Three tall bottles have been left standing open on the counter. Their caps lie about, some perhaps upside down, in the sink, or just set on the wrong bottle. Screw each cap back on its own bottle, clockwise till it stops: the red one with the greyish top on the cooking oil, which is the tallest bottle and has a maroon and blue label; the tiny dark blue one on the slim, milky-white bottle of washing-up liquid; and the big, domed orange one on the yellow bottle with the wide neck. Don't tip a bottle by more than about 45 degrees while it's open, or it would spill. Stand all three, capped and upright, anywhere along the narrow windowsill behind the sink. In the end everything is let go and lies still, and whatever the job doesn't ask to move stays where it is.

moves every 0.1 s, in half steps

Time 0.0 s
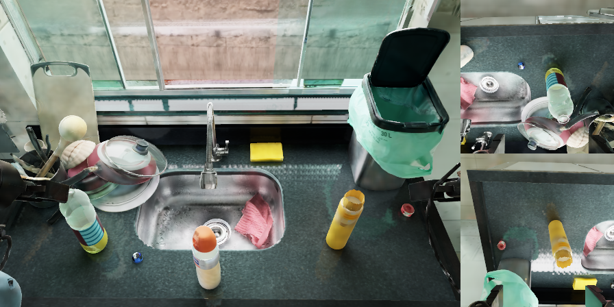C548 R592632343499587549400500498088 L416633343501589547400499504087

R501518506506492501500 L516506503496500499492
R502536513514482501500 L532512504494500501492
R503586531530460503500 L574530509486498499492
R504628545545438508500 L613546516478498500490
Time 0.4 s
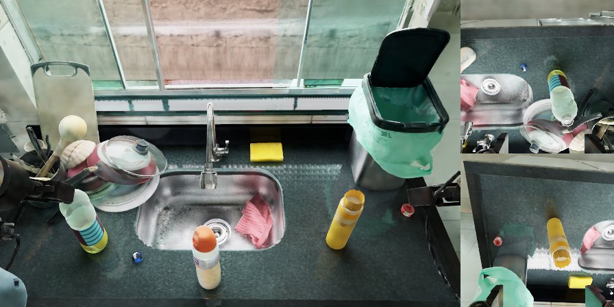C548 R592637344494584553400499490088 L419634344501590544400499504080

R505666560558420515500 L649560521471498501500
R508690569567410520500 L674570526465498502500
R508696570570406529500 L688576526463498501500
R508698570571406535500 L697580526461498501500
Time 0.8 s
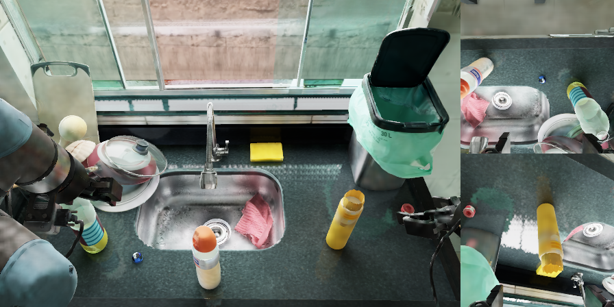C548 R592658352466569564411498455088 L439642347501595532400500503077

R507690564564412540500 L701582524461498501500
R507682562559416543500 L703582525459496501500
R504668556551424544500 L699582524461496501500
R503654551543430542500 L693580523461496501500
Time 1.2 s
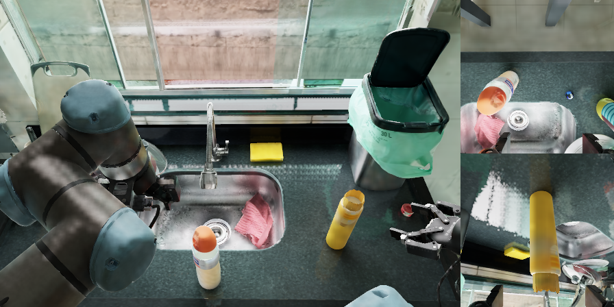C548 R593678359435547560431498427088 L463652350500599516400500502077

R492632545534444537500 L671580521465498500500
R480612541523458529500 L651580519469498501500
R475584534515472519500 L609580514478498500500
R473562528508484512500 L575582510486498499500
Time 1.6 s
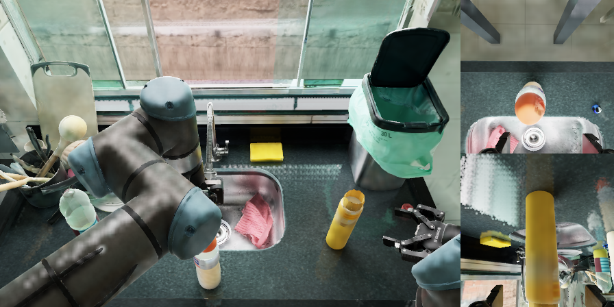C548 R592692364419531550447499415088 L481662352500600503400500501077

R478538518505492505500 L546570506492500499500
R486522512 L526558503
R493512507 L512540500
R495506503 L506524499
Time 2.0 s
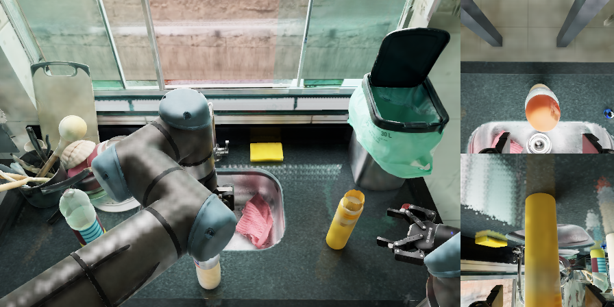C548 R590696366418529548449500414088 L485669353500600500400500501077

R498502502 L504514501
L502508500
L502504500
hold
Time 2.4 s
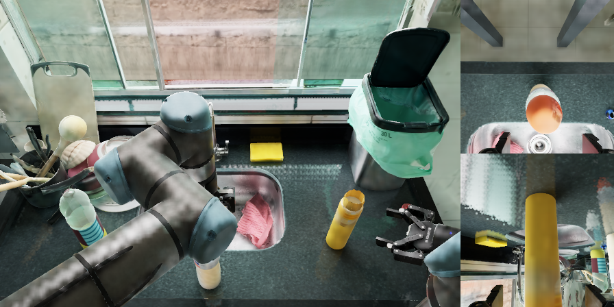C548 R590696366418529548449500414088 L485670353500600500400500501077

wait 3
R484506509 L499512494498498502500
R468514519 L499528486494498501500
R436526537 L498552479492498501500
R409538551 L496572475492498501500
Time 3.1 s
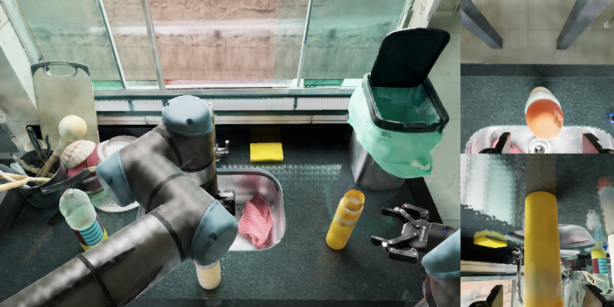C548 R586697368418529548449500414088 L485673351500600498400500500077

R400540557 L498572479494500501500
R398540557 L499566484
R416530546 L498554487
R435524535 L499544492
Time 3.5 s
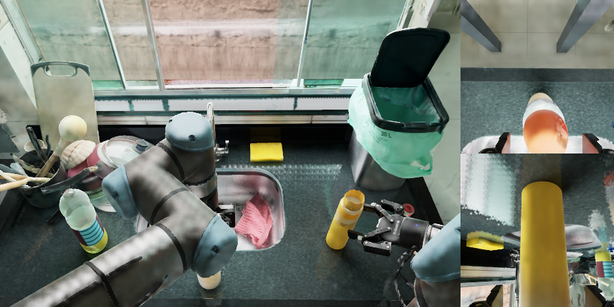C548 R575702374418530548449500414088 L485681349500600496400500501077

R457514523 L499530494
R473508513 L499518496
R486504508 L500510498
R493502505 L500506498
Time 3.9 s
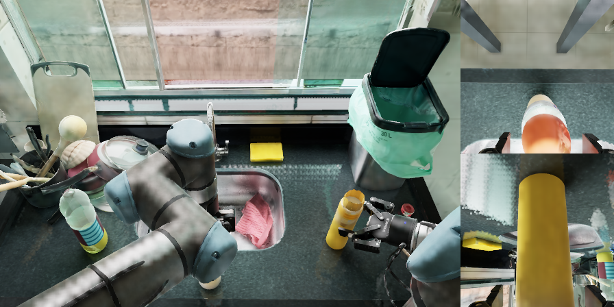C548 R571703377418529548449500414088 L485684349500600496400500501077

R496502501
hold
hold
hold
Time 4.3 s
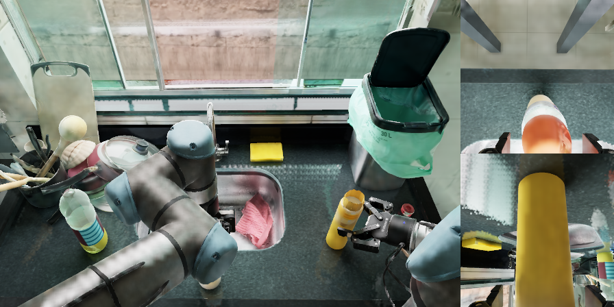C548 R570704377418529548449500414088 L485684349500600496400500501077

hold
hold
R502500500500500502460 L500498500500500500460
R502500500500500502460 L500498500500500500460
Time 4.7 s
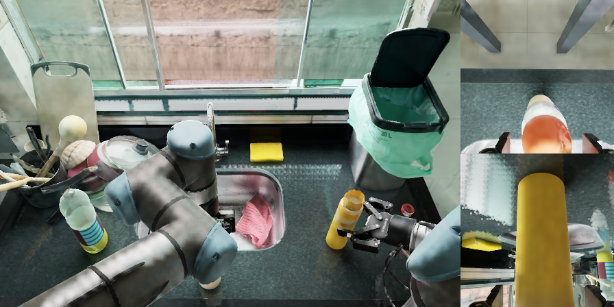C548 R570704377417529548449500414088 L485684349500600496400500500077

R502500500500500502460 L500498500500500500460
hold
R502498500500500500460 L500498500500500500460
R502498500500500500460 L500498502500500500460
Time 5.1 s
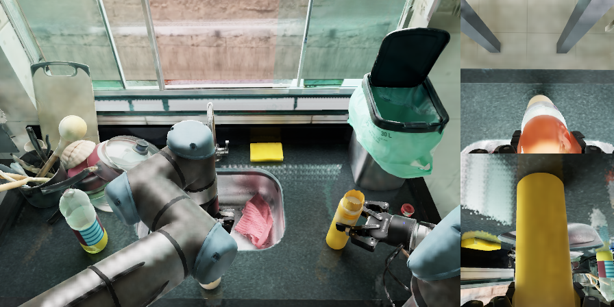C548 R570704377417529548449499414059 L485684348500600496400500500055

R502498500500500498460 L500498502500500500460
R500500500500500498460 L500500502500500500460
R500500500500500498460 L500482500
L500464500
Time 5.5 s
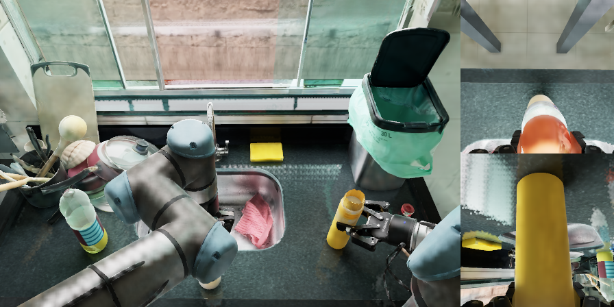C548 R571704377417529548449500414059 L485684349500600496400500500055

L502432500
L502404500
L528394511500494498490
L551392519500490498490
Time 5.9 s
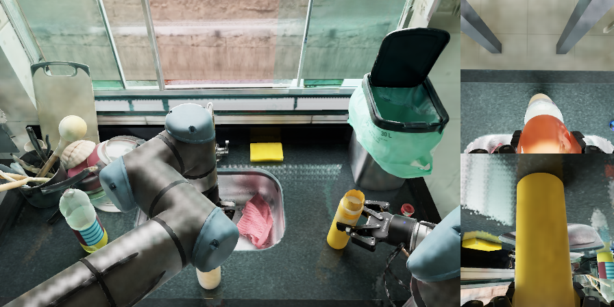C548 R571704377418529548449500414059 L486674349500600496400500500055

L599410538502482498490
L639428554502474500490
L671452566502470500490
L692468574502466500490
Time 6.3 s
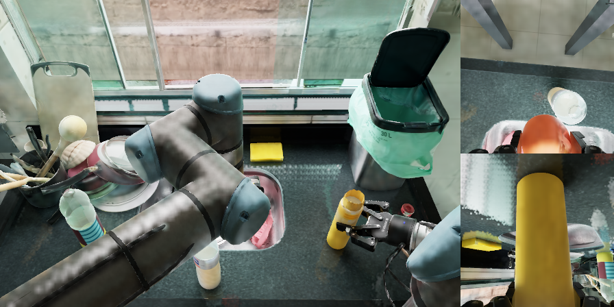C548 R571704377418529548449500414059 L500664355501600496400500490055

L703482580504464501490
L709492581504464501490
L711496581504462503490
L711500581504462503490
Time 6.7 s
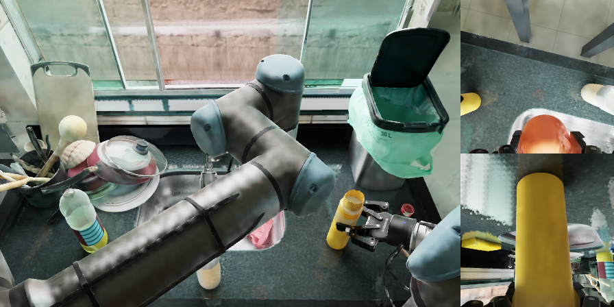C548 R570704377417529548449500414059 L525662365501600498403500476055

L709500581504464503490
L707502580502464500490
L692502574502466500490
L679502569502468500490
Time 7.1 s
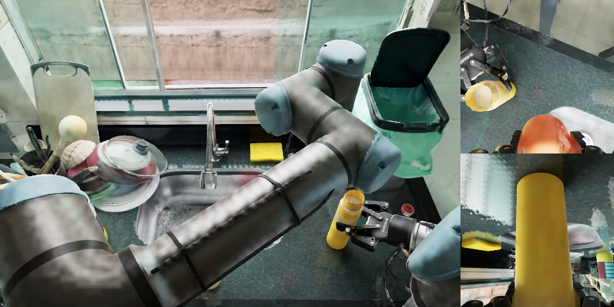C548 R571704377417529548449500414059 L550662375500600499408500461055

L650504558502474500490
L626504547502478502490
L593504535502484502490
L567504524502488502490
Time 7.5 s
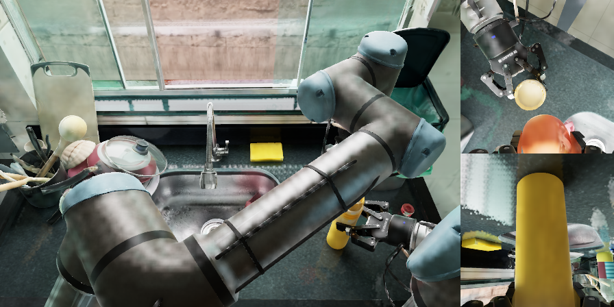C548 R571704377417529548449500414059 L566661381500600500412500452055

L542504516500492500490
L523504508
L511504504
L506504501
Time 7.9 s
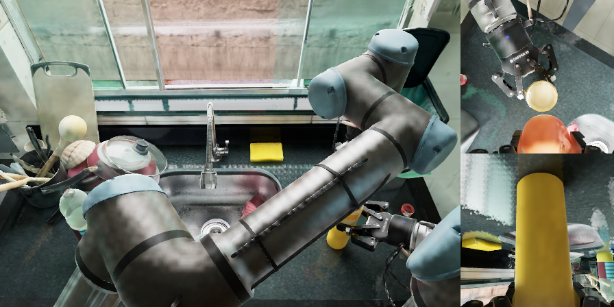C548 R571704377417529548449500414059 L569662382500600500413500450055

L504504501
hold
hold
hold
hold
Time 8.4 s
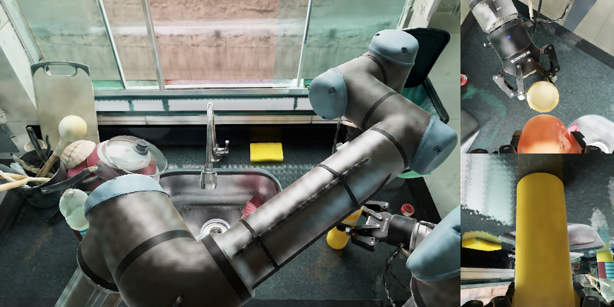C548 R571704377417529548449500414059 L570662382500600500413500450055

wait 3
L506510489
L512520478
L522538459
L528550446502500500490
L525554450
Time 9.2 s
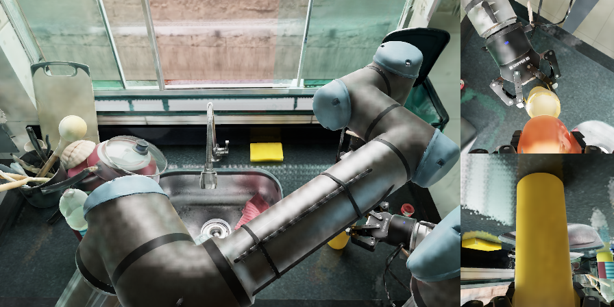C548 R571704377417529548449500414059 L572667378500600500413500450055

L520556457
L513550472
L507544483
L503536492
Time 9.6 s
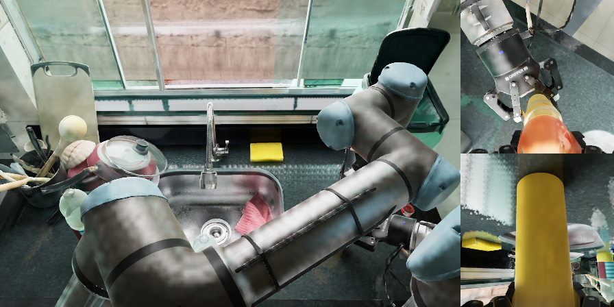C548 R571704377417529548449500414059 L574674374499600500413499450055

L501530496
L500520498
L500510500
hold
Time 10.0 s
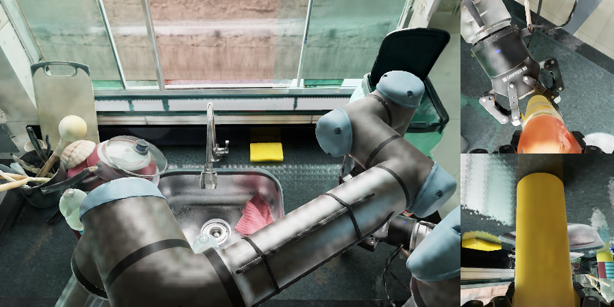C548 R571704377417529548449500414059 L574677374499600500413499450055

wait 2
L500496500
L500496500
L500496500
hold
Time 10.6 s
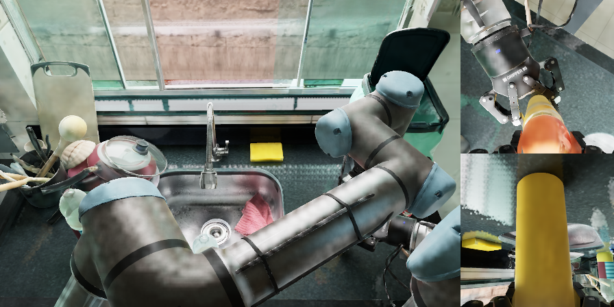C548 R571704377417529548449500414059 L574677374500600500413500450055

L500500500
L500506500
L500510500
L500514500
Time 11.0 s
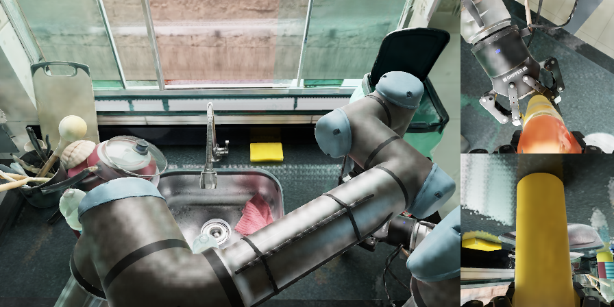C548 R571704377417529548449500414059 L574677374500600500413500450055

L500516500
L500516500
L500516500
L500514500
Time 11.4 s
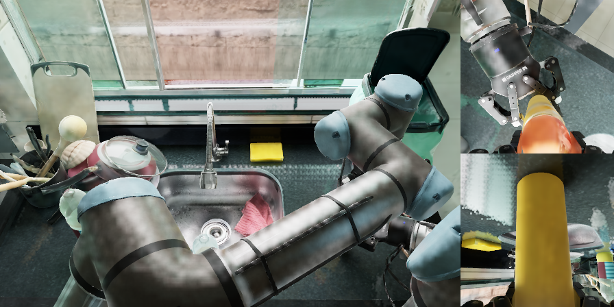C548 R571704377417529548449500414059 L574678374500600501413500450055

L500516500
L500516500
L500516500
L500518500
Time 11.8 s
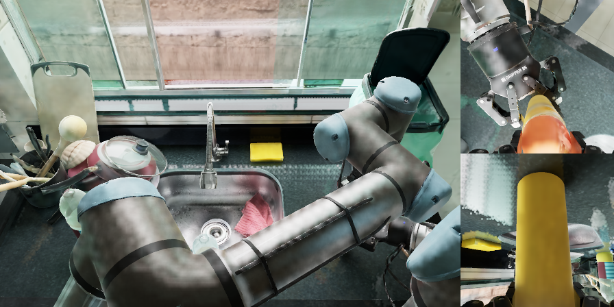C548 R571704377417529548449500414059 L574680374500600501413500450055

L500518500
L500518500
L500516500
L500514500
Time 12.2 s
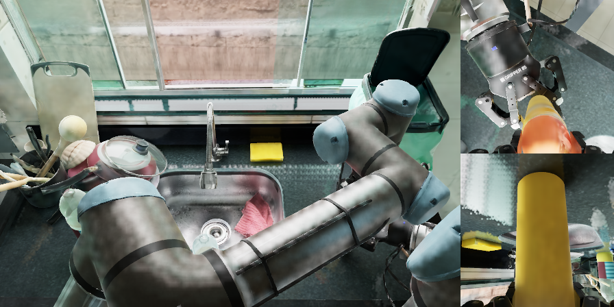C548 R571704377417529548449500414059 L574681374500600501413500450055

L500512500
L500512500500520502490
L500512500500540502490
L500512500500560502490
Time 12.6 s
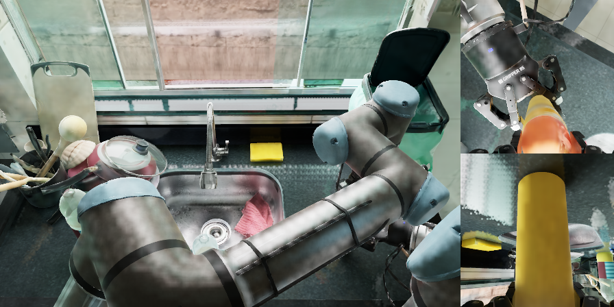C548 R571704377417529548449500414059 L574682374500600501410500456055

L500512500500572502490
L500512500500578502490
L500512500500580502490
L500512500500582502490
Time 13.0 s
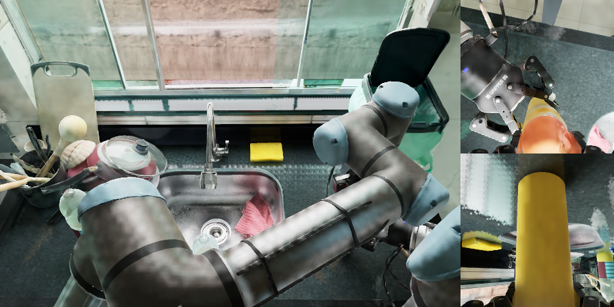C548 R571704377417529548449500414059 L574682374500600501401500486055

L500512500498582502490
L500514500498584502490
L500514500498584502490
L500514500498584502490
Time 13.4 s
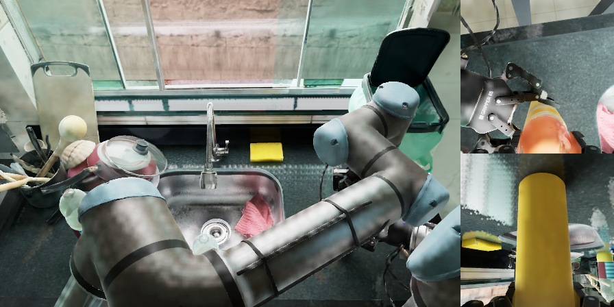C548 R571704377417529548449500414059 L574682374500600501402500520055

L500514500498584502490
L500514500500582502490
L500514500500582502490
L500514500500582502490
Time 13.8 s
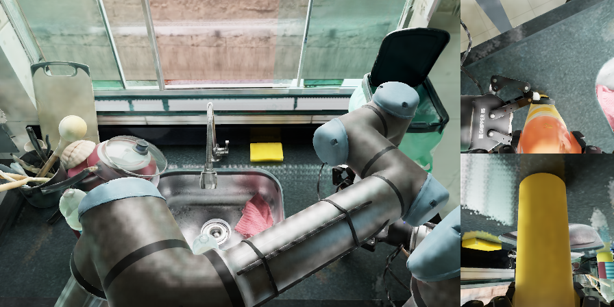C548 R571704377418529548449500414059 L574682374500600501411500545055

L500514500500594502490
L500516500500616502490
L500516500500622502490
L500516500500624502490
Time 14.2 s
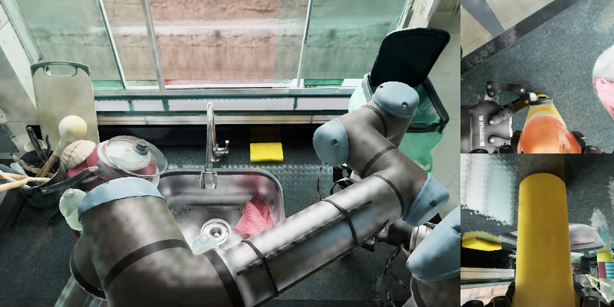C548 R571704377418529548449500414059 L574682374500600501418500557055

L500518500500648502490
L500518500500656502490
L500518500498646502490
L500520498497628504490
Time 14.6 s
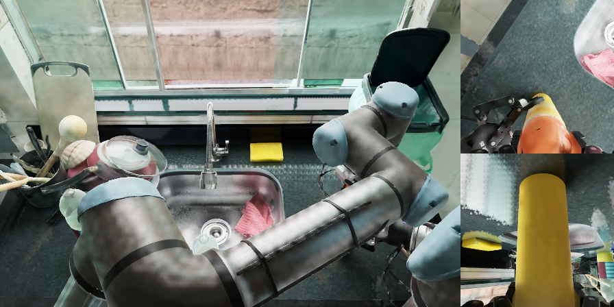C548 R571704377418529548449500414059 L574682374501600501444499583055

L500520498497632504490
L500520498497658504490
L500522498497668504490
L500522498497656504490
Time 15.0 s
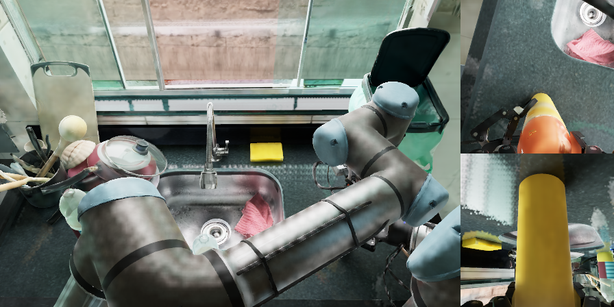C548 R571703377418529549449500414060 L574682374501600501484499599055

R500500500500500500460 L500522498497638504490
R498500500500500500460 L500522498497618504490
R498502500500500500460 L500500500500500500490
L500500500500500500490
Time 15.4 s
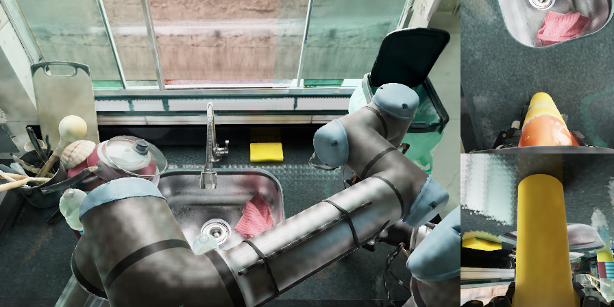C548 R571704377418529549449500414059 L574683374500600501529499596054

L500496500500480500490
L498496500500482500490
L498494500500490500490
L498494500
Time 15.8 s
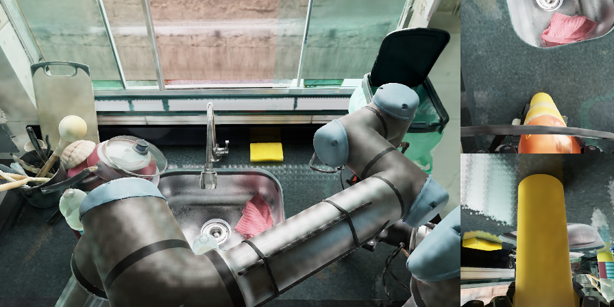C548 R571703377418529549449500414058 L574683374500600501522499598054

L498494500
L498494500
L498492500
L500490500
L500500500
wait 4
L500500500500518500490
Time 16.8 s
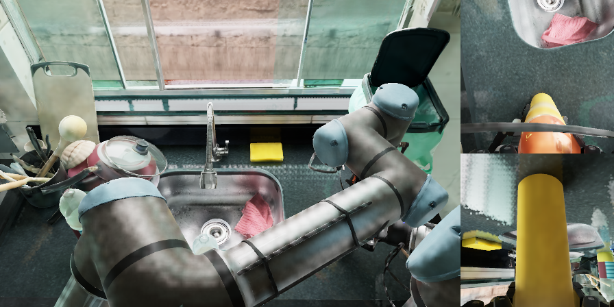C548 R570703377418529549449500414058 L574683374500600501521499598054

L500502500500536500490
L500502500500536500490
L500502500500528500490
L500502500500518500490
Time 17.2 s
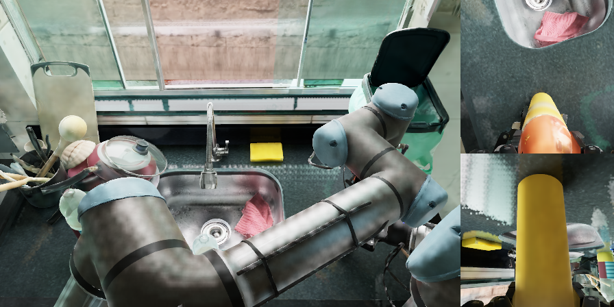C548 R570703377418529549449500414059 L574683374500600501533499594054

L500502500500510502490
hold
hold
hold
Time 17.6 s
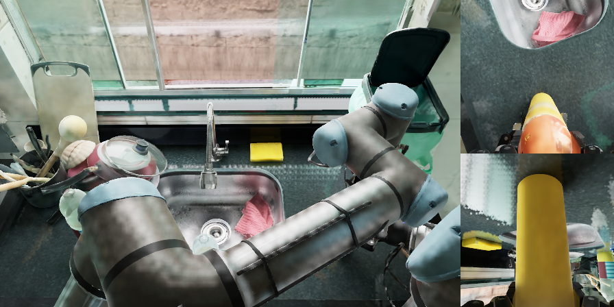C548 R570703377418529549449500414058 L574683374500600501536499593054

hold
hold
hold
hold
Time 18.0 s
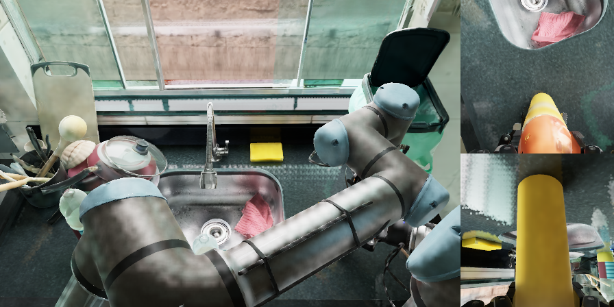C548 R570704377418529549449500414058 L574683374500600501537500593054

hold
hold
L500500500500498498518
L500500500500498498518
L500500500500500498518
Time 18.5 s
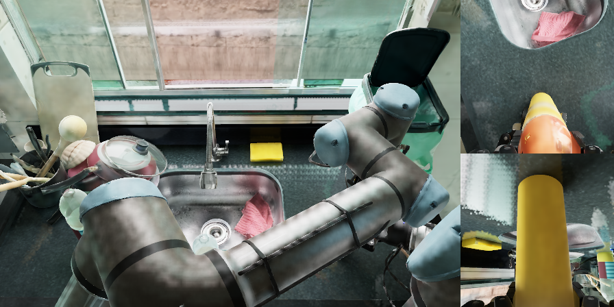C548 R570704377418529549449500414058 L574683374500600501536499593055

L500500500500500500518
L498482500500500500516
L498462500
L496428499
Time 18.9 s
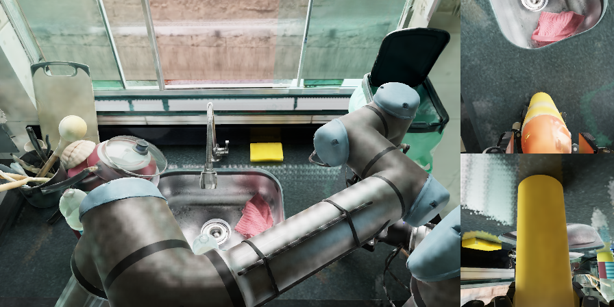C548 R570704377418529549449500414058 L574682374500600501536499593071

L492400501500496500500
L462390509500480502500
L434392518500466502500
R500482500 L385414530499438504500
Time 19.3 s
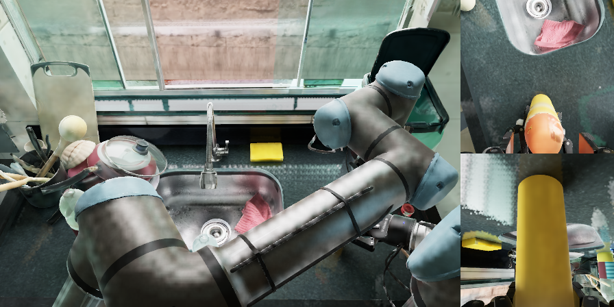C548 R570704377418529549449500414058 L572672375500600501532499595072

R500464500 L344436541501418504500
R498436510 L314470539500402502500
R498408522498504498490 L292498535500394500500
R488392555497510495490 L284524524501392496500
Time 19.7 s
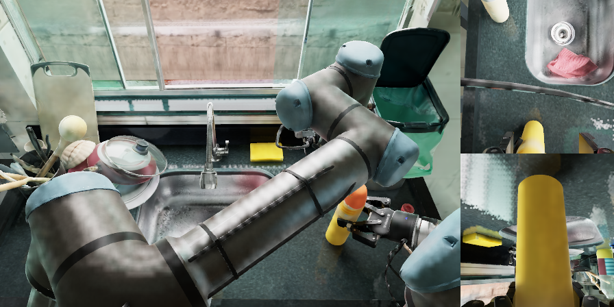C548 R570698378418530549449499414058 L550665380498600500492499600072

R478382587495518493490 L281542511501394492500
R471386613496524491490 L283558499504396489500
R466390630496526491490 L284570491507400485500
R459392645496532491490 L286578483509402485500
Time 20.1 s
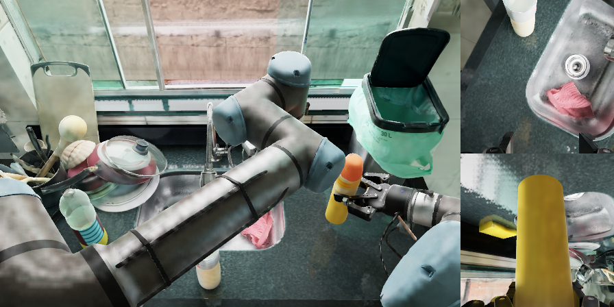C548 R569687388423534553443499418058 L528670381501600502455499589072

R455394657496536491490 L289584478511404484500
R452396672493544493490 L289588474510406488500
R450396688495554493490 L290592470510408490500
R451402704497570495490 L290594468509410494500
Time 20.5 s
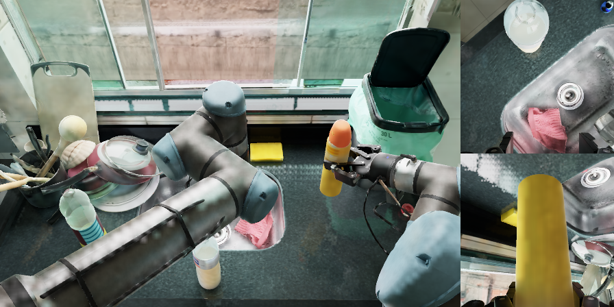C548 R564676407434540563431499428058 L500682379506600508421500561072

R450406719500584498490 L291594464507412495500
R452414729506598503490 L294596460502414498500
R453420735511610506490 L294598459498416500500
R452428729517612507490 L297600455494420501500
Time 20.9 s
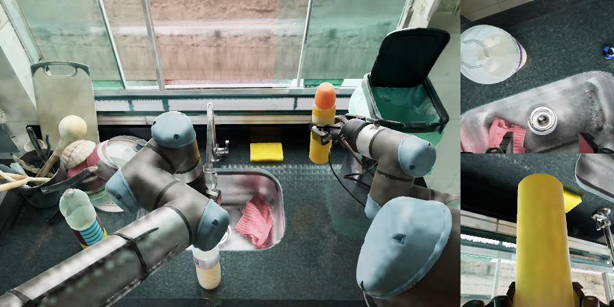C548 R560669430457543579412501452058 L478692375504599511406500533072

R452438719521612508490 L298600451489422502500
R452450695521600506490 L304600450486424501500
R454460675522592504490 L308598449482426501500
R457470645518576503490 L330596453482434499500
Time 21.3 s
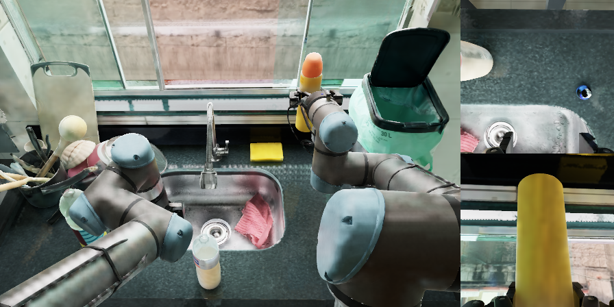C548 R554662459501536593400501500058 L451705369500600507400500497072

R464478619516564501490 L347594458484442497500
R470484588512546500490 L388594467488458498500
R476488563508534499490 L421594475492472499500
R485492538506520499490 L454578484494484499500
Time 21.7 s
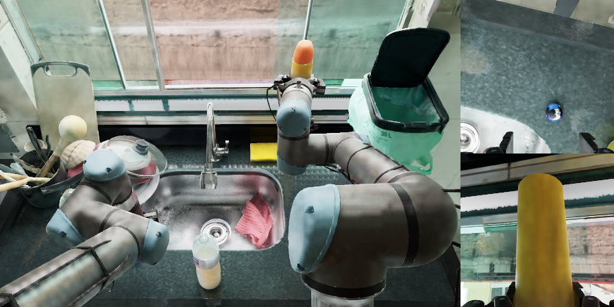C548 R551661471521531593403500522058 L436716365500600501403500477072

R490494523504512501490 L475564489496492499500
R492496511502506500490 L487544494
R495496505 L492528497
R495496503 L496516497
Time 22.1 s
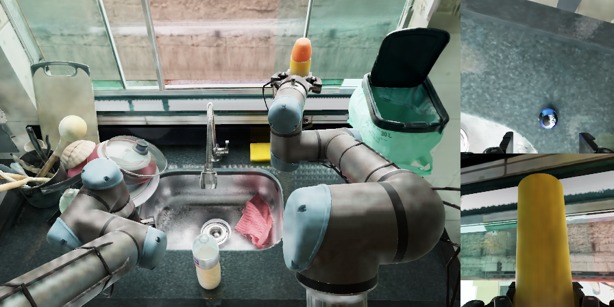C548 R551660473525530592404500526058 L434722364500600500403500475072

R496496501 L498508498
R496496501 L498504498
R496498501
hold
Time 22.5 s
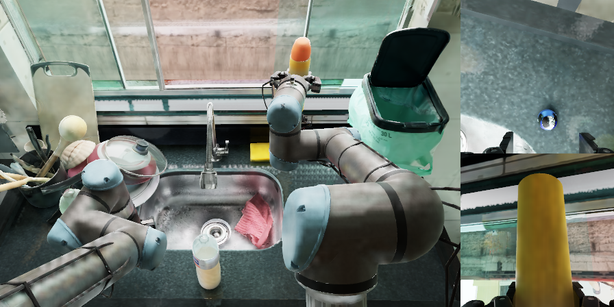C548 R550660473525530592404500526058 L434723364500600500403500475072

hold
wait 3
R505502515
R509504530
R519506562
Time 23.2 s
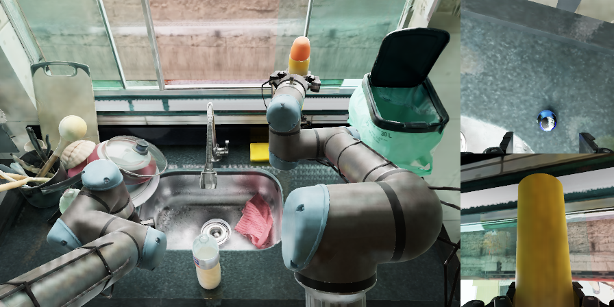C548 R550660475525530592403500526058 L434723364500600500403500475072

R528510592
R531520597
R530530595
R522538569
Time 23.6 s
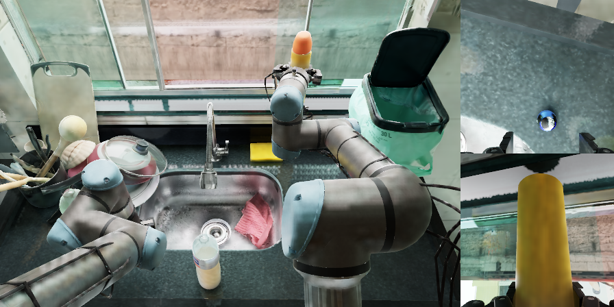C548 R553662485525530592403500526058 L434723364500600500403500475072

R516542546
R509540526
R508536514
R505524507
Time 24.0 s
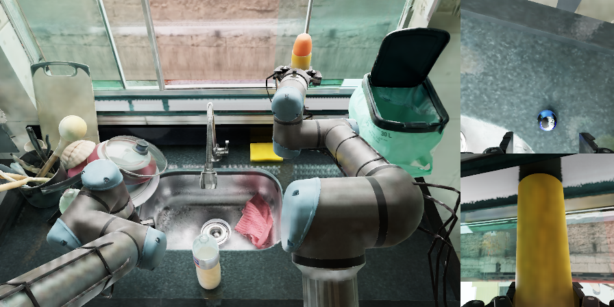C548 R554667490525530592403500526058 L434723364500600500403500475072

R503514505
R504508503
R504508501
R502508500
R502508500
R502508500
R502508500
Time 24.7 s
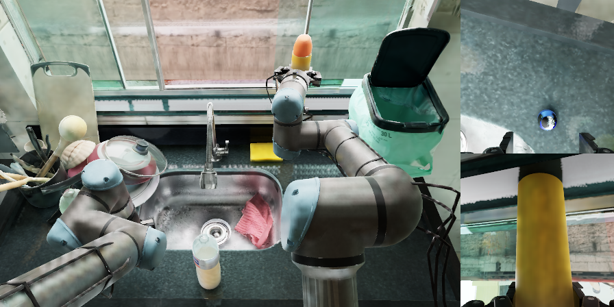C548 R554668490525529592403500526058 L434723364500600500403500475072

R502506500498500500530 L500500500500500500490
R502506500498500500530 L500500500500500500490
R502506500498500500530 L500500500500500500490
R502508500498500500530
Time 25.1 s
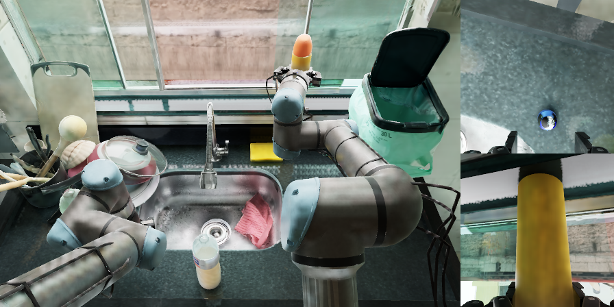C548 R554668490525529592403500526067 L434723364500600500403500475063

R497502483500500500529
R492498464500500500514
R479486417
R464470375
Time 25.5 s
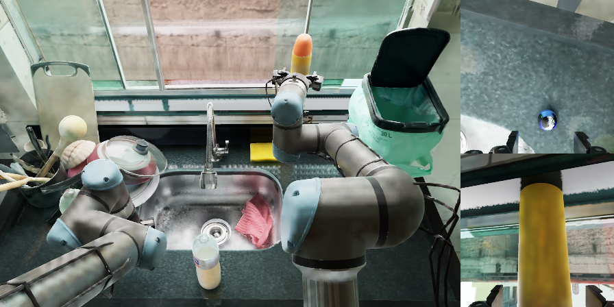C548 R554669488525530592403500526088 L434723364500600500403500475062

R446470338
R432472313
R420480301
R412488293
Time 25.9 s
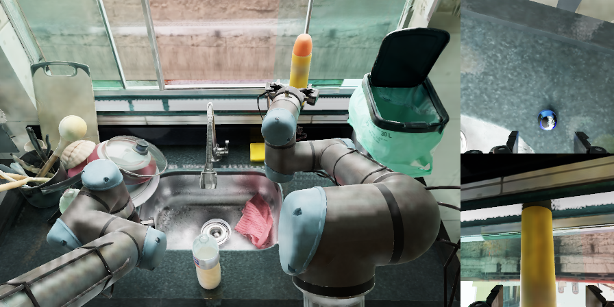C548 R546666465525530592403500526088 L434723364500600500403500475062

R408494290500498500500
R409498286
R413500285
R420502282500496500500
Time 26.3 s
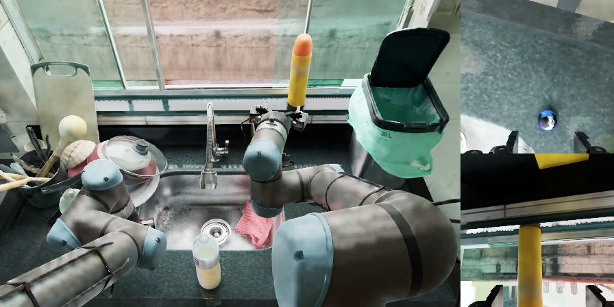C548 R534666440524530592403500525088 L434723364500600500403500475062

R424502281
R428504280500496500500
R433504278502496500500
R435504277502496500500
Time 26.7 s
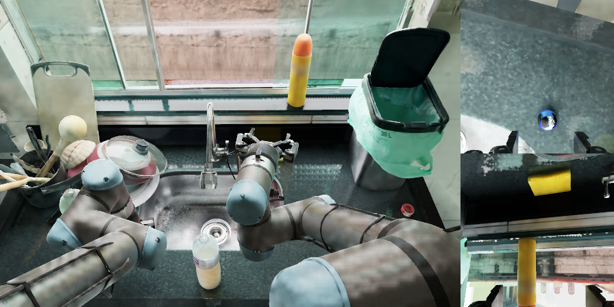C548 R526666418523530593403500524088 L434723364500600500403500475062

R439506276502494500500
R441506276
R441506276
R441508276502494500500
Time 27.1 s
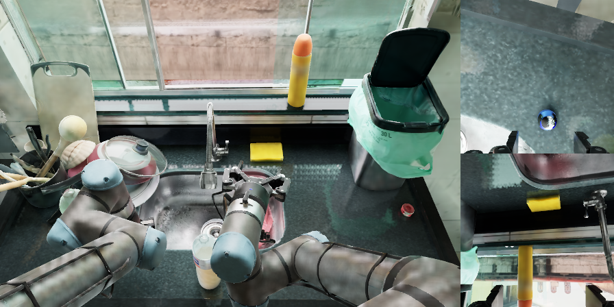C548 R518667391521530593402500522088 L434723364500600500403500475062

R439512277
R436516279
R430526284502496500500
R425532287
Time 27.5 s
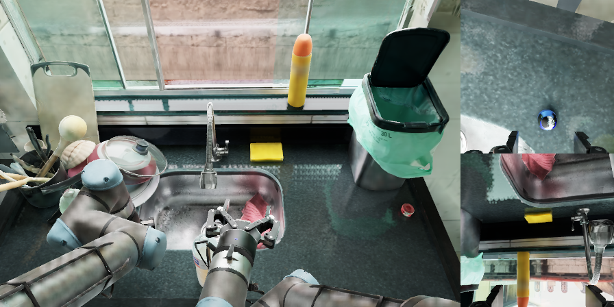C548 R509670361519530594402500520088 L434723364500600500403500475062

R415550298502496500500
R405562308
R393582338
R386598365
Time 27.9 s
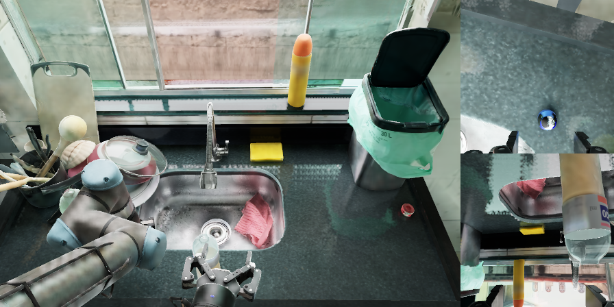C548 R499676341518529594402500519088 L434723364500600500403500475062

R391602397
R396600422500498500500
R419590455
R438580481
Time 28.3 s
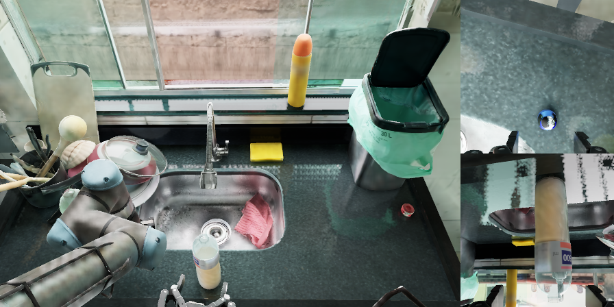C548 R485689328517529594402500518088 L434723364500600500403500475062

R463562501
R481546513
R492530513
R496518511
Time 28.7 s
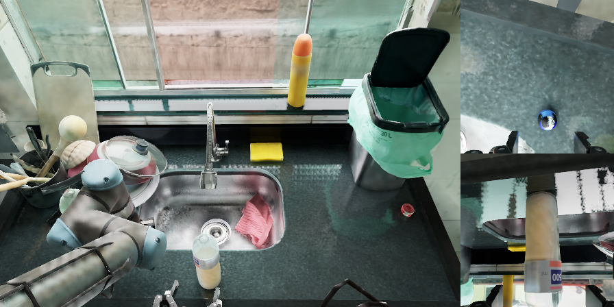C548 R482696329517529594402500517088 L434723364500600500403500475062

R499510508
R499504504
hold
hold
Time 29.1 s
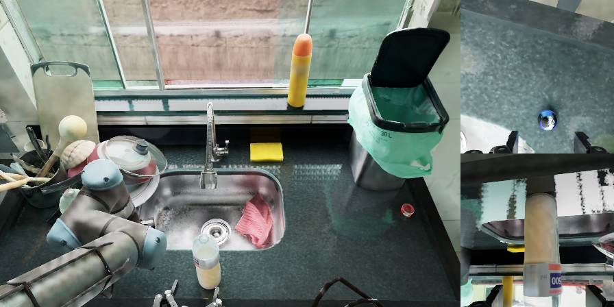C548 R482696330517529594402500517088 L434723364500600500403500475062

hold
R504506521 L499512496
R507512538 L497524491
R513524575 L496540487
R517532607 L495554485
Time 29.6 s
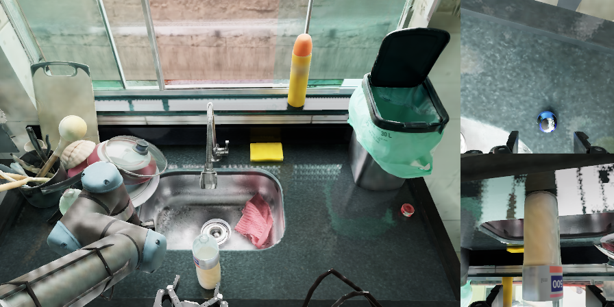C548 R482698334517530594402500518088 L433725364500600500403500475062

R519536617 L497554485
R521536618 L496550487
R519530595 L498540489
R515522574 L499534492
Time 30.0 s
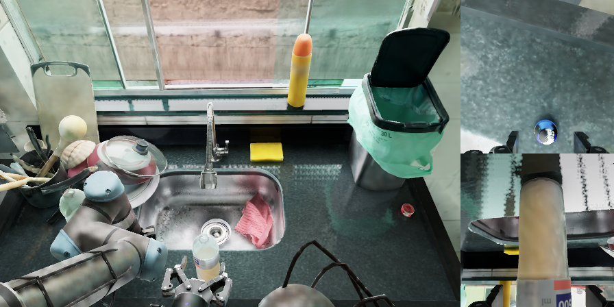C548 R485702347517530594402500518088 L433731362500600500403500475062

R509514548 L499524494
R505508527 L501516496
R503504515 L500510498
R501502506 L500506498
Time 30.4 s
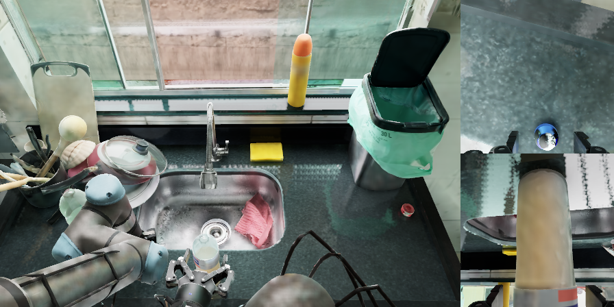C548 R485703352517529594402500518088 L433733362500600500403500475062

L498504498
L498504498
L498504498
hold
hold
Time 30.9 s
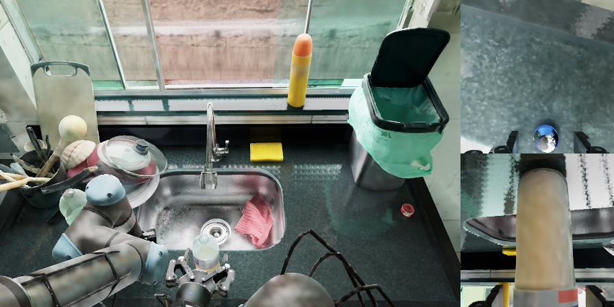C548 R486703352517529594402500518088 L433733362500600500403500475062

hold
hold
hold
R500500500500502498460 L500498500500498500460
R500500500500502498460 L500498500500498500460
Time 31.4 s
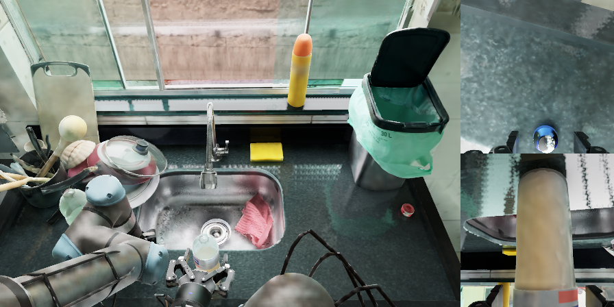C548 R486703352517529594402500518088 L433733362500600500403500475062

R500500500500502500460 L500498500500498500460
hold
R500500500500500500460 L500498500500500500460
R500500500500500500460 L502498500500500500466
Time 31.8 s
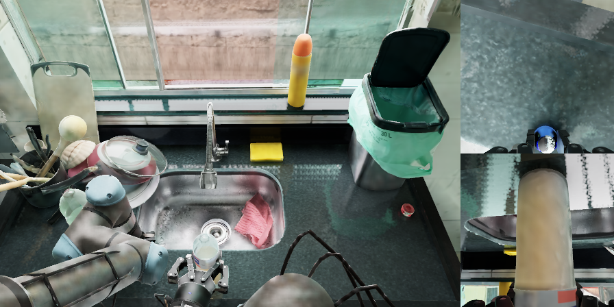C548 R486703352518529594402500518056 L433733361500600500403500474027

R500500500500498500460 L502498502502500500473
R500500500500498500460 L502498502502500500473
R500500500500498500460 L502482502502500500473
R502500500500500500460 L500466500
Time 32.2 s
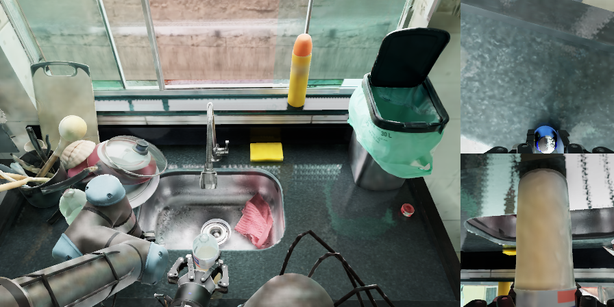C548 R485703352517529594402500518055 L433733362500600500403500474027

L513430498
L523398496498498500490
L556368494498494500490
L583348491498490500490
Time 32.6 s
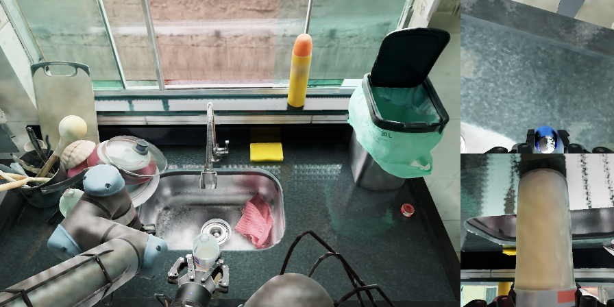C548 R486703352517529594402500518055 L436722361500600500404500473027

L608338487498488500490
L623334484498486500490
L632332479498484500490
L636330476498482500490
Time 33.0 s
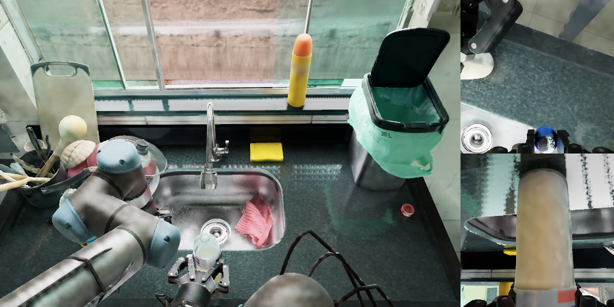C548 R486704352517529594402500518055 L448705360500600500405500468027

L635332472500480500490
L634334469500478500490
L628352468502478500490
L619366469502478500490
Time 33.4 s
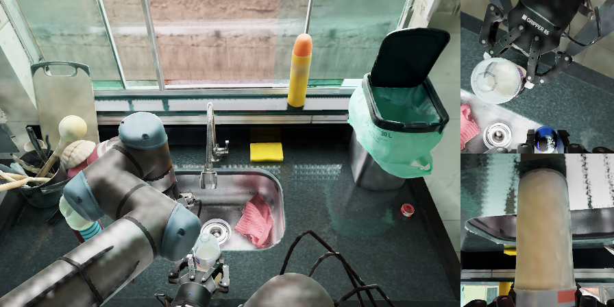C548 R486704352518529594402500518055 L466683357500600500409500459027

L609398473502480500490
L598424477500482500490
L579450482500486500490
L561468487500488500490
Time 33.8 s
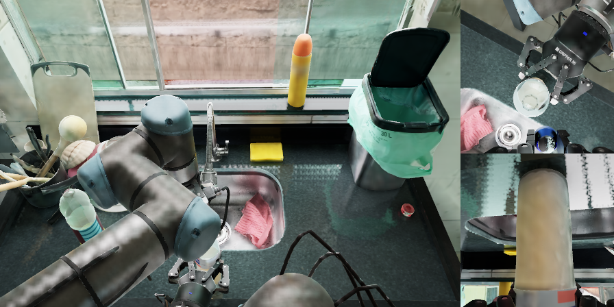C548 R486704352518529594402500518055 L478672354500600501412500453027

L540484491500492500490
L525492494
L513498498
L506500499
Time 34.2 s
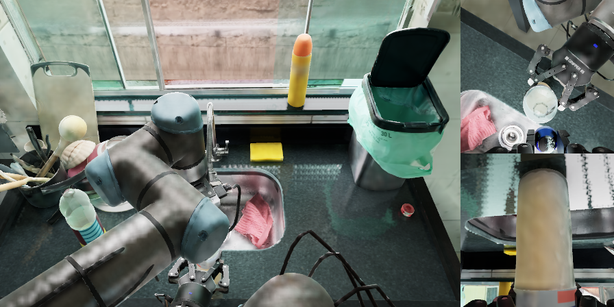C548 R486704352518529594402500518054 L482670353500600501413501450027

hold
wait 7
L508512491
L515526482
L521542475
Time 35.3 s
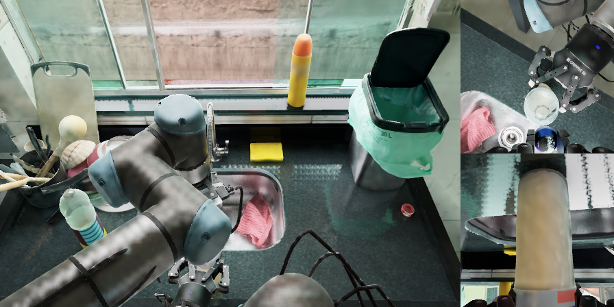C548 R486704352518529594402500518054 L483672353500600500413500450027

L524554470
L518550477
L513544482
L508530489
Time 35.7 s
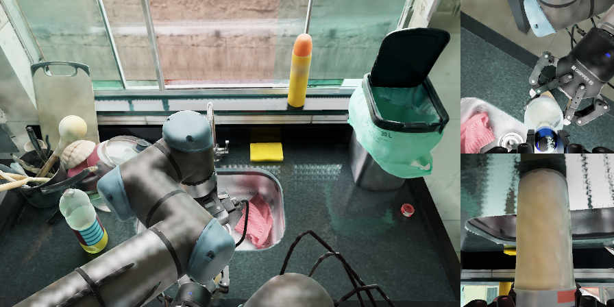C548 R486704352518529594402500518054 L485678350500600501413500450027

L503518494
L501510496
L500506498
L500504500
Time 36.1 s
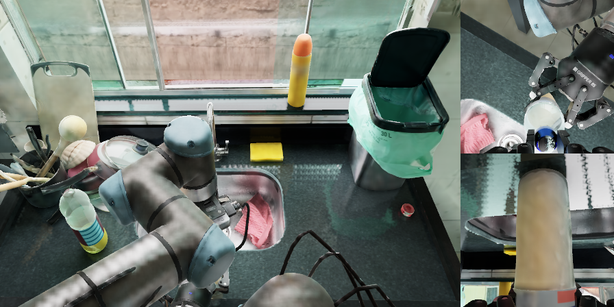C548 R486704352518529594402500518054 L485679349500600501413500450027

hold
L500504500
L500506500
L498508500
L500510500
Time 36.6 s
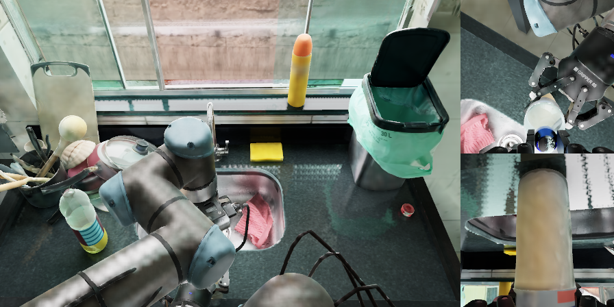C548 R486704352518529594402500518054 L485680349500600501413500450027

L500508500
L500508500
L500506500
L500506500
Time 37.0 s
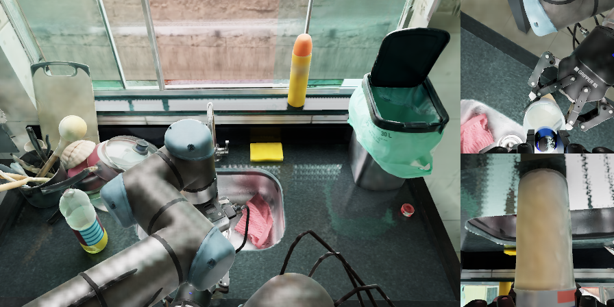C548 R486704352518529594402500518054 L485681349500600501413500450027

L500504500498520500490
L500504500498540500490
L500504500498560500490
L500504500498572500490
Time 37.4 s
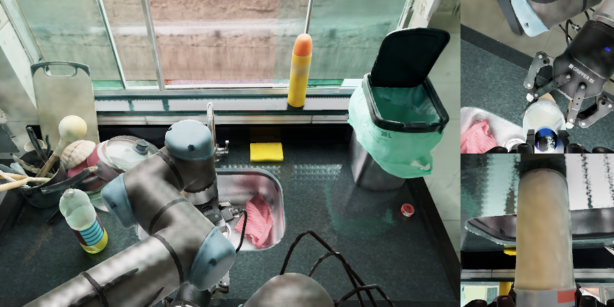C548 R486704352518529594402500518054 L485682349500600500409500459027

L500504500500578500490
L500502500500582500490
L500502500500582500490
L500504500500584500490
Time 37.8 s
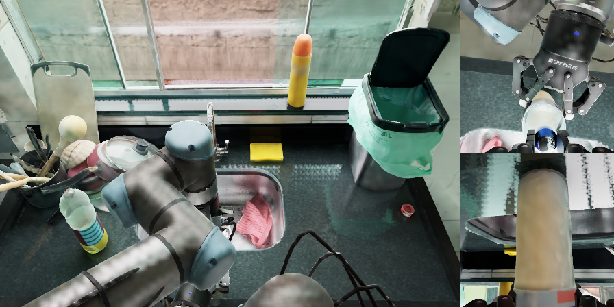C548 R486704352518529594402500518054 L485682349500600500400500494027

L500504500500584500490
L500504500500584500490
L500504500500584500490
L498504500500584500490
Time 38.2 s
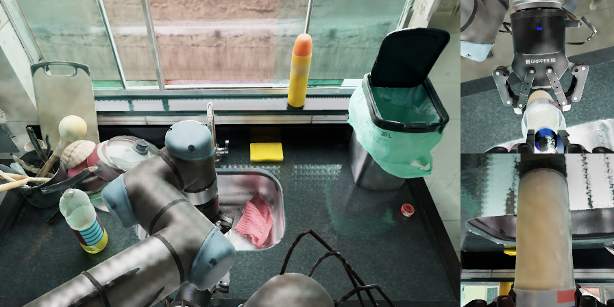C548 R486704352518529594402500519054 L485682349501600500404500529027

L498504500500584502490
L498504500500584502490
L498502500500582502490
L498502500500582502490
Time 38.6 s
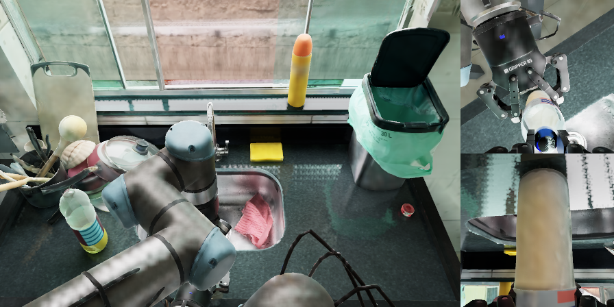C548 R486704352518529594402500518054 L485682349500600500420500560027

L500502498500584502490
L500502498500584500490
L500500498498584500490
L500500498498584500490
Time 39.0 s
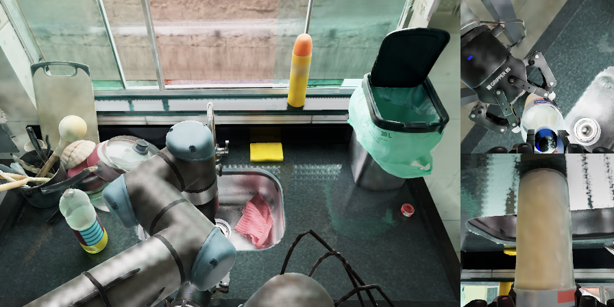C548 R486704352518529594402500518054 L485682349500600500445500584027

L500500498498584500490
L500500498498584500490
L500500500500500500490
L500500500500500500490
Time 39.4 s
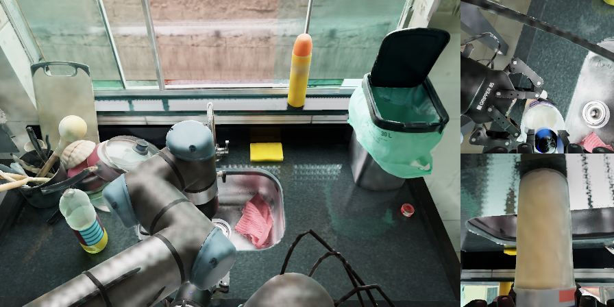C548 R486704352518529594402500518054 L485682349500600500470500595027

L500498500500484500490
L500496502500488500490
L498494502
L498494502
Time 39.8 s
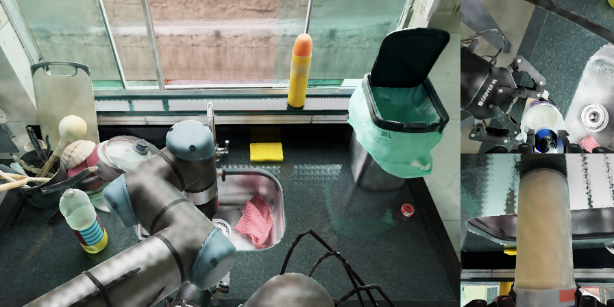C548 R486703352518529594402500518054 L485682349500600500465500594027

L498492500
L500492500
L500490500
L500488502
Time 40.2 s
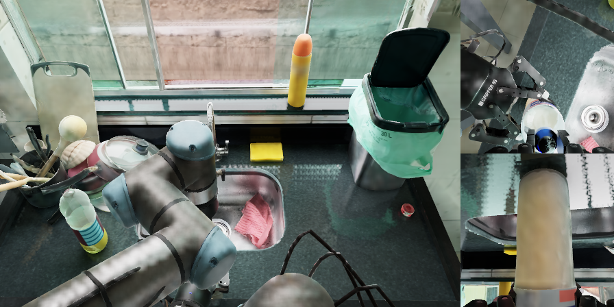C548 R486703352518529594402500518054 L485682349500600499464501593027

L500488502
L500500500
hold
hold
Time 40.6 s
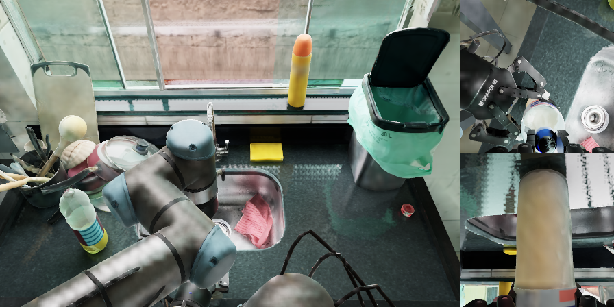C548 R486703352518529594402500518054 L485682349500600499464501593027

hold
hold
L500500500500518500490
L500500500500536500490
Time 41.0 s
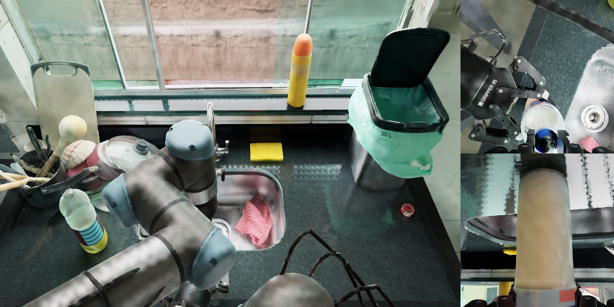C548 R486703352518529594402500518054 L485682349500600500466500594027

L500500500500536500490
L500500500500528500490
L500500500500518500490
L500500500500510500490
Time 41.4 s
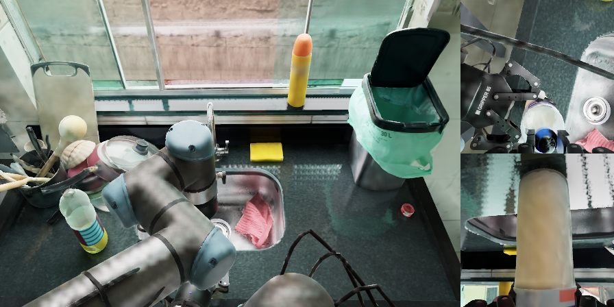C548 R486703352518529594402500518054 L485682349500600500478500598027

hold
hold
hold
hold
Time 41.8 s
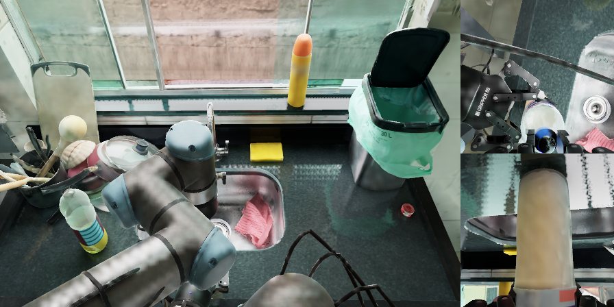C548 R486703352517529594402500518054 L485682349500600500479500598027

L500498500500500500540
L500498500500500500540
L500498500500500500540
L500500500500500500540
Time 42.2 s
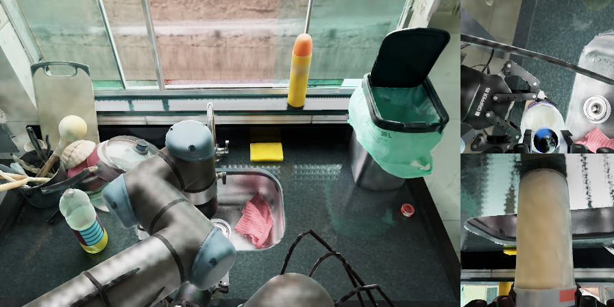C548 R486703352517529594402500518054 L485682349500600500480500598041

L500480500500500500540
L500462498500500500539
L494442499500500498524
L488426500501498494521
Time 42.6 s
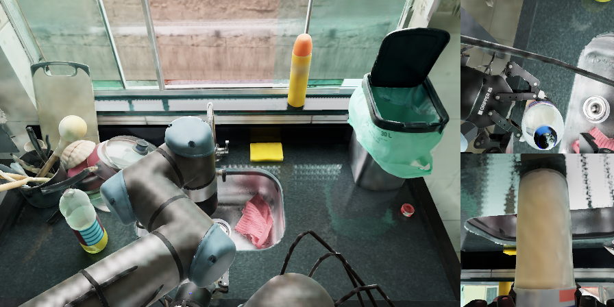C548 R486703352517529594402500518054 L485679349500600500479500598078

L454442498504494476515
L419462497509490459500
R500482500 L375500496515484438500
R500464500 L341534493522480423500
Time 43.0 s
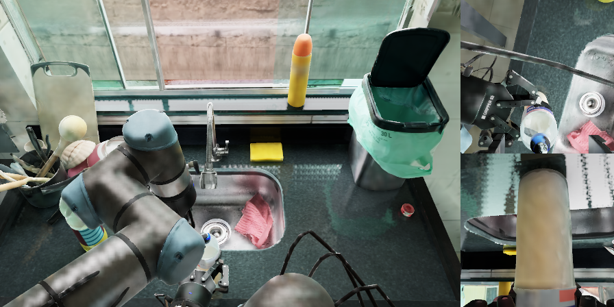C548 R486703352517529594402500518054 L476675349515599503476501597087

R504440509 L317556489528476414500
R509418518 L303566487530472412500
R527412562 L294568479533468419500
R545412602 L287566474534462425500
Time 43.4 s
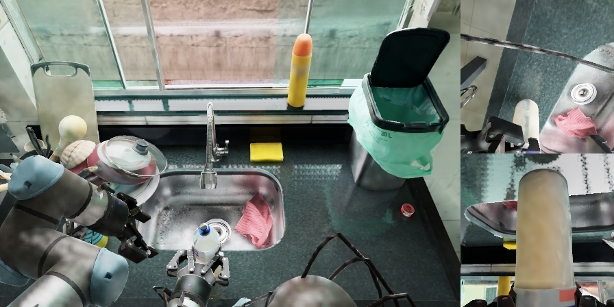C548 R486695355517530594402500518054 L453683348547587516465502594087

R563422644 L282558479535456433500
R576430674 L279554484535452439500
R583436692500498500490 L278546502537450442500
R587440703 L275540518541448444500
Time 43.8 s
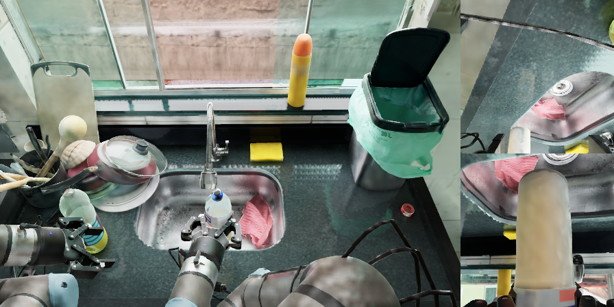C548 R494688374517530594402501518054 L427690347563568538448501585087

R584440708 L278534535542450447500
R581440712502496500490 L282532546544452449500
R573436714502494500490 L304530548543456455500
R567434715502492500490 L325526547540462460500
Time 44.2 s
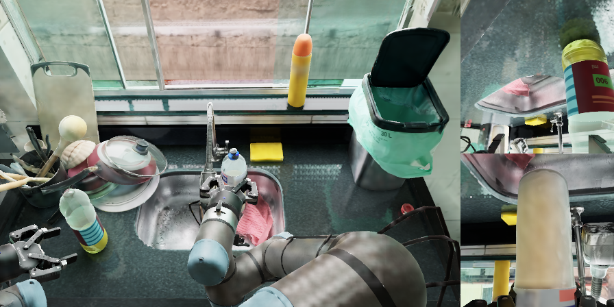C548 R503681399515530594401500516054 L402693353565545561432501573087

R550430716502488500490 L374530544532470471500
R536424716502486500490 L416532540524478480500
R520420717502484500490 L455532535515488486500
R507416717502482500490 L482528529507492493500
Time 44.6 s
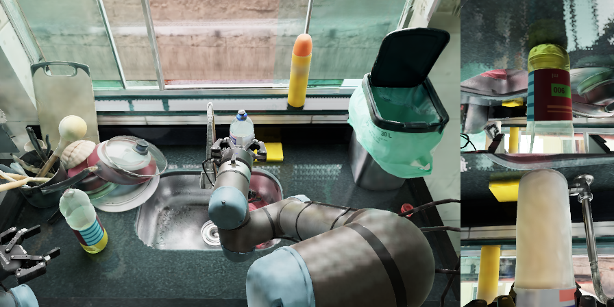C548 R507673425510530595401500510054 L390697358562531572424500566087

R503420718502482500490 L496520520505496497500
R501426718502484500490 L502512513
R504438704500486500490 L503508509
R506450690500490500490 L501504504
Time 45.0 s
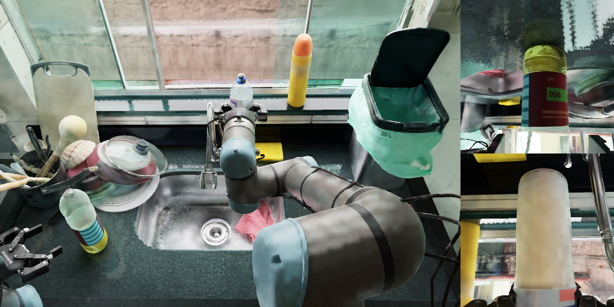C548 R507665448503529596400500504054 L390699360562529573424500565087

R509464664500494500490
R509472640
R509480605
R508486579
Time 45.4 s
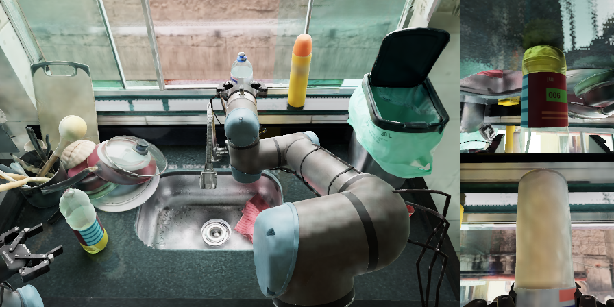C548 R507661468501530596400500501054 L390699360562529573424500564087

R507490550
R505492529
R505494517
R504496509
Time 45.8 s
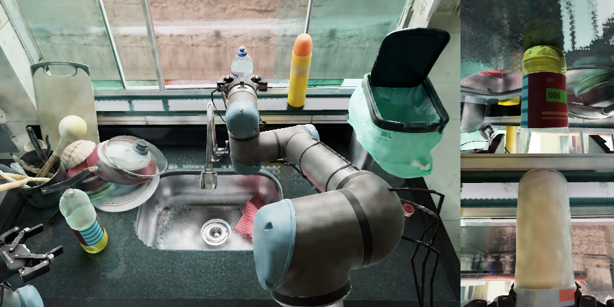C548 R507660473501529596400500501054 L390699360562529573424500564087

R505496505
R504498501
hold
hold
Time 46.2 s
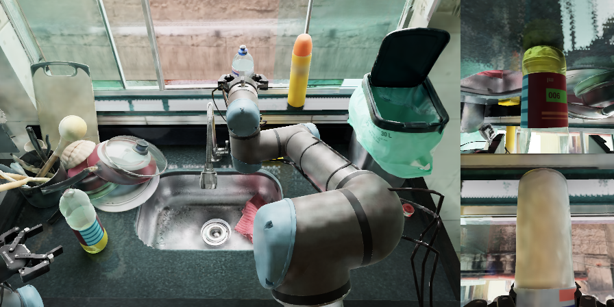C548 R508660474501529596400500501054 L390699360562529573424500564087

hold
hold
hold
hold
R498496500
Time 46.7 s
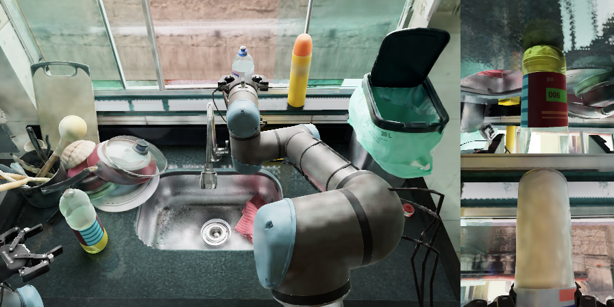C548 R508661473501530596400500501054 L390699360562529573424500564087

R498496500
hold
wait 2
R499500516
R500502533
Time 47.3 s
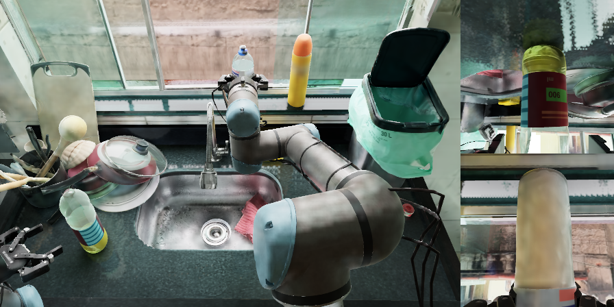C548 R508659474501529596400500501054 L390699360562529573424500564087

R500508567
R501520598
R503530604
R504540600
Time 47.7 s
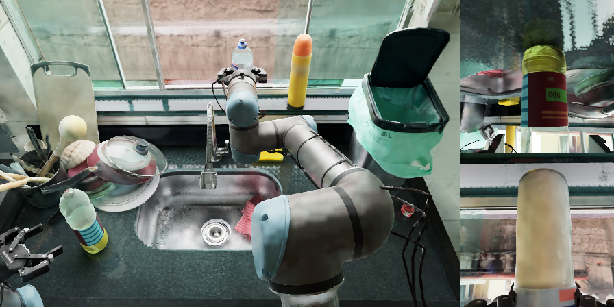C548 R508660483501529596400499501054 L390699360562529573424500564087

R503548574
R503554549
R503550529
R503546515
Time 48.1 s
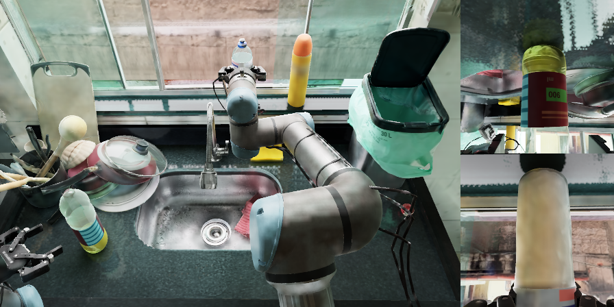C548 R508665490501529596400499501054 L390699360562529573424500564087

R503536509
R503526505
R504518503
R504514503
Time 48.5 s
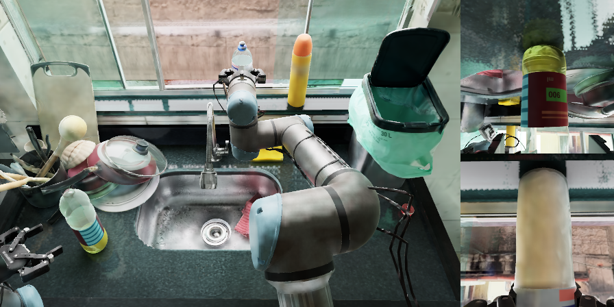C548 R508667490501529596400499501054 L390699360562529573424500564087

R504512503
R504512503
R502510502
R502510502
R502510500
R502508500
R502508500
R502508500
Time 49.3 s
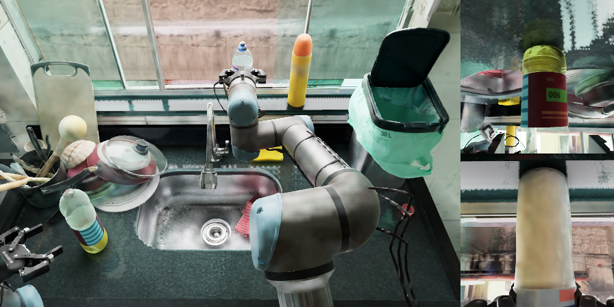C548 R508667491501529596400499501054 L390699360562529573424500564087

R500508500498498500514
R500508500
R500508500498498500505
R500508498
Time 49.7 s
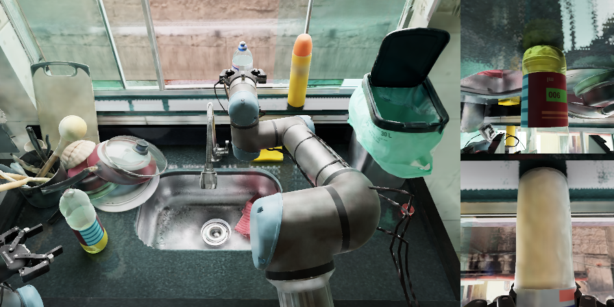C548 R508667491500529596400499500054 L390699360562529573424500564087

R500504480
R499492461500500500491
R502482423500500500495
R504474391
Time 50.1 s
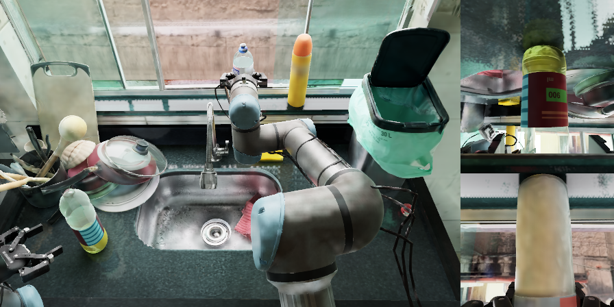C548 R509669487500530595400500500059 L390699360562529573424500564087

R529484361498504500500
R558492340496508499500
R595514336494514501500
R625532336492518501500
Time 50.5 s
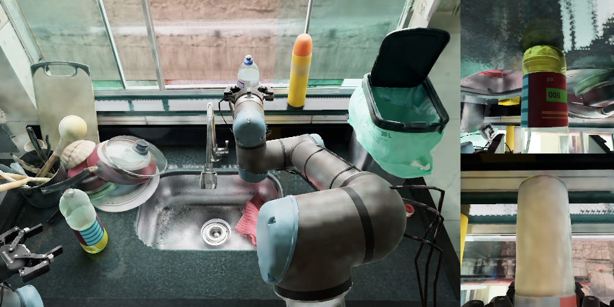C548 R514669470502532595400500503058 L390699360562529573424500564087

R652548345490520500500
R665558351487522502500
R672566358487522502500
R676568361487522502500
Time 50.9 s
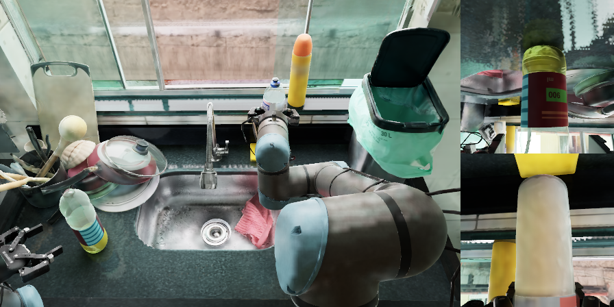C548 R531676454509536593401500510058 L390699360562529573424500564087

R677570364486524501500
R677572365485526503500
R679572366483528503500
R679574366481532505500
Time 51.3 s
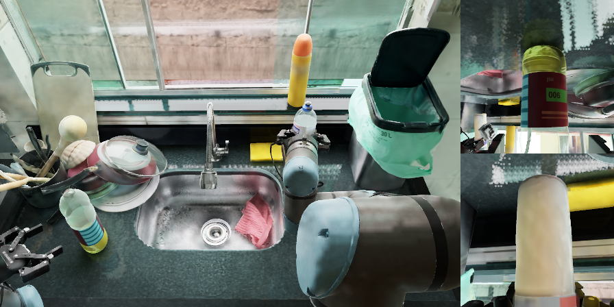C548 R555687436520544588402500522058 L390699360562529573424500564087

R679574366479536506500
R679574366476538508500
R681574366474544511500
R681576366471550513500
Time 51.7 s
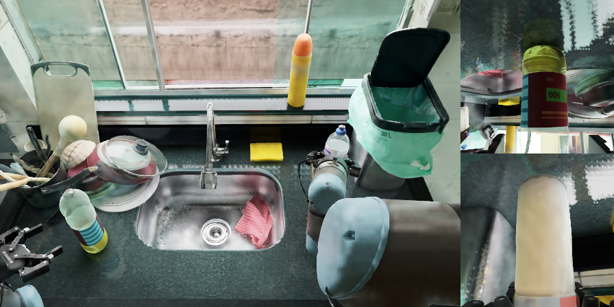C548 R577697420531553579407500536058 L390699360562529573424500564087

R684576371471554515500
R687576375470558517500
R691574386475560516500
R696572395477560514500
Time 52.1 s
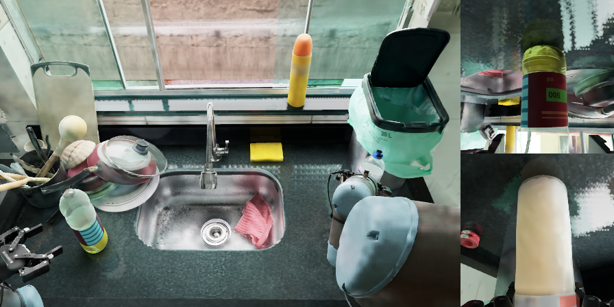C548 R596705407542563565416500554058 L390699360562529573424500564087

R688568416484556511500
R679568433486550510500
R647566462491538506500
R620566487493528505500
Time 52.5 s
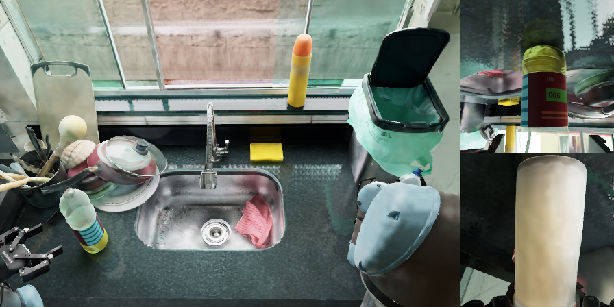C548 R620715397552570548431501573059 L390699360562529573424500564087

R587554504497516504500
R561544511500510502500
R537528511
R521514510
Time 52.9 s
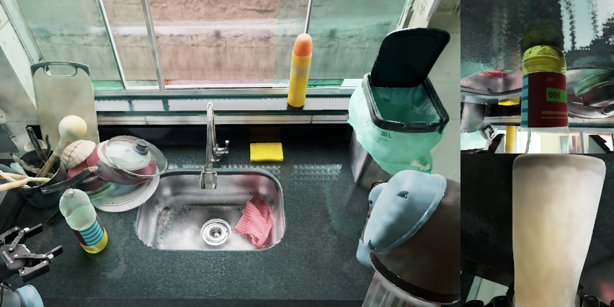C548 R629721398554571545436501576059 L390699360562529573424500564087

R511506506
R505500505
R504498503
R502496502
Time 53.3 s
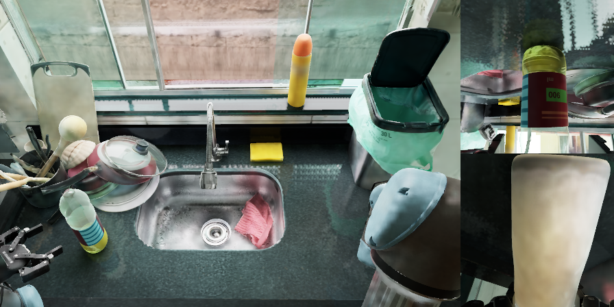C548 R630722398554571545436501577058 L390699360562529573424500564087

R502496502
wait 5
R493488495498500502500
R487478492
R479466484495500503500
R471460479495498505500
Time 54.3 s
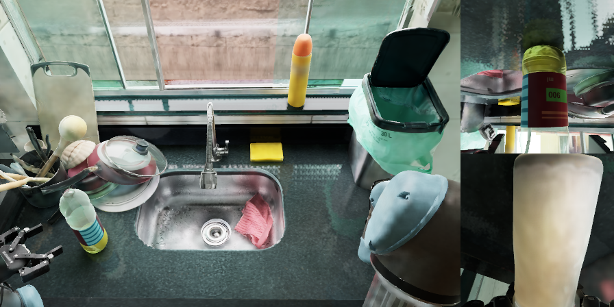C548 R629720398554571544436501577058 L390699360562529573424500564087

R466456475495498507500
R462454473495498507500
R459456470495498507500
R455458467495500507500
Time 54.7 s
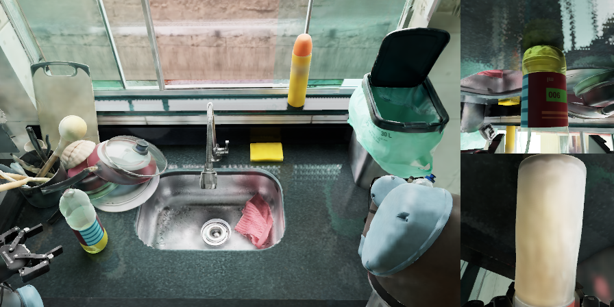C548 R625713395552574543436501576058 L390699360562529573424500564087

R453462465492500509500
R450464464492500509500
R455472467495500507500
R460478472495498505500
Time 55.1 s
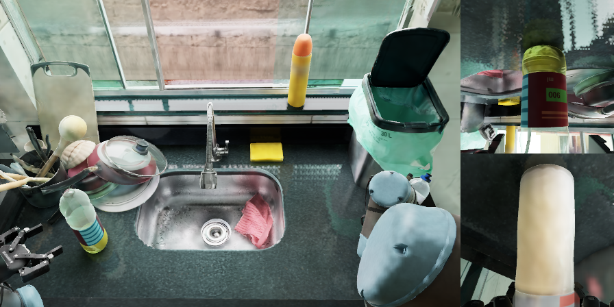C548 R620709391550577541436501577058 L390699360562529573424500564087

R471486481
R480492486
R487498492
R493500495
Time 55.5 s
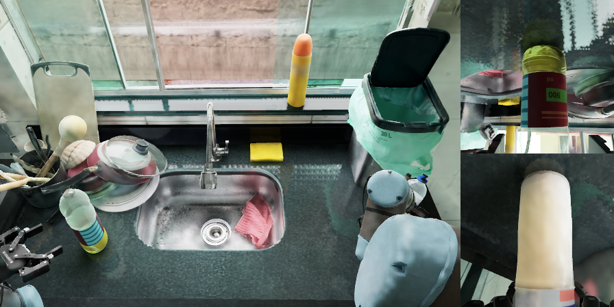C548 R617707389549577541435501576058 L390699360562529573424500564087

R494502497
R496502497
hold
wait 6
R500500502500500500460
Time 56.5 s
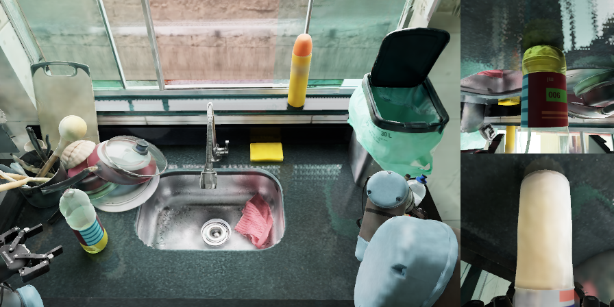C548 R617708388548578540435501576058 L390699360562529573424500564087

R500498502500500500460
R500500502500500500460
hold
R502500500500502500460
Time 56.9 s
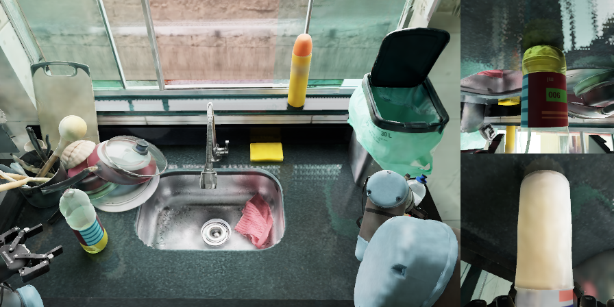C548 R617708388548578541435501576055 L390699360562529573424500564087

R502500500500502500460
R495482495505502493460
R489466492512500488460
R470440495520498477490
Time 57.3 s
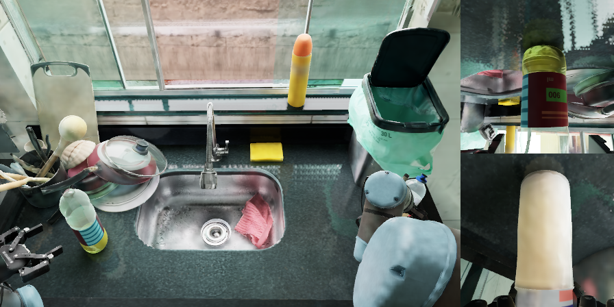C548 R616706388550576542435501576054 L390699360562529573424500564087

R454418498528494470490
R418408524528486470490
R391404549528478470490
R366410575525470476490
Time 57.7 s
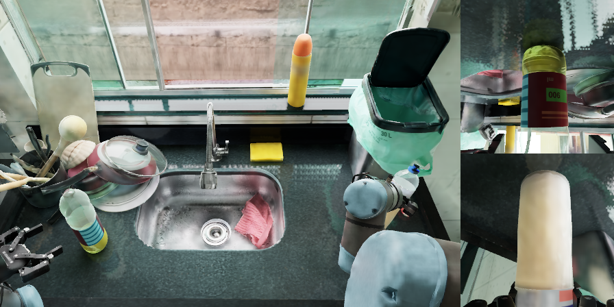C548 R610698390556566550433501574054 L390699360562529573424500564087

R353416593522466480490
R345424606519464483490
R342428611517464487490
R338432617514464488490
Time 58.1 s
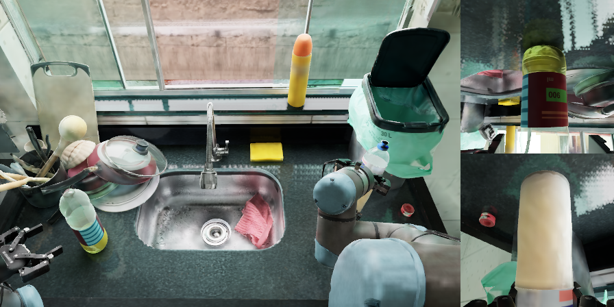C548 R590687403552555565422500562054 L390699360562529573424500564087

R338434621514466490490
R339436623512468492490
R341438626511472494490
R345442628507476495490
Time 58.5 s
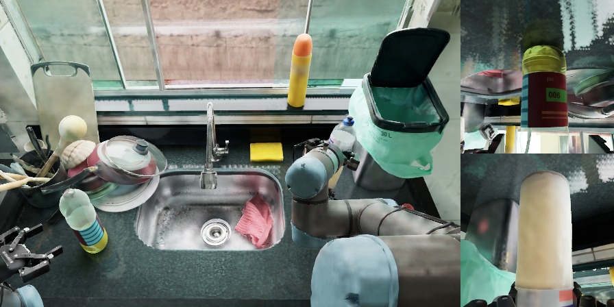C548 R571679418545550574414500551054 L390699360562529573424500564087

R346444631507478495490
R349448635507480495490
R351448638507480495490
R352450642509478496490
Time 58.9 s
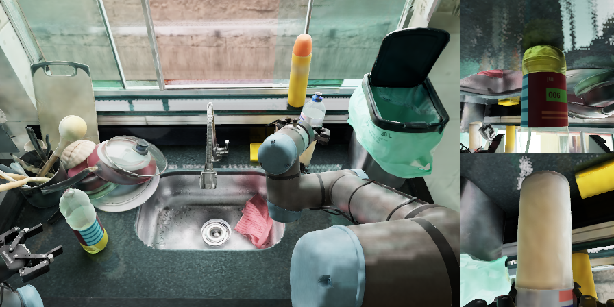C548 R553672434539547579410500544054 L390699360562529573424500564087

R354450644511476494490
R357450647515474495490
R359450649518470493490
R368454643519468493490
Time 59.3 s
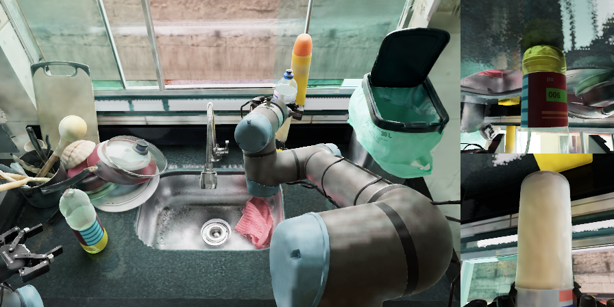C548 R538667450532542585407500536054 L390699360562529573424500564087

R375456638521468494490
R393460619521472494490
R408466603519476495490
R431474579515482497490
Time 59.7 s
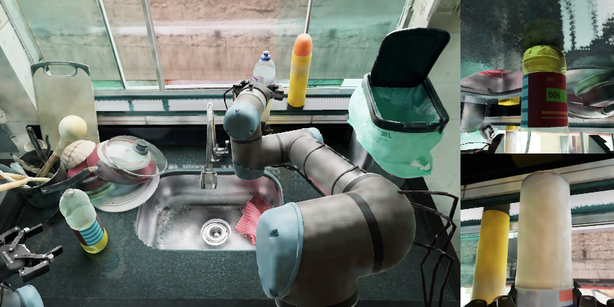C548 R522662467521533592403500523054 L390699360562529573424500564087

R449480558511486498490
R467488537507490497490
R480492521504494499490
R490496510
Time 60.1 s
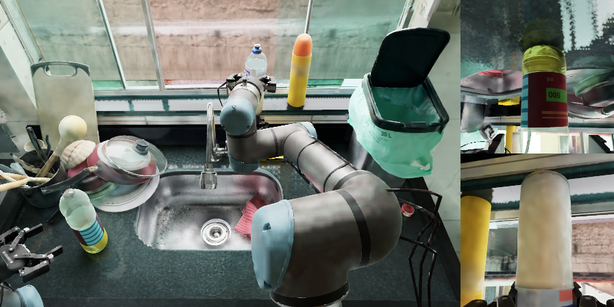C548 R518660472518530594402500519054 L390699360562529573424500564087

R495498505
R497500504
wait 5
R503502515
R507504530502500498490
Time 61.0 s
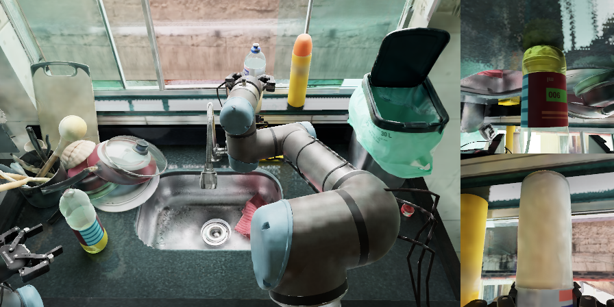C548 R517660474517529594402500518054 L390699360562529573424500564087

R511510561506500499490
R518516589509500497490
R520526593509500497490
R518536589508500499490
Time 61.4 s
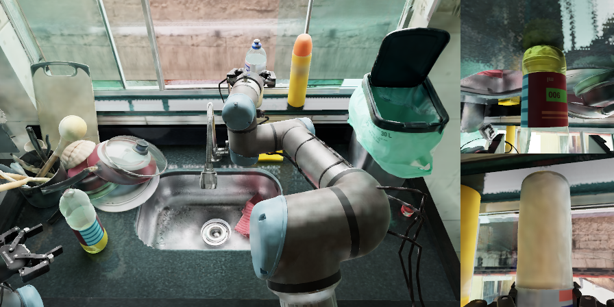C548 R518661482517526595402500517054 L390699360562529573424500564087

R515542564
R511546541
R508540524
R506534511
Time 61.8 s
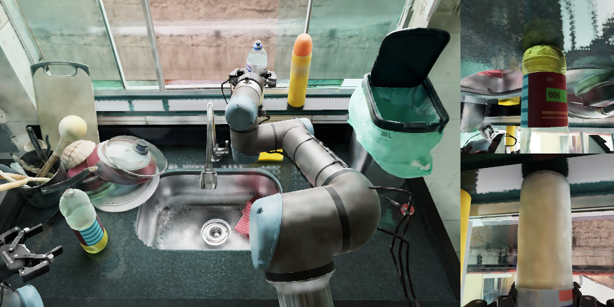C548 R519666488517525595401500517054 L390699360562529573424500564087

R505524505
R504516503
R504514503
R502514502
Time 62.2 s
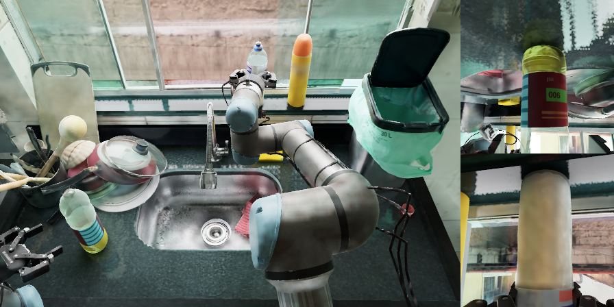C548 R519667489517524596402500517054 L390699360562529573424500564087

R502514500
R502514500
R502514500
R502514500
R502514500496500499534
R502512500496500499534
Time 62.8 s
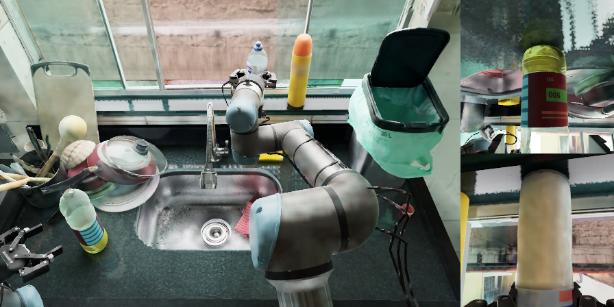C548 R519667489517523596402500517054 L390699360562529573424500564087

R502514500496500499534
R502514500498500500534
R499508484498502500533
R498498465500502500517
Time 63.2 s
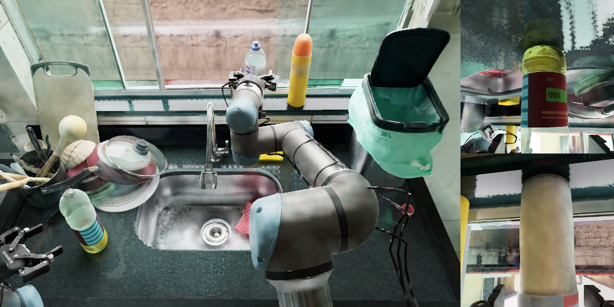C548 R519669488517525595401500517086 L390699360562529573424500564087

R492490430
R486476398
R508484367496506501500
R534494348492510501500
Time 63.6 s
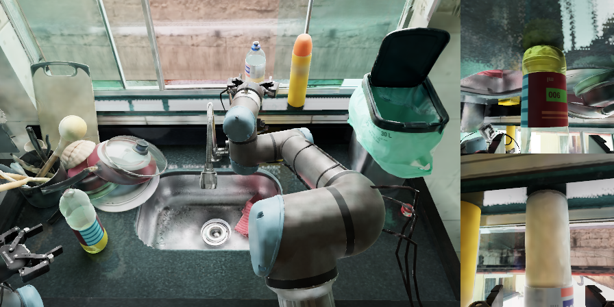C548 R519668478518525595402500518087 L390699360562529573424500564087

R572514338487516502500
R605530334483522503500
R631546339481526505500
R652558345479530506500
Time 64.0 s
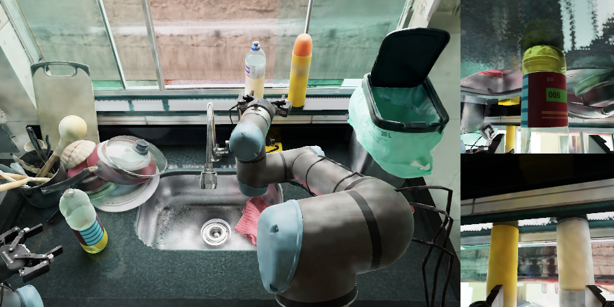C548 R529671459525531592403501526087 L390699360562529573424500564087

R663566351478530508500
R669570356478530508500
R670574358478528508500
R671578362476526510500
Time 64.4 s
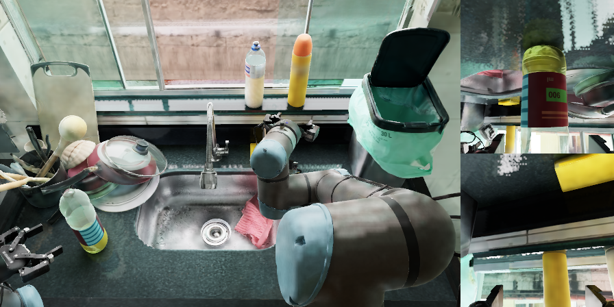C548 R547679444533540586407500536087 L390699360562529573424500564087

R671580364476524510500
R670584368475522512500
R670590370475518512500
R670592372475516512500
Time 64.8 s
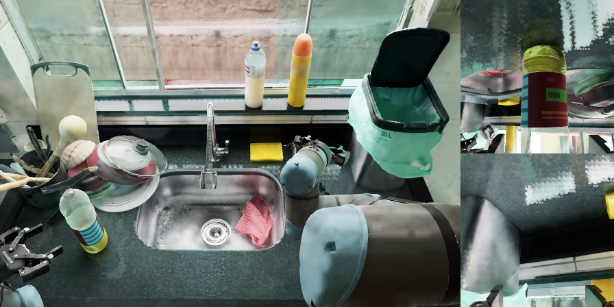C548 R570690426540551577411501546087 L390699360562529573424500564087

R671594377475512514500
R670596379475512514500
R672596381477516514500
R674594383477520514500
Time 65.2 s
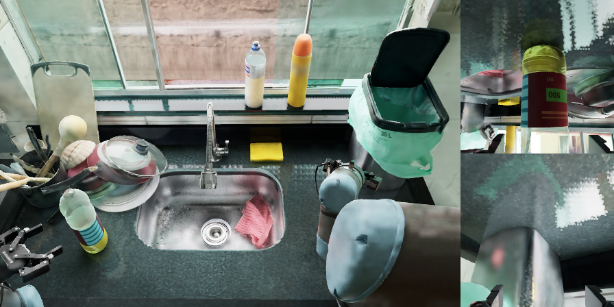C548 R591702412541560568414501550087 L390699360562529573424500564087

R677586388479532514500
R680578392481544513500
R671570409484554511500
R662562424488560510500
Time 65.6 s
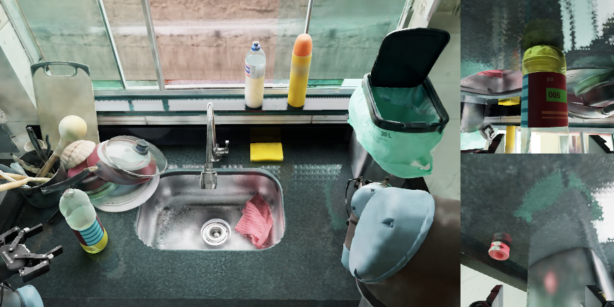C548 R612712400547568556423501564087 L390699360562529573424500564087

R636560454491550506500
R611562480493538505500
R580552498495524503500
R555544508498512502500
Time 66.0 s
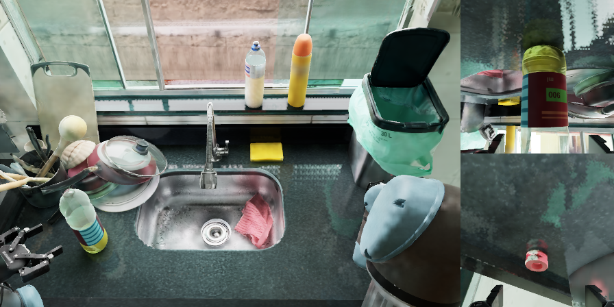C548 R625718396554570546434501575088 L390699360562529573424500564087

R533530508498506502500
R519518506
R511508504
R506504501
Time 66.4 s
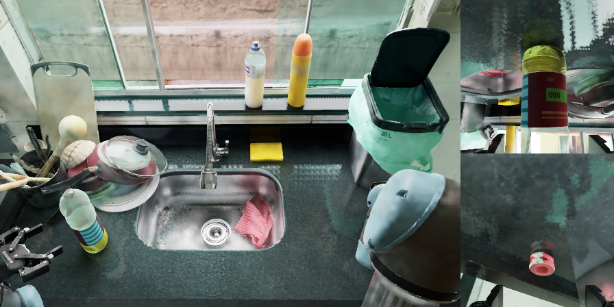C548 R629721397555571544436502577088 L390699360562529573424500564087

R504502501
hold
hold
hold
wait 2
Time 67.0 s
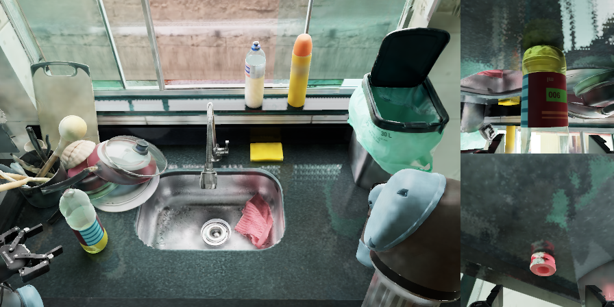C548 R629722397555571544436502577088 L390699360562529573424500564087

R502512500502500500471
R506524503502500500471
R513538508504500501471
R518550511
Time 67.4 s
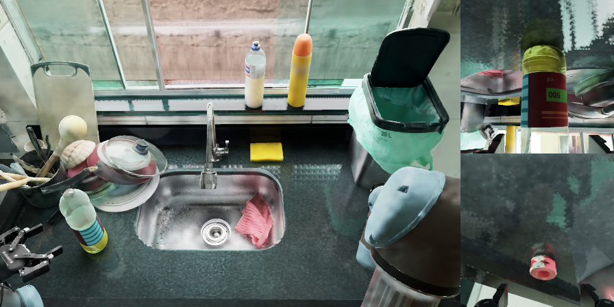C548 R630724397555571544436501577071 L390699360562529573424500564087

R520550514502500500480
R520544514502500498494
R516536513
R514528511
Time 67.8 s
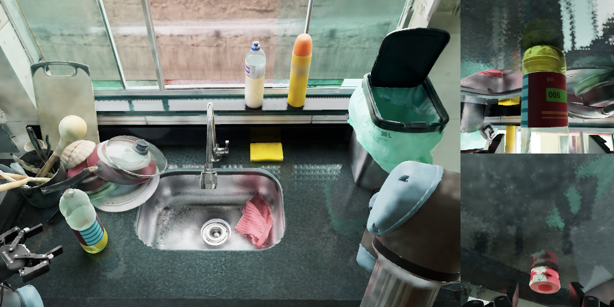C548 R632730399555571545436501577059 L390699360562529573424500564087

R509518508
R505512505
R504506503
R502502502
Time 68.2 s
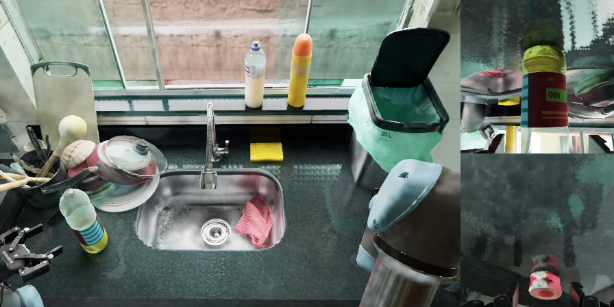C548 R633731400555570545436501577058 L390699360562529573424500564087

hold
hold
hold
R500500500500500500460
R500500500500500500460
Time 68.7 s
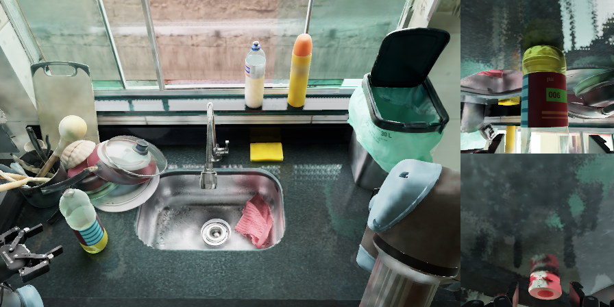C548 R633731400555570545436500577058 L390699360562529573424500564087

R500500500500500500460
hold
R500500500500500500460
R500500500500500500464
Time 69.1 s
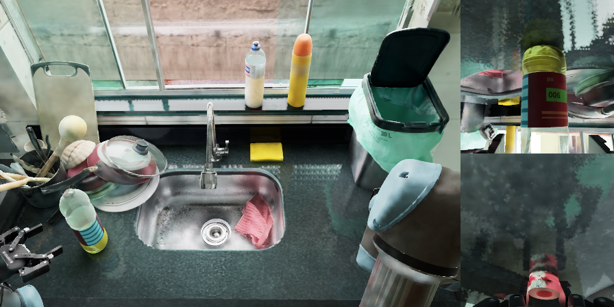C548 R633731400555570545436500577036 L390699360562529573424500564087

R489486492500500500464
R479472482500500500464
R448452462495502507490
R420434447490502512490
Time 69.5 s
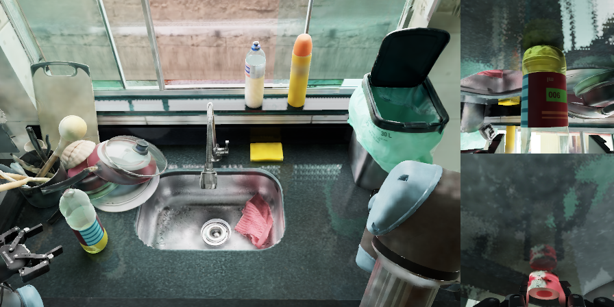C548 R631729398554571544436500577036 L390699360562529573424500564087

R374442430474508532490
R336452417460512552490
R305472412447516570490
R283488406438520584490
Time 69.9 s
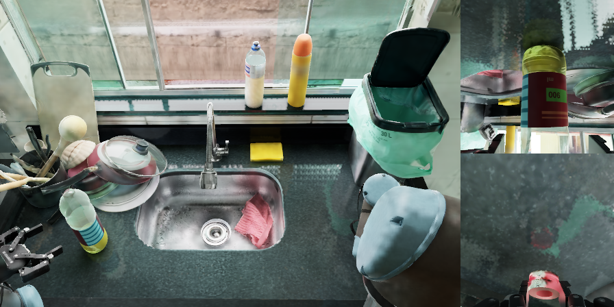C548 R617724391544583534439500579036 L390699360562529573424500564087

R274494404435522592490
R266498403433524598490
R262498402433524602490
R261496404434524604490
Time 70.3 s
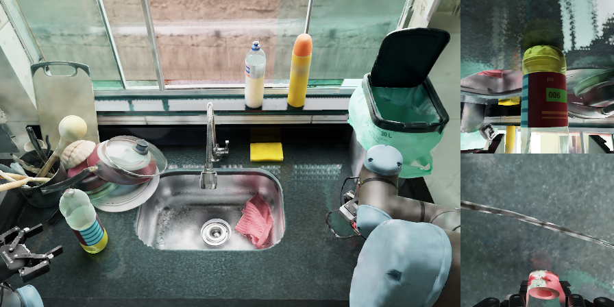C548 R586725379505600504447500585036 L390699360562529573424500564087

R270498409438522605490
R280498415443522603490
R318508430448518594490
R352518445456516586490
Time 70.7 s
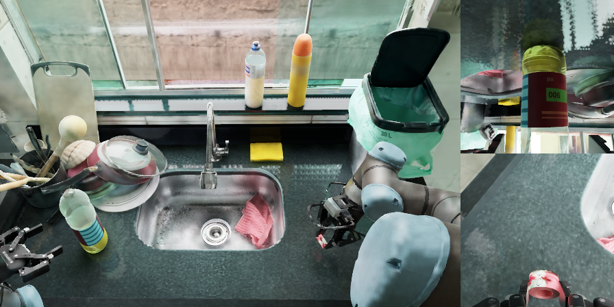C548 R560725369463591481454500589036 L390699360562529573424500564087

R401528464465512569490
R437536478474508556490
R466534488480506541490
R483530495486504530490
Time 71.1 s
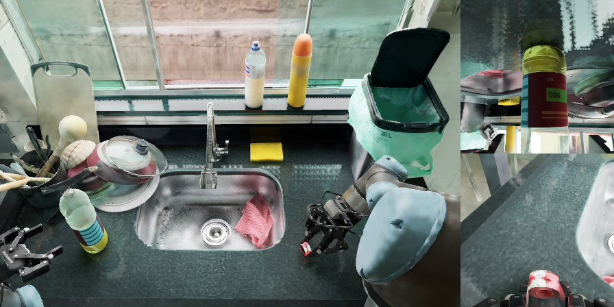C548 R551729365442577473457500590036 L390699360562529573424500564087

R492522497491502519490
R496514499494500511490
R498508500497500506490
hold
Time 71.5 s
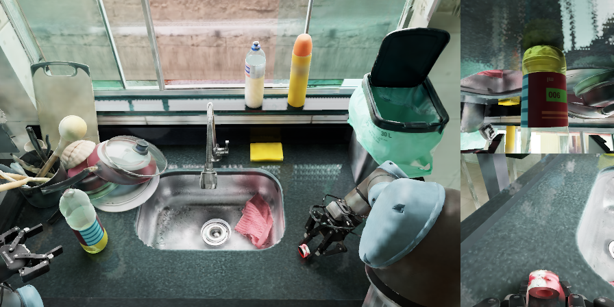C548 R550731365436571471458500591036 L390699360562529573424500564087

hold
hold
hold
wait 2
R500498500500500500515
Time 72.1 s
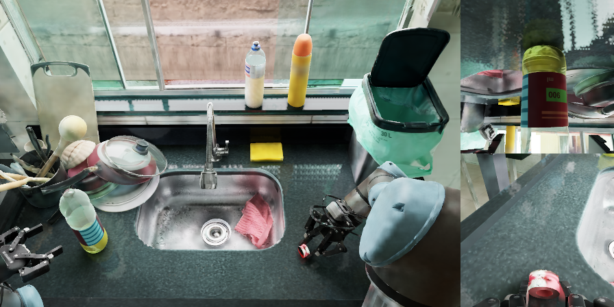C548 R550731365436571470458500591036 L390699360562529573424500564087

R500498500500500500515
R500498500500500500515
R500498500500500500515
R500500500503500492515
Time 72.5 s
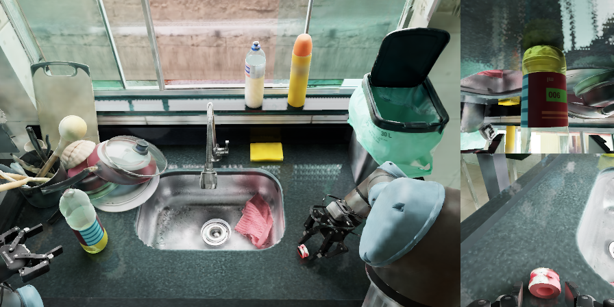C548 R550731365436571470458500591050 L390699360562529573424500564087

R500500500507500483500
R500502500519500461500
R498504498527500440500
R498504498537500421500
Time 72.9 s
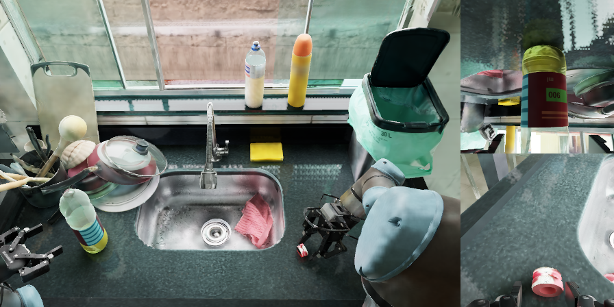C548 R550732365446580475458500591051 L390699360562529573424500564087

R498502500543500410500
R498500500546500403500
R498498502549500399500
R498496502551502397500
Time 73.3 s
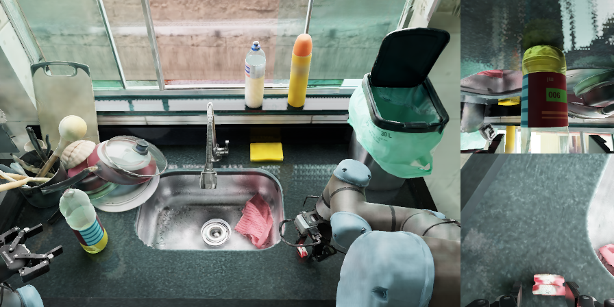C548 R550733365482598490457501590051 L390699360562529573424500564087

R498494502552502396500
R498492502551502397500
R498490502551500397500
R498490500548500405500
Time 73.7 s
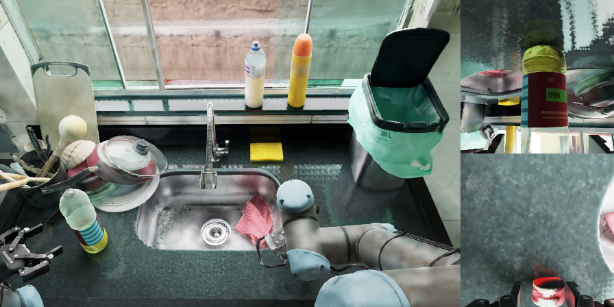C548 R550733365526596510458501591051 L390699360562529573424500564087

R496490499544500413500
R496492499538500426500
R496492499532500437500
R496494499523498453500
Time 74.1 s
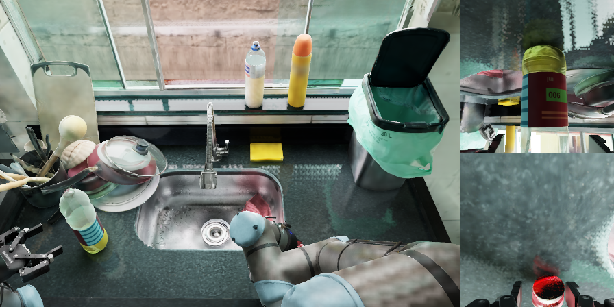C548 R550732365555580524459501591051 L390699360562529573424500564087

R496496499517498464500
R496498499512498478500
R498500500506500487500
R498500500503500492500
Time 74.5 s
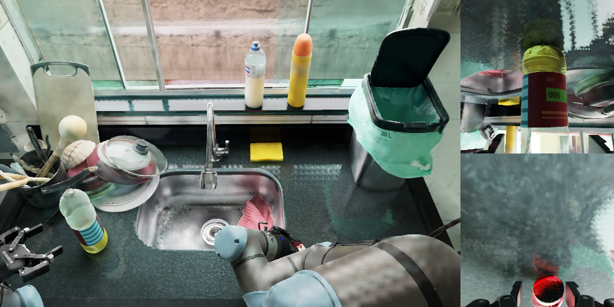C548 R549731365563572529458500591051 L390699360562529573424500564087

hold
hold
hold
hold
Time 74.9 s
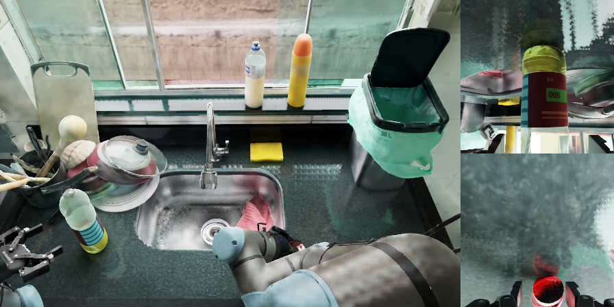C548 R549731365565571529458500591051 L390699360562529573424500564087

hold
hold
hold
R500500500500500502460
R500500500500500502460
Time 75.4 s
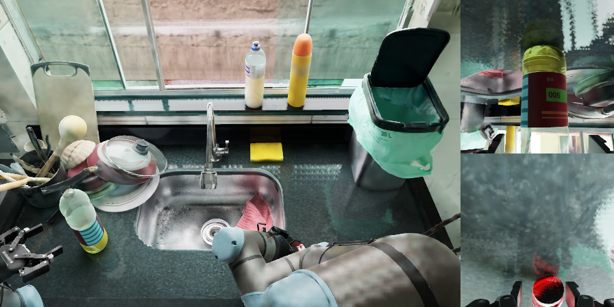C548 R549732365564571529458500591051 L390699360562529573424500564087

R500500500500500502460
hold
R502498500502500500460
R502498500502500500465
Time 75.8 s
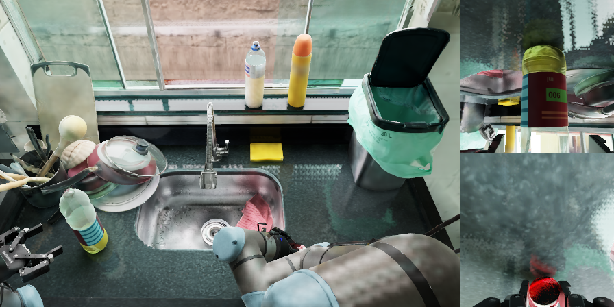C548 R549732365564571529458500591035 L390699360562529573424500564087

R500492500497500508465
R500488500493500517465
R496480499480500541490
R494474497470500564490
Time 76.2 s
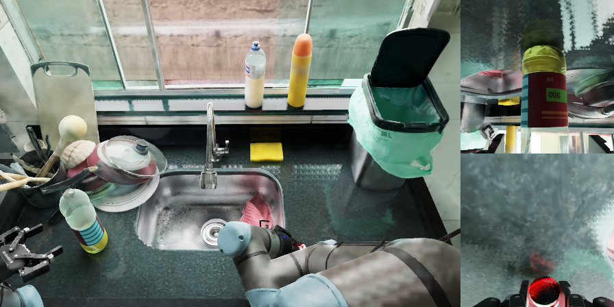C548 R549730365558577527458500591035 L390699360562529573424500564087

R492478497461500582490
R491482494456500596490
R489486496453500603490
R489488496452500609490
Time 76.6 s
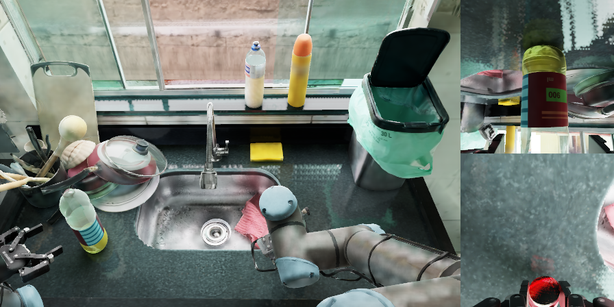C548 R549729364526596510458501591035 L390699360562529573424500564087

R488490498451500611490
R488490498451500611490
R488490500454502609490
R490492500454502606490
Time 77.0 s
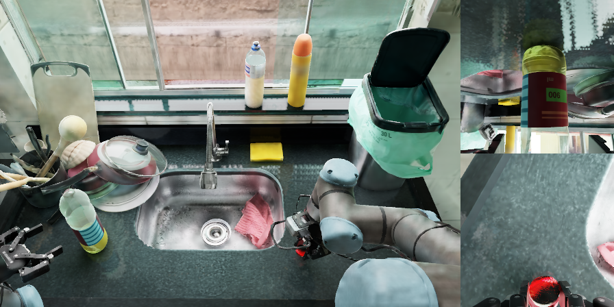C548 R547728363481598489457501590035 L390699360562529573424500564087

R492500501460502594490
R494506501464502585490
R495512503471502568490
R496518501476502555490
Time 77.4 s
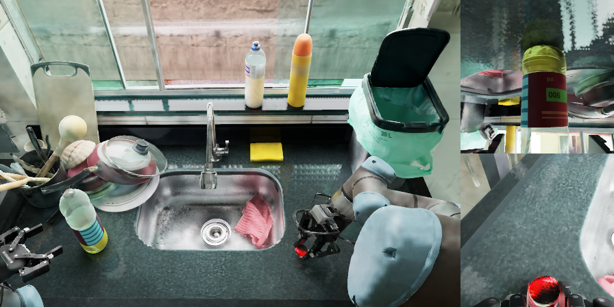C548 R547729363448582475457500590035 L390699360562529573424500564087

R498518502483502540490
R498518502486502530490
R498514500491502519490
R498510500494500511490
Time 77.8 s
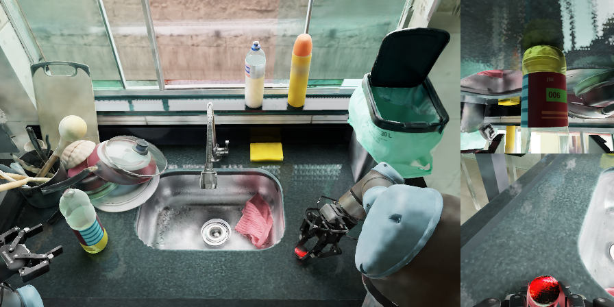C548 R546731363437572471458499591035 L390699360562529573424500564087

R498506500495500505490
hold
hold
hold
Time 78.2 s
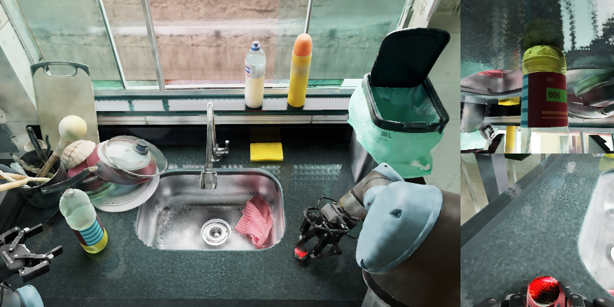C548 R546731363436571471458500591035 L390699360562529573424500564087

hold
hold
hold
hold
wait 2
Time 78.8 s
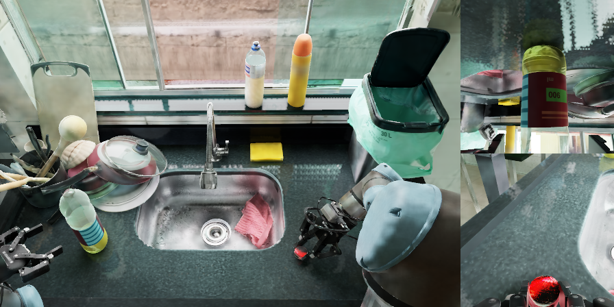C548 R546731363436570470458501591035 L390699360562529573424500564087

R500500500502500500518 L510506514
R500500500502500500518 L521512528
R502500500502500500518 L542526558500502498500
R500500500500500500518 L560536582
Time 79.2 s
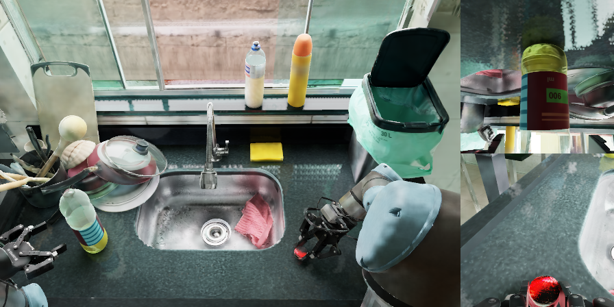C548 R546732363436571470458500591043 L392700363562529573424500565087

R502498500503500492518 L569538590
R502500500507500485500 L571538588
R502502500517500462500 L560530572
R502504500526500444500 L547524555
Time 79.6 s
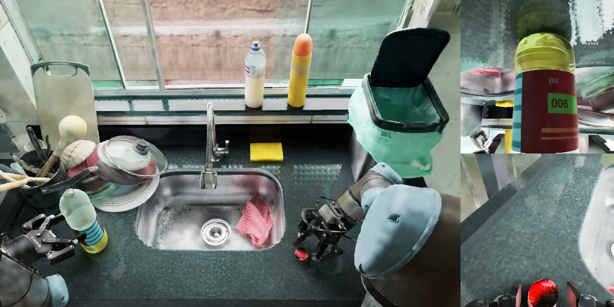C548 R546732363441576472458500591053 L400705373563529573424500565087

R502506500534500427500 L530516536
R504506503539502418500 L518510522
R504504503539502418500 L510506512
R506502503539502422500 L505502505
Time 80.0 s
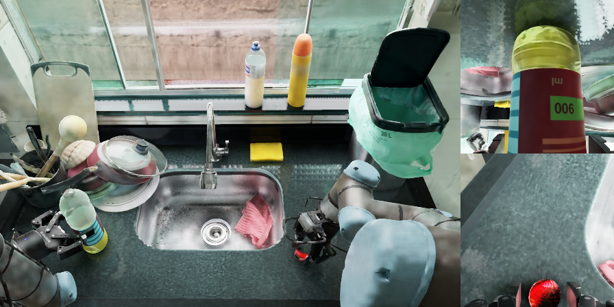C548 R547733363468594485458500591053 L403706377563529573424500565087

R503500505533502433500
R503498505529502442500
R502498502522502457500
R502498502516502468500
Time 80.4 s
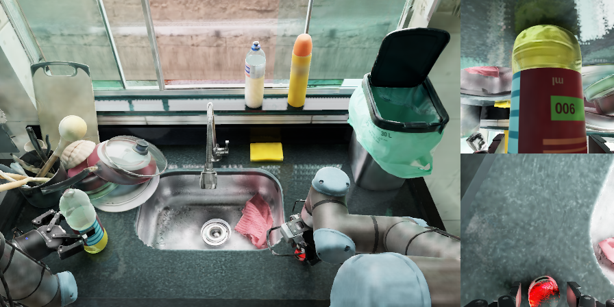C548 R547733363493600497458500591053 L403706377563529573424500565087

R502498500510500479500
R502500500506500487500
R500500500503500492500
hold
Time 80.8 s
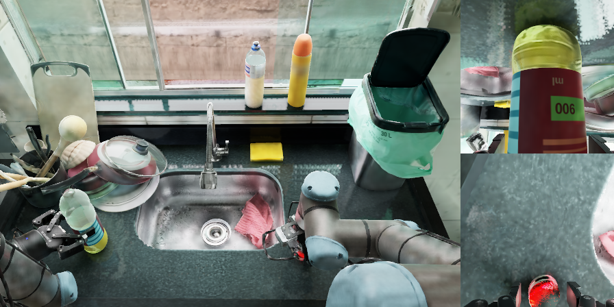C548 R547733363499600500458500591053 L403706377563529573424500565087

hold
hold
hold
hold
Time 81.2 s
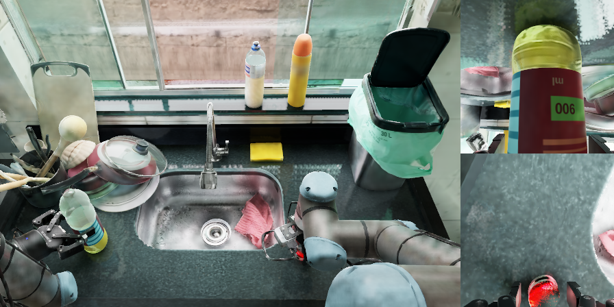C548 R547733363500600501458500591053 L403706377563529573424500565087

hold
hold
R500500500500500502460 L500500500500500500460
R500500500500500502460 L500500500500500500460
R500500500500500500460 L500500500500500500460
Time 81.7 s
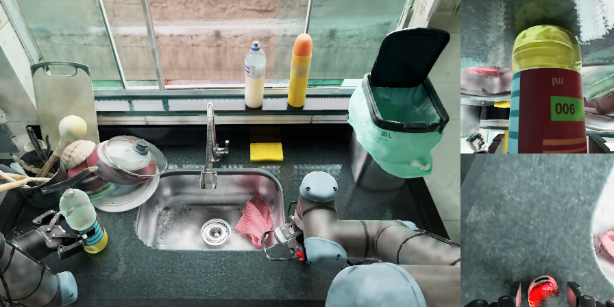C548 R547733363500600501458500591053 L403706377562529573424500565087

hold
R502500500500500500460 L500500500500500500460
R502500500500500500465 L500500500500500500460
R502500500500500500465 L500500500500500500460
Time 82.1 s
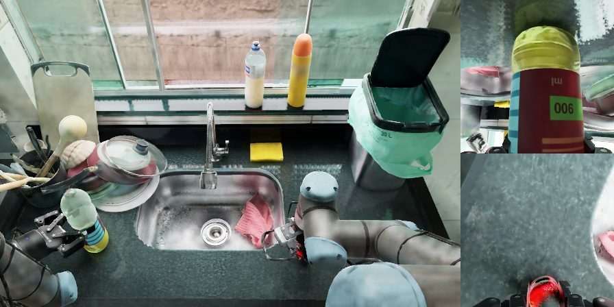C548 R547733363500600500458499591035 L403706377563529573424500565068

R500500500500500500465 L500500500500500500460
R500482500 L500488500
R500464500 L500476500
R486438499 L517472483500506500490
R473416501 L533468465500510500490
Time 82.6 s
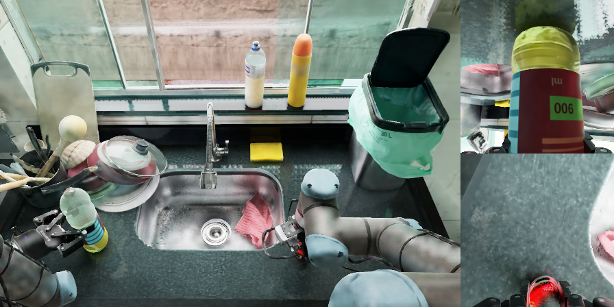C548 R547729363500600500458500591035 L404704376563529572425501566068

R429402499 L555474445500518500490
R389392498500498500490 L572482428500522500490
R350392497 L577492423500526500490
R324394496500496500490 L580498419500526500490
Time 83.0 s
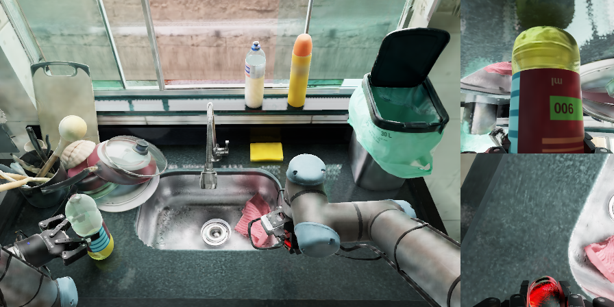C548 R536718363500600500458500591035 L411702369569529567430501572068

R308396496 L565510435500522500490
R300398494500494500490 L550520450500516500490
R296400493 L532524467502510500490
R294404493 L520526481
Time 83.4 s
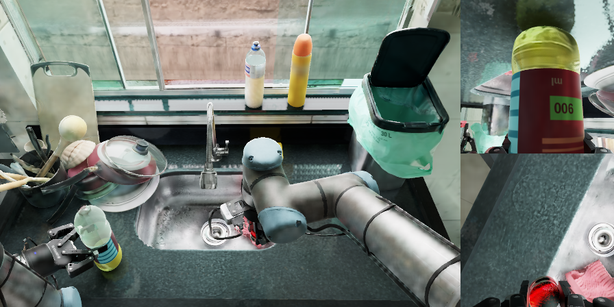C548 R512705363500600500456500590035 L417704362573529561436501577068

R292404493500496500490 L510520490
R292404493 L505512495
R292404491500496500490 L502506498
R292404491 L502502498
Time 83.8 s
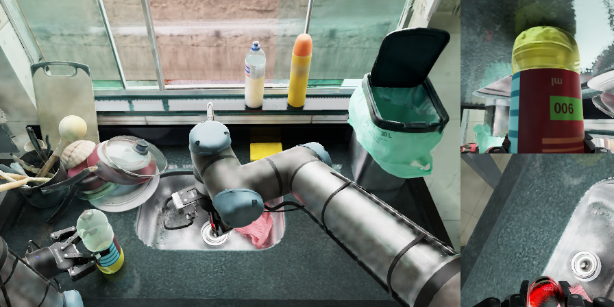C548 R488693363500600500455500589035 L418706361574529561436500577068

R292404491500494500490
R292404491
R292406491
R292406491500494500490
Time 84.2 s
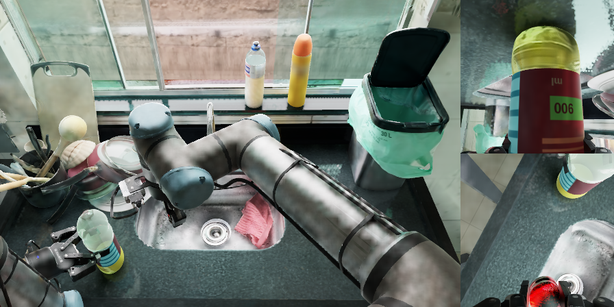C548 R466683362500600500454499589035 L418706361574529561436500577068

R296406491
R298408492
R312414492
R326422493500496498490
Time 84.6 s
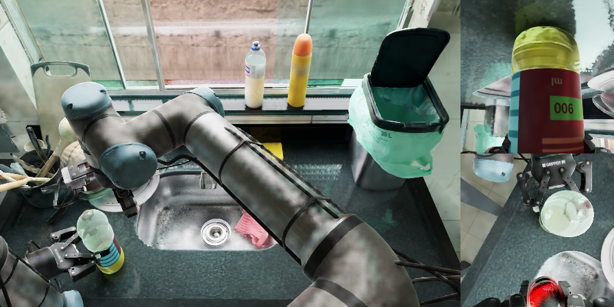C548 R439670362500600500452499588035 L418706361574529561436500577068

R355436492
R379448492
R412464492
R436474494
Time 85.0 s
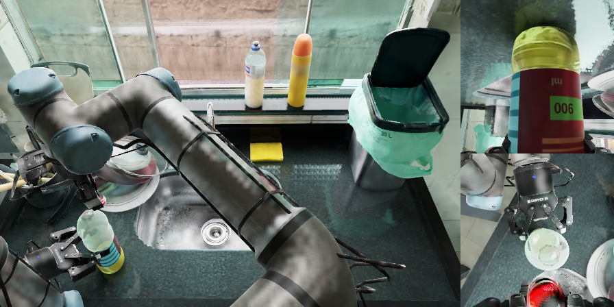C548 R424663362500600501451500587035 L418706361574529561436500577068

R460486495
R476492496
R488498498
R492500499
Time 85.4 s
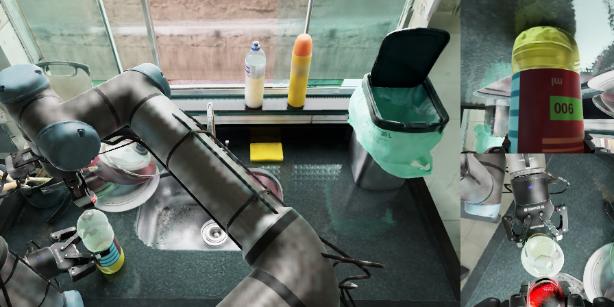C548 R421662361500600501451500587035 L418706361574529561436500577068

R496502499
R496502497
hold
hold
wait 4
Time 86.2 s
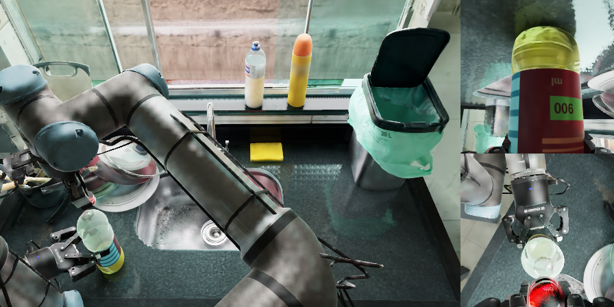C548 R420662361500600501451500587035 L418706361574529561436500577068

R492514499
R485528495
R479544492498500502490
R475556489
R481554492
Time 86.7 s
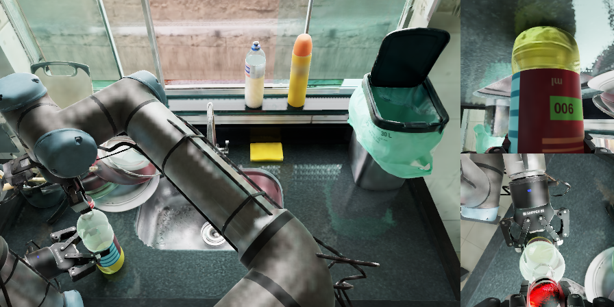C548 R418666360500600500451500587035 L418706361574529561436500577068

R487548494
R492534497
R494520497
R496510499
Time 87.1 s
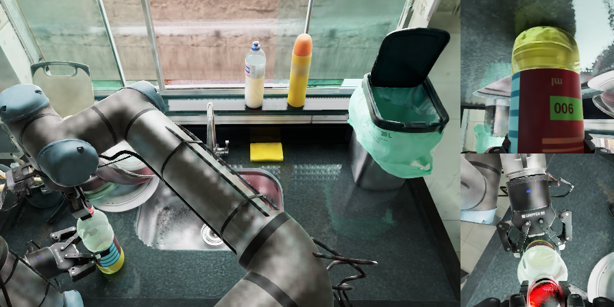C548 R417671360500600500451500587035 L418706361574529561436500577068

R498504500
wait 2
R498504500
R498504500
R498506500
R500508500
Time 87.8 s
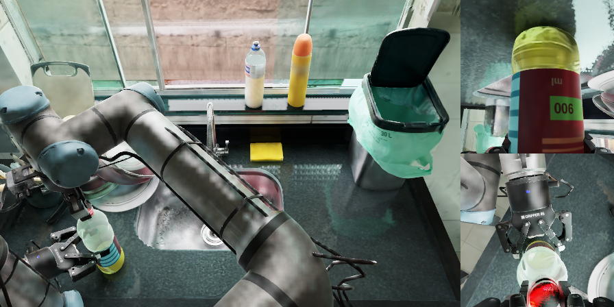C548 R416672360500600500451500587035 L418706361574529561436500577068

R500508500
R500508500
R500506500
R500504500
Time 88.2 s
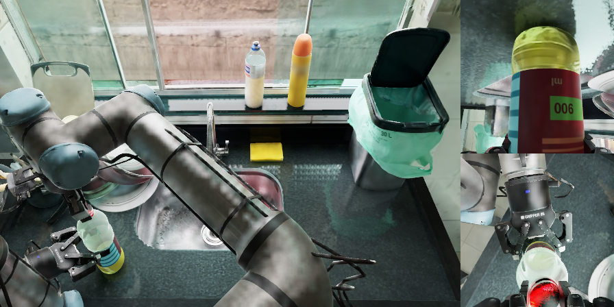C548 R416673360500600499451500587035 L418706361574529561436500577068

R502504500500520500490
R502502500500540500490
R502502498500558500490
R500500500500500500490
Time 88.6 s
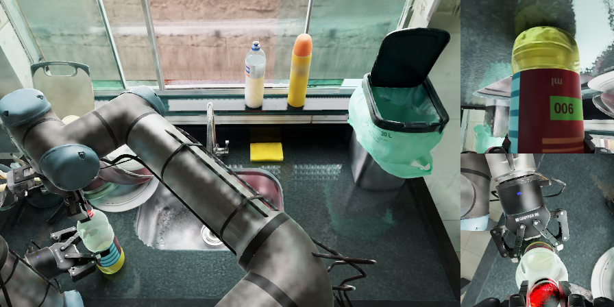C548 R416673360499600500462500592036 L418706361574529561436500577068

R500500500500500500490
R500498500500488500490
R500496500500492500490
R500496500
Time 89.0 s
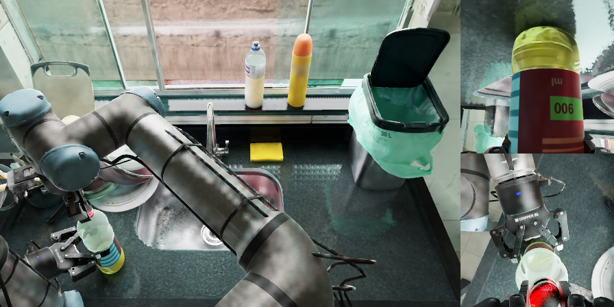C548 R416673360499600500460500592036 L418706361574529561436500577068

R500492500
R500492500
R500490500
R500490500
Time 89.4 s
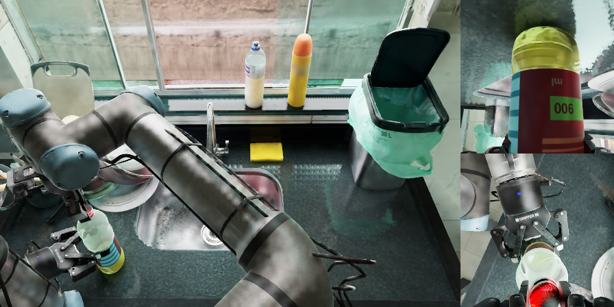C548 R416673360499600500459500591036 L418706361574529561436500577068

R500488500
R500488500
R500488500
R500488500
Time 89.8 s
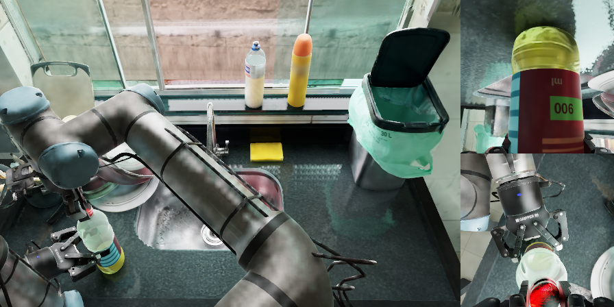C548 R416672360499600500459500591036 L418706361574529561436500577068

R500490500
R500492500
R500494500
R502496500
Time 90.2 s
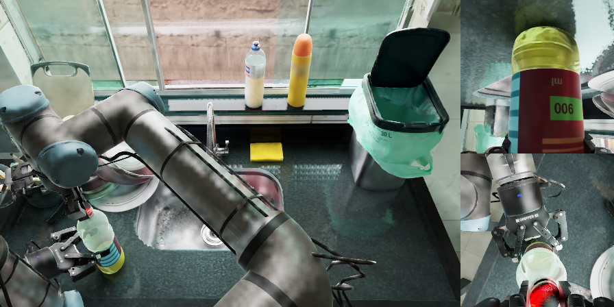C548 R416671360499600500459500591036 L419706361574529561436500577068

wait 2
R502500500500484500490
R502502500500470500490
R500504500500466500490
R500508500500466500490
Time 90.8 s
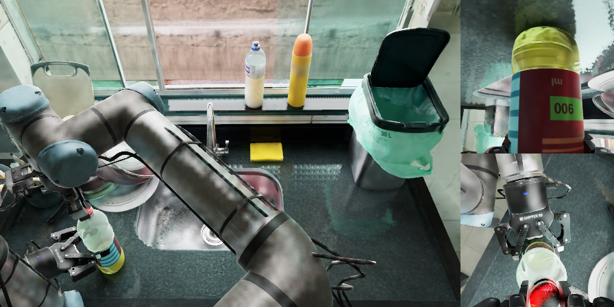C548 R416671360499600500453500588036 L419706361574529561436500577068

R500512500500470500490
R500514500500472500490
R500516502500474500490
R500514502500474500490
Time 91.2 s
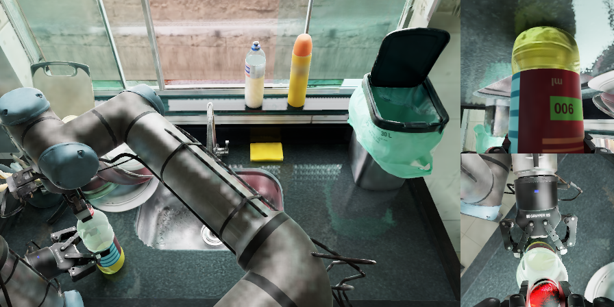C548 R416673359500600499441500581036 L418706361574529561436500577068

R500512502502478500490
R500510502502484500490
R500508502502490500490
R500504502
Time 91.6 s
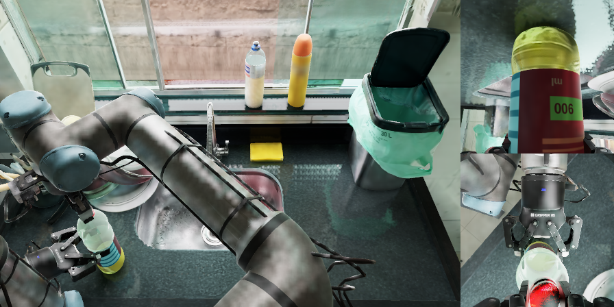C548 R416674360500600499435500576036 L418706361574529561436500577068

hold
hold
hold
R500504502500520500490
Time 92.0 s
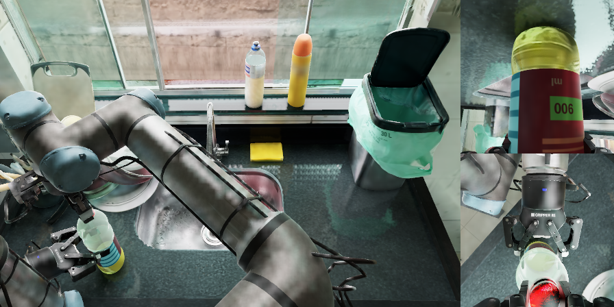C548 R416674360499600500434500576036 L418706361574529561436500577068

R500504500500540500490
R500504500500560500490
R500504500500572500490
R500504500498578500490
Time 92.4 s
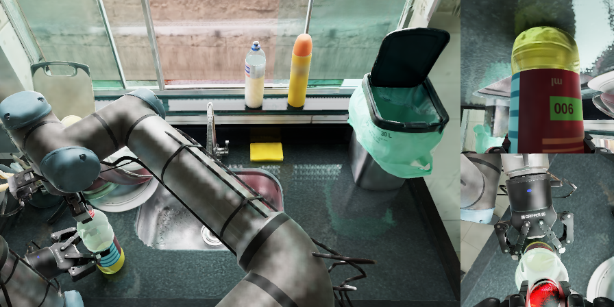C548 R416674360499600500452500588036 L418706361574529561436500577068

R500504500498580500490
R500504500498582500490
R500506500498582500490
R500506500498584500490
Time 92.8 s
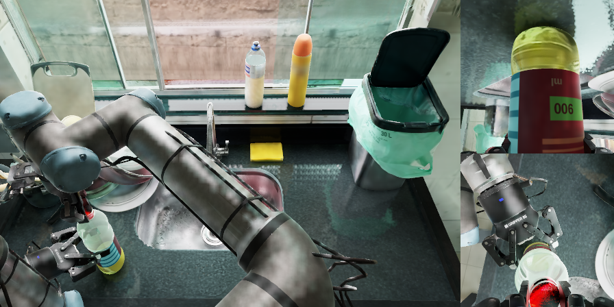C548 R416674360499600500483500599036 L419706361574529561436500577068

R500506500498584500490
R500508498498584500490
R500508498498584500490
R500508498498584500490
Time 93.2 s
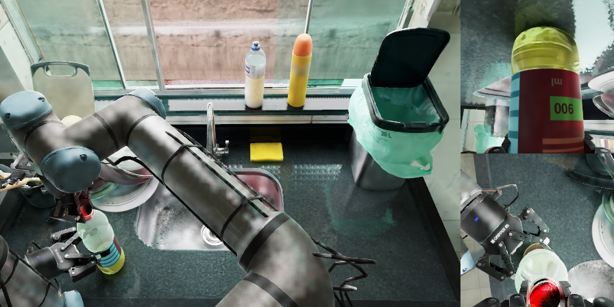C548 R416674360499600500518500598036 L419706361574529561436500577068

R503508496498584500490
R503508496498584500490
R501506496498584500490
R501506496498584500490
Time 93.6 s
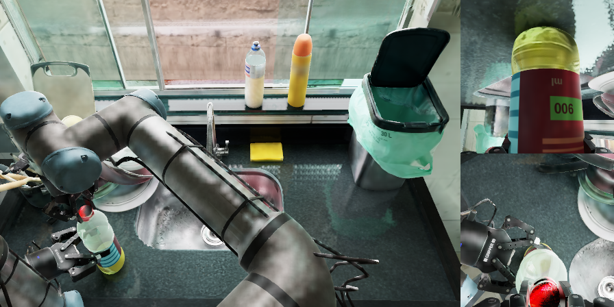C548 R416674360499600500551500586036 L419706361574529561436501577068

R501506496498584500490
R501506496498584500490
R501506496498582500490
R501506496498582500490
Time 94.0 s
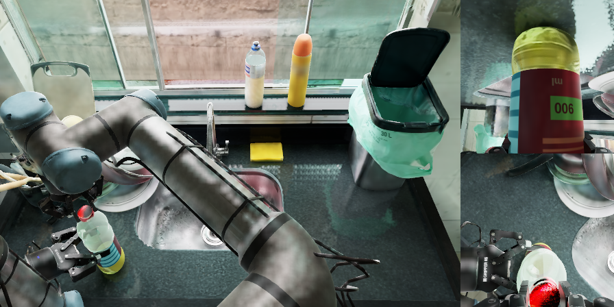C548 R416674360499600501577501563036 L419706361574529561436501577068

R499506496498582500490
R499504496498584500490
R501504496498584500490
R499504496498584500490
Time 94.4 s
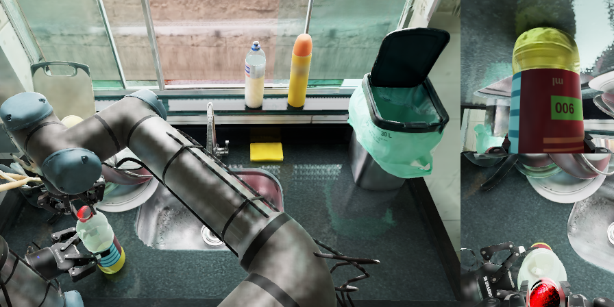C548 R416675360499600500594501533036 L419706361574529561437501577068

R500500500500500500490
R500500500500500500490
R500500500500484500490
R500498500500488500490
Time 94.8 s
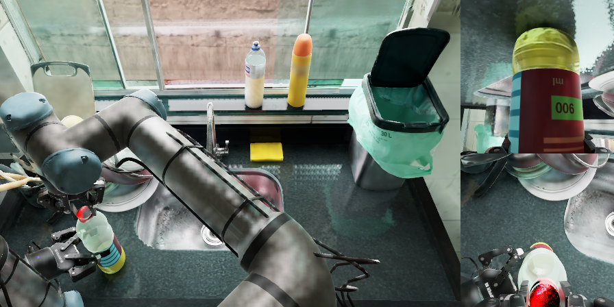C548 R416675360499600500596501527036 L419706361574529561437500577068

hold
hold
R500498500
R500496500
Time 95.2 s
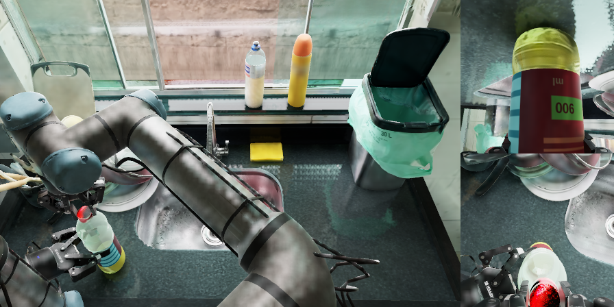C548 R416674360499600500596501529036 L419706361574528561437500577068

R500494500
R500492500
R500490502
R500500500
hold
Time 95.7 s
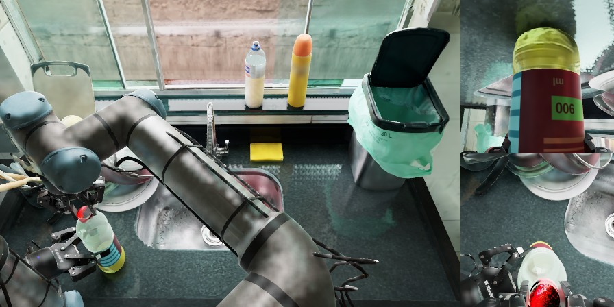C548 R416674360499600500596501529036 L419706361574528561437500577068

hold
hold
R500500500500518500490
R500500500500536500490
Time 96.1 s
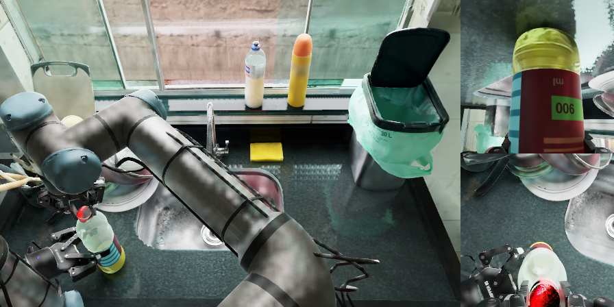C548 R416674360499600500596501529036 L419706361574529561437500577068

R500500500500536500490
R500500500500528500490
R500500498500518500490
R500500498500508500490
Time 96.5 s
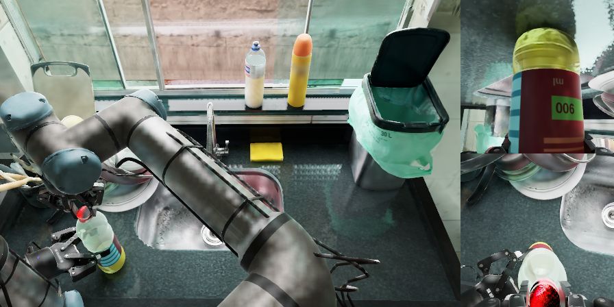C548 R416675360499600500599501516036 L419706361574529561437500577068

hold
hold
hold
R500500498498500500523
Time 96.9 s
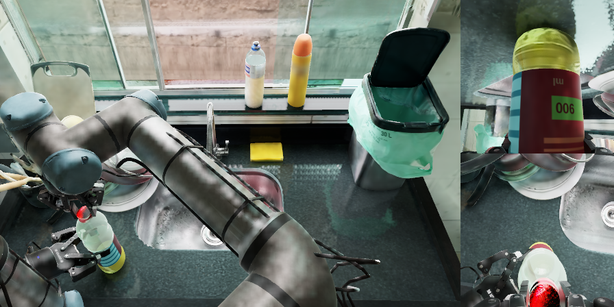C548 R416675360499600501599501514036 L419706361574529561437500577068

R500500498498500500523
R500500498498500500523
R500500498498500500523
R500482500500500500522
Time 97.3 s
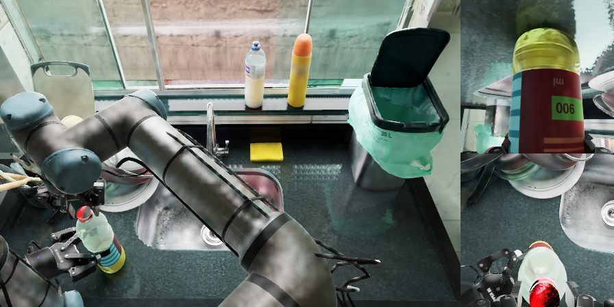C548 R416674360499600500599501514054 L419706361574529561437500577068

R500464502500500500508
R507436505
R517412509500502498500
R554396528500506498500 L500482502
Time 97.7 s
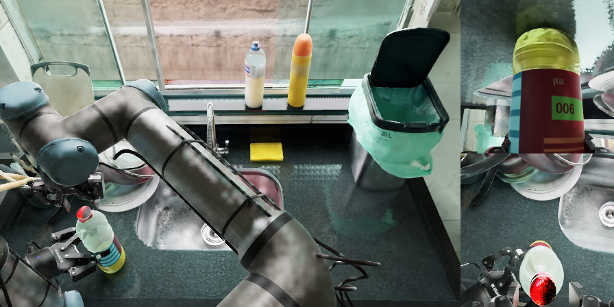C548 R417667360499600500599501514058 L419706361574529561437500577068

R591384547500510498500 L500464502
R629386562500512500500 L497432514500496500490
R657384573502514500500 L495404526500494500490
R680398563500514500500 L490380567500482500490
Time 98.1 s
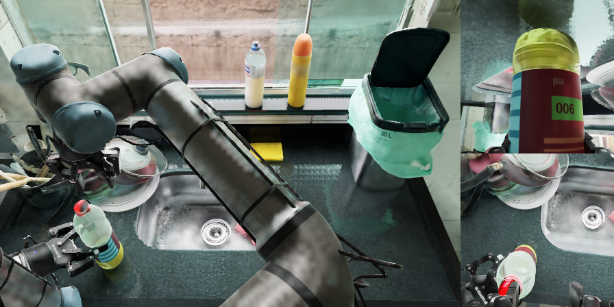C548 R430654367499600500600501510058 L418700363573529562435501576068

R694416550498512500500 L485366605500472500490
R699444512494508499500 L480362643500464500490
R699470477492504501500 L479362669500456500490
R698500451492498501500 L480372687500454500490
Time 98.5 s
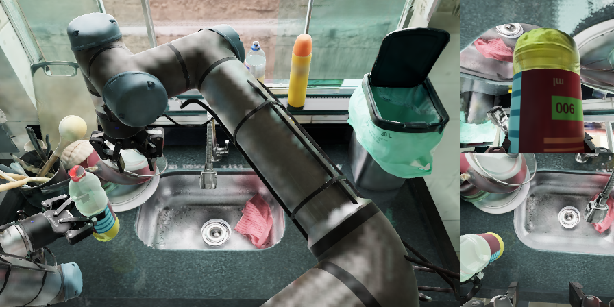C548 R451647371500600499600501506058 L416687375566530569427501569068

R699524435494494501500 L484380700502452500490
R686542438498492500500 L490400710502454500490
R674554446502488500500 L495414717500454500490
R648556460506488501500 L502436722500456500490
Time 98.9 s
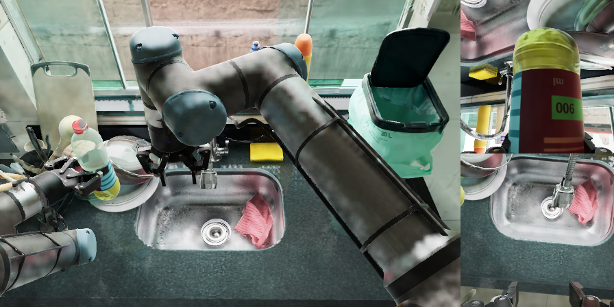C548 R476650363499600496600501509058 L415673403549530582414501551068

R627552470508490499500 L508452725498458502490
R597542479506492499500 L511468728498458502490
R572532487506494499500 L511474730498458502490
R546520492 L509476729500454500490
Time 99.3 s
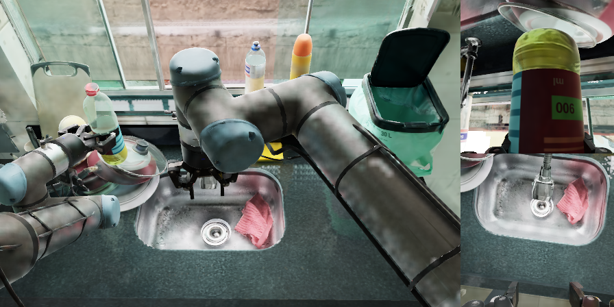C548 R489656360499600499599501513058 L415668430534531589406500535068

R527512497 L506476727500452500490
R516506499 L502474712502452500490
R508502499 L499474697504452501490
R504500501 L496476666504458501490
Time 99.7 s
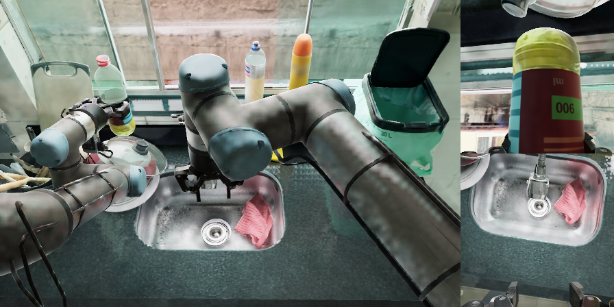C548 R491657360499600500599501514058 L416665456515531594401500516068

L497478642504464499490
L497482605502472498490
L498486577502480498490
L497492548502486500490
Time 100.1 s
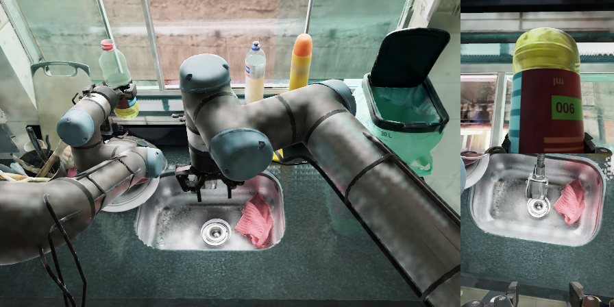C548 R492657360499600500599500514058 L415663470503530595400500503068

L499494528500492500490
L499496516
L499498508
L499498504
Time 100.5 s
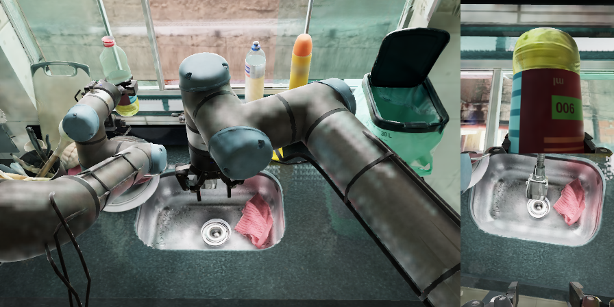C548 R491657360499600500599500514058 L415663473501530595400500501068

hold
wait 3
L501502516
L500504533
L500508567
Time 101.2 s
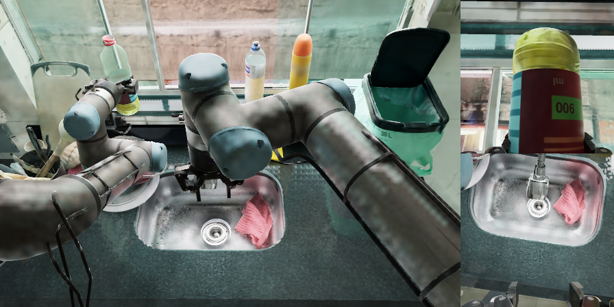C548 R491657360499600500599500514058 L415663475501530595400500501068

L501512596
L500522600
L501530598
L499538571
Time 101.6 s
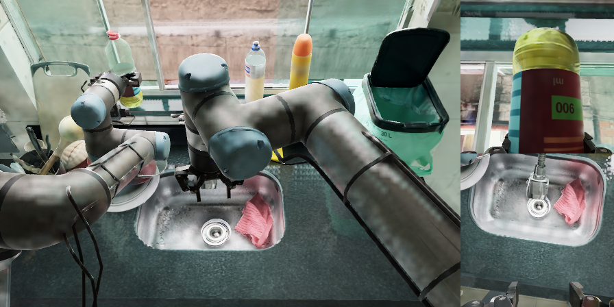C548 R491657360499600500599500514058 L415665486501530595400500501068

L500542547
L499540526
L498536512
L499526506
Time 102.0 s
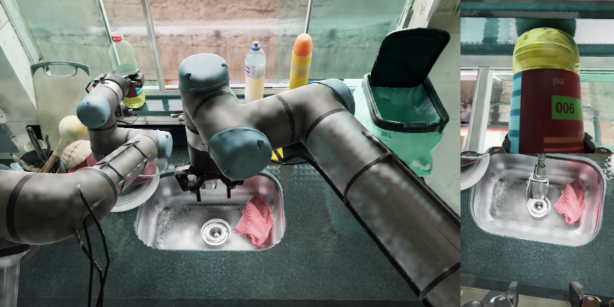C548 R491657360499600500599500514058 L415670490501530595400500501068

L498516502
L498510500
L498510500
L498510500
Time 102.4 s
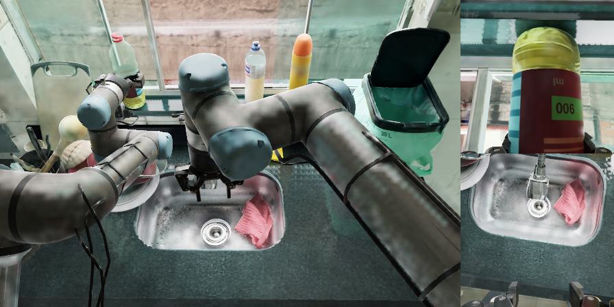C548 R491657360499600500599501514058 L415670491501529596400500501068

L498510500
L498508500
L500508500
R516500499 L500508500500500500519
R533498498 L500508500500500500519
R579498492 L498508500500500500519
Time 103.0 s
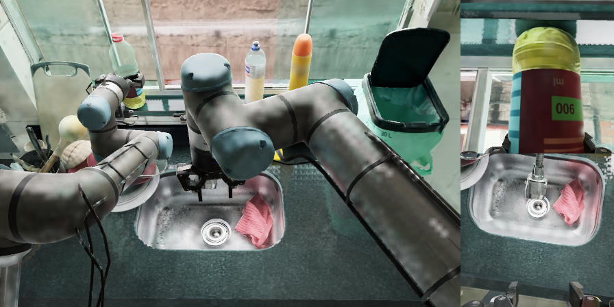C548 R493657360499600500599501514058 L415670491501529596400500501069

R620498487 L498508500498500500519
R657496484 L499504482498500500517
R684496481 L499498463
R699496479 L499484416
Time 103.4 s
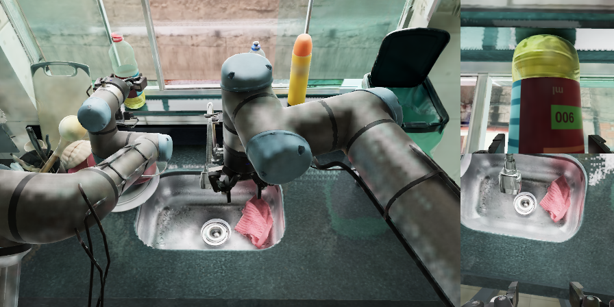C548 R510656358499600500599500514058 L415672489501530595400500501087

R708496477 L498464376
R712496475 L500438345
R714496476 L499414325
R710496475 L499386325
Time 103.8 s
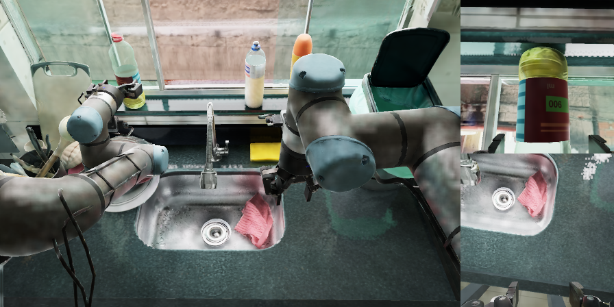C548 R535655356500600500599500514058 L415666473501530595400501501087

R708496477 L498366331
R689496477 L499362349
R675498479 L498366365
R648498482 L498382388
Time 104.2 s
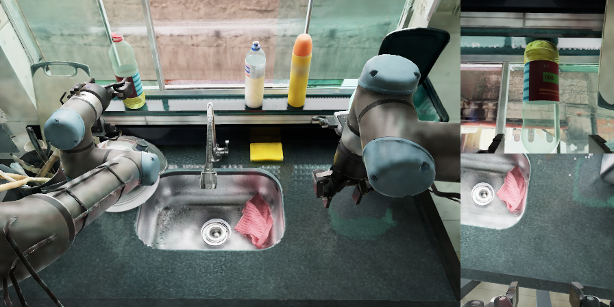C548 R559654354500600500599500514058 L415650455501530595400501501087

R625498484 L499398406
R594500489 L499422429
R569500492 L499442447
R542500493 L500462465
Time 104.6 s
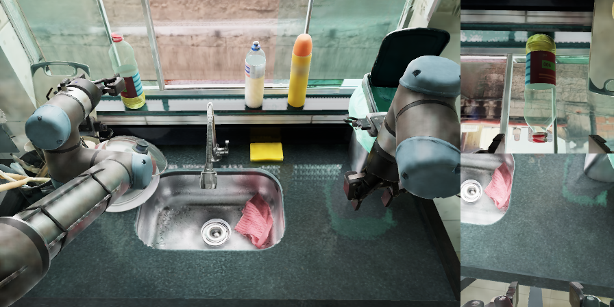C548 R572654352500600500599500514058 L415640445501530595400501501087

R523502496 L500476480
R513502498 L500486488
R504502499 L499492494
L499496496
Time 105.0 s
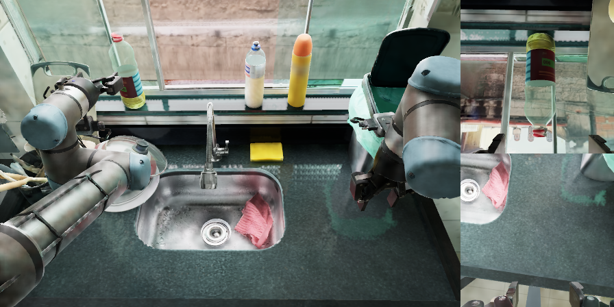C548 R574654352500600500599500514058 L415638444501530595400501501087

L501496496
hold
hold
hold
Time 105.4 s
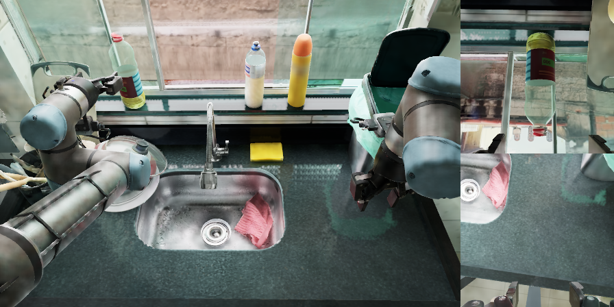C548 R574654352499600500599501514058 L415637443501530595400501501087

hold
hold
hold
hold
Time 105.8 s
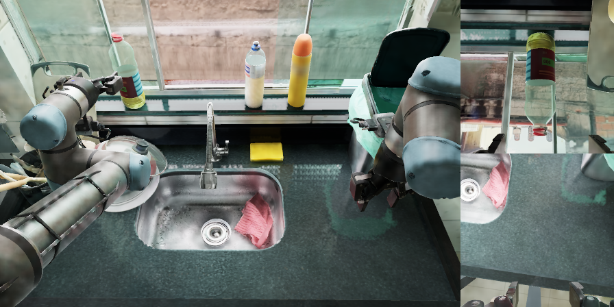C548 R574654352499600500599501514058 L415637443501530595400501501087

hold
hold
hold
hold
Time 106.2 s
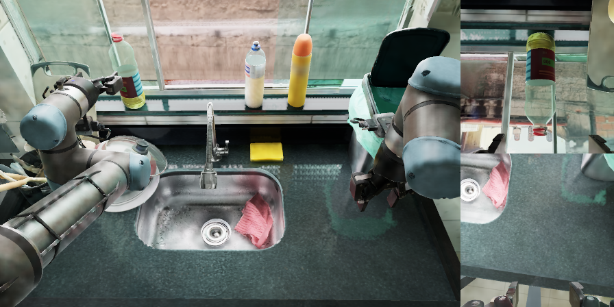C548 R574654352499600500599501514058 L415637443501530595400501501087

hold
hold
hold
hold
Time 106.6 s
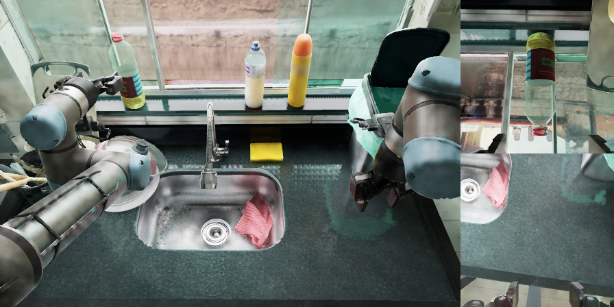C548 R574654352499600500599501514058 L415637443501530595400501501087

done
